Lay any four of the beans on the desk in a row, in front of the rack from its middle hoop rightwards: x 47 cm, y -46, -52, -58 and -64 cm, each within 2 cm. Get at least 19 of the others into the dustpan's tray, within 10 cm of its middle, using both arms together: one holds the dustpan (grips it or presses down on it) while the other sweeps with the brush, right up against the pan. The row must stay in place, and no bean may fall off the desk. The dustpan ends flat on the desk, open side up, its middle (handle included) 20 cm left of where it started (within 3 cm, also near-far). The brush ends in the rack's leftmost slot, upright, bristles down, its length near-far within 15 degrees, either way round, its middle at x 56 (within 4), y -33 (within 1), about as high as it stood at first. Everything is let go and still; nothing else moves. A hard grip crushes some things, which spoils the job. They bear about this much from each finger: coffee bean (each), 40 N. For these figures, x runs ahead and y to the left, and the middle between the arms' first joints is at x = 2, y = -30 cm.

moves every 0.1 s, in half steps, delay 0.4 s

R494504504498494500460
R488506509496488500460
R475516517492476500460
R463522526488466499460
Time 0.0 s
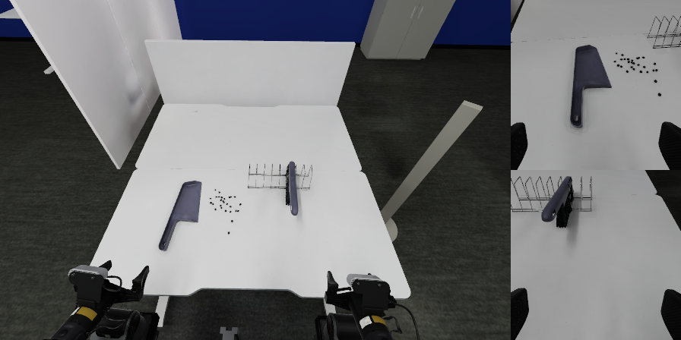C548 R566666308503549587600506494101 L411664311511545588599504486101

R452528536486458499468
R442532541484454497485
R446530539486462497500
R454526534488472497500
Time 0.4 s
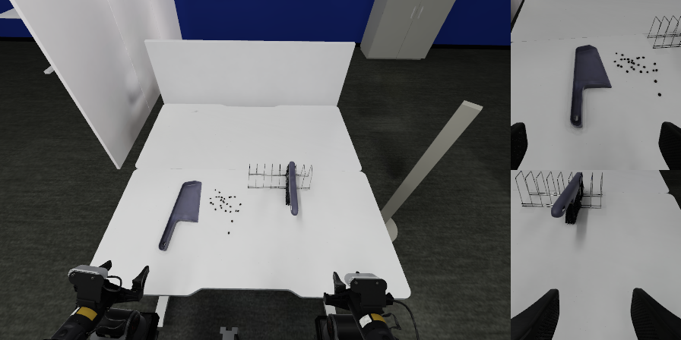C548 R563668309495552585600506502046 L411664311511545588599504486101

R459522532490476494500
R457522530490476494500
R448528537488474495500
R438534543486474493500
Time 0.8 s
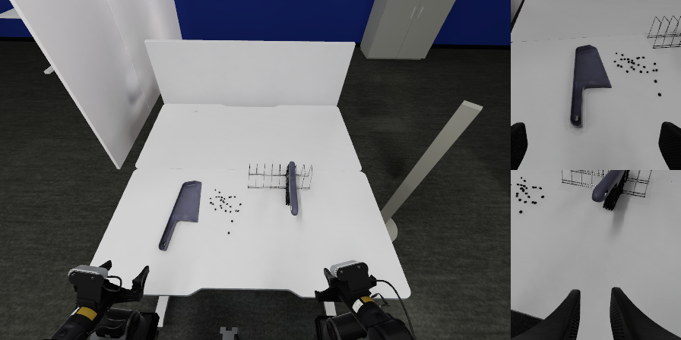C548 R554674315476560577597506525022 L411664311511545588599504486101

R434538547484474491500
R436536545486478491500
R444532545488484491500
R446530545490486490500
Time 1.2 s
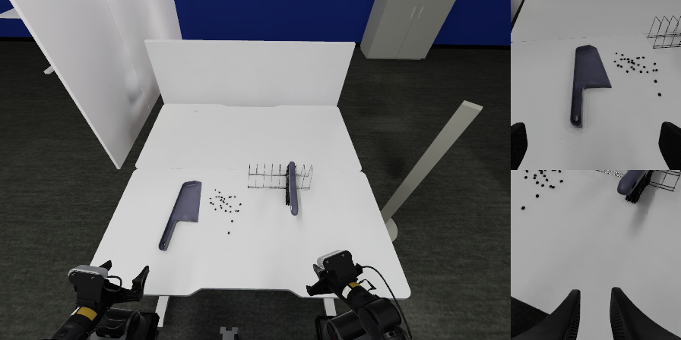C548 R547678320469567568593506537022 L411664311511545588599504486101

R444526545490486492500
R440526549490486490500
R434530551490486490500
R430532551488486491500
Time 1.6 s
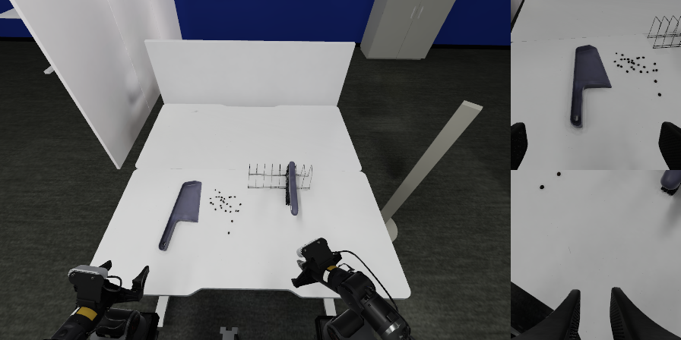C548 R536687327465576554587505549022 L411664311511545588599504486101

R446524543492488492500
R448524542492488492500
R442528543492488490500
R432534547490488490500
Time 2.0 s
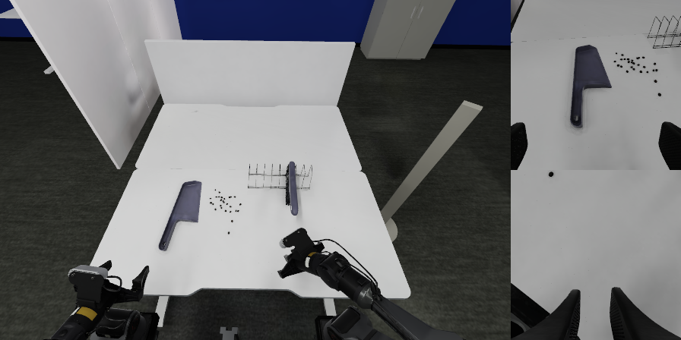C548 R526693334466583544584505555022 L411664311511545588599504486101

R446526539492490492500
R446526539492490492500
R442530541490490490500
R434536543488488491500
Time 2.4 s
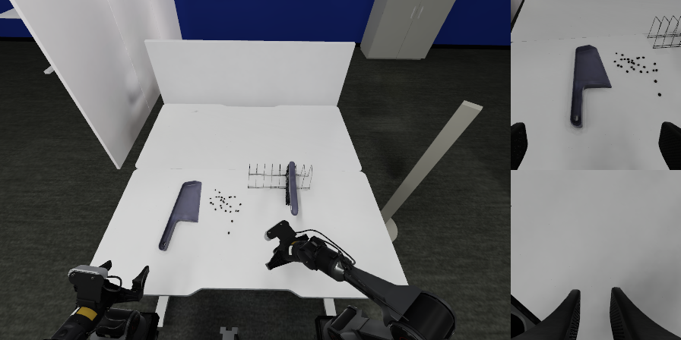C548 R519698339469588537581504559022 L411664311511545588599504486101

R449530532488490493500
R451530530488490491500
R445534533485490489500
R438540539485490487500
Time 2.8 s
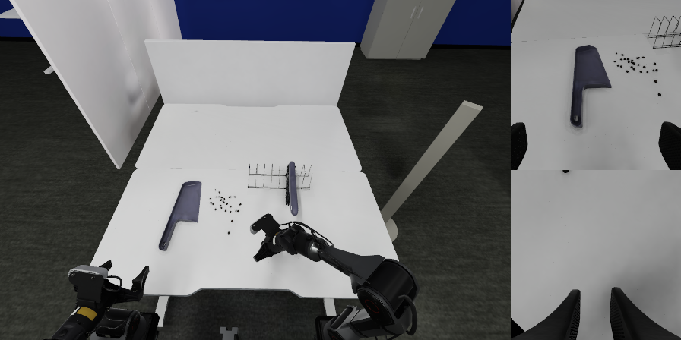C548 R508704348472591529578503563022 L411664311511545588599504486101

R451532528488492491500
R453532528488492491500
R447534533485490489500
R438538539485490487500
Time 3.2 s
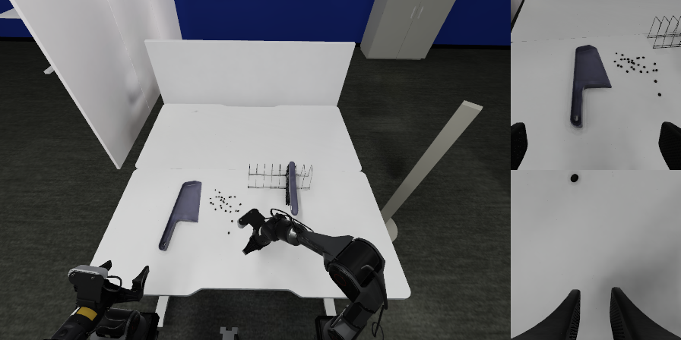C548 R499710354476595522575504566022 L411664311511545588599504486101

R453530526488492491500
R459528522488492491500
R461526522490492490500
R461524522490492490500
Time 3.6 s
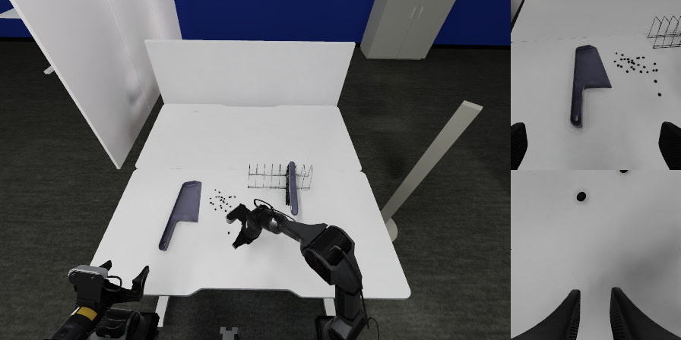C548 R491715359480597515573504569022 L411664311511545588599504486101

R465522516490494492500
R473518511492494492500
R480512507494496494500
R484510505494496496500
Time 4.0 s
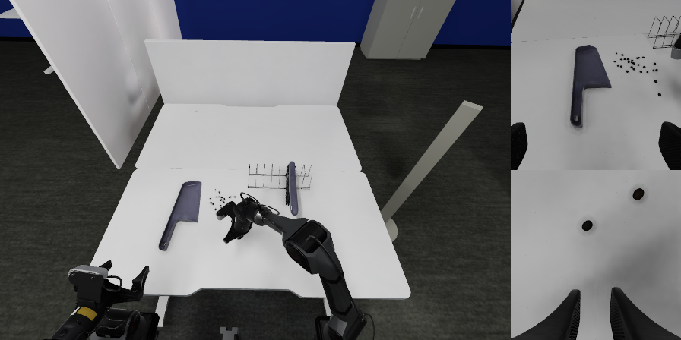C548 R483721365485598509570505571022 L411664311511545588599504486101

R486510505494496496500
R486510505494496496500
R486508503494496496500
R486508503496496496500
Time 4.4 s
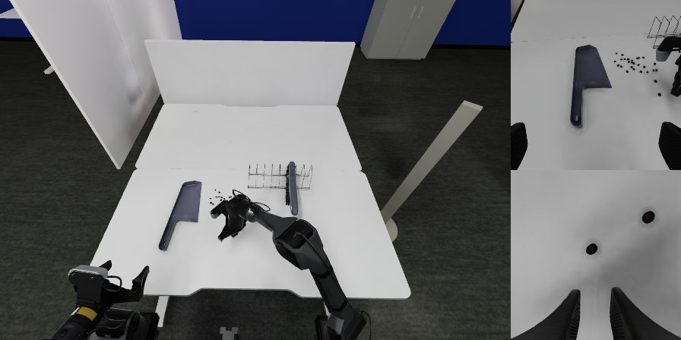C548 R479723368487599505569505572022 L411664311511545588599504486101

R488508501496496496500
R492506498
R496504498
hold
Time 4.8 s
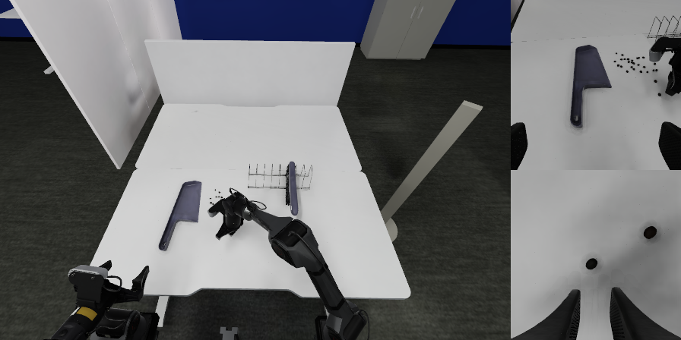C548 R477725370489599504569505572022 L411664311511545588599504486101

hold
hold
R500500496
hold
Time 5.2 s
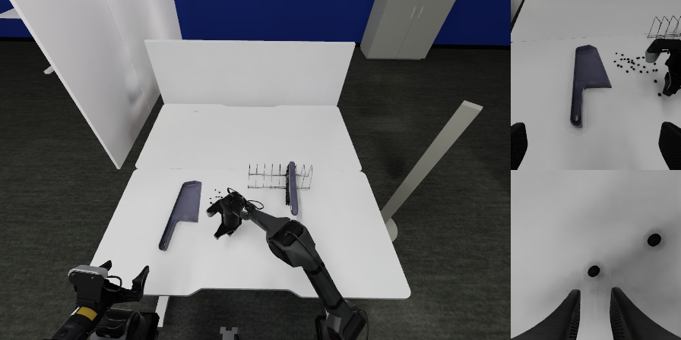C548 R476725370489599503569505573022 L411664311511545588599504486101

hold
hold
hold
hold
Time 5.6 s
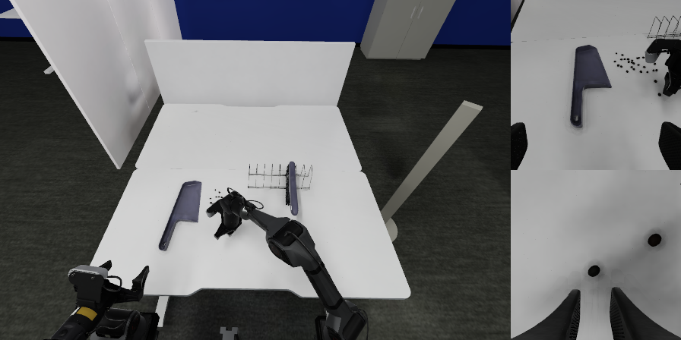C548 R476725370490599502568505573022 L411664311511545588599504486101

R494514502
R490530506
R488540509
R490544508
R490538506
R492532506
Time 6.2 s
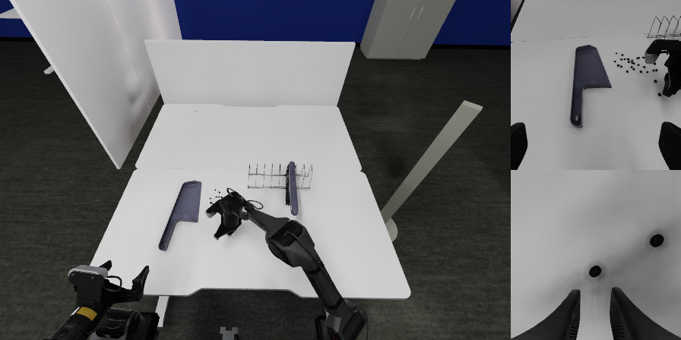C548 R475727370490600502568505573022 L411664311511545588599504486101

R494526506
R494524504
R496524504502502502492
R496524504502502502492
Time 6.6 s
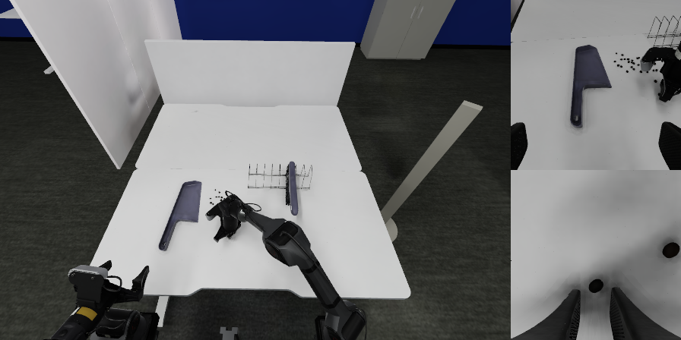C548 R475732370491600501568505573022 L411664311511545588599504486101

R498524506502502502489
R500524508502502502492
R502526508
R504524508
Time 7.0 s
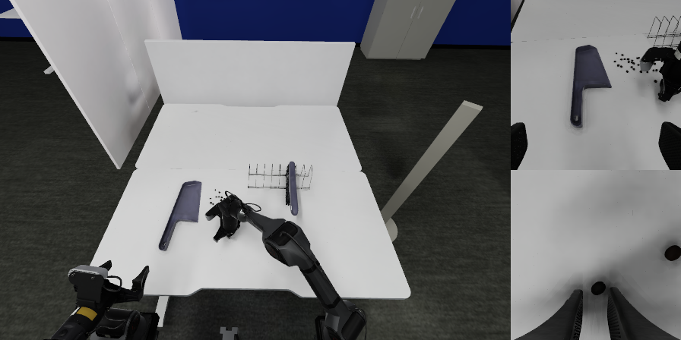C548 R474732370491600501567506574017 L411664311511545588599504486101

R504524508
R506526508
R506526508
R506524508
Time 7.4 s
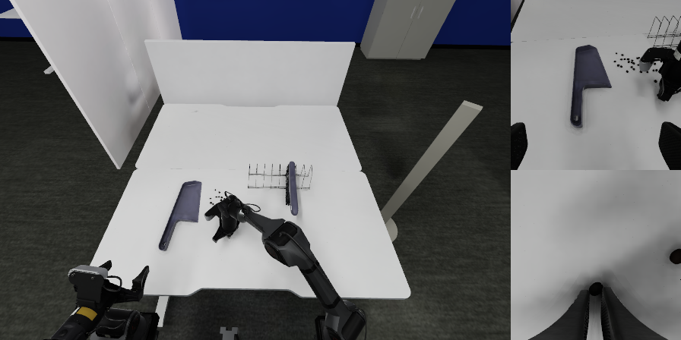C548 R473732370490599501567506574009 L411664311511545588599504486101

R508516506
R510504502
R514486497
R518468493
R518462493
R516454495
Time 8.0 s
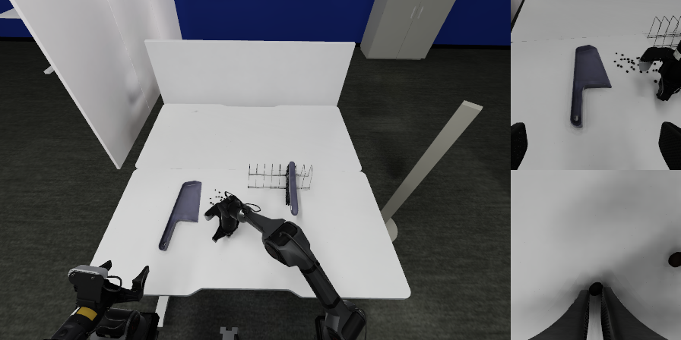C548 R473732370489599502567506574009 L411664311511545588599504486101

R512460499
R510472502
R510482502
R510484502
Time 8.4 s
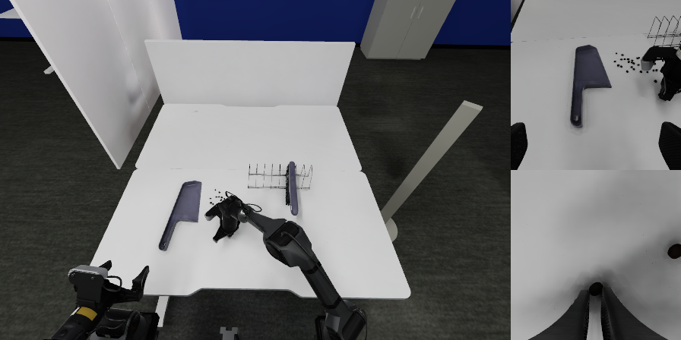C548 R474729369489599502567506574009 L411664311511545588599504486101

R508484502
R508484502
R506486504
R506490504
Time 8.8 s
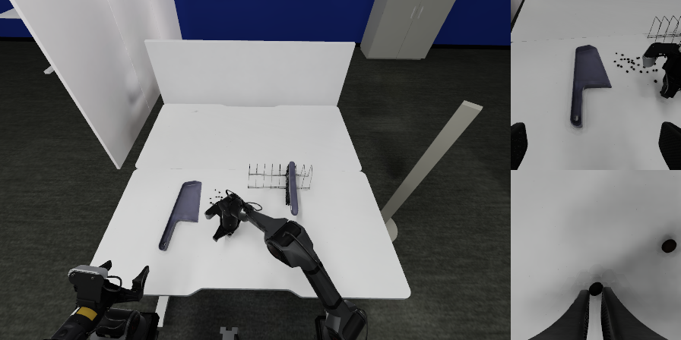C548 R474727369489599502567506574009 L411664311511545588599504486101

R504496502
hold
hold
hold
R514500505500496496500
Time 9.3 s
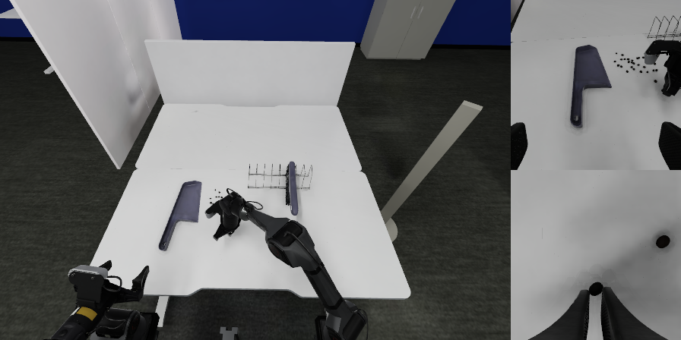C548 R475726369489599502568506573009 L411664311511545588599504486101

R527500513500492492500
R551500526501486486500
R570500537503480484500
R566500537503482486500
R568498537503480484500
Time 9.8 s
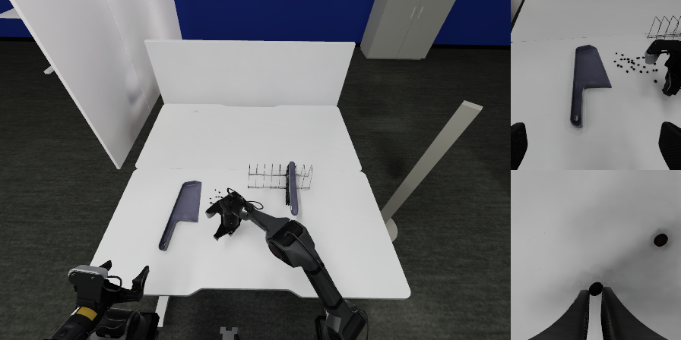C548 R476726369491600501567506574009 L411664311511545588599504486101

R572498535501478482500
R576498534501476480500
R580498538501476480500
R580498542503476480500
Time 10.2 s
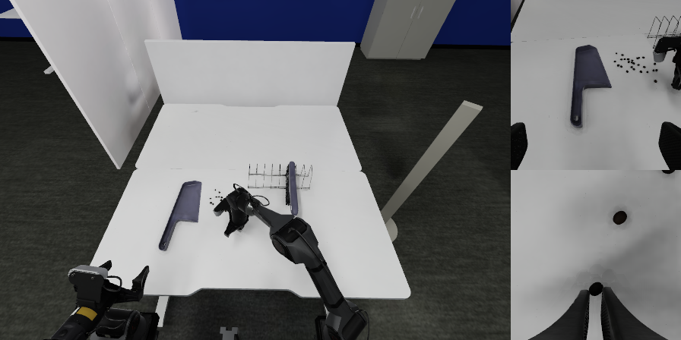C548 R487726375498600502560500580009 L411664311511545588599504486101

R580498542503476480500
R580498542503476480500
R582498542503474480500
R582500540501474480500
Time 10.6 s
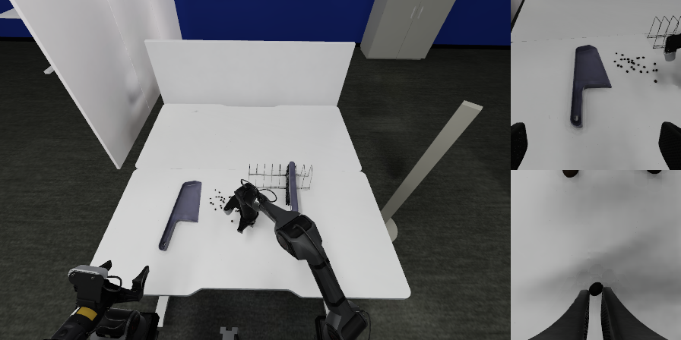C548 R498726380508600502550495587009 L411664311511545588599504486101

R578506536501476480500
R568508533501480482500
R555512527501484486500
R533512518502488492500
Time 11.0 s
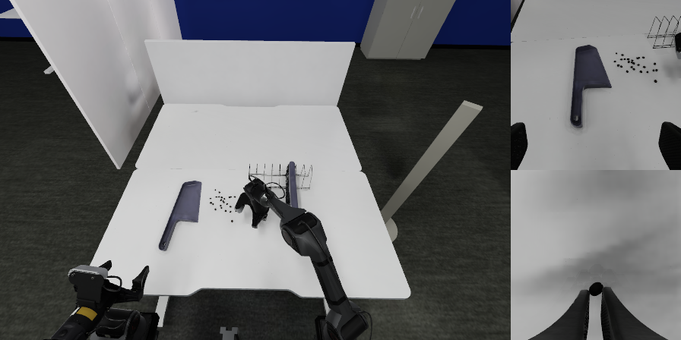C548 R511725387518598505537489592009 L411664311511545588599504486101

R523522513500492494500
R515528511500494496500
R512532509500494496500
R512532509
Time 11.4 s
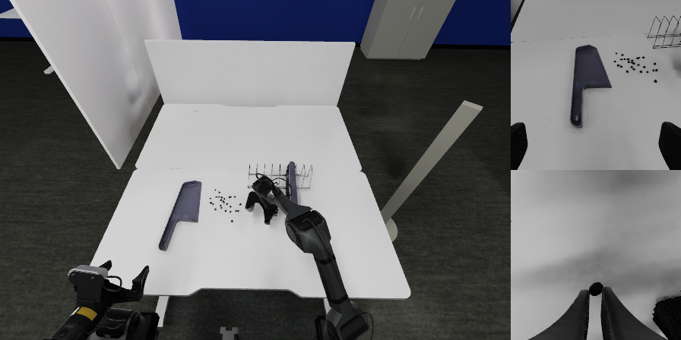C548 R523725392526596507526486596009 L411664311511545588599504486101

R508532508
R506530506
R504530504
R504530504
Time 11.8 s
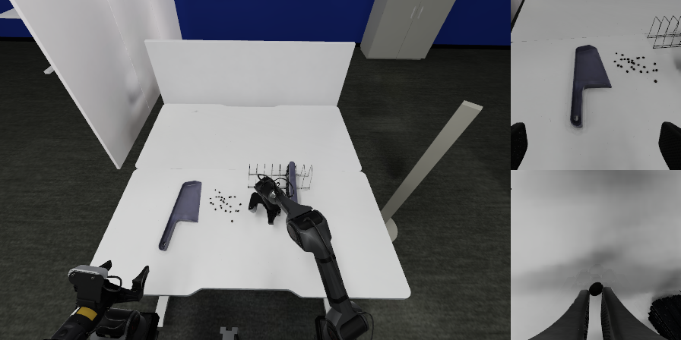C548 R525727393528596508524485596009 L411664311511545588599504486101

R502528504
R502522504
R500518502
R500518502500498500508
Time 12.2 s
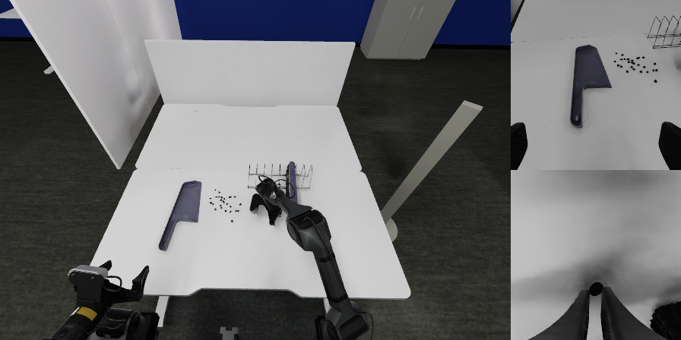C548 R526730393528596508523485596009 L411664311511545588599504486101

R500518502500498500508
R500518502500498500505
R500518498
R500516498
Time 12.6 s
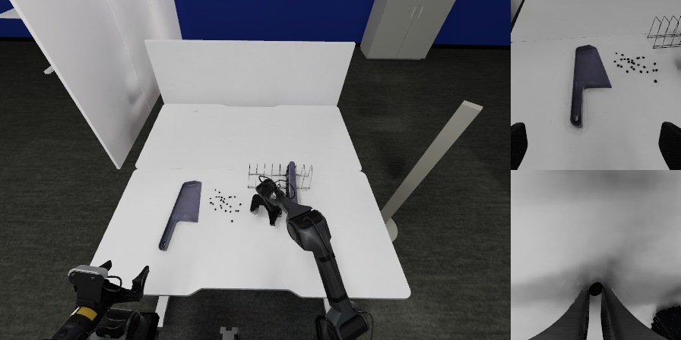C548 R527731394528596508523485596011 L411664311511545588599504486101

R500516498
R500516498
R500516498
R500516498
R500516498
R500516498
R500516498
R500516498
R500516498
R496502496
R492486494
R467474488498506506506
R443462483499514514506
R437458485499514516500
R419468482499518520500
R411478478499522524500
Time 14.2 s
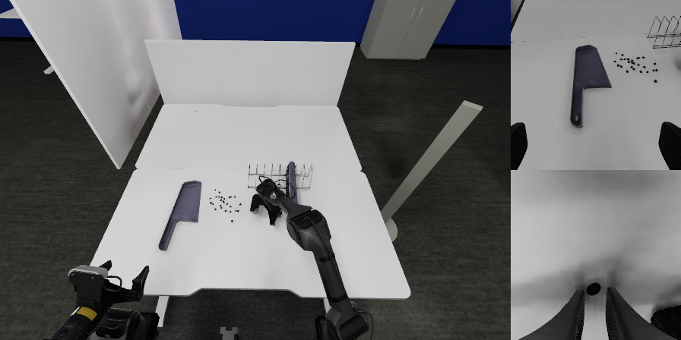C548 R527730394528595509523484596019 L411664311511545588599504486101

R413486478499524524500
R409494476497526526500
R405498474497526526500
R411496476497524526500
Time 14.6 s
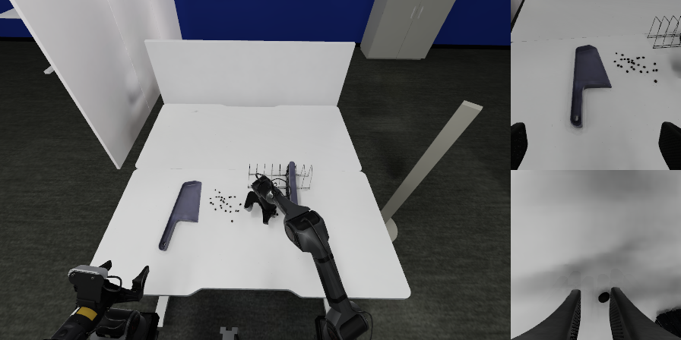C548 R517726392521598507532487594021 L411664311511545588599504486101

R407494474497524526500
R405494476497524528500
R409494480499524526500
R417494482499522524500
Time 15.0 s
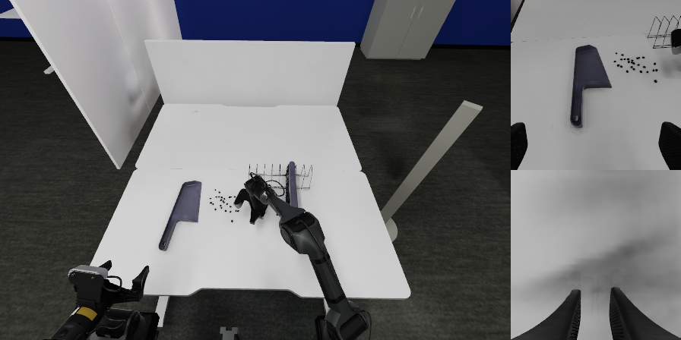C548 R504726389509600504546492588021 L411664311511545588599504486101

R425494486499518520500
R433492489501516518500
R443492491501512516500
R452492492501510514500
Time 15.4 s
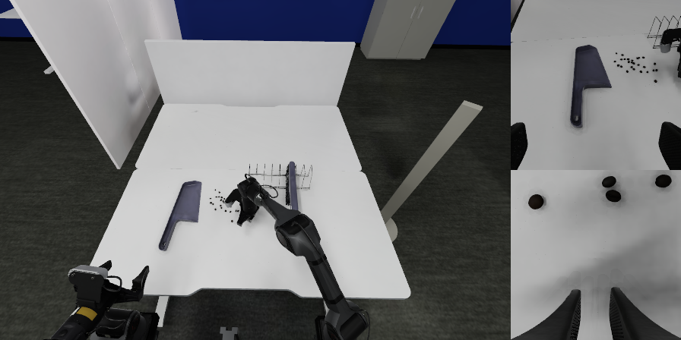C548 R494726386499600502556498583021 L411664311511545588599504486101

R460492494501508512500
R464492494501506512500
R464492494501506512500
R462492494500506510500
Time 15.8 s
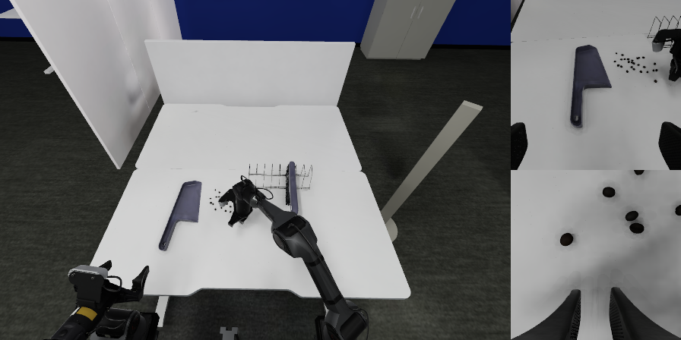C548 R487726384493600502563503578021 L411664311511545588599504486101

R464492492500506510500
R466492492500506510500
R472492493500504508500
R478492495500502506500
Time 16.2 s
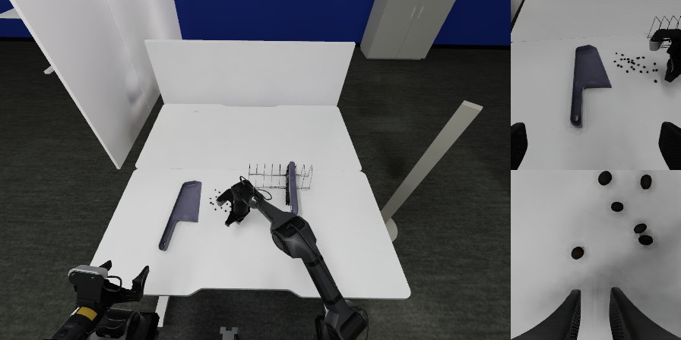C548 R483726384489599503566505575021 L411664311511545588599504486101

R482494495
R482494495
R482492495
R482492495
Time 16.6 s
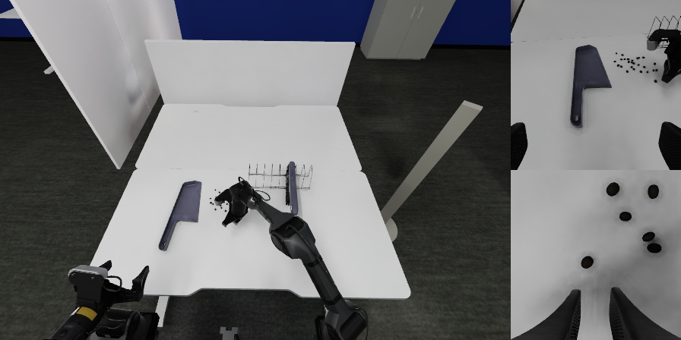C548 R481726384487599503567506574021 L411664311511545588599504486101

R484494497
R490496498
R494496502
hold
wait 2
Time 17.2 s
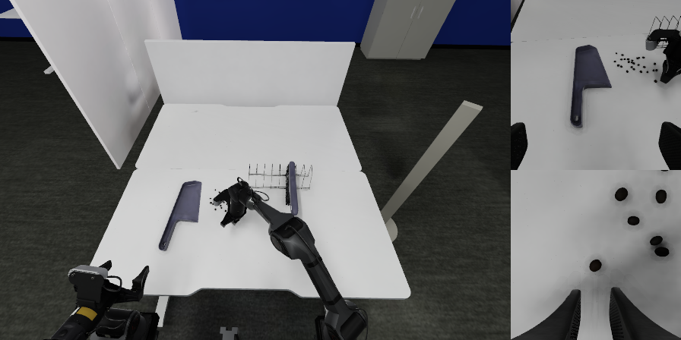C548 R479726383485599503567507574021 L411664311511545588599504486101

hold
hold
hold
R496514502
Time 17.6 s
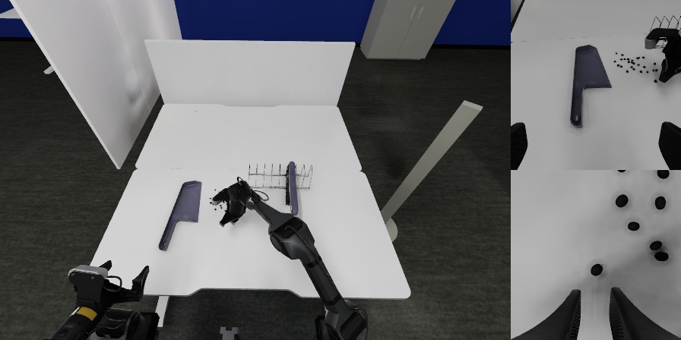C548 R478725383485599504567507573021 L411664311511545588599504486101

R490526506
R488534507
R490538504
R492534502
R494530502
R496520504
R496518502
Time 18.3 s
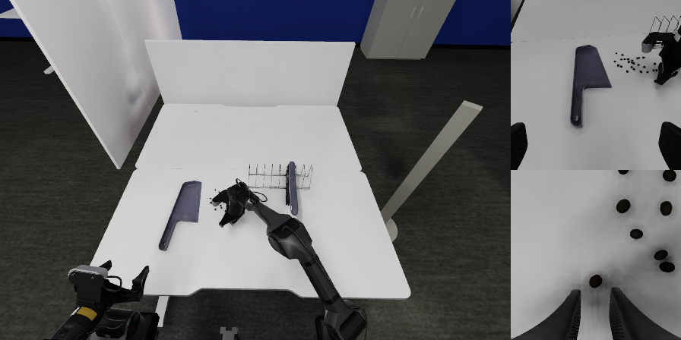C548 R477731384485599503568508573021 L411664311511545588599504486101

R498518500500500500492
R498518500500500500492
R500518500500500500489
R502518502500500500493
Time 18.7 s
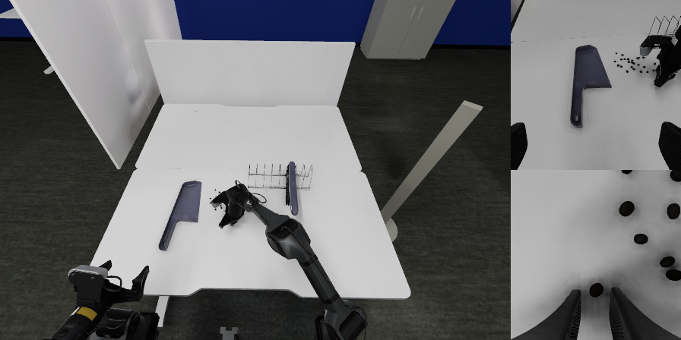C548 R477732385485599504568508573022 L411664311511545588599504486101

R504518504
R506518502
R506516500
R506516500
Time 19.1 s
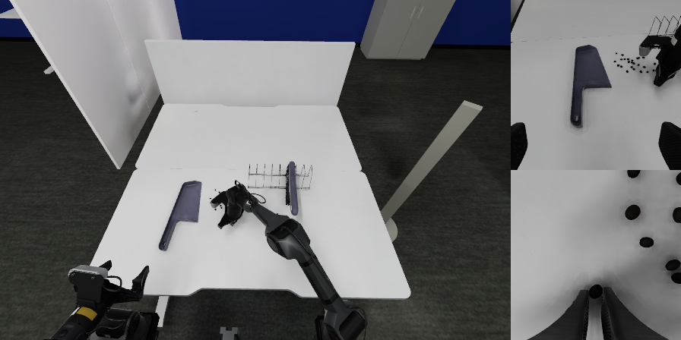C548 R476731384484599504567508573009 L411664311511545588599504486101

R506516500
R506516498
R508508496
R512498493
R516480491
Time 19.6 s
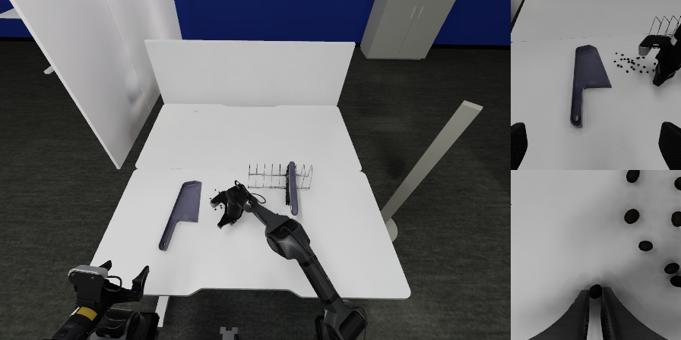C548 R475731385483599504567508573009 L411664311511545588599504486101

R519462487
R521456487
R520448491
R514452497
R512460499
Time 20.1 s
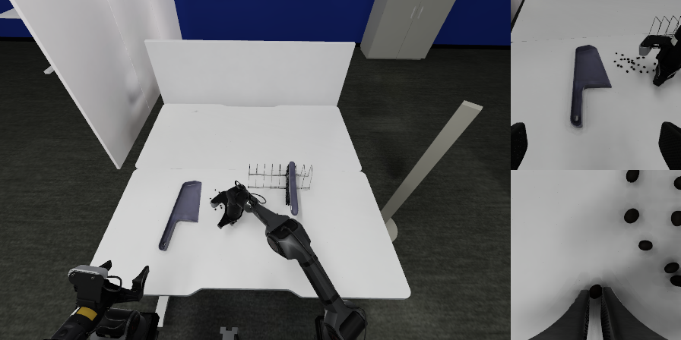C548 R476731384483598504567508573009 L411664311511545588599504486101

R510470500
R508472500
R508472500
R508472500
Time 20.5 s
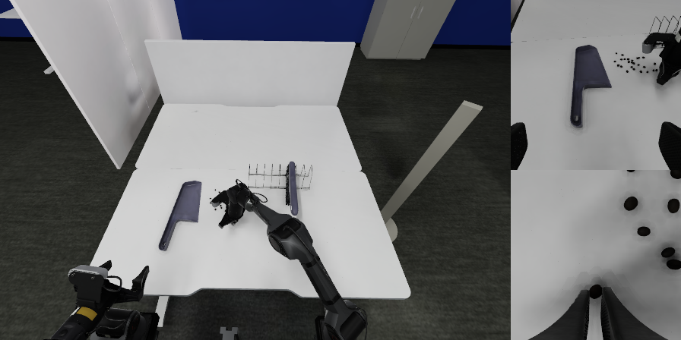C548 R477728383484599503568508573009 L411664311511545588599504486101

R506476502
R504486500
R502494500
hold
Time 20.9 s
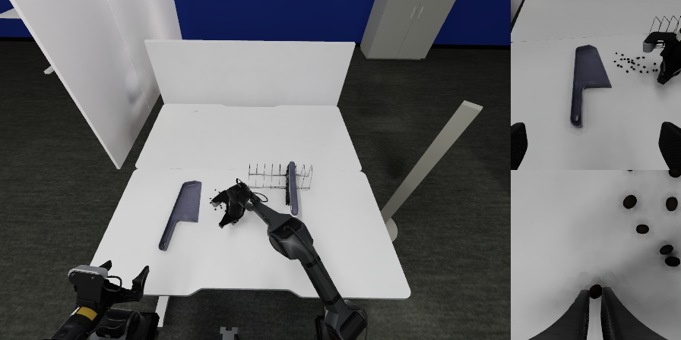C548 R477727383484599504568508573009 L411664311511545588599504486101

hold
hold
hold
hold
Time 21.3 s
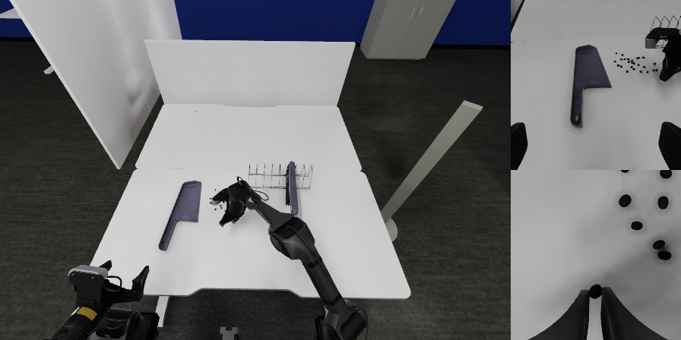C548 R478725383484599503568508573009 L411664311511545588599504486101

R514500489502500502500
R527500479502502506500
R545502468503504512500
R554502461505504518500
R556502459505506520500
R556500457505506520500
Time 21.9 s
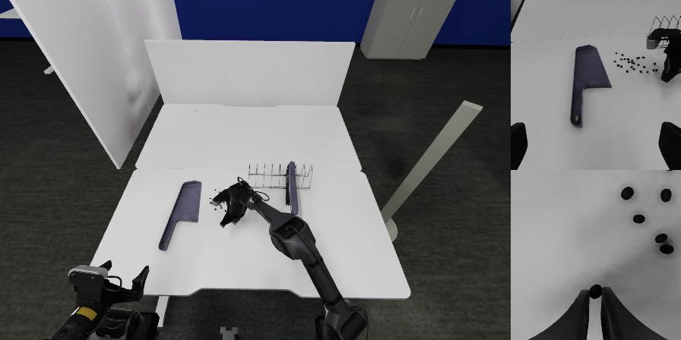C548 R480725381485599502567508573009 L411664311511545588599504486101

R558498455505506520500
R560498455505506520500
R545500468507504516500
R545500468507504516500
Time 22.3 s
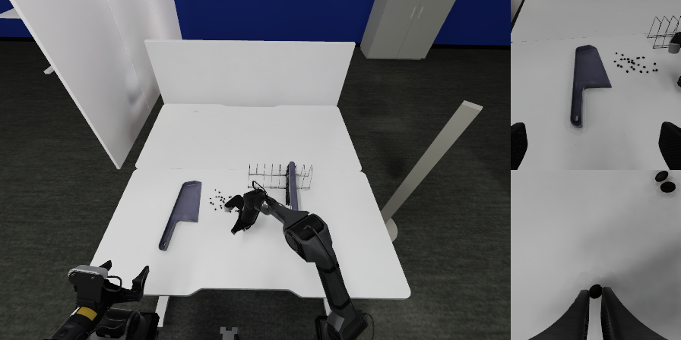C548 R491725372477597504568513572009 L411664311511545588599504486101

R550500462505506516500
R560500455505506518500
R546502466503506514500
R546502466505504514500
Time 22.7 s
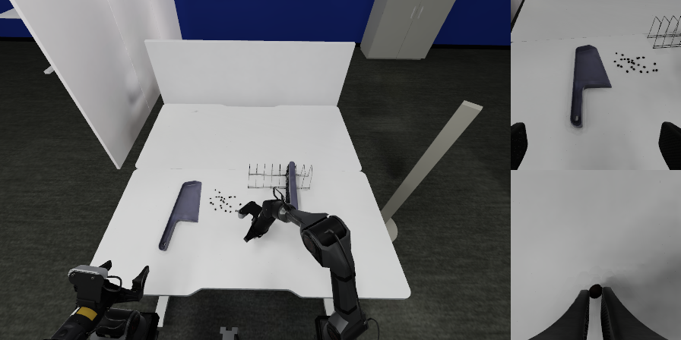C548 R500724366469595505568518571009 L411664311511545588599504486101

R552500460505506516500
R564500451505506516500
R550502464503504512500
R555502471503504516500
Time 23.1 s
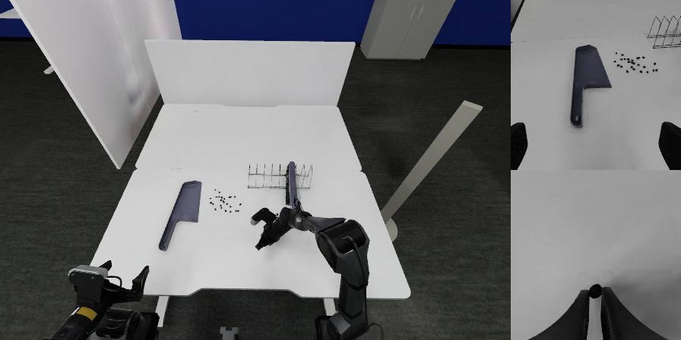C548 R509724358461592507568523570009 L411664311511545588599504486101

R563502473503506520500
R575502468505506524500
R551500474503504518500
R544498502503504522500
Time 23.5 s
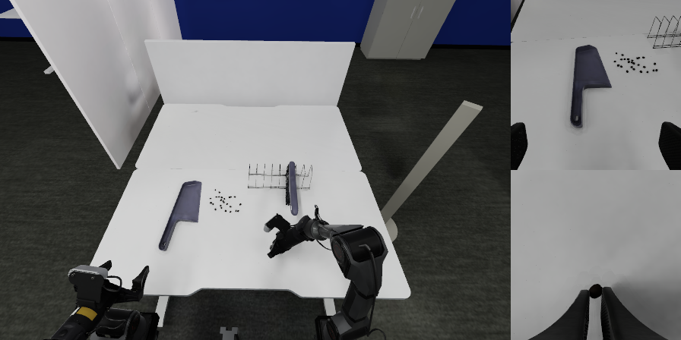C548 R519723351453588510568528568009 L411664311511545588599504486101

R545498528503504526500
R556500543503506530500
R538502534501504522500
R524500545501502520500
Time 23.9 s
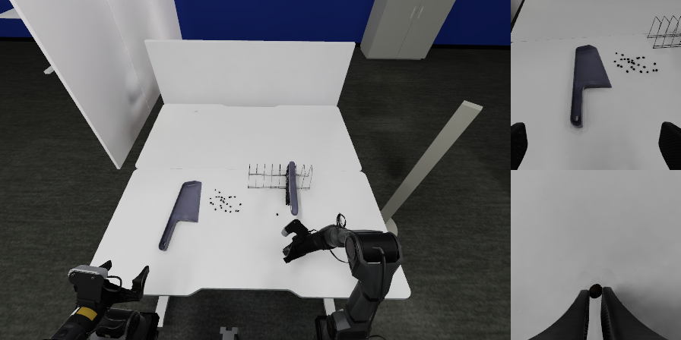C548 R530723349446583514567532567009 L411664311511545588599504486101

R515502559499502520500
R515502573499502522500
R513504555499502518500
R513504555497502518500
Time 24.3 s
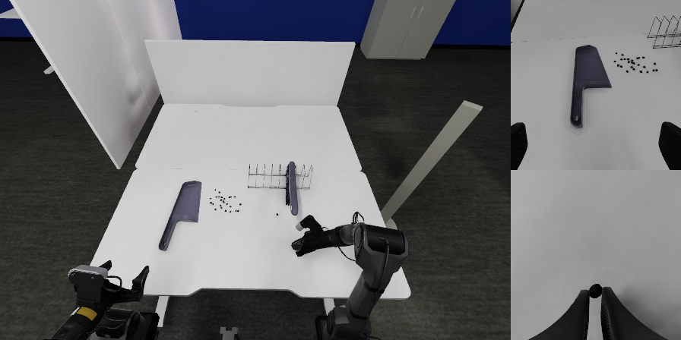C548 R539723356436575519565539565009 L411664311511545588599504486101

R511504562497502518500
R515504573497502520500
R511504554497502516500
R511506554497502516500
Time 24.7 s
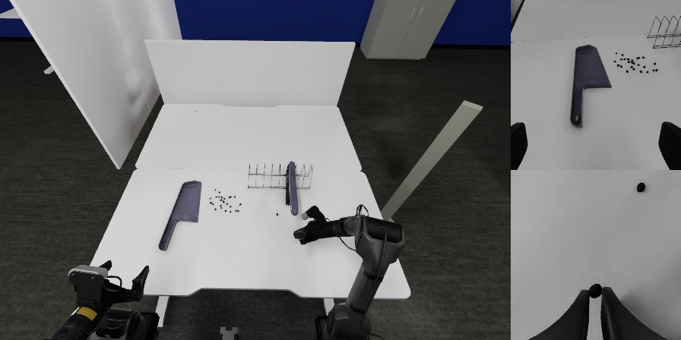C548 R542723368430568522562543565009 L411664311511545588599504486101

R509506556497502518500
R509506560497502518500
R508506546495502514500
R498512534495502512500
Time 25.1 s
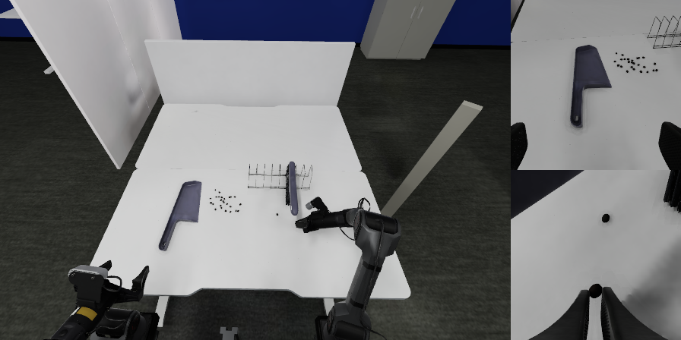C548 R545723379426563524560547565009 L411664311511545588599504486101

R487518527494502510500
R483522521496500510500
R485518519496500508500
R479514513496500508500
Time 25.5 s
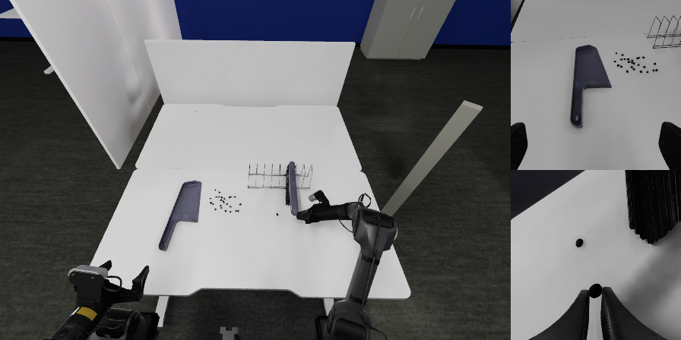C548 R547724389422557525558550564009 L411664311511545588599504486101

R474512507496500506500
R474514505496500506500
R474516505496500506500
R476516507496502506500
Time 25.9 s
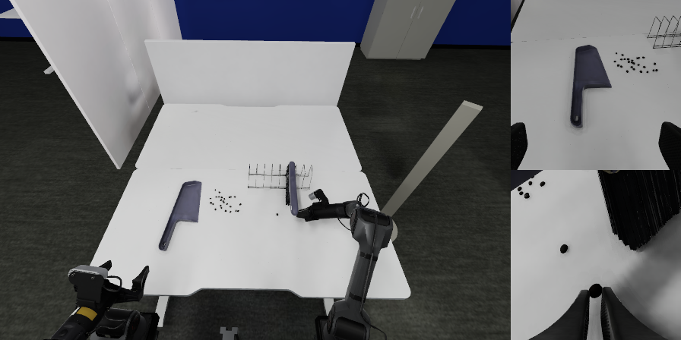C548 R547727393421556526557551564009 L411664311511545588599504486101

R480512505
R486510503
R490508502
R492508502498500502508
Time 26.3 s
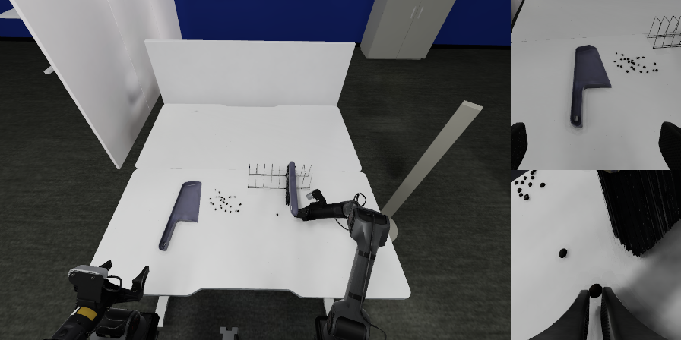C548 R544728394420555525556553564009 L411664311511545588599504486101

R492508502498500502508
R492508502498500502505
R492506500
R494502500
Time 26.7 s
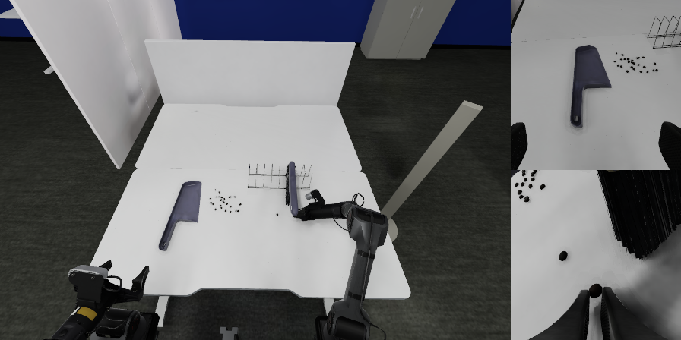C548 R543729394420554525556554563010 L411664311511545588599504486101

hold
hold
hold
hold
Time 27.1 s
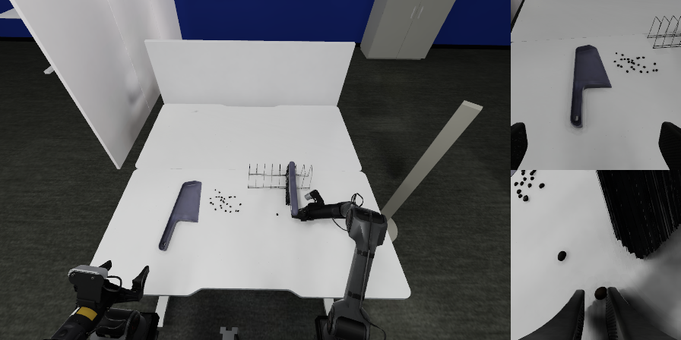C548 R543730394419554525555554563016 L411664311511545588599504486101

hold
R512490495
R522480491
R536472466500500496506
R547464444500500494506
R545468438500498492500
R537480426500496490500
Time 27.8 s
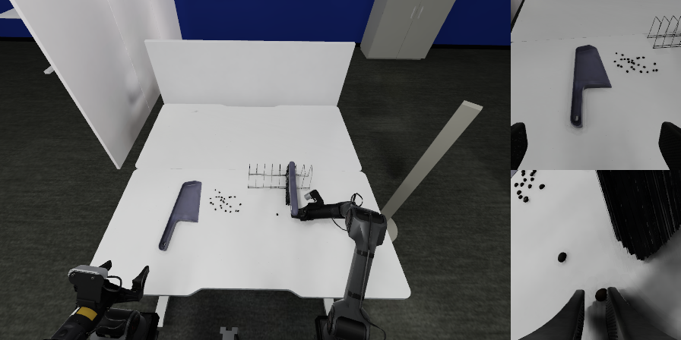C548 R543730394419553525555555562016 L411664311511545588599504486101

R530488416499496488500
R528492407501496486500
R523496435501496488500
R505498436501496486500
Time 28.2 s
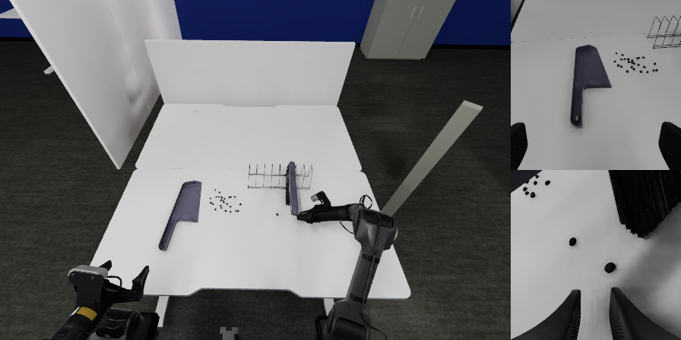C548 R549725388421556526558554561021 L411664311511545588599504486101

R487500429501496484500
R474500415499496482500
R483500441501498486500
R468498453501498488500
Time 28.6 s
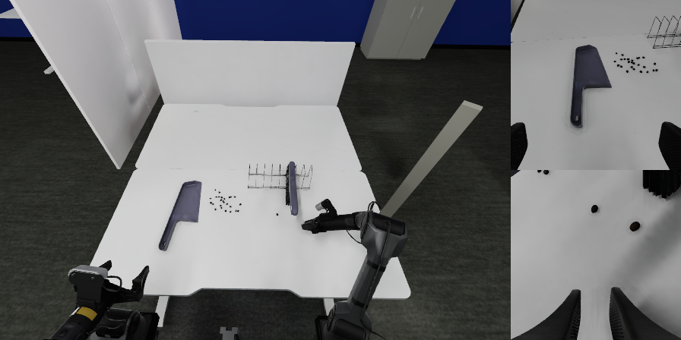C548 R552723376423559524560552561021 L411664311511545588599504486101

R452498454501498488500
R437498445501498486500
R454500458502498490500
R452500466502500490500
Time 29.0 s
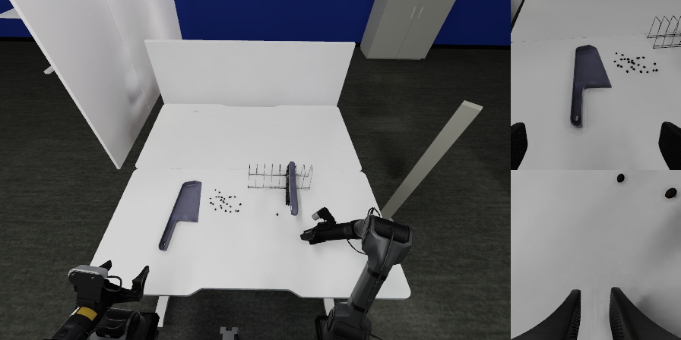C548 R548723364428566523564548561021 L411664311511545588599504486101

R440500469501500488500
R428500465501500486500
R449500472502500490500
R447500486499500488500
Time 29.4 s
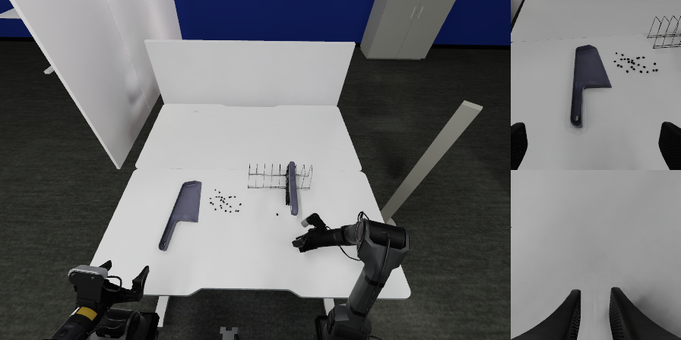C548 R539723357432570522566544561021 L411664311511545588599504486101

R438500499499500486500
R422500504497500482500
R448498506499502488500
R455496528501504488500
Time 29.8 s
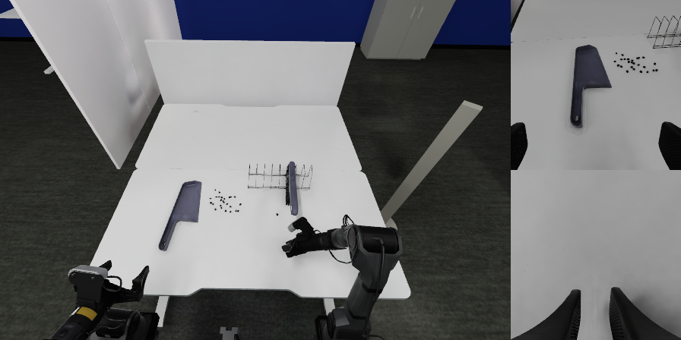C548 R529723353436574522568541561021 L411664311511545588599504486101

R456496546501504486500
R447498561501502484500
R464504538499500486500
R474506543499500486500
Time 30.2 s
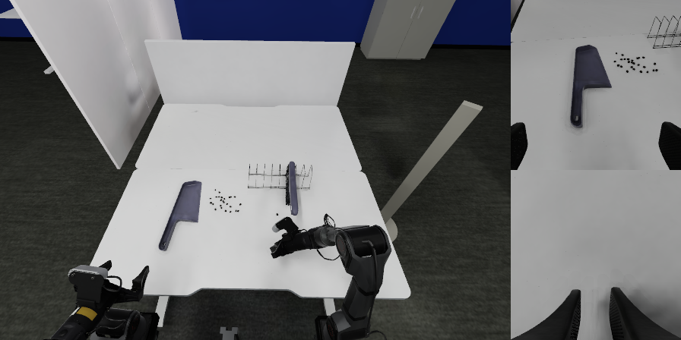C548 R518724353442579520570536561021 L411664311511545588599504486101

R475506555499500486500
R469504572499500486500
R480504553499500488500
R480504551499500488500
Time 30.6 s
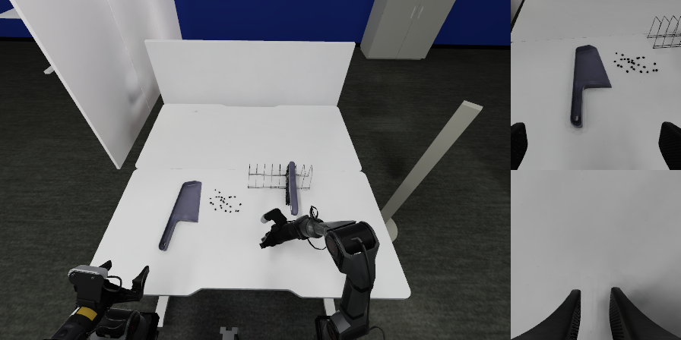C548 R510723362447582521573532560021 L411664311511545588599504486101

R475504555499498488500
R467502568499498486500
R478502549499498488500
R478502551499498488500
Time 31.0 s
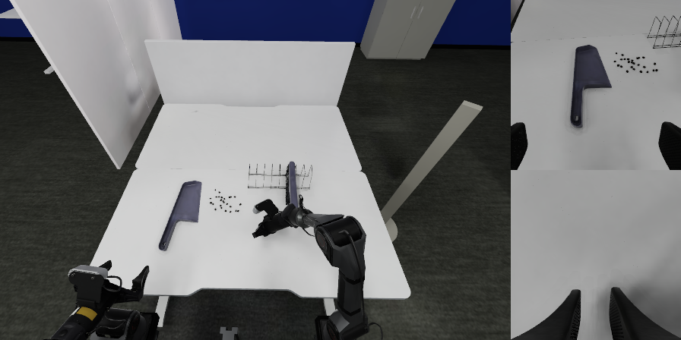C548 R504723373452585522576527559021 L411664311511545588599504486101

R475502557499498488500
R467502570499498486500
R478500551499498488500
R484500545499498488500
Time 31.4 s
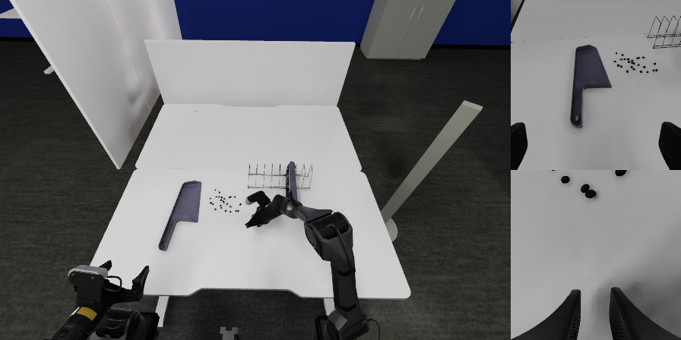C548 R499724382456587521577524559021 L411664311511545588599504486101

R486502543500498490500
R484500543500500490500
R488500537502500492500
R491500530502500492500
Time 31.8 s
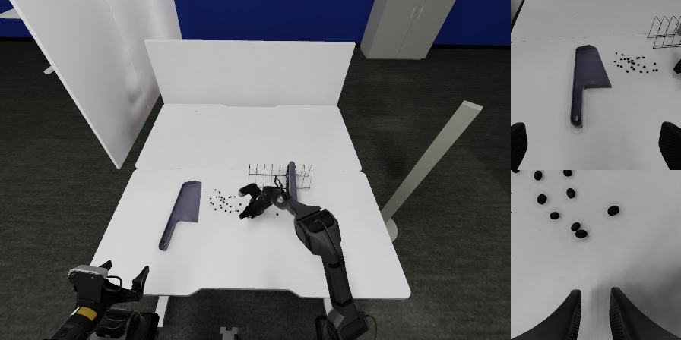C548 R493724392461590519577521560021 L411664311511545588599504486101

R495500522502498492500
R497498520502498494500
R499498518502498494500
R499498518
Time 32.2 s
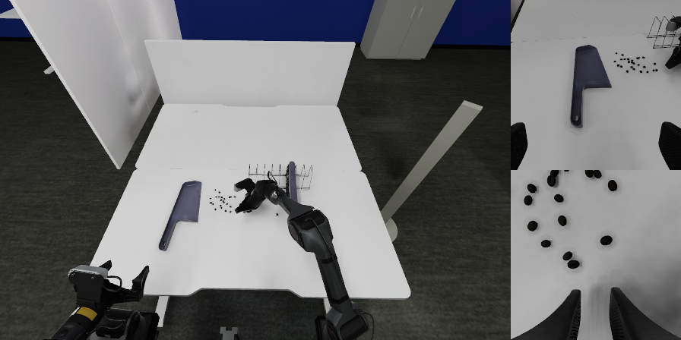C548 R490725398464591518578519559021 L411664311511545588599504486101

R499498518502500494500
R499498520502500494500
R499498516
R502498510
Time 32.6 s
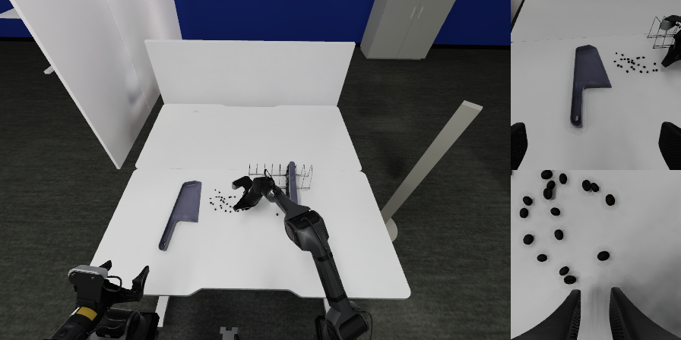C548 R488725401465592517578518560021 L411664311511545588599504486101

R506498506
R506498506
R506496506
R506496506
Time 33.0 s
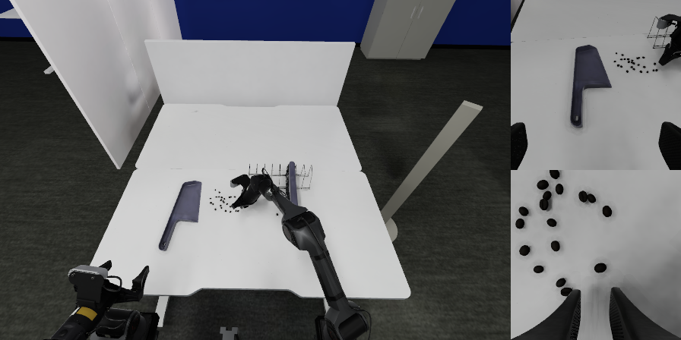C548 R487725403466593517578518560021 L411664311511545588599504486101

R504498504
R502498504
R502496502
hold
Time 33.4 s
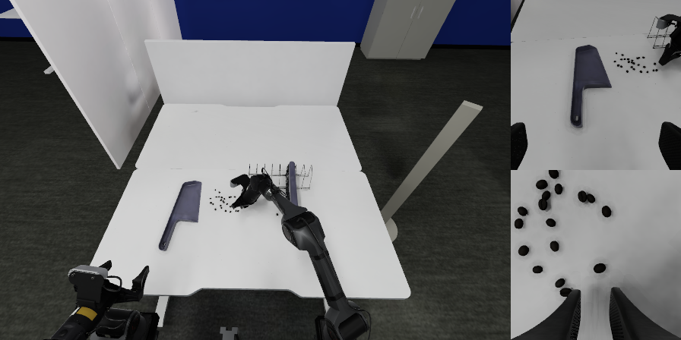C548 R488726403467593517578517560021 L411664311511545588599504486101

hold
hold
R490510508
R481520515
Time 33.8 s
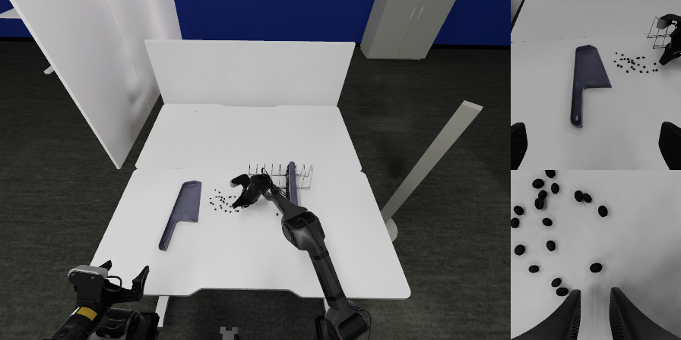C548 R488725404468593518578516560021 L411664311511545588599504486101

R479530517
R480540511
R490542504
R496540502
R500526500
R500520500
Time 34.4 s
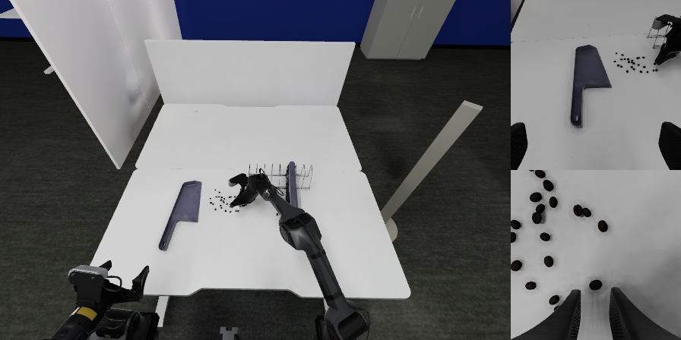C548 R485729407467593519578515560021 L411664311511545588599504486101

R500520500500500500492
R500520500500500500492
R500520498498500500489
R502518494496500498493
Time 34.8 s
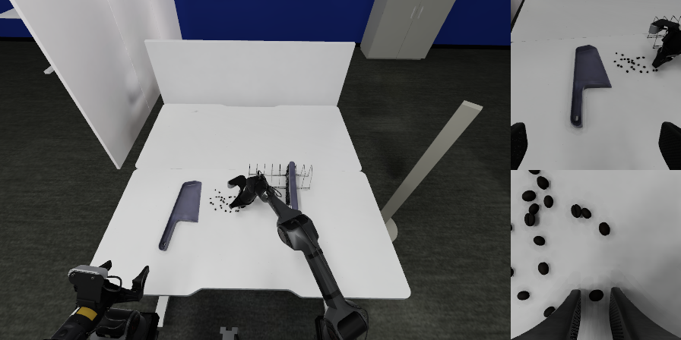C548 R484731407467593519578515560021 L411664311511545588599504486101

R504518494
R504518494
R504516494
R504516494
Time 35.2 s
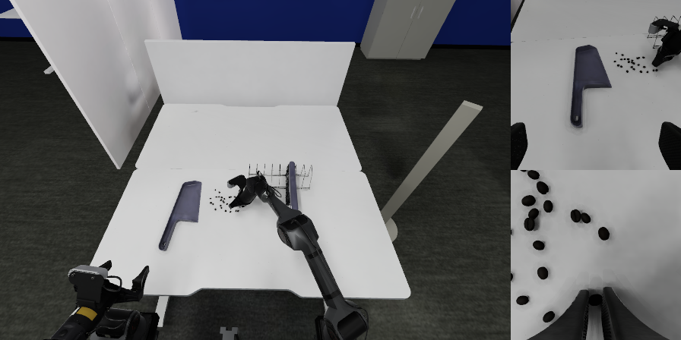C548 R484731408467592520578515560010 L411664311511545588599504486101

R504516494
R508506492
R511498487
R519482481
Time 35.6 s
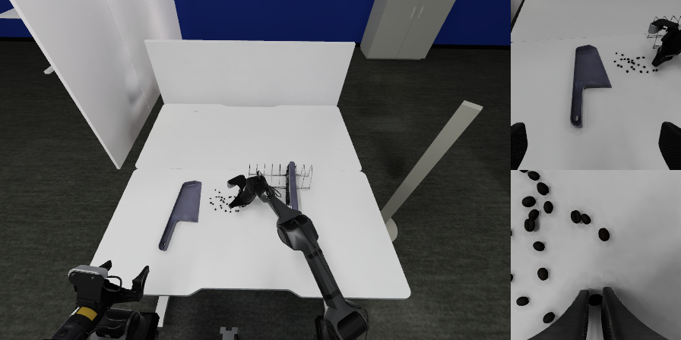C548 R484731408467592520578515560010 L411664311511545588599504486101

R525466477
R525460481
R520452489
R512454499
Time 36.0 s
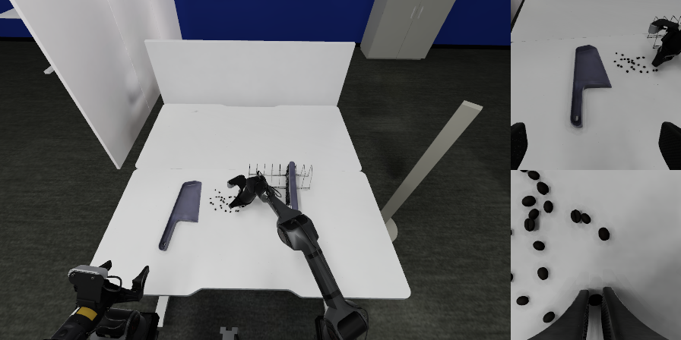C548 R484731407467593519578515560010 L411664311511545588599504486101

R506460506506500504500
R504466508506500504500
R502470510506500504500
R503468512506500504500
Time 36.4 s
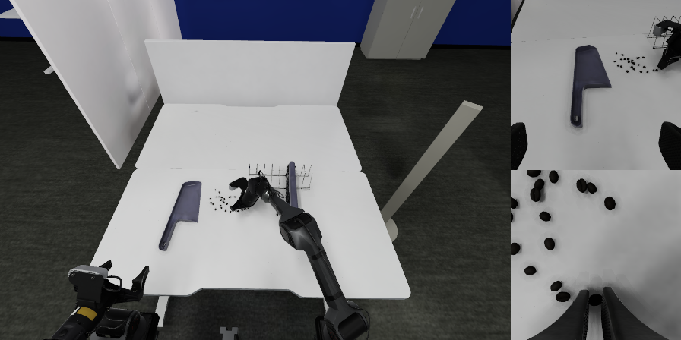C548 R487729402469594516579516560009 L411664311511545588599504486101

R501466514506500504500
R501470512506500504500
R498480508
R498488504
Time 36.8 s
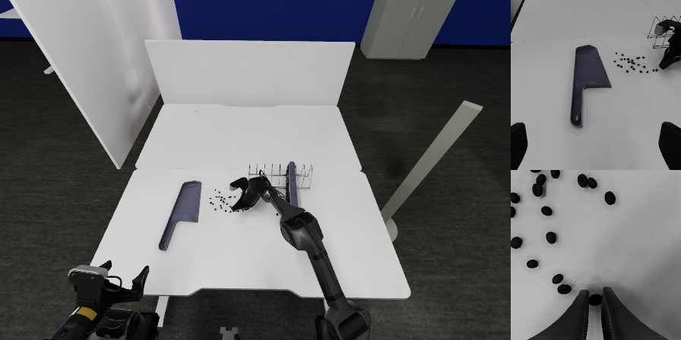C548 R488729402469594515578516560009 L411664311511545588599504486101

R498496502
hold
hold
R507500486
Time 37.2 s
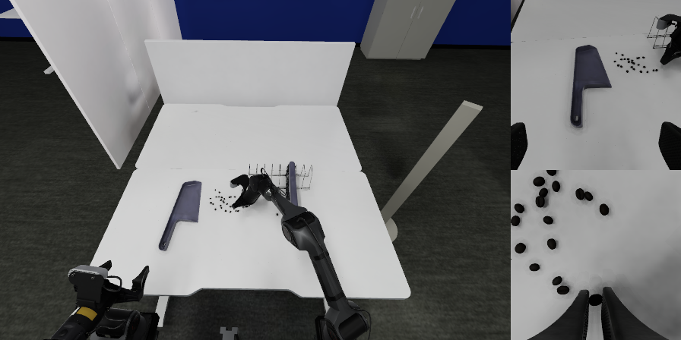C548 R488725403468593518578515561009 L411664311511545588599504486101

R515502469
R526504447498500502500
R535504432
R537504428498500504500
R537504428
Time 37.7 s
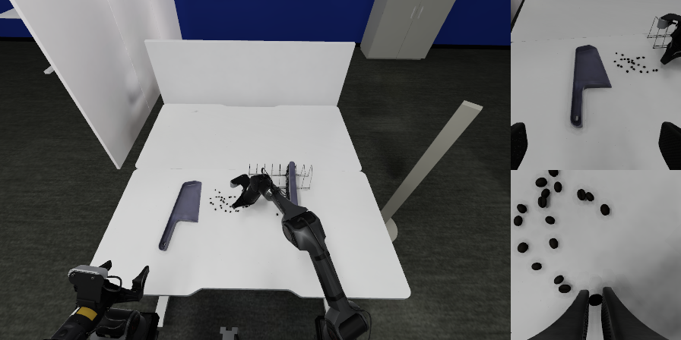C548 R488725402468593518578515560009 L411664311511545588599504486101

R537504426498500504500
R538504424
R529504443
R529504443498500504500
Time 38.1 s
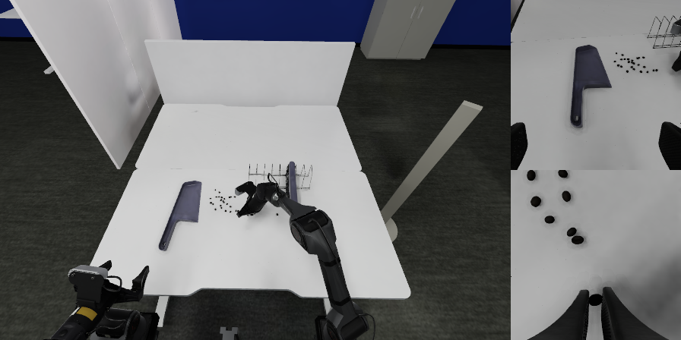C548 R495724390466593517578517560009 L411664311511545588599504486101

R533504434
R540506422
R531506438498500502500
R529506439
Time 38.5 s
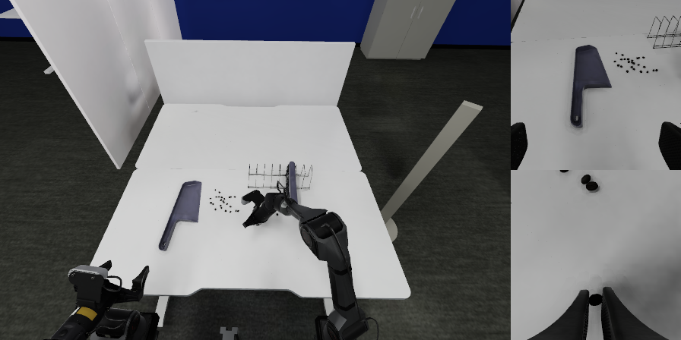C548 R500724380465592517578519560009 L411664311511545588599504486101

R533506434498500504500
R538506422
R531506438
R535506440496500502500
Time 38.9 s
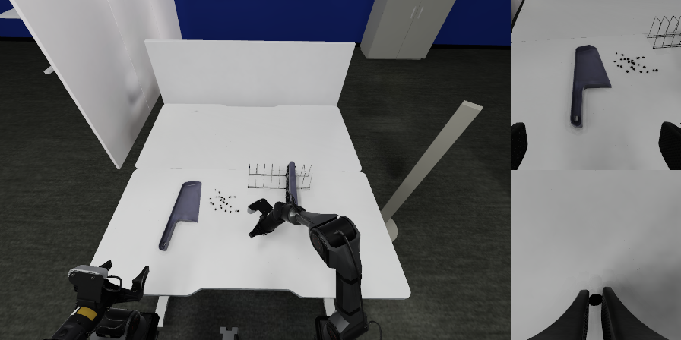C548 R506723369462591516577521560009 L411664311511545588599504486101

R545506438
R553506429494500504500
R541506442
R550506460
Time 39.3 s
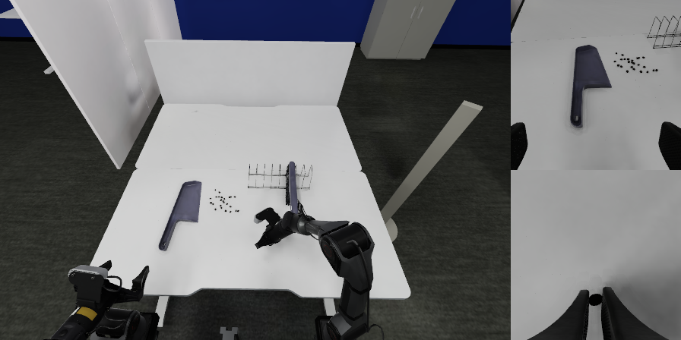C548 R511723358461590516577523560009 L411664311511545588599504486101

R565504469496498504500
R579506468494498506500
R555506469494498506500
R551504486494496506500
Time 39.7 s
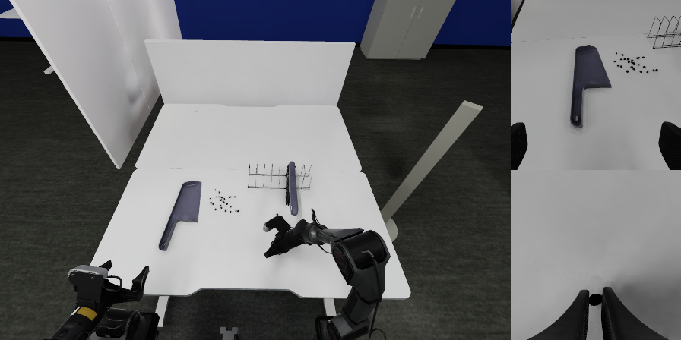C548 R518723351459590516577525559009 L411664311511545588599504486101

R556504503492496506500
R569502513492496506500
R551504510494494504500
R547508514492492504500
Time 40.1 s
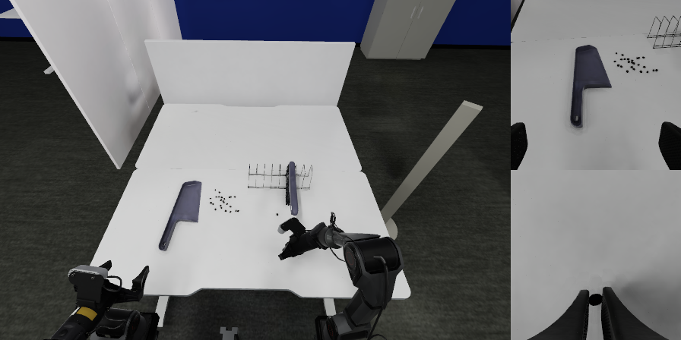C548 R531723349458589517578526558009 L411664311511545588599504486101

R549510524492492506500
R558508533492494506500
R545510520492494504500
R537510526492494504500
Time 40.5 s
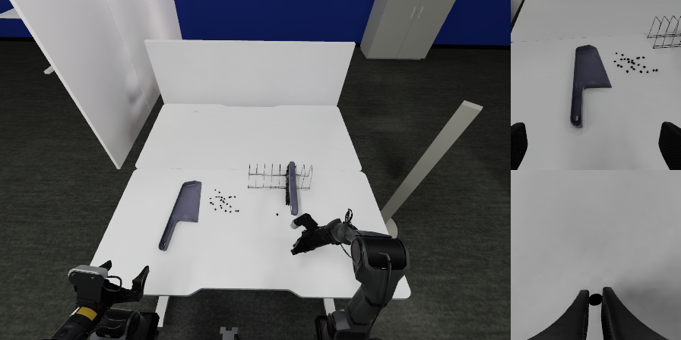C548 R541721354456588518578527556009 L411664311511545588599504486101

R536510536490492506500
R540508548490494508500
R530508533490496506500
R520508537490496506500
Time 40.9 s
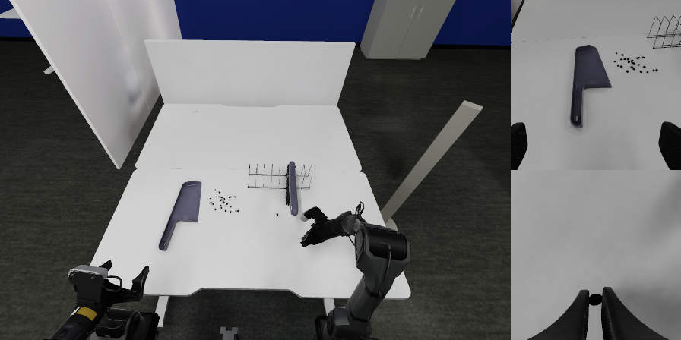C548 R551722362454587518577529556009 L411664311511545588599504486101

R512510547490496506500
R513510561490498506500
R508510542488498507500
R504512542488498507500
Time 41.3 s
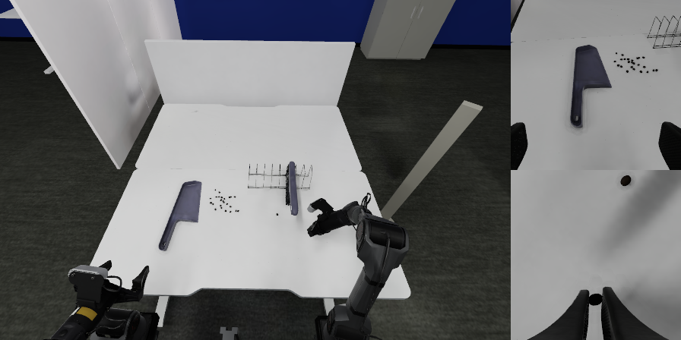C548 R557721372452586517576531558009 L411664311511545588599504486101

R502514544488498507500
R500516546490498506500
R498514532490498504500
R491524518490496504500
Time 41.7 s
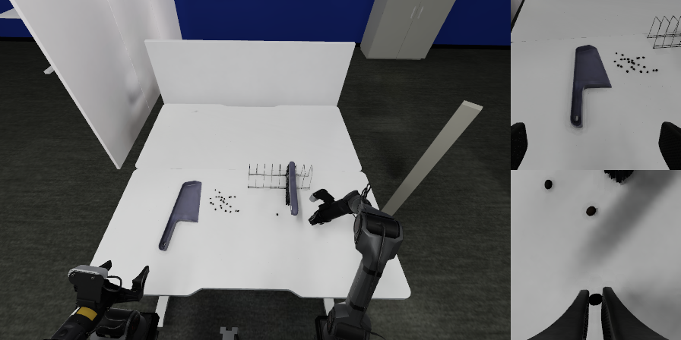C548 R560721382450585517575532557009 L411664311511545588599504486101

R486532509490496502500
R482536505490496502500
R480532501490496502500
R482530497492496502500
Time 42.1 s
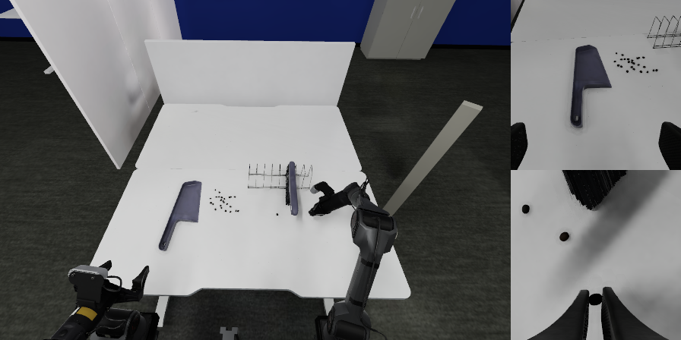C548 R562722393448584517575535556009 L411664311511545588599504486101

R482528493492496502500
R482528491492496502500
R482528493494498502500
R482528495494498502500
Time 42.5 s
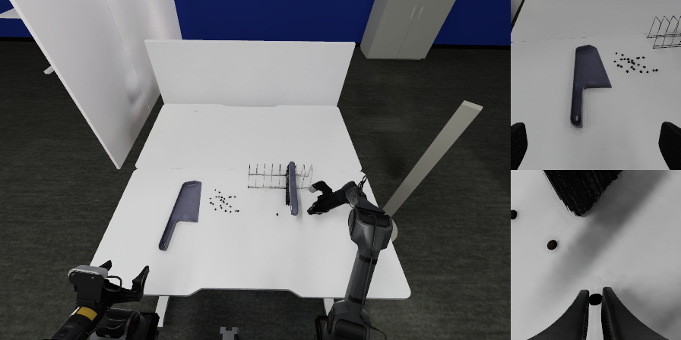C548 R560726395448584516575536556009 L411664311511545588599504486101

R484522495
R484518493
R486512495496498502507
R488512495496498502507
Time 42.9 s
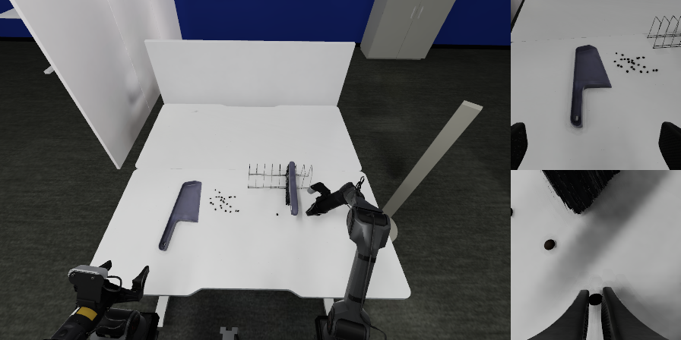C548 R560728395448584515574537556009 L411664311511545588599504486101

R488512495496498502505
R488512493
R490510494
R492506496
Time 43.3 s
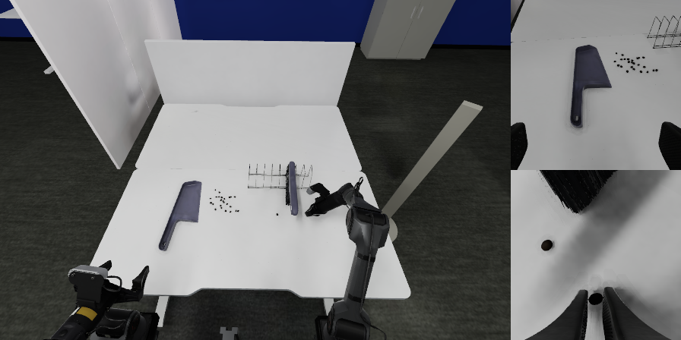C548 R559729395448584514574537556013 L411664311511545588599504486101

R496502496
R498502496
R498502496
R498502496
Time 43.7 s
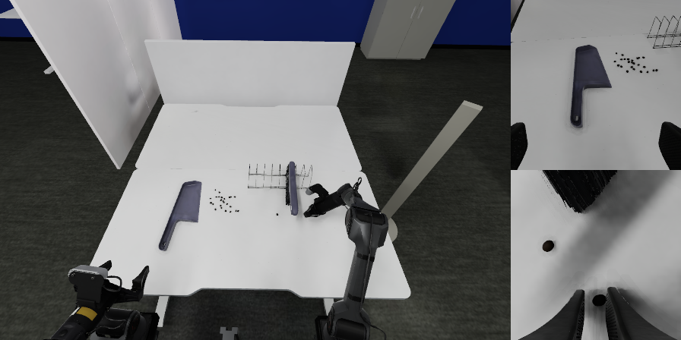C548 R558731394447584513574538556016 L411664311511545588599504486101

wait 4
R506486494
R514470491
R508462464500498498506
R505456440502498496506
R505462434504498494500
R503476434506498494500
R499486434508500494500
R493490430508500494500
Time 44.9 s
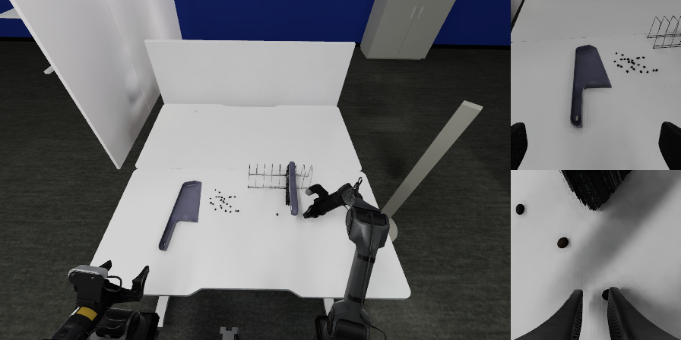C548 R556728390446583511572540556020 L411664311511545588599504486101

R496490448508500494500
R490492450508500494500
R483492447508500494500
R473492435508500494500
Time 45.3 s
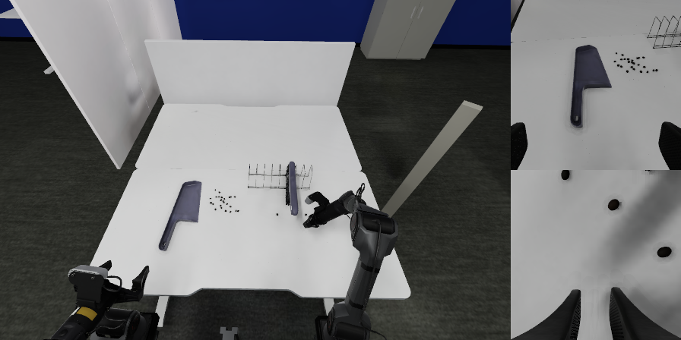C548 R554725377447584509571539558021 L411664311511545588599504486101

R480492451508498496500
R472492455508498496500
R464492454508498494500
R453494446508498494500
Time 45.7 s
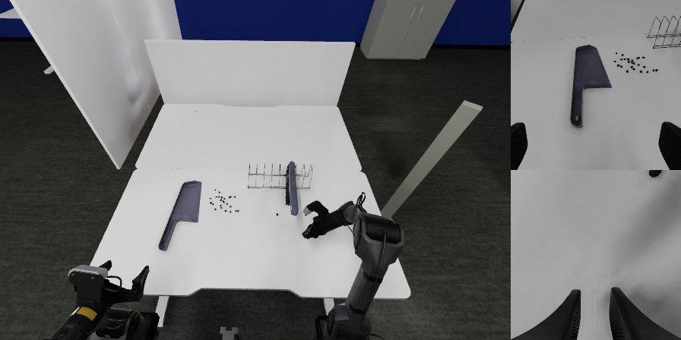C548 R550724364449585510572536559021 L411664311511545588599504486101

R464494460508500496500
R457496472508500496500
R443494481508500494500
R431494479508500494500
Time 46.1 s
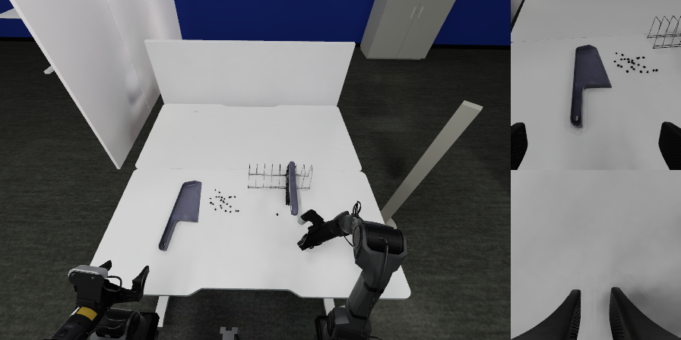C548 R543724354450586510571534562022 L411664311511545588599504486101

R449494486506502496500
R448494508506504496500
R439494527506502496500
R428494539506502496500
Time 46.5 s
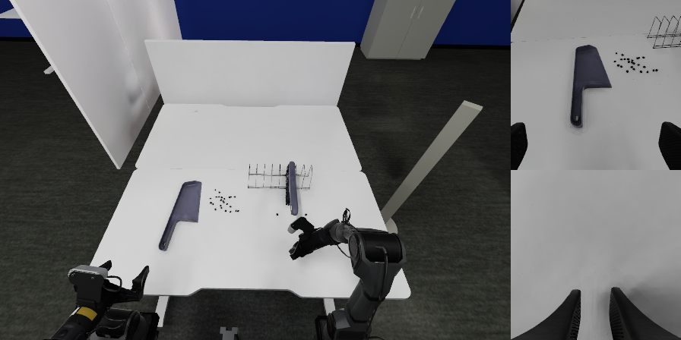C548 R533724348452587510569531565022 L411664311511545588599504486101

R446496537506504498500
R452498544506502496500
R451498554506500494500
R441496567506500494500
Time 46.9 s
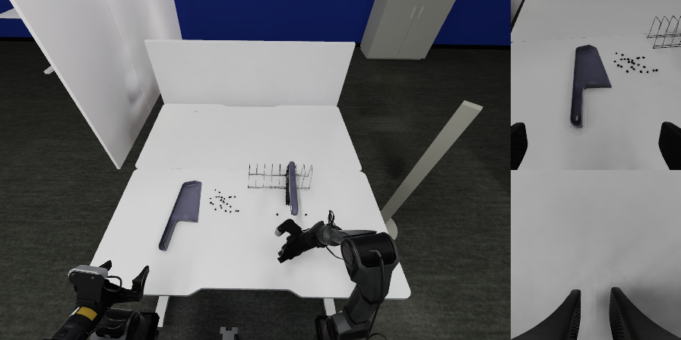C548 R522723349453588511569529566022 L411664311511545588599504486101

R456496554506500496500
R457496556506502496500
R453498560506500496500
R445496571506500496500
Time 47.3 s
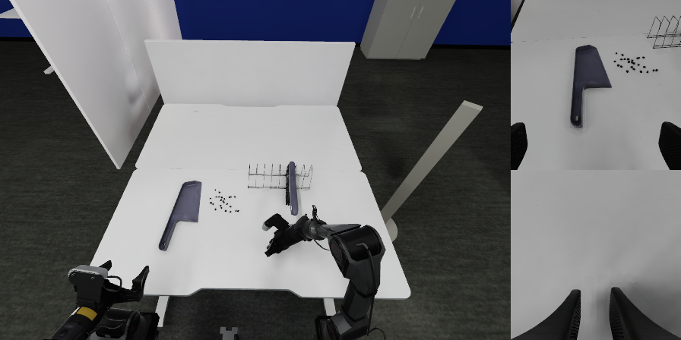C548 R514724354454588511569527567022 L411664311511545588599504486101

R459494556506500496500
R456494554504498496500
R451496558504498496500
R443494565506498496500
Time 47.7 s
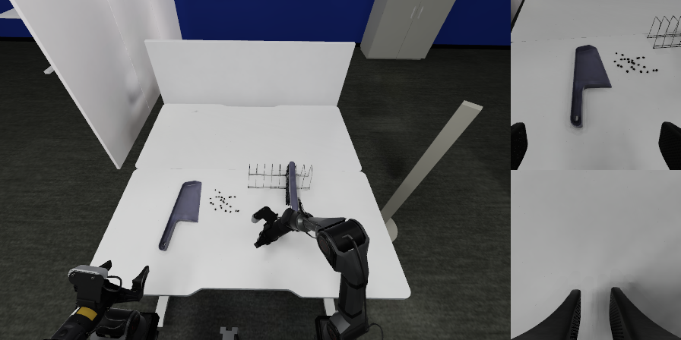C548 R505724363456589513569525568022 L411664311511545588599504486101

R456494552506498496500
R456492552
R453492558
R445492567504498496500
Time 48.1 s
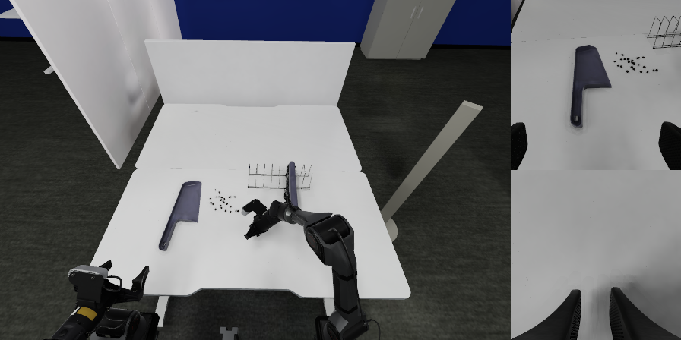C548 R495725373457589513569523569022 L411664311511545588599504486101

R458492554506498496500
R462492550506498496500
R464492548506500498500
R464490548
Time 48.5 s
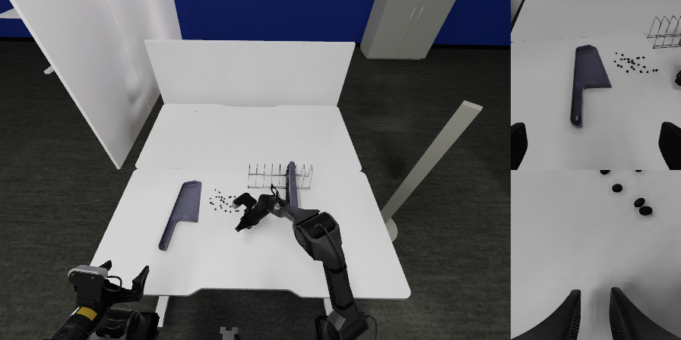C548 R486725381458590512567522571022 L411664311511545588599504486101

R470490541504500498500
R478490537
R485490529
R489490527
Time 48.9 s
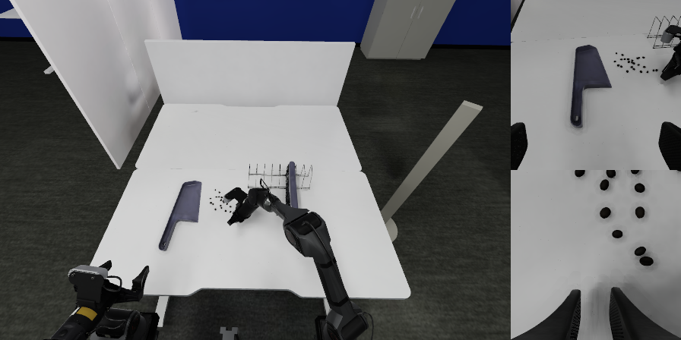C548 R479726388459590513567520572022 L411664311511545588599504486101

R491488524506502498500
R491488524506502498500
R491488524506502498500
R491488524
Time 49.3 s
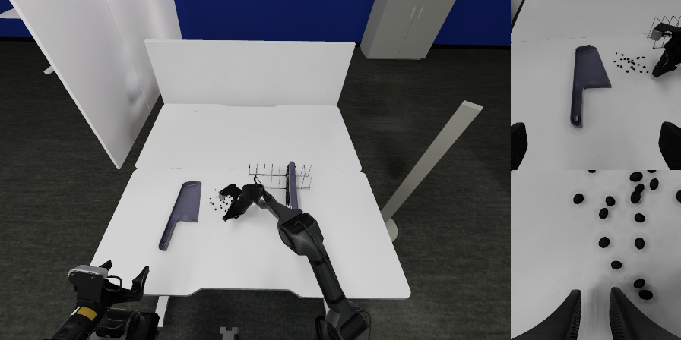C548 R475726391459590512566520572022 L411664311511545588599504486101

R491488522
R497488518
R501488516
R503488514
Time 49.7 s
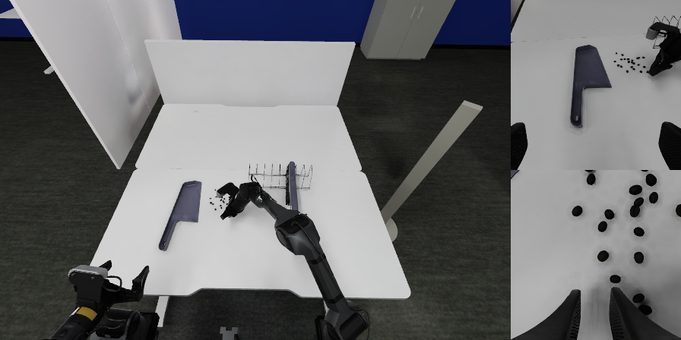C548 R473726393460591513566519573022 L411664311511545588599504486101

R503488514
R503486514
R503486514
R502488510
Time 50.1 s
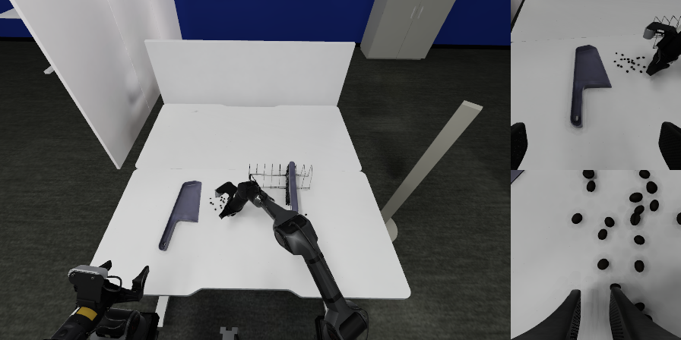C548 R472727394460591512566519573022 L411664311511545588599504486101

R502492508
R502494506
R502494504
R502496502
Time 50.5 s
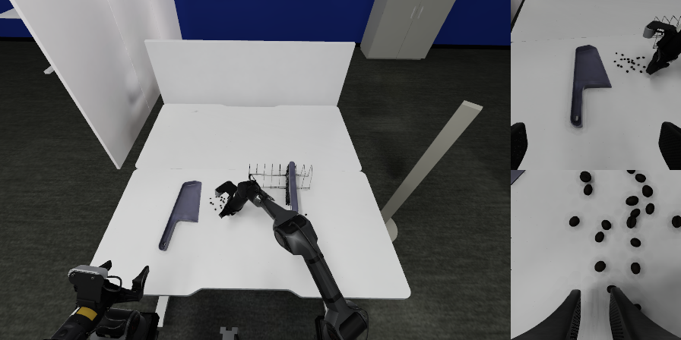C548 R472726395461591513566518573022 L411664311511545588599504486101

R502496502
R502496502
R500496502
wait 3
R490510508
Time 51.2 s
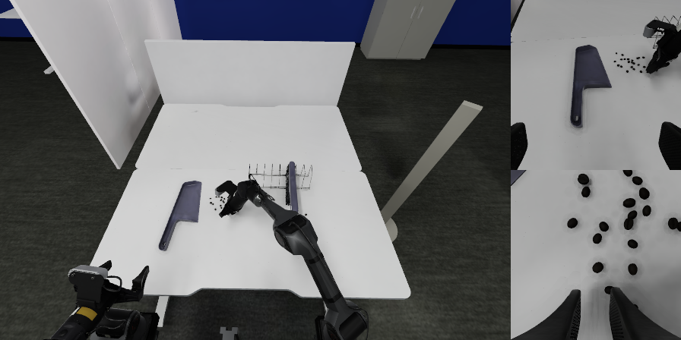C548 R472725395461591514567517573022 L411664311511545588599504486101

R479522513
R473534513
R474546505
R482550495496496498500
R488546493496496498500
R494532492
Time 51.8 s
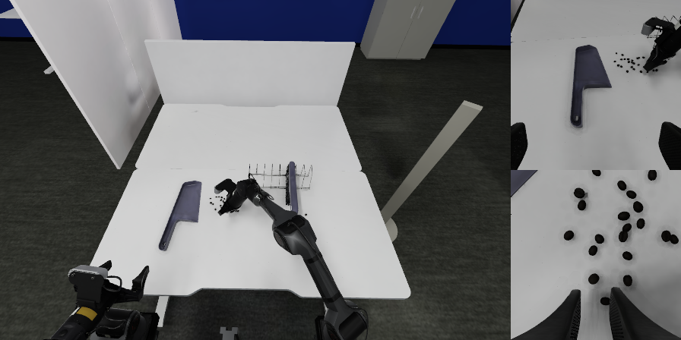C548 R470725398460590517567517572022 L411664311511545588599504486101

R494520494
R494520494498498498492
R494520492498498498492
R496520492498498498489
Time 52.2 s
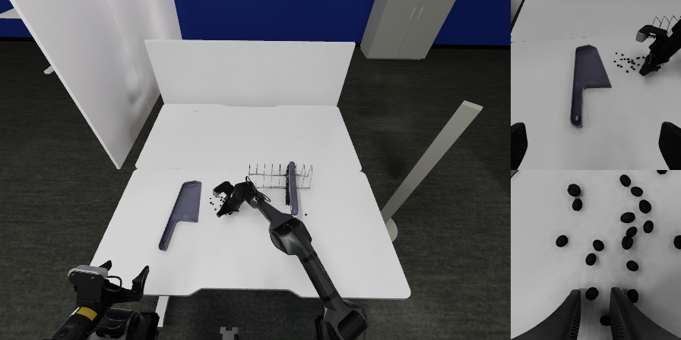C548 R468731399460590516567517572022 L411664311511545588599504486101

R496518490498496498493
R496518492
R498518492
R500516492
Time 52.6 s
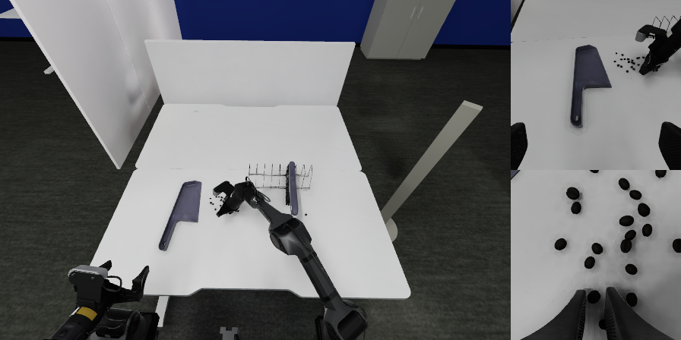C548 R468731399460590516567517572009 L411664311511545588599504486101

R500516492
R500514492
R500514494
R506506490
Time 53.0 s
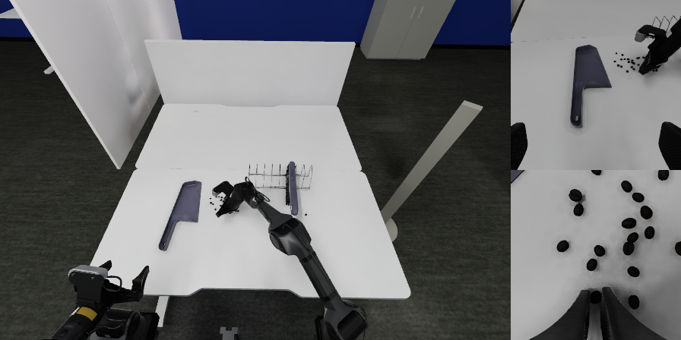C548 R468731399460590516567517573008 L411664311511545588599504486101

R509498488
R519482483
R527466479
R527460481
R524454491
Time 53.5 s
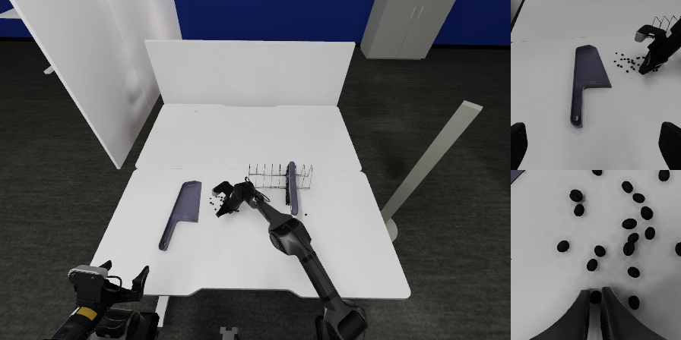C548 R467731399460590517566516573008 L411664311511545588599504486101

R514454501
R506456510502504506500
R505460512504504506500
R505462512504504506500
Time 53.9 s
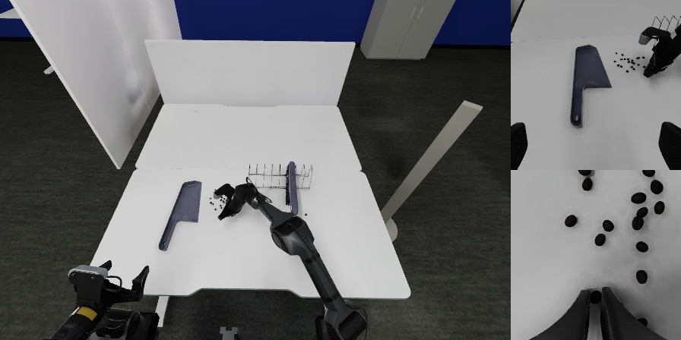C548 R471731395462592513566516574008 L411664311511545588599504486101

R503462512504504506500
R503462514504504506500
R501468514504504506500
R500480510
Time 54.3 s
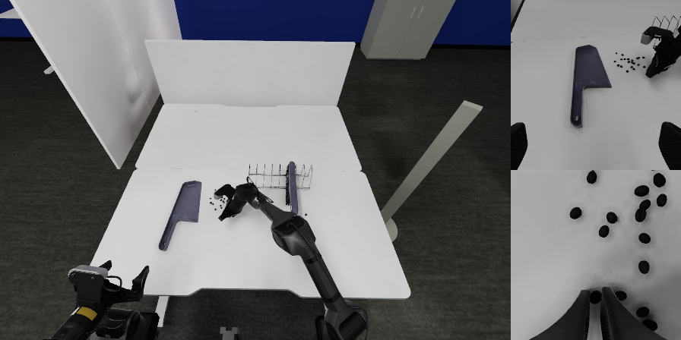C548 R472730393463592512565517574008 L411664311511545588599504486101

R500490504
R498496502
hold
hold
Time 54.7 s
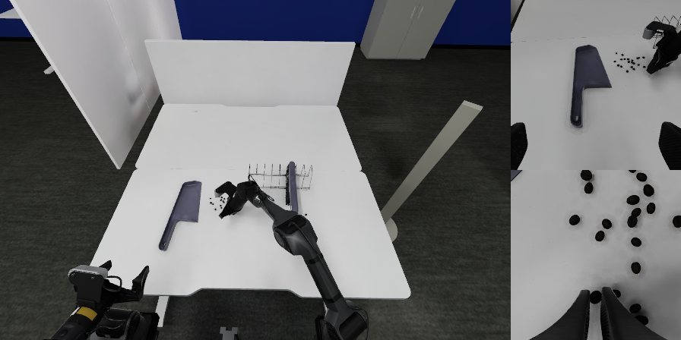C548 R472726395461591514566517573008 L411664311511545588599504486101

hold
R511500487
R525502475498500498500
R542502458
R556504447498498496500
R557504445
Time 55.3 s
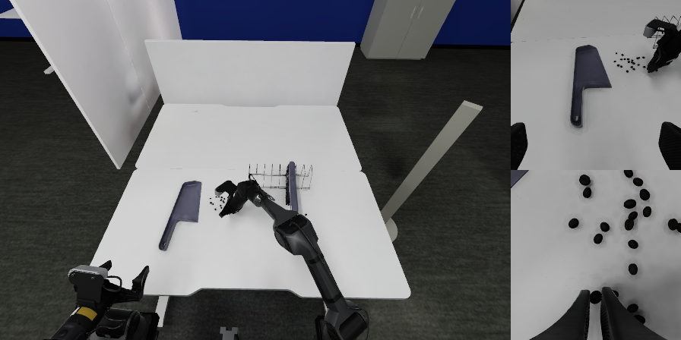C548 R472725395461591515566517573008 L411664311511545588599504486101

R559504443498496498500
R559502441498496498500
R561502437498496496500
R546502454
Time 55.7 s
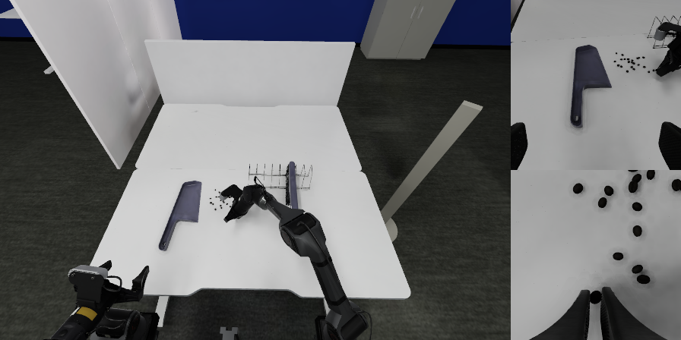C548 R479725388462591513567518572008 L411664311511545588599504486101

R546504452498498496500
R552504448
R561506437496498496500
R548504452
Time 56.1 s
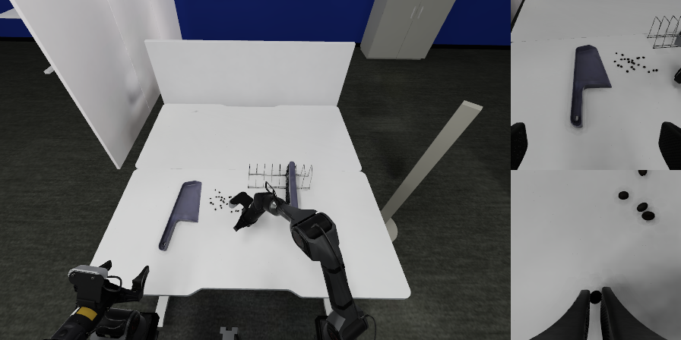C548 R490724377463592511567518572008 L411664311511545588599504486101

R548504452
R554504447498496498500
R561506437496496496500
R548506450
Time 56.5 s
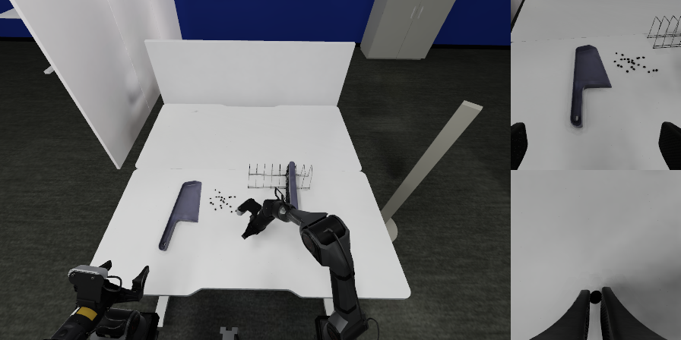C548 R498724368464593510567518572008 L411664311511545588599504486101

R552506454
R560504453498498496500
R572504449496496496500
R554506459496496496500
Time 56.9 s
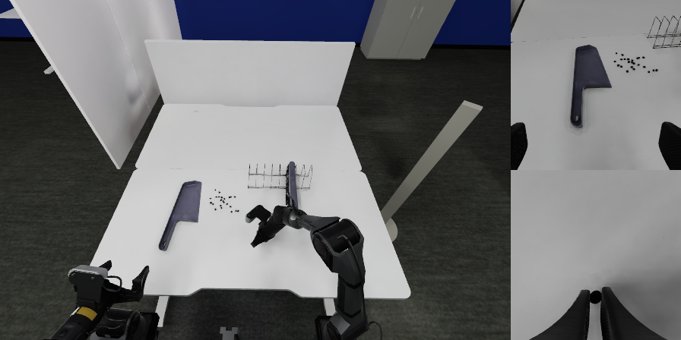C548 R505723361465593509567518572008 L411664311511545588599504486101

R558506463496496496500
R568506465496496496500
R580506462494496496500
R563506467494496498500
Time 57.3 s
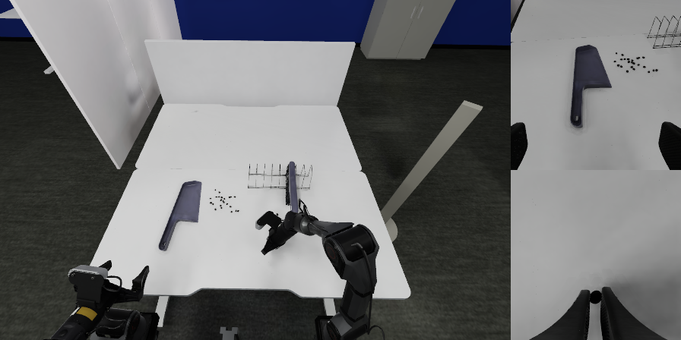C548 R516723354466594508567518572008 L411664311511545588599504486101

R563506473494496498500
R571506477492494498500
R583506478490494498500
R563506477492494498500
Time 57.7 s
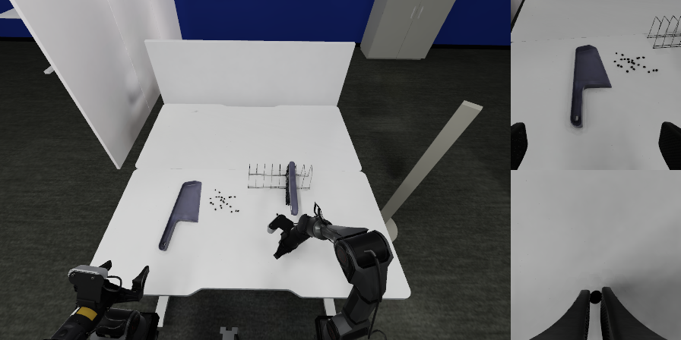C548 R526722351467594509568517572008 L411664311511545588599504486101

R561506485492492496500
R570506493492492496500
R580506500490492496500
R562506501492492498500
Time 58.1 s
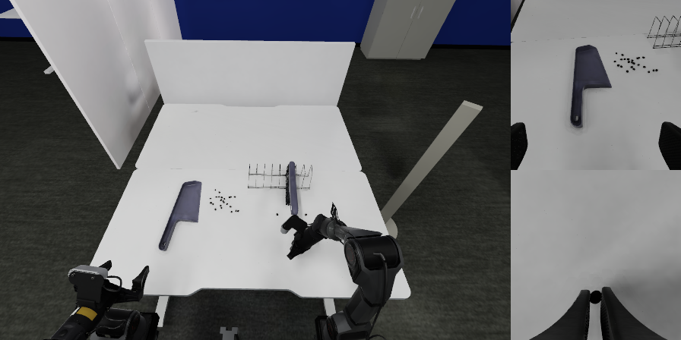C548 R538722351467594508569518570008 L411664311511545588599504486101

R557508511490490498500
R555510523490490496500
R562508537490492496500
R549508524490492496500
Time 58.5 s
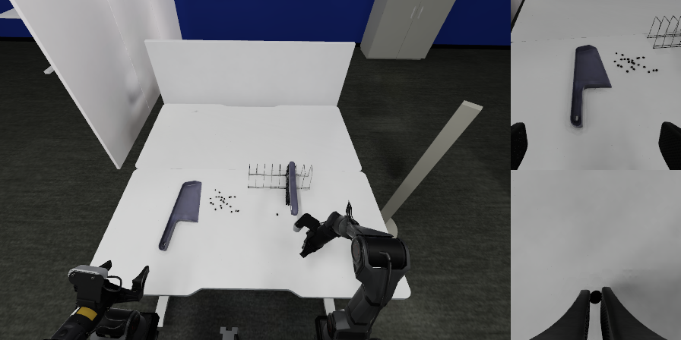C548 R551722352469595508569517570008 L411664311511545588599504486101

R539510530490492498500
R534510540488492499500
R537510556488492499500
R528510539490494498500
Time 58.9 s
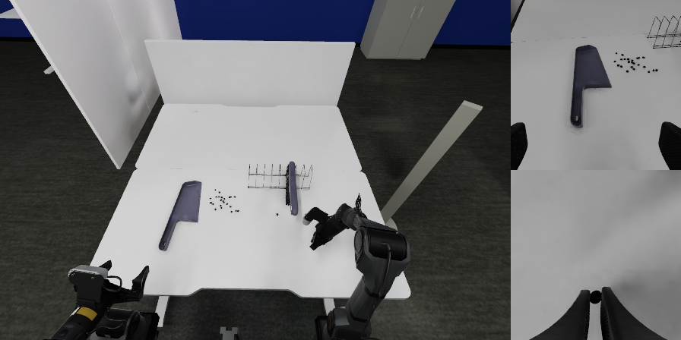C548 R559721359470595506569517571008 L411664311511545588599504486101

R524510539490496498500
R520510547488496499500
R521510561488498499500
R516510543488498499500
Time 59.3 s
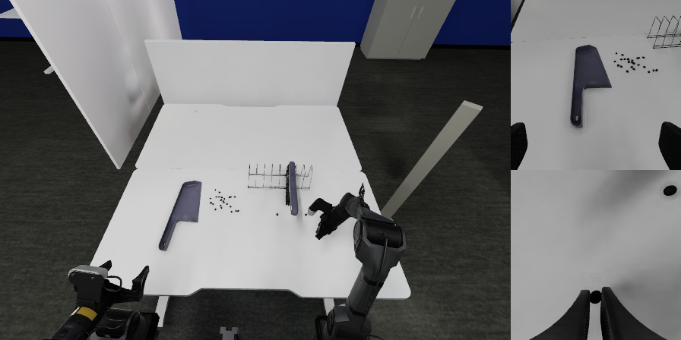C548 R565722369471596504567517572008 L411664311511545588599504486101

R516512543488498499500
R516514545488496499500
R516514547490496498500
R511514531490496498500
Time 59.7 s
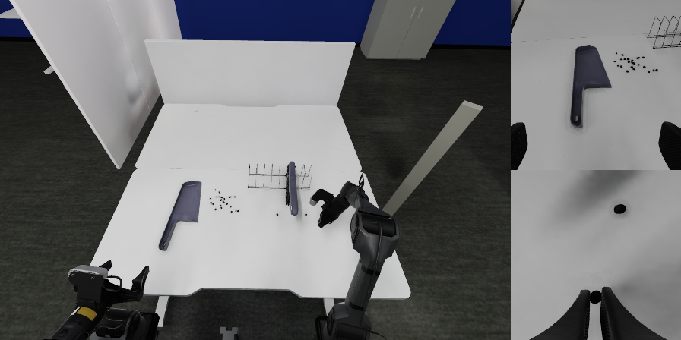C548 R569722380472596503567517572008 L411664311511545588599504486101

R505524516490496498500
R500534508490498498500
R500538504490498498500
R500534500490498498500
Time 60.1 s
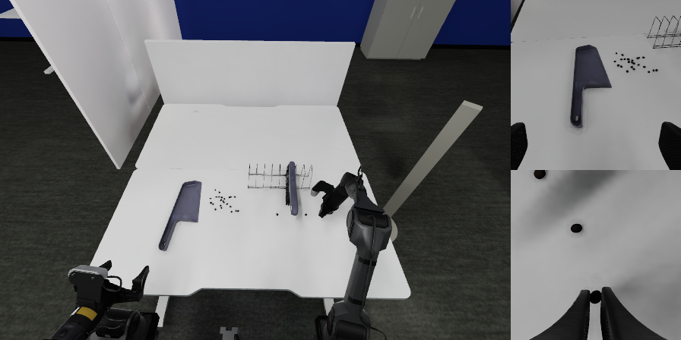C548 R572722391473596502567518572008 L411664311511545588599504486101

R496530494490496498500
R494528490492496498500
R491530488492496500500
R491532488492496500500
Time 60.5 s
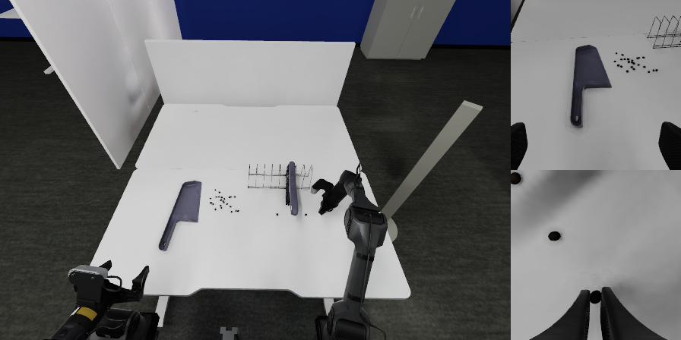C548 R573726395473596501568518571008 L411664311511545588599504486101

R492532490494496498500
R492526490494496498500
R492522490494496498500
R493518488494496500500
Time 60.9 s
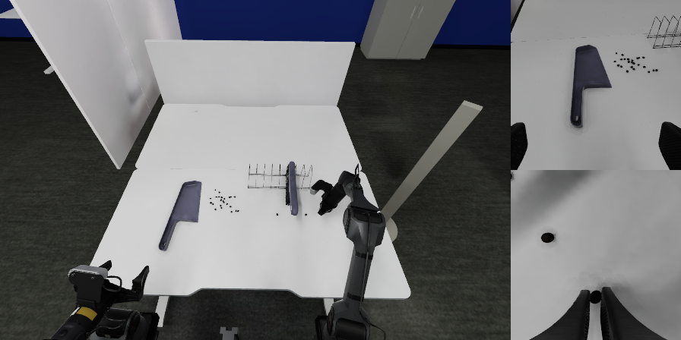C548 R573728395473596500567519571008 L411664311511545588599504486101

R493518488494498500508
R495518488494498498508
R495516488494498500505
R495514488494496500500
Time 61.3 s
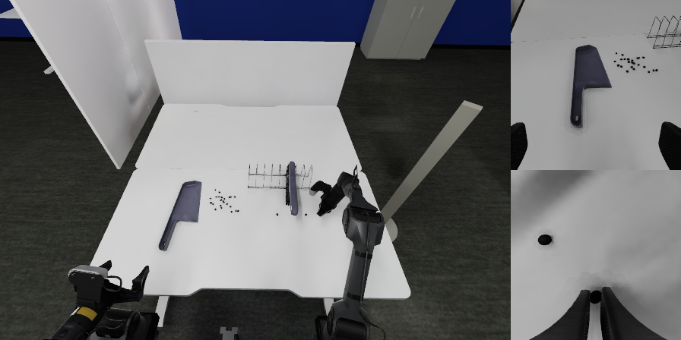C548 R573730395473596499567519571008 L411664311511545588599504486101

R498510492
R498506494
R498502496
R498502496
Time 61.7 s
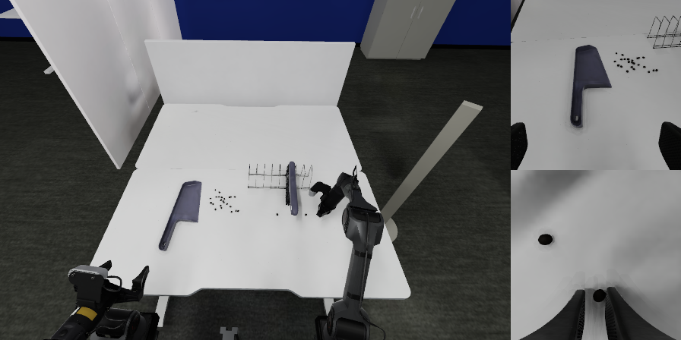C548 R573731394473596498567520571015 L411664311511545588599504486101

R498502496
R498502496
R498502496
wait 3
R502484498 L498508510494498500460
R506468498 L499516518490496500460
R500440496502510500540 L496532536480494503475
R496414502510520498540 L494542548474492503495
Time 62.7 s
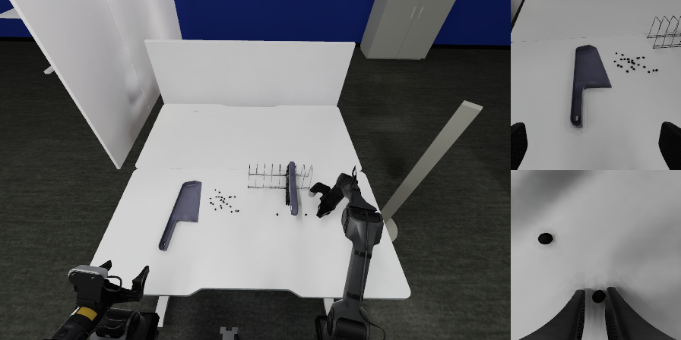C548 R572731394473596498567520572015 L411664311511545588599504486101

R494408508512524497530 L496540548476492503500
R486408507516530497510 L499544554474494501500
R478410503516536497500 L501550560470496499500
R478422503516534497500 L503548554472498499500
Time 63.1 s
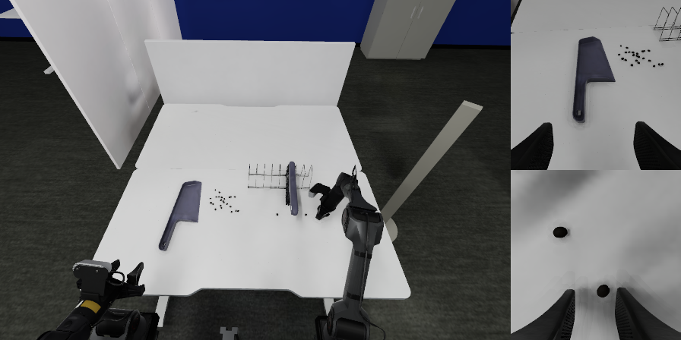C548 R571727391473596495568522570049 L410668316507554584599505489061

R476420509518536497500 L501550556472496501500
R476416509520538497500 L497552560470494501500
R478422507518536497500 L493546558472492503500
R478422507520538497500 L493546560472496503500
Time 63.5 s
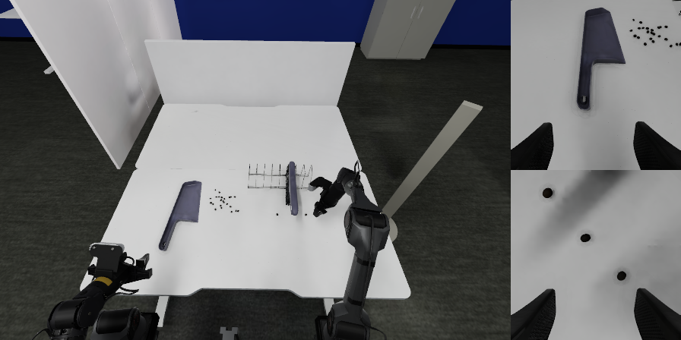C548 R568714389474597502578519560059 L410676324505567574600503491061

R476424507520540497500 L495544564472498501500
R476428507520538497500 L495542562474500501500
R474432507520538497500 L497544564474500501500
R472436505520538497500 L497548566474502501500
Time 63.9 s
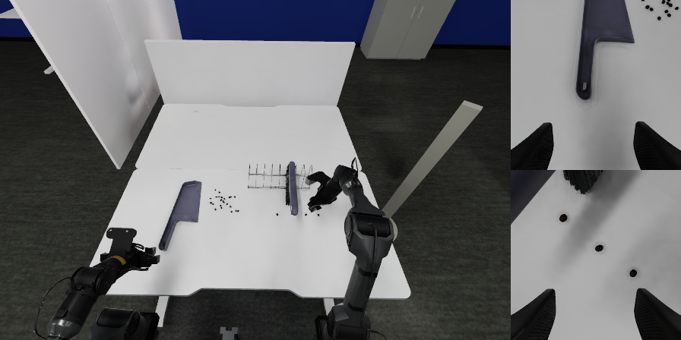C548 R563705388477597511586515549059 L409684332502579561600503493061

R472440503520536499500 L495548566474502501500
R466444502520538499500 L495550566472504501500
R462450502522538499500 L495546564474504499500
R464456504520538499500 L497542558476504499500
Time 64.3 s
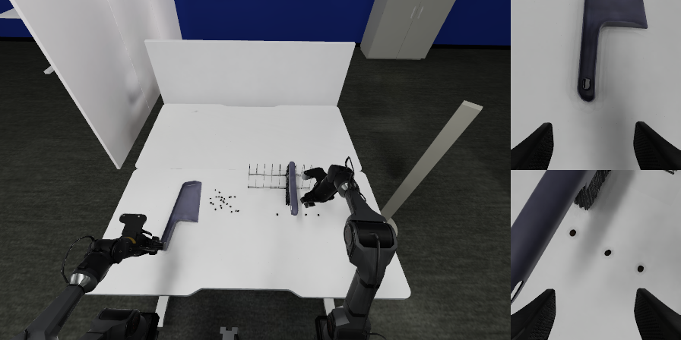C548 R558697387483596520594510533059 L408692341500589546600503493061

R478466509518526501500 L498528532484502499500
R480472509518524501500 L499520518488502501500
R478476507516522501500 L501514512490500500500
R474478505516524501500 L499514512490500500500
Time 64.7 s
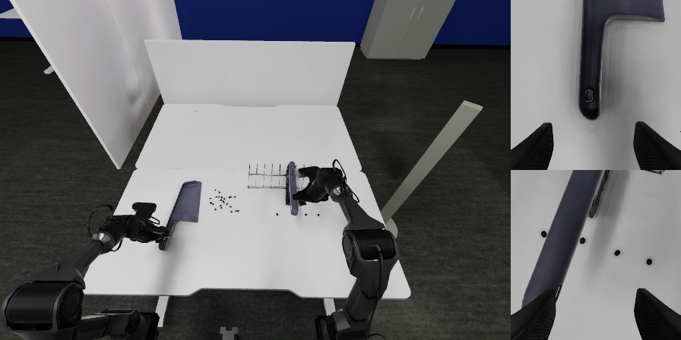C548 R552692384490596528599506516059 L407701352500595531599503490061

R476476507516522503500 L498512510490502500500
R480476509516518503500 L498510508492502500500
R484478511516516503500 L500506502494502500500
R486480511514514503500
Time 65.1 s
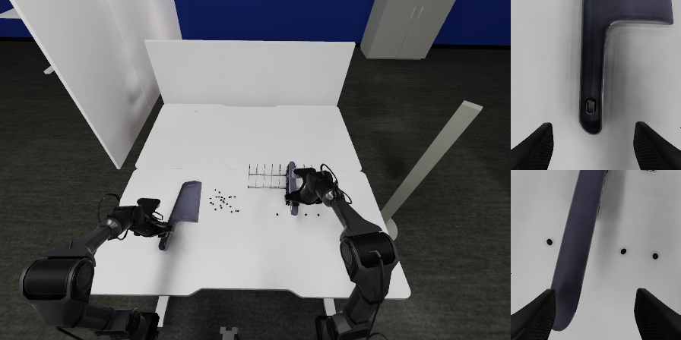C548 R547691383495595532600503505059 L407705357501597525599502489061

R486480511514512503500
R486480511514512503500
R491480512514510503500
R495478514512506503500
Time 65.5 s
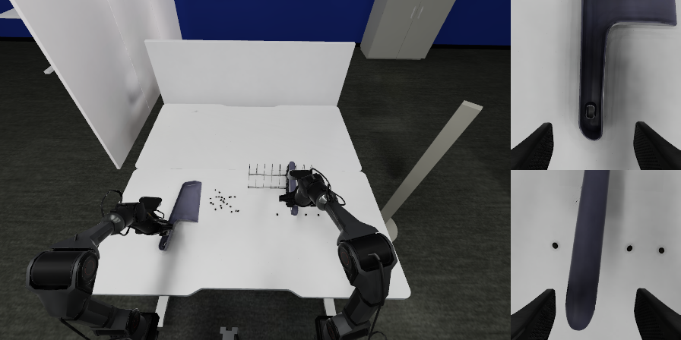C548 R543691381500594535600502496059 L407706358501598522599502489061

R499476514512504503500
R501474516510504504500
R501474516510504506500
R501474516510504506500
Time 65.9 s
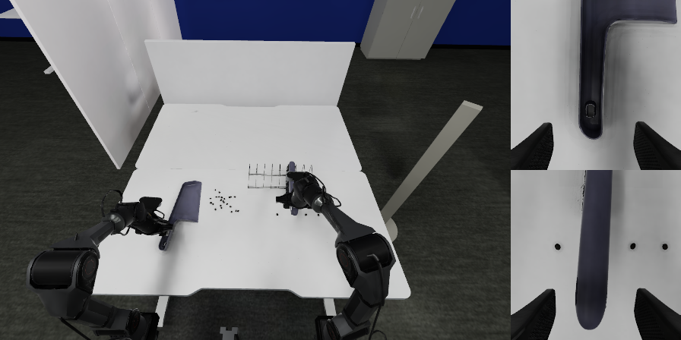C548 R542692380502593536600501493059 L407707358501598521599502488061

R501478514510502504500
R501482512508502504500
R500490508
R500496504
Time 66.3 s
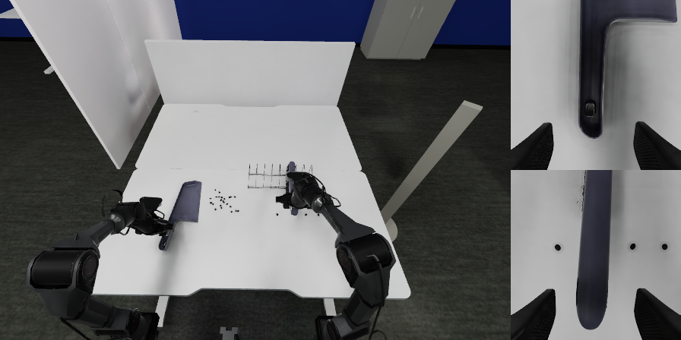C548 R541691381501593537600502492059 L407707358501598521599502488061

hold
hold
hold
R502510506 L498518500494500500500
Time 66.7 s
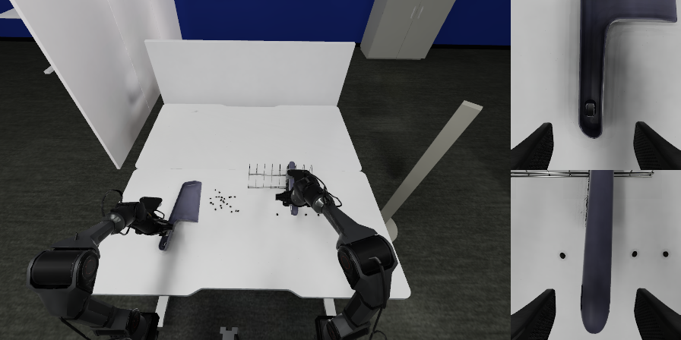C548 R541689382500591541600503492059 L407707358501598521599502488061

R502522510 L498534500490500500500
R503546518 L496558500484500501500
R501568524 L496572500482500503500
R503570518 L496560504486500503500
R503570514494502498500 L498552506492500502500
R505564512 L498542508496500502500
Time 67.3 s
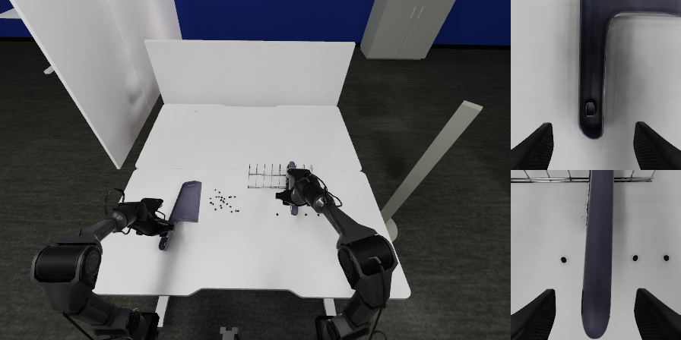C548 R541689384499591543600505492059 L407710357501599516599501488061

R504558510 L500536508498500502500
R504554508 L500530510
R504548506 L500526510500500500500
R504544504 L500522508
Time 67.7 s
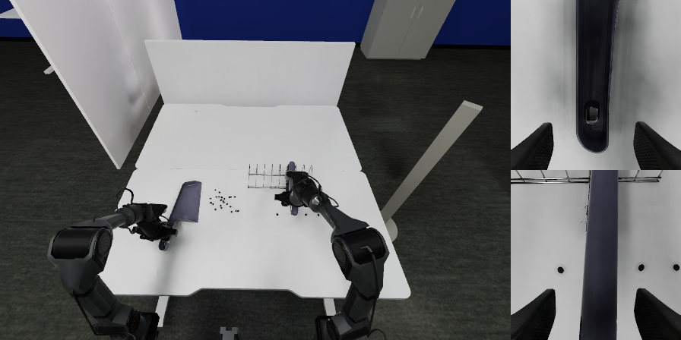C548 R541698388500590543599505491059 L406721356500600506599501487061

R504538500 L500518508
R502536500 L502510506
R502534500 L502504506
R504534500 L502502504
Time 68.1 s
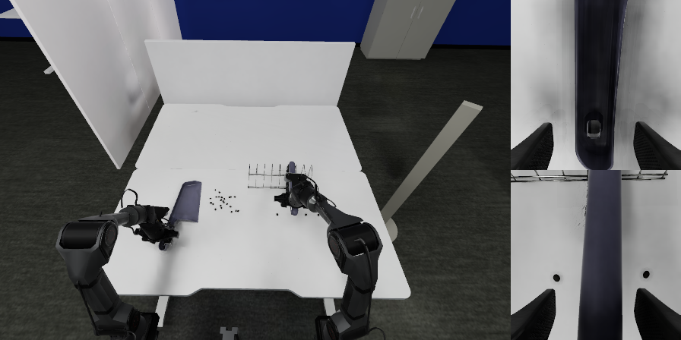C548 R541704390500590543599505491059 L406727357499600503599501487061

R504534500 L502502504
R504526498 L502500504
R502522496 L502500504
R502518494 L502500502502500500460
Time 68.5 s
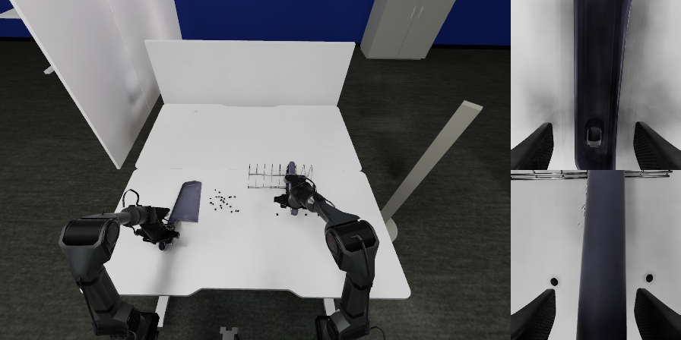C548 R541707391500591542599505491059 L406728357499600504599501487061

R502518494 L500500500502498500460
R502518494 L500500500500498500460
R502518494 L500500498500500500471
R502514494 L500500498500500500471
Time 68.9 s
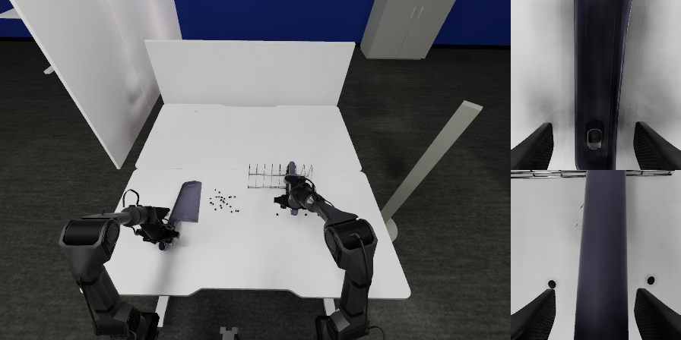C548 R541709392500591542599505490059 L406728358499600504599501487053

R502508494 L500500498500500500471
R502506496498500498460
R502504498498500498460
R500502498500500500460
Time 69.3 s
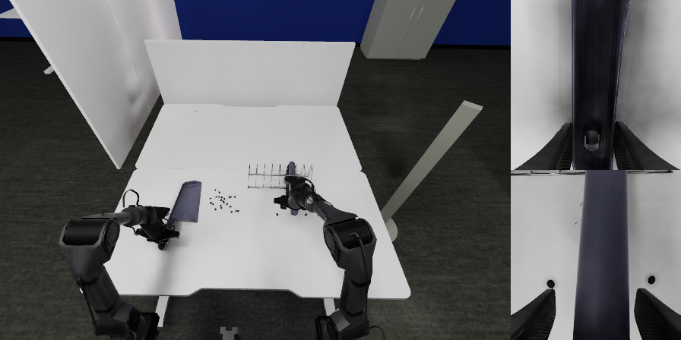C548 R541710392500591542599504490059 L406728358499600505599501487031

R500500498500500500474
R500500498500500500475
R498500498500498500475
hold
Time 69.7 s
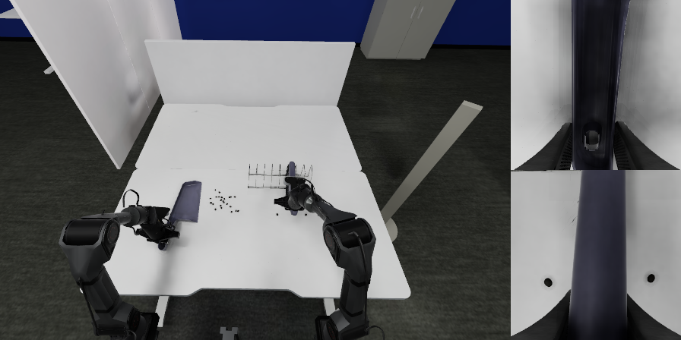C548 R542711391501591541599504490026 L406728358499600505599501487031

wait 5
R502482496502498500490 L500486498
R504464494506498500490 L502472500
R506438492512496499490 L509468514498508500490
R508416490516496499490 L515468531500516500490
R505394488518496499490 L516486539500516500490
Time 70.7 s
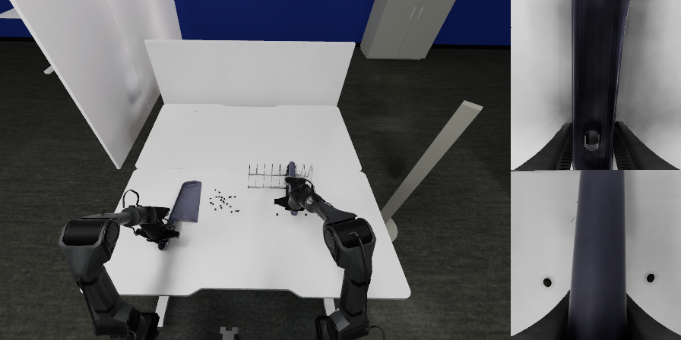C548 R542711391501591541599504490026 L406728358499600505599501487031

R504386492518498499490 L516508537498516500490
R502392498518500501490 L511524524494510500490
R500398498516500501490 L509528516494506500490
R496396500516500501490 L506518510
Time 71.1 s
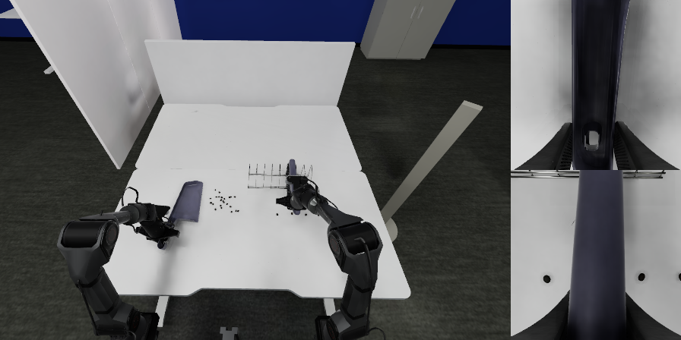C548 R543704389500589545600503493026 L407725359500600503599501484031

R494394502516502501490 L506512506
R474396491516498501490 L504506506
R455396476518494499490 L504506506
R459412486518492499490 L504506506
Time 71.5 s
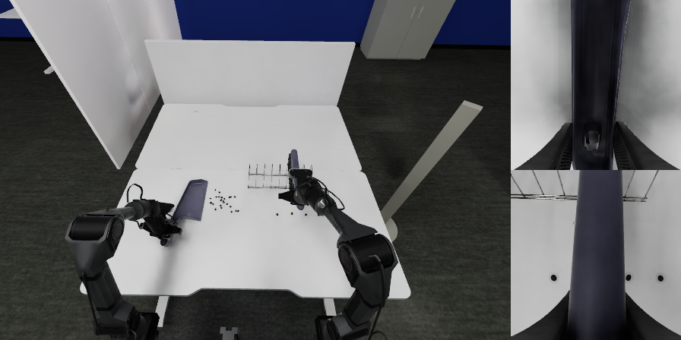C548 R544691387500587550600503494026 L408728362500600501598501480031

R449450482512494501490 L504506506
R441478473504496502490 L504506504
R430486463502496504490 L504506504
R444486469 L504506504
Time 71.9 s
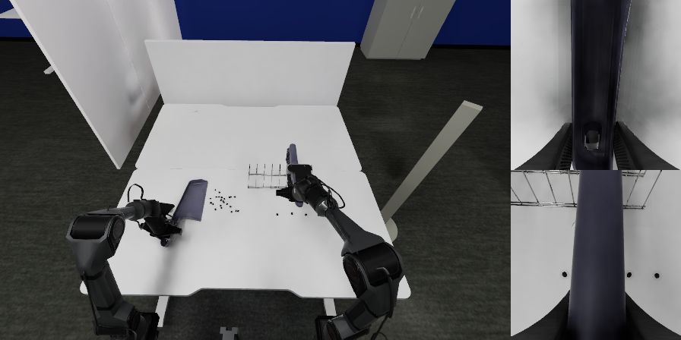C548 R540679384500585553600502496026 L408728362500600501598501480031

R444488469504496504490 L504506502
R440488465504496502490 L504506500
R430488459502494502490 L504506500
R444486469 L504506500
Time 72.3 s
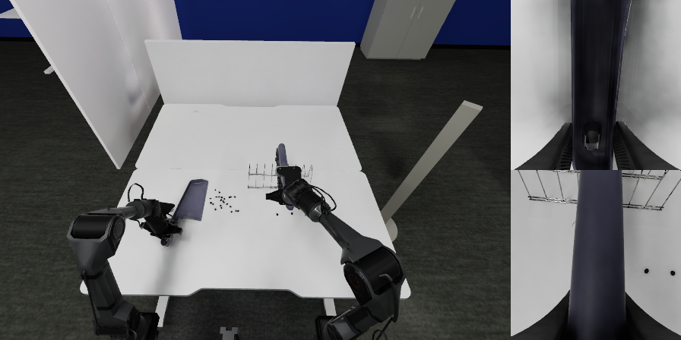C548 R529678378497585553600503501026 L408728363500600501598501479031

R445488471502498502490 L502504500
R438490467502496502490 L502504500
R428492461502494502490 L504504500
R443492473 L504504500
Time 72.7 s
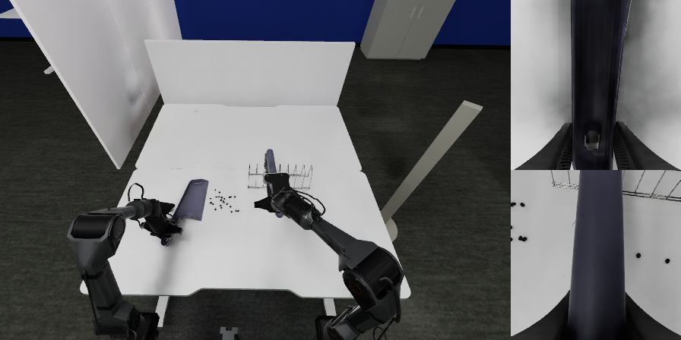C548 R520679372495585552600502505026 L408728363500600501598501479031

R441496473502498504490 L502506500
R437500471502498504490 L502506500
R426502465500496502490 L504504500
R441498475 L502504500
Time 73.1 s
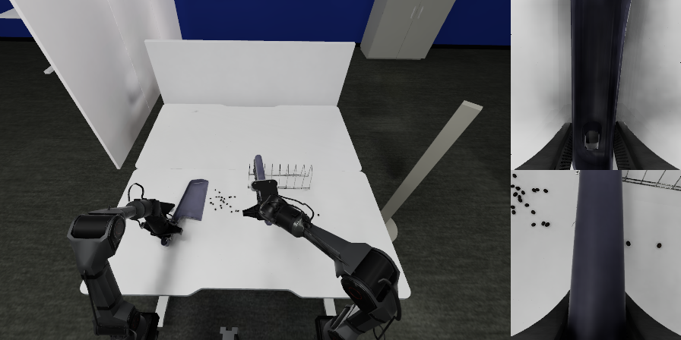C548 R509679364493586551599502510026 L408728363500600501598501479031

R457522488498498502490 L502506500
R470546497494498502490 L502506500
R474552503494498502490 L502504500
R482556507494500502490 L502504500
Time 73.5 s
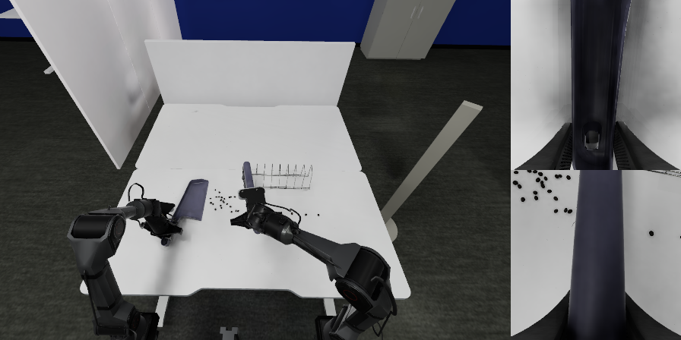C548 R499682358491587549599502513026 L408728363500600501598501479031

R493552512494502502490 L502506500
R497544514494502504490 L502506500
R501536516494504504490 L502504500
R501528514496504504490 L502504500
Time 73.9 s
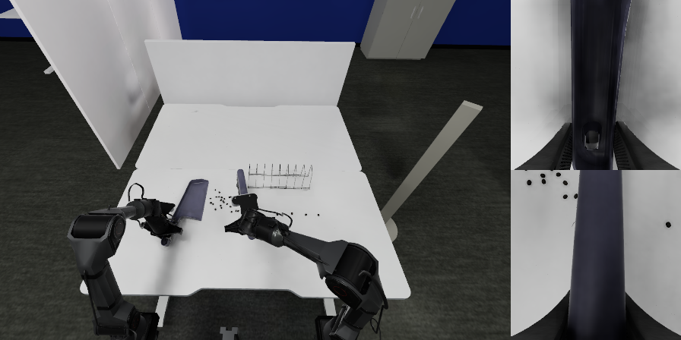C548 R496690357492589545599501516026 L408728363500600501598501479031

R497516512 L502504500
R496512510 L502504500
R496510510498502504490 L502504500
R497512512 L502504500
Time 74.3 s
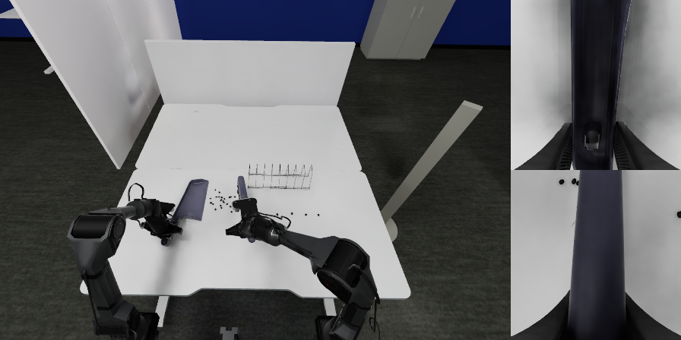C548 R497698358493591542599501515026 L408728363500600501598501479031

R497512512 L502506500
R496512510 L502504500
R496512510498500504490 L502504500
R496506508 L502504500
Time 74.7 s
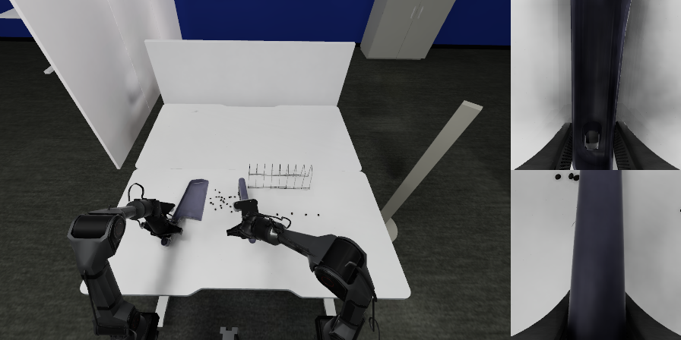C548 R497701359493591541599502515026 L408728363500600501598501479031

R496500508 L502504500
R494496506 L502504500
R494496506 L502504500
R494496506 L502506500
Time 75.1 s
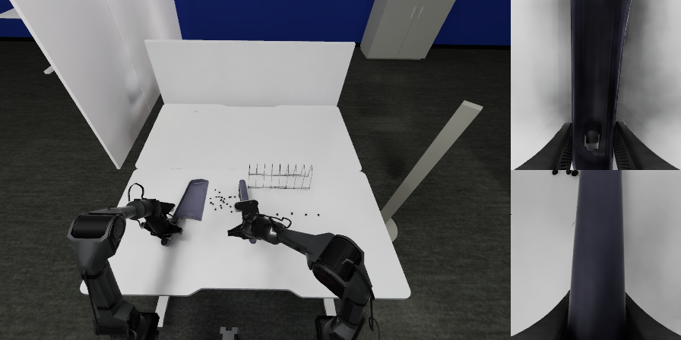C548 R498704359492592539599502515026 L408728363500600501598501479031

R494496508 L502504500
R494496506 L502504500
R494496506 L502504500
R494494504 L502504500
R496494504 L502506500
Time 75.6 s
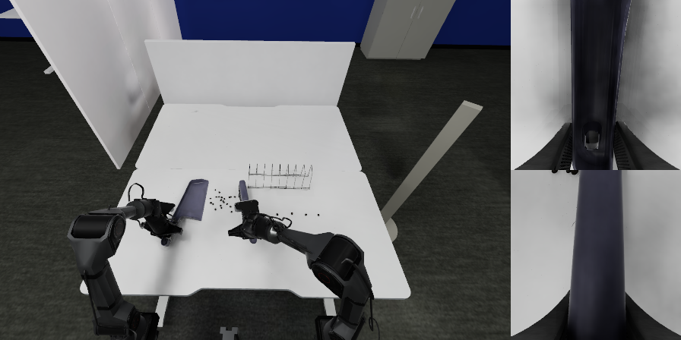C548 R498704360492592539599502515026 L408728363500600501598501479031

R498496502 L502504500
L502504500
L502504500
L502504500
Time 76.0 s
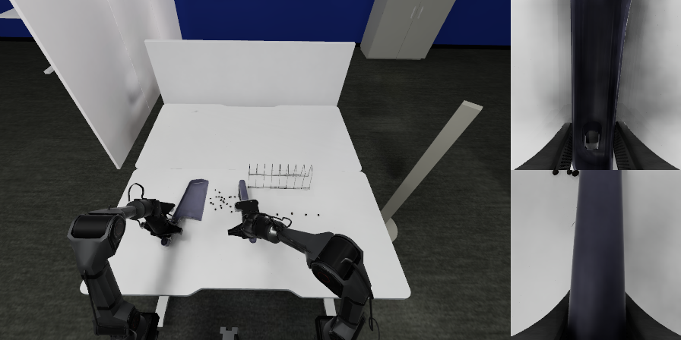C548 R497704360491592539599503515026 L408728363500600501598501479031

R498514502 L502506500
R498530506502500500490 L502506500
R498550508504500500490 L502504500
R500564510 L502504500
R480552507 L502504500
R456534504 L502506500
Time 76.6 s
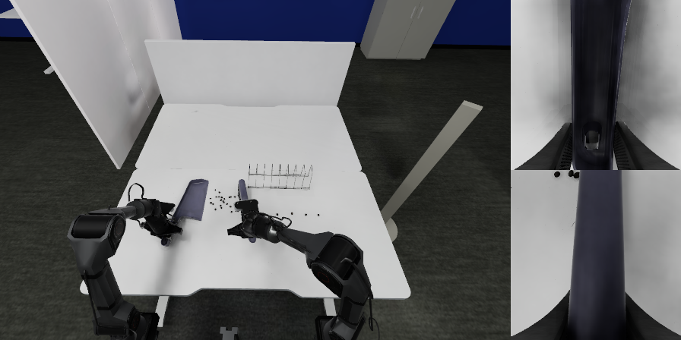C548 R497704360490591539599504515026 L408728363500600501598501479031

R442520499 L502504500
R434516491500498494490 L502504500
R433516487498498492490 L502506500
R433516487498498492490 L502504500
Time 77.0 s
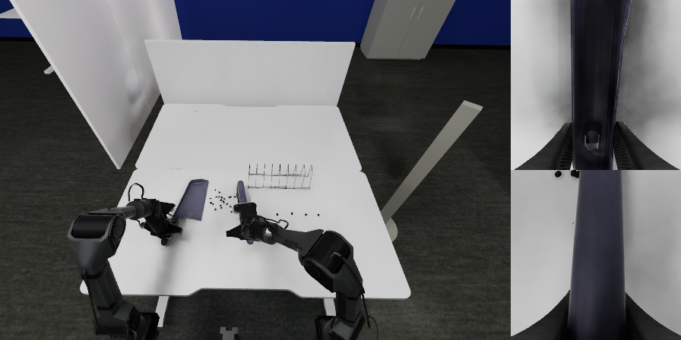C548 R494711363489590542599506514026 L408728363500600501598501479031

R435514487498500492490 L502504500
R433514487496500492490 L502504500
R433512485496502492490 L502504500
R435512485496500494490 L502504500
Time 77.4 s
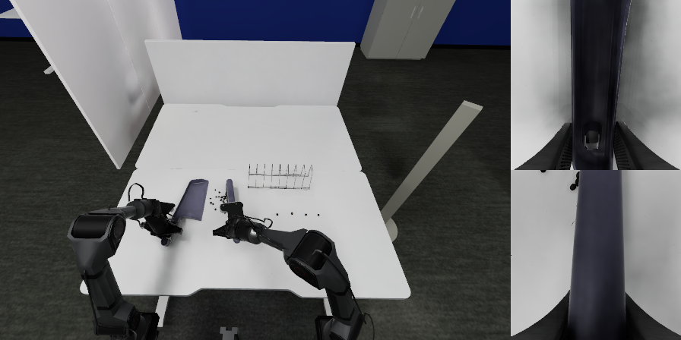C548 R480712365488589544599506515026 L408728363500600501598501479031

R447514484496500494490 L502504500
R455514484496500494490 L502504500
R461514484496500492490 L502504500
R463514484496500492490 L502504500
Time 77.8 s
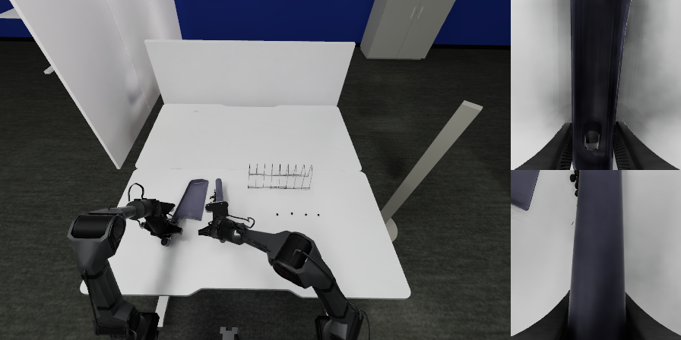C548 R468712365488589544599506515026 L408728363500600501598501479031

R463514484496498492490 L502506500
R463514484496496492490 L502506500
R465514482496496492490 L502504500
R465514480496494492490 L502504500
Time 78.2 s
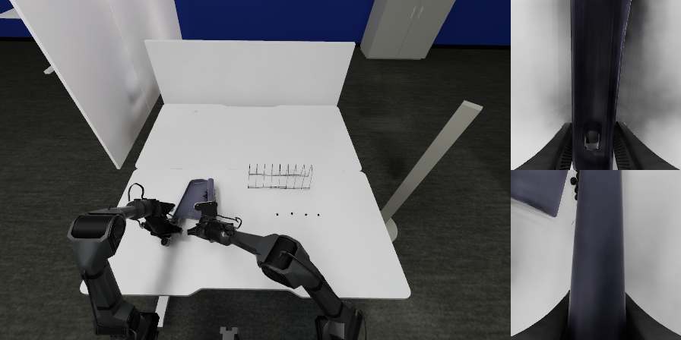C548 R459712365489589544599506513026 L408728363500600501598501479031

R475516481496492492490 L502506500
R485516481496490492490 L502506500
R491516480496490492490 L502504498
R495516480498492494490 L502504498
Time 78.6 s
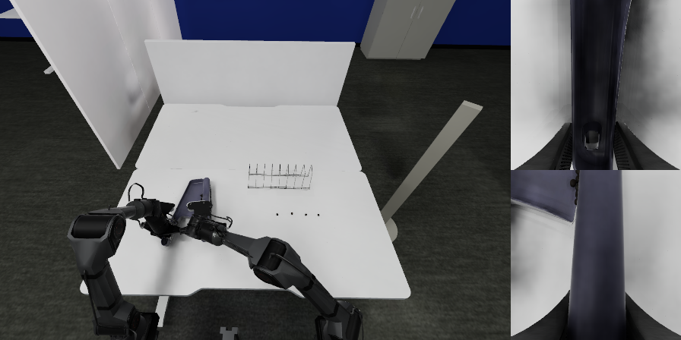C548 R453712366490589544599506510026 L408728363500600501598501480031

R495516480498492494490 L502504498
R495516480498492494490 L502504498
R499498480500492494490 L502504498
R501482480504494496490 L502504498
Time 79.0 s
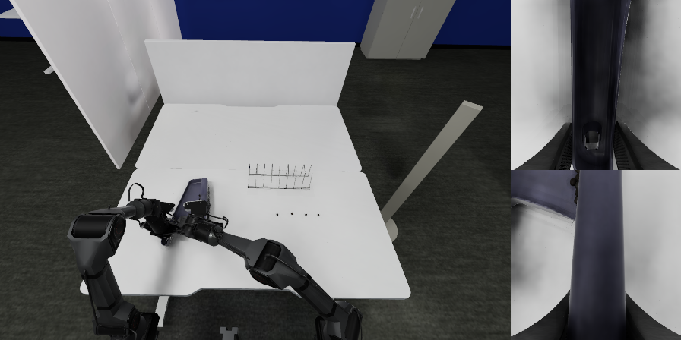C548 R451712366491589544599505511026 L408728363500600501598501480031

R519462479506496498490 L502504498
R537442484510500500490 L502504498
R561454487510500502490 L502504498
R580470490508500502490 L502504498
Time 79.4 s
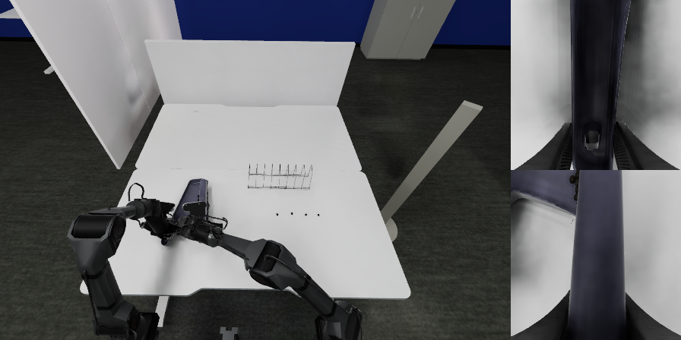C548 R451712364491590543599504514026 L408728363500600501598501480031

R584476496510502506490 L502504498
R586478500510502506490 L502504498
R588478504510502506490 L502504498
R590478506510502506490 L502504498
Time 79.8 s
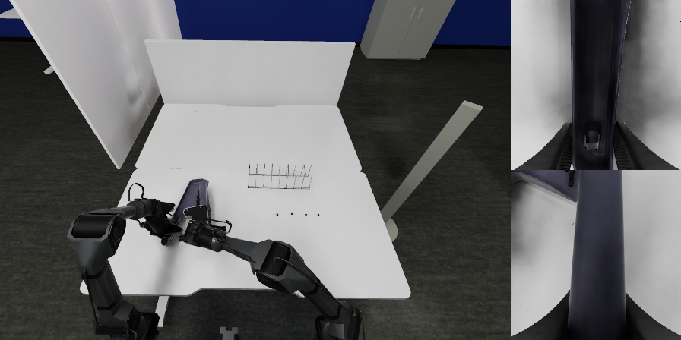C548 R457708358491590544598500519026 L408728363500600501598501479031

R565476511508504506490 L502504498
R564478509508504506490 L502504498
R572480505508504506490 L502504498
R586482500508502506490 L502504498
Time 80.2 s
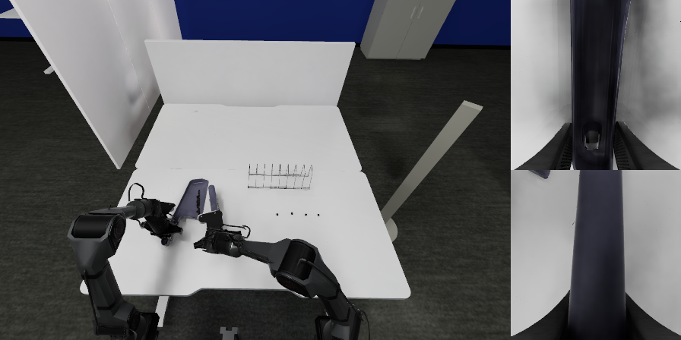C548 R470708354490589545597499523026 L408728363500600501598501479031

R566482507508504506490 L502504498
R564482507508504506490 L502504498
R572484503508502506490 L502504498
R584486498508502504490 L502504498
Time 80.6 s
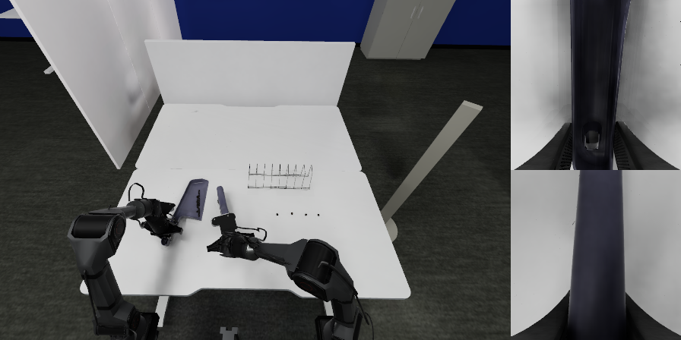C548 R483708351489588546597499525026 L408728363500600501598501479031

R566486503506504504490 L502504498
R558484505506504504490 L502504498
R554484505506504506490 L502504498
R554486503506502504490 L502504498
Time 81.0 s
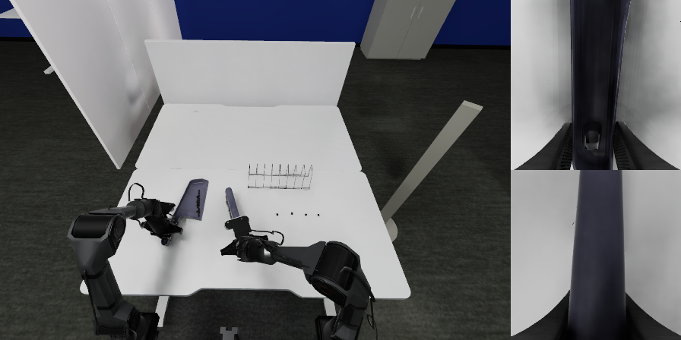C548 R494708349487588547596499528026 L408728363500600501598501479031

R550486506506502504490 L502504498
R542486506506504504490 L502504498
R530486509506504504490 L502504498
R526486509506504504490 L502504498
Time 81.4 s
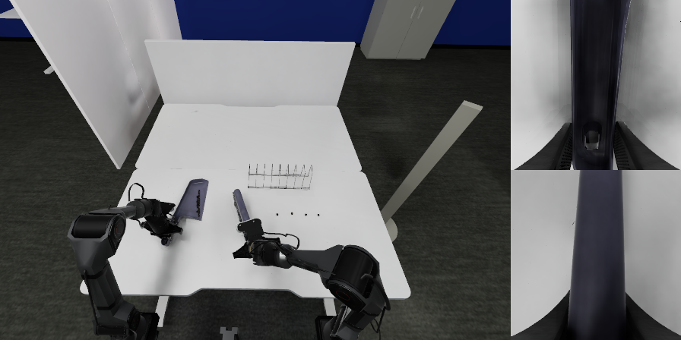C548 R502708347487587547596499528026 L408728363500600501598501479031

R525486511506504504490 L502504498
R526486509506504502490 L502504498
R526486509506504502490 L502504498
R526488509506504504490 L502504498
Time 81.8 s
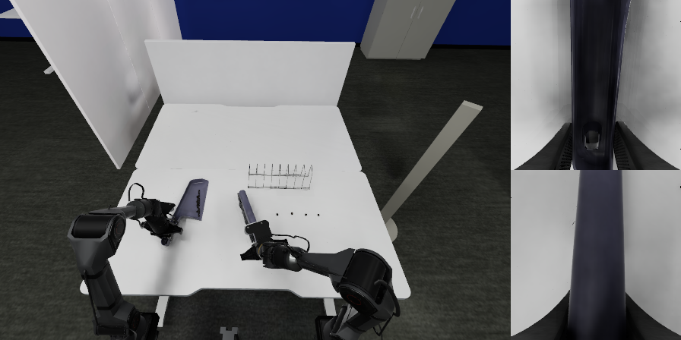C548 R507708346486587547596499530026 L408728363500600501598501479031

R523488511504506504490 L502504498
R517486511504506504490 L502504498
R511486512504506504490 L502504498
R509486512504506504490 L502504498
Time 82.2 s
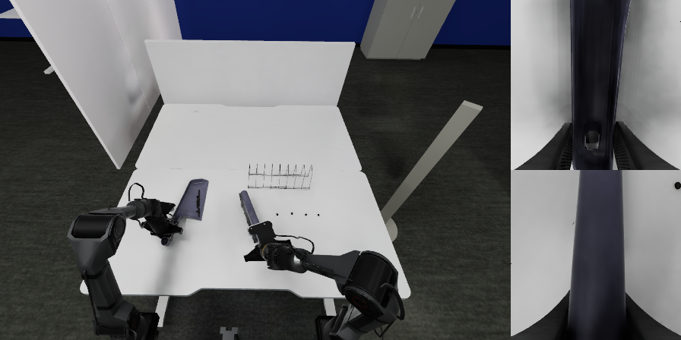C548 R510708345486587548595499530026 L408728363500600501598501479031

R511488512504506504490 L502504498
R511488512504506504490 L502504498
R508490508504504502490 L502504498
R504494506 L502504498
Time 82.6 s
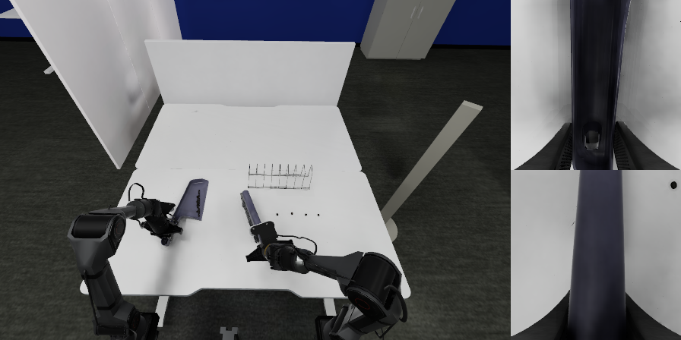C548 R511708345486586548595499530026 L408728363500600501598501479030

R502496504 L502504498
L502504498
L502504498
L502504498
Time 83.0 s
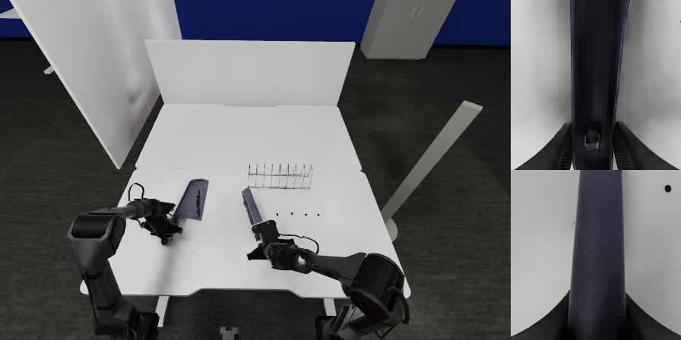C548 R512707346485586550596500529026 L408728363500600501598501479030

L502504498
R505504514 L502498498498500496490
R507508526 L504492498498500492490
R508512542498500500490 L502482498497500484490
R504516550 L498472498499498478490
R504512546 L472468499501496480490
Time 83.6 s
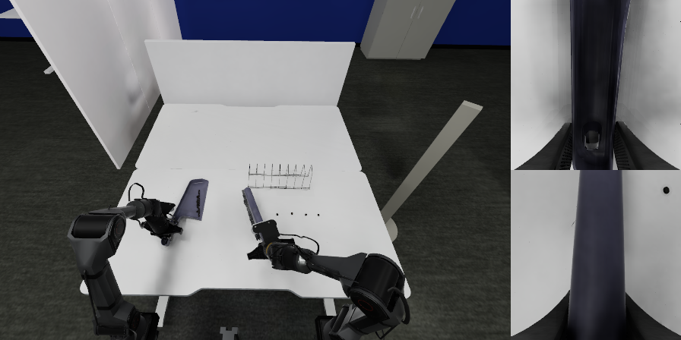C548 R512706347485585550596500528026 L408728363500600501598501479030

R506510538 L446466501503494484490
R509506528 L424468504506492490490
R513504523 L412470506508492496490
R507504516 L434474509508494498490
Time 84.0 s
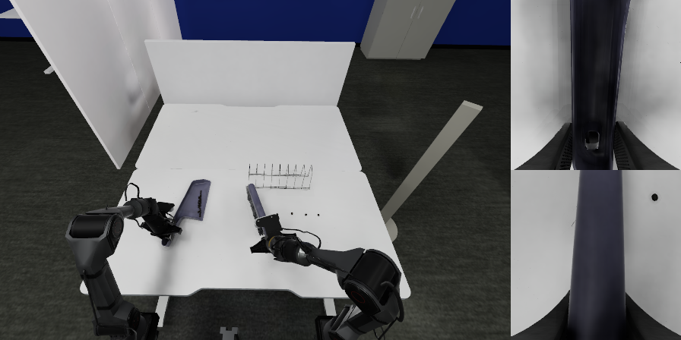C548 R515708353487585550596499527026 L409728362507600498597493477030

R509504514 L434476507508494500490
R511502512 L424476506508494500490
R508502510 L438478505506494500490
R510504508 L430480505506494500490
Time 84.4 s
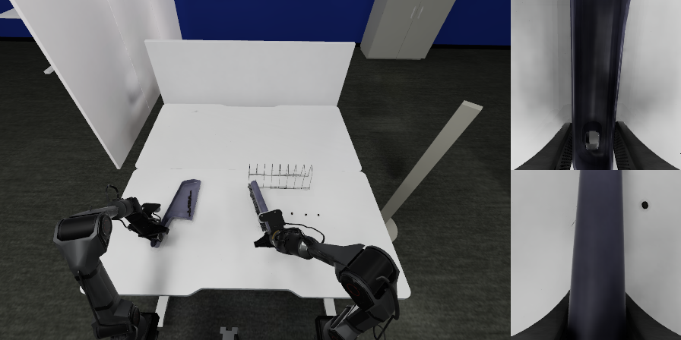C548 R519708358487586550596499527026 L396726360513599498597487480030

R514502507 L422484502506494500490
R512502503 L438486501
R508502502 L430486499504494502490
L422484500504494502490
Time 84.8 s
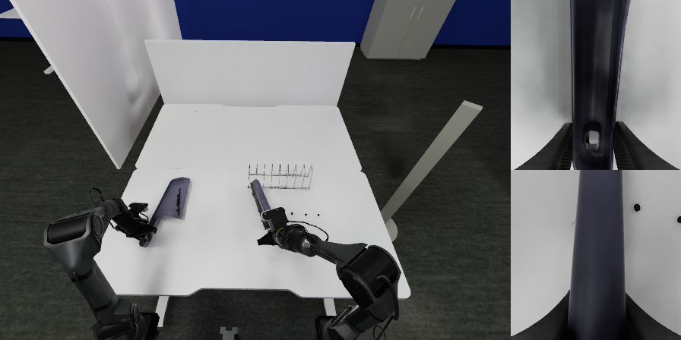C548 R521708360486586550596499528026 L387725360513599500597487482030

L436484501
R492502500498506504490 L428484497504496502490
R484504503498508504490 L420484496504496502490
R484504503498508504490 L436484497
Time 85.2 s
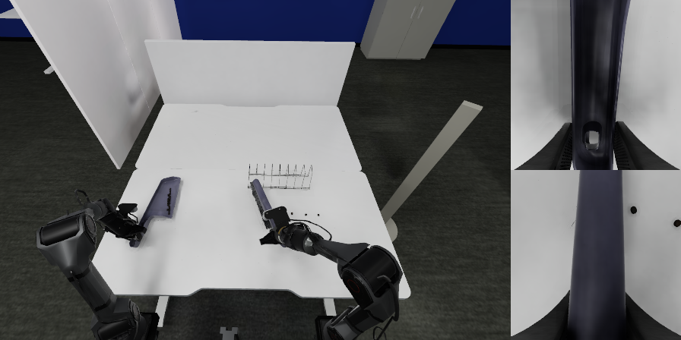C548 R522709361486586550595498531026 L376725360514599502598487484030

R478504507498510502490 L438490497502496508490
R476504509498508500490 L440496497501496512490
R465510512500514498490 L454502498499496518490
R453514512502518498490 L464504502499496522490
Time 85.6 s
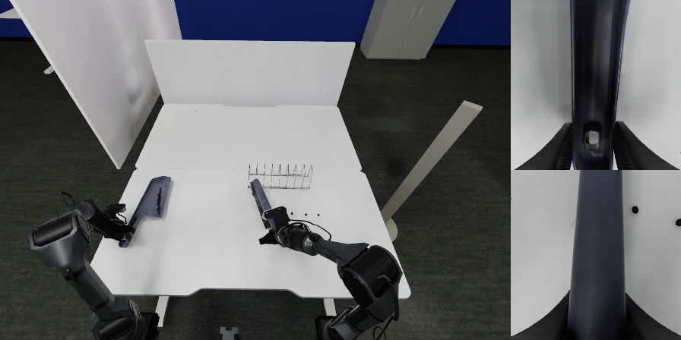C548 R521709361485586550596500529026 L366725360514599503598487485030

R443518515504524500490 L474504503501494522490
R437518515506526500490 L486504503501496518490
R435516515506528498490 L494500502501496512490
R439514515506526498490 L494496502500496506490
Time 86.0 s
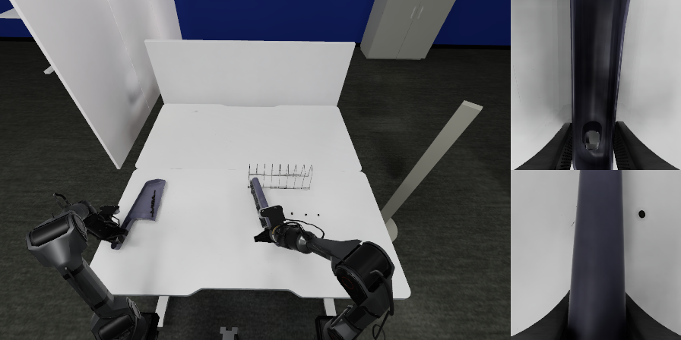C548 R517709362487585550597501524026 L359727358509600501598492485030

R458510510504518496490 L496496500502496504490
R466510508504516496490 L496496500
R470510505502514496490 L496496498
R470510503502514496490 L496496500
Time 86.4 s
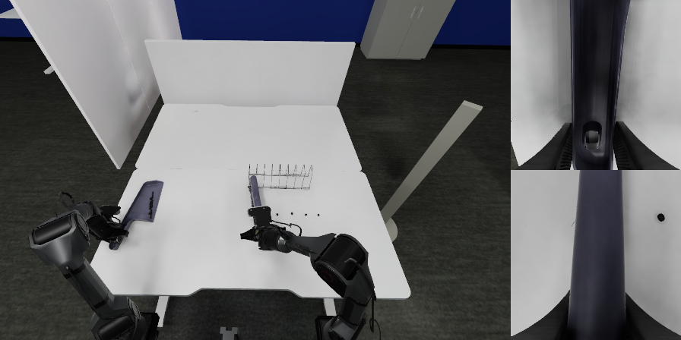C548 R505712364495584554600501508026 L357728359500600500599500485030

R476510503502510496490 L496496500
R482510499500508496490 L498496498
R482510499500508496490 L498496500
R482510499500508496490 L498496500
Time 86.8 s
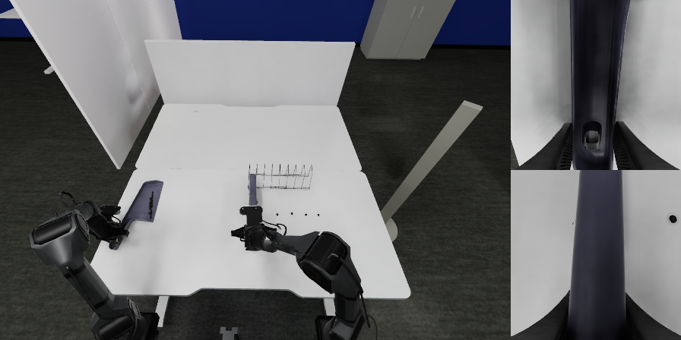C548 R500712366499582557600501500026 L357728359500600501599500486030

R482510497500508496490 L498496500
R482510497500508496490 L498496500
R488510495500506496490
R494508494
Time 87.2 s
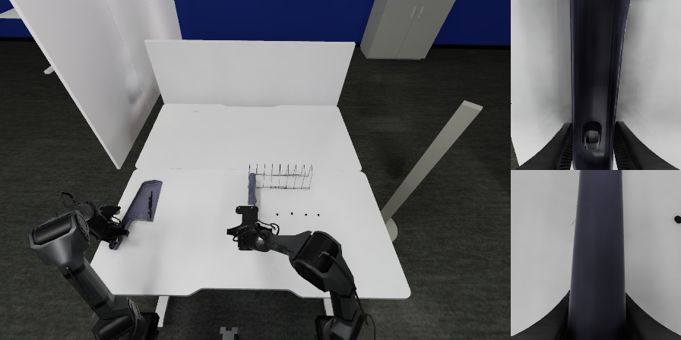C548 R498713367502582557600501496026 L357728359499600501599501487030

R496508494
R498508494
R498508494
R498508494
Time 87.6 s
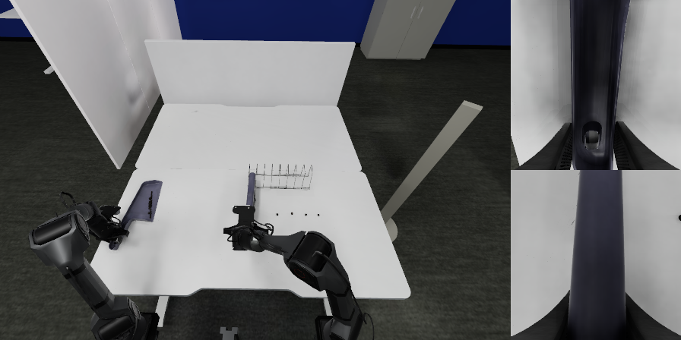C548 R495713367504581558600500492026 L357728359499600501599501487030

R500506494
R500504496
hold
hold
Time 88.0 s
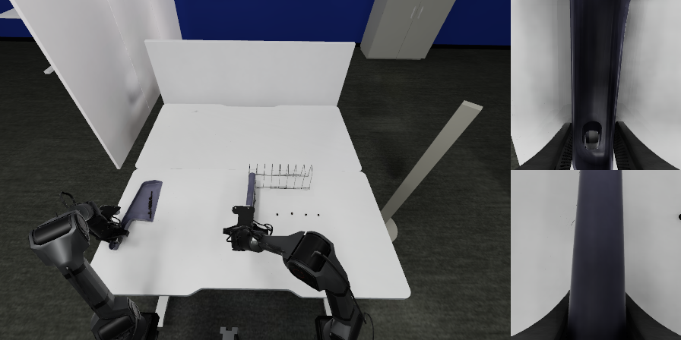C548 R495713367505581558600500492026 L357728359499600501599501487030

hold
hold
R502500510 L500498500500500500531
R503498520 L500500500500500500531
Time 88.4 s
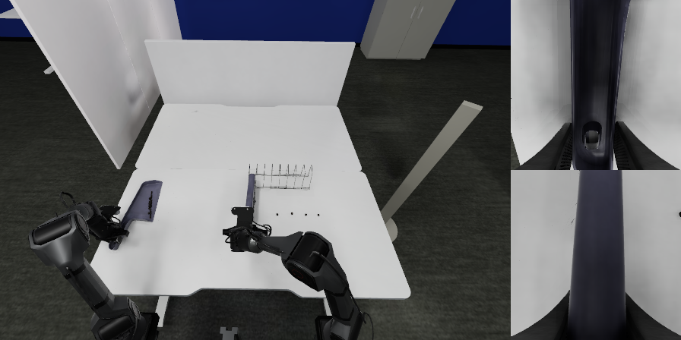C548 R495714366506582558600499492026 L357728359499600501599501487030

R503496530 L500500500500500500525
R504494536 L500502500500500500505
R506492538 L500486498
R508492538 L500468498
R507492532 L500450498
R505494526 L500446498
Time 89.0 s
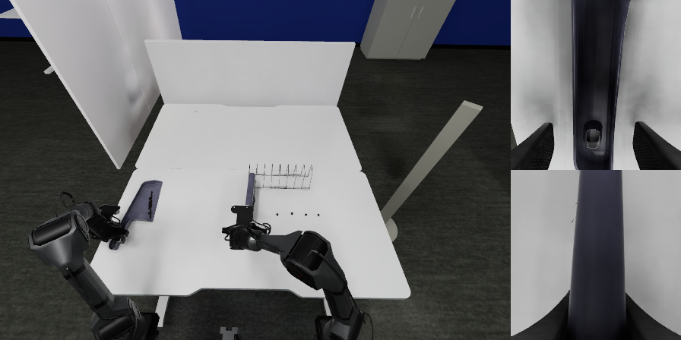C548 R494714369506582557600499491026 L357727359499600502599501487060

R505496522 L500450498
R505496518502498500490 L502458498
R505496516 L502466498
R505496514 L500478500
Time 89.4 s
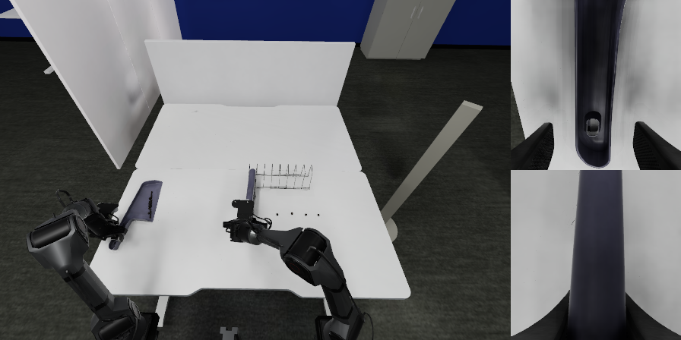C548 R495713373506582557600499491026 L357722359499600502599502487060

R505496514 L500482500
R505496512 L500482500
R505496512 L500480498
R505496512 L498480498
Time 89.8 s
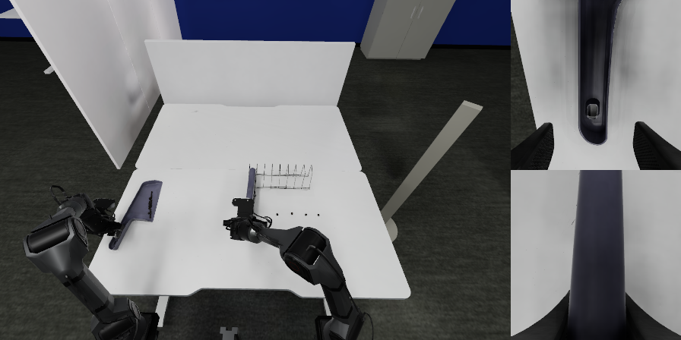C548 R495713375506582557600499491026 L357715359499600502599502487060

R504496510 L498480500
R502498506 L498484500
R502498504 L498488500
L500494500
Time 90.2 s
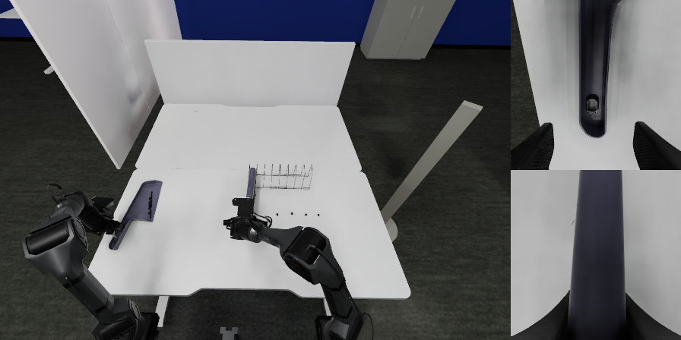C548 R495713375505582557600500491026 L357713359499600502599501487060

hold
hold
hold
R504494510502498502490
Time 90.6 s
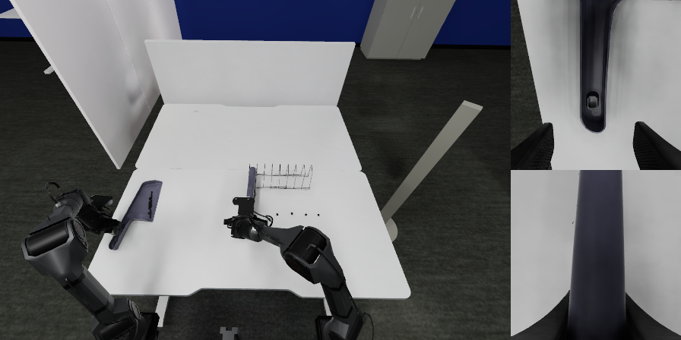C548 R495713376505582557600500491026 L357710359499600502599501486060

R507490518504498504490
R509486524504496506490
R511484524504496508490
R509480528504496508490
R507474532504498508490
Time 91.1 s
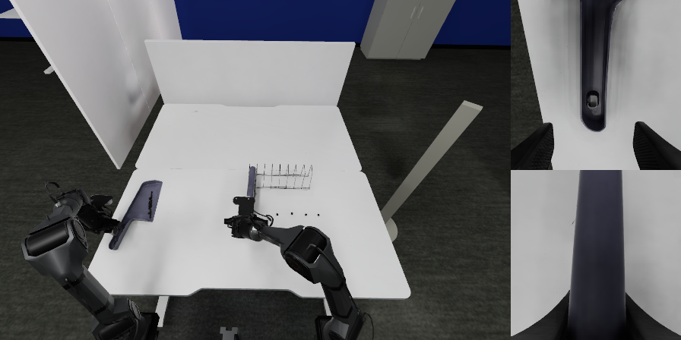C548 R496713377505581558600500492026 L357710359499600502599501486060

R504472534504500508490
R504468538504500508490
R502468534504500506490
R502470534504502506490
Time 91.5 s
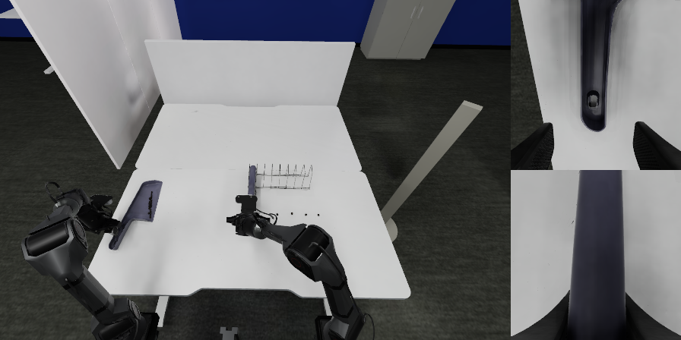C548 R497714379502582558600501494026 L357710359499600502599501487060

R504470538504502506490
R504470540506502506490
R506470542506502504490
R506470544506502504490
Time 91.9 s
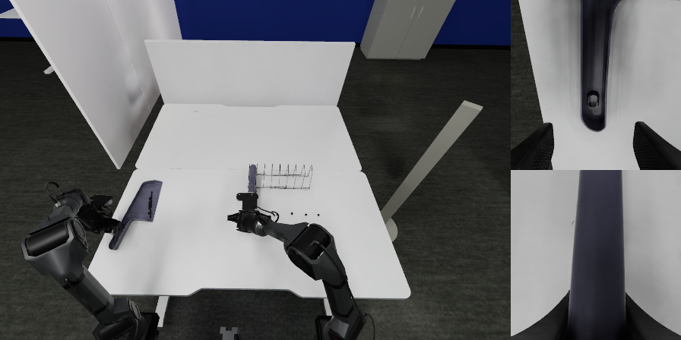C548 R497713380501583556600502495026 L357710359499600502599501487060

R506468542506502506490
R506470536508502506490
R506472532508502506490
R505474530508502506490
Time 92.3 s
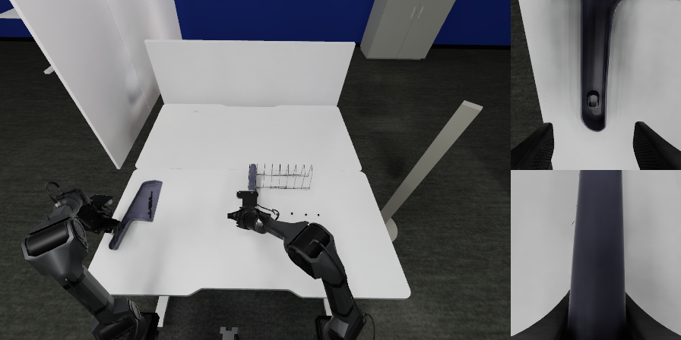C548 R497712382502583555600502494026 L357710359499600502599501487060

R505474528508500506490
R505474528508502506490
R503476526506502504490
R503476524506502504490
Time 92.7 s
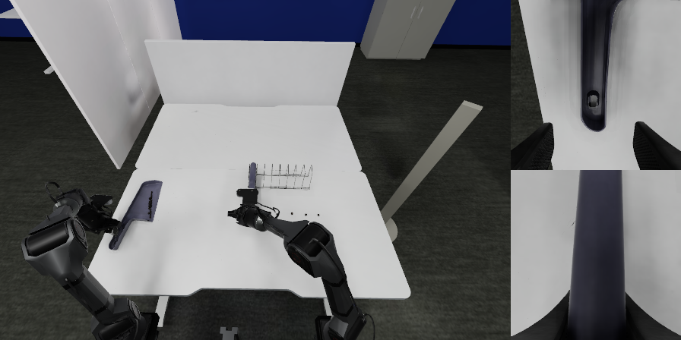C548 R498712384501584555600502494026 L357710359499600502599501487060

R503476522506502504490
R503476522506502504490
R503478520506502504490
R503478520506502504490
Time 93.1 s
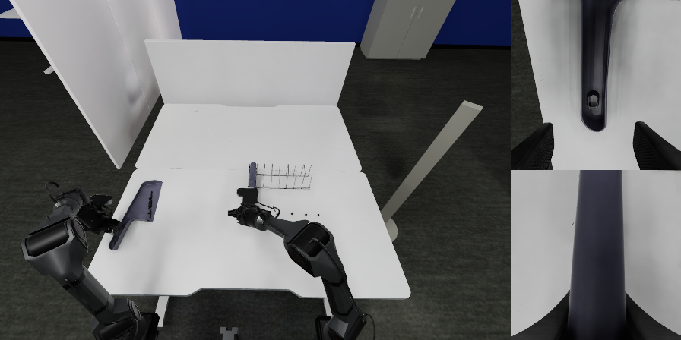C548 R498712384501583555600502495026 L357710359499600502599501487060

R503478518506502504490
R503478518506500504490
R503478518506500504490
R503480516506500504490
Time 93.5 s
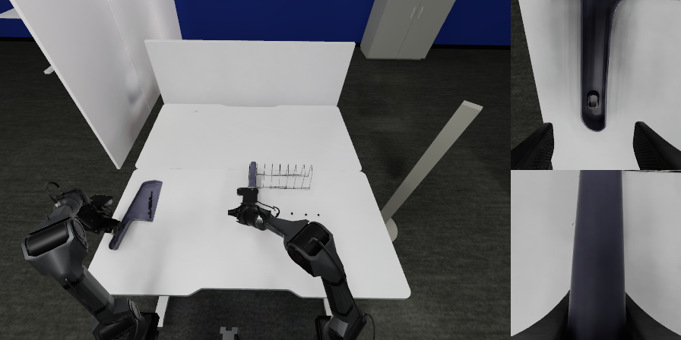C548 R498711385501583555600502495026 L357710359499600502599501487060

R503480516506502504490
R503480514506502504490
R503482516502500504490
R503484518498500504490
R501486518494502504490
R501490518492502502490
R501494518492502502490
R503500516490500502490
R503506512488500503490
R500508510488500503490
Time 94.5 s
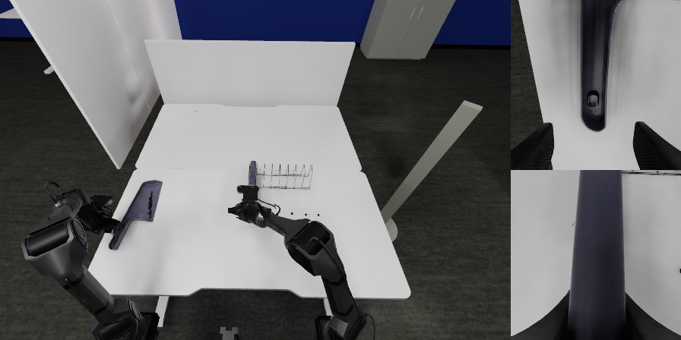C548 R498710386501584553600502494026 L357710359499600502599501487060

R500514508488500501490
R500518506486500501490
R498516504486500501490
R498516502486502503490
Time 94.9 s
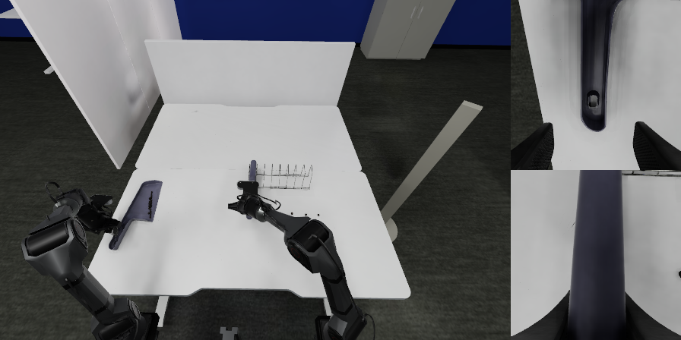C548 R498709389501587549600503494026 L357710359499600502599501487060

R498518498490502502490
R498518496492500500490
R498520494494500500535
R498520492494500500535
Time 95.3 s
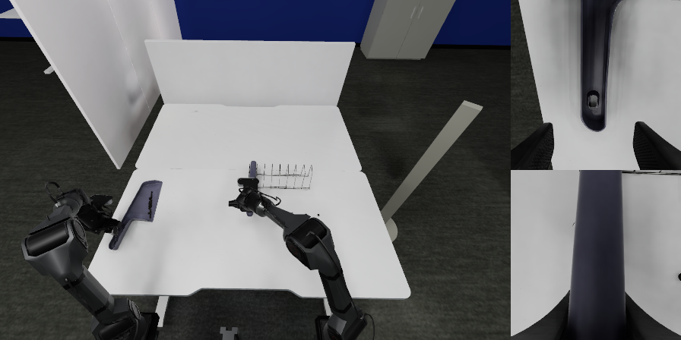C548 R498709390501590544600502494026 L357710359499600502599501487060

R496522490494500500528
R485524481494498500508
R479520479494496500500
R481514481494496502500
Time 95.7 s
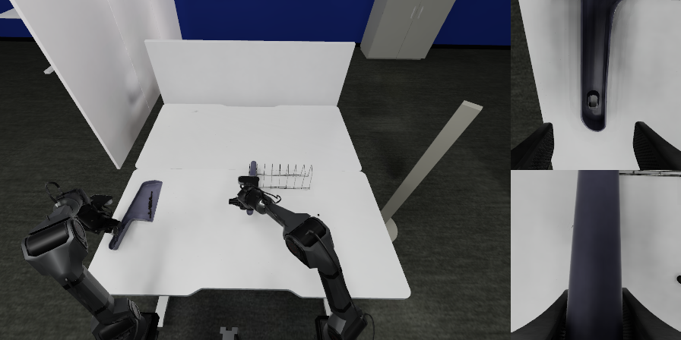C548 R499708392501590543600502493042 L357710359499600502599501487060

R487510485
R493506488
R498504494
R500488492
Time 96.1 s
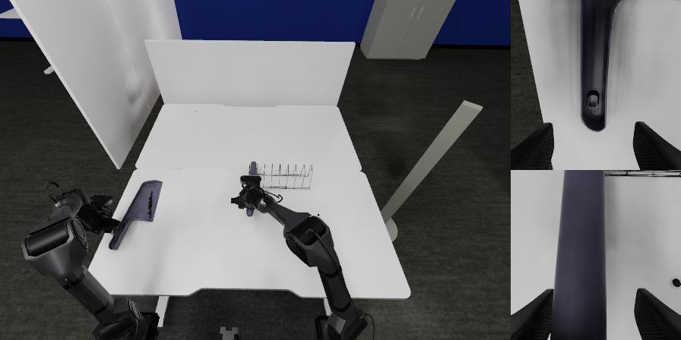C548 R499710392501591542600502493059 L357710359499600502599501487060

R499474488
R501444474
R502414460
R523404443
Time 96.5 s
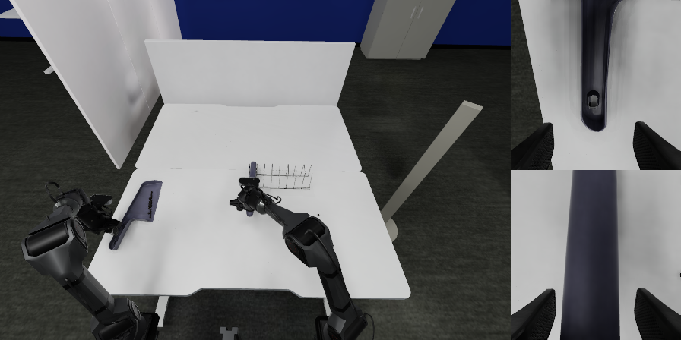C548 R498711391500591541600503493059 L357710359499600502599501487060

R545408428
R563434427
R567458433
R565472441
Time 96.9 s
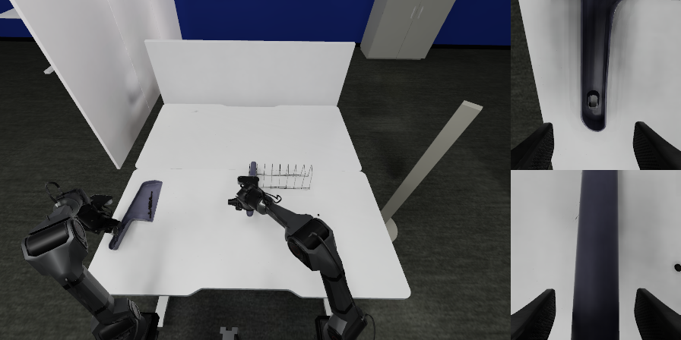C548 R498703387500591541600503494059 L357710359499600502599501487060

R542480466
R537480476
R535480478
R537480478
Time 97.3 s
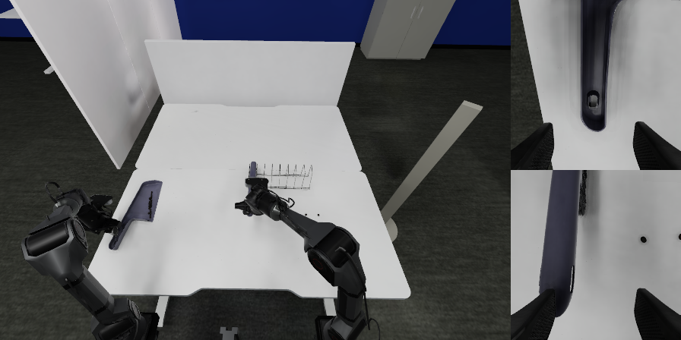C548 R507693374500592540600502494059 L357710359499600502599501487060

R535482482
R529484487
R524486491
R520486493
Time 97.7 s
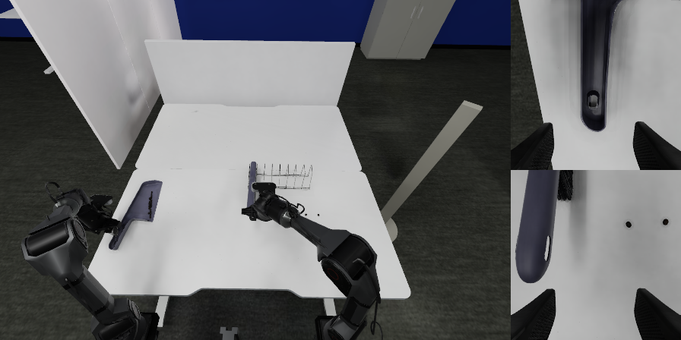C548 R512691368500592540600502495059 L357710359499600502599501487060

R520486493
R520486493
R520488493
R520488495
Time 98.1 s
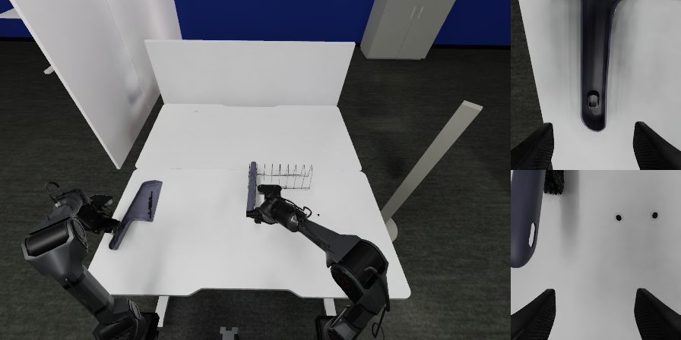C548 R516690365500592540600502495059 L357710359499600502599501487060

R516490497
R512490501
R508490504
R506492504
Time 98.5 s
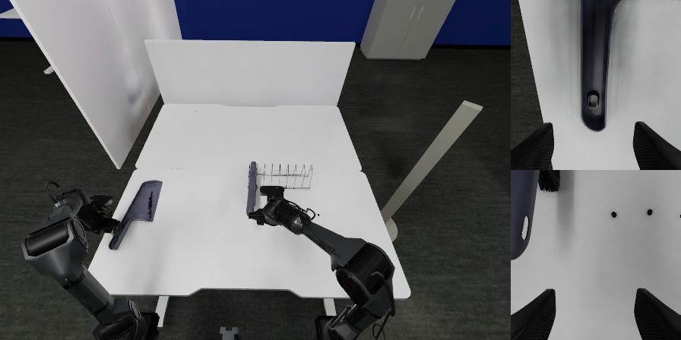C548 R518689363500592540600502495059 L357710359499600502599501487060

R506492504
R506490504
R506492504
R504496502
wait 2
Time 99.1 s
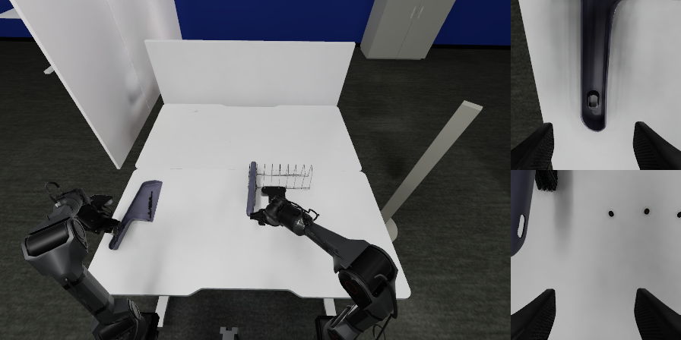C548 R519688363500591541600502494059 L357710359499600502599501487060

hold
hold
hold
hold
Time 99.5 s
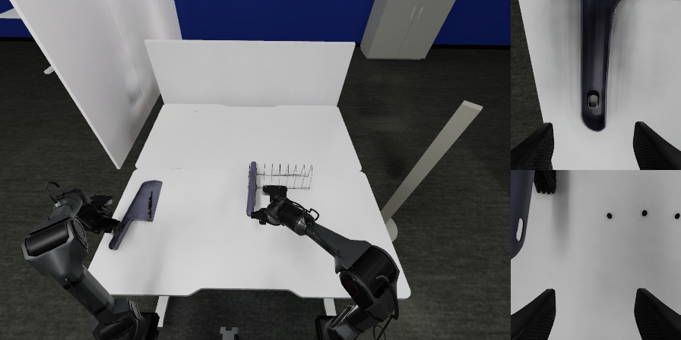C548 R519688363500591541600503494059 L357710359499600502599501487060

hold
hold
hold
hold
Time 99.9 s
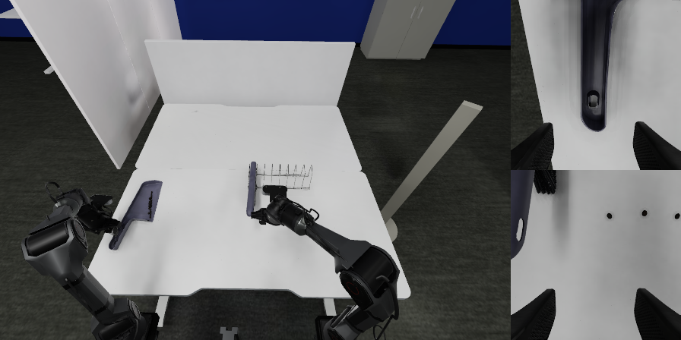C548 R519688363500591541600503494059 L357710359499600502599501487060

hold
hold
hold
hold
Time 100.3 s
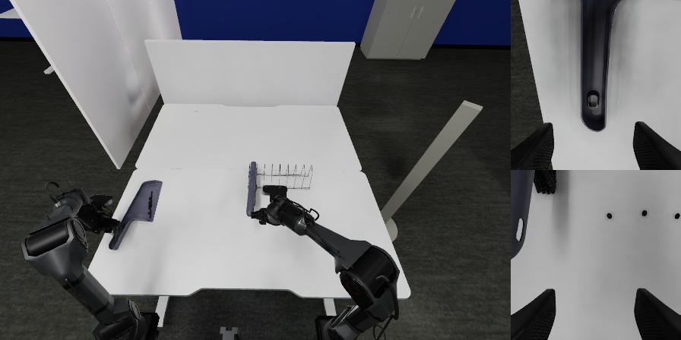C548 R520688363500591541600503494059 L357710359499600502599501487060

done
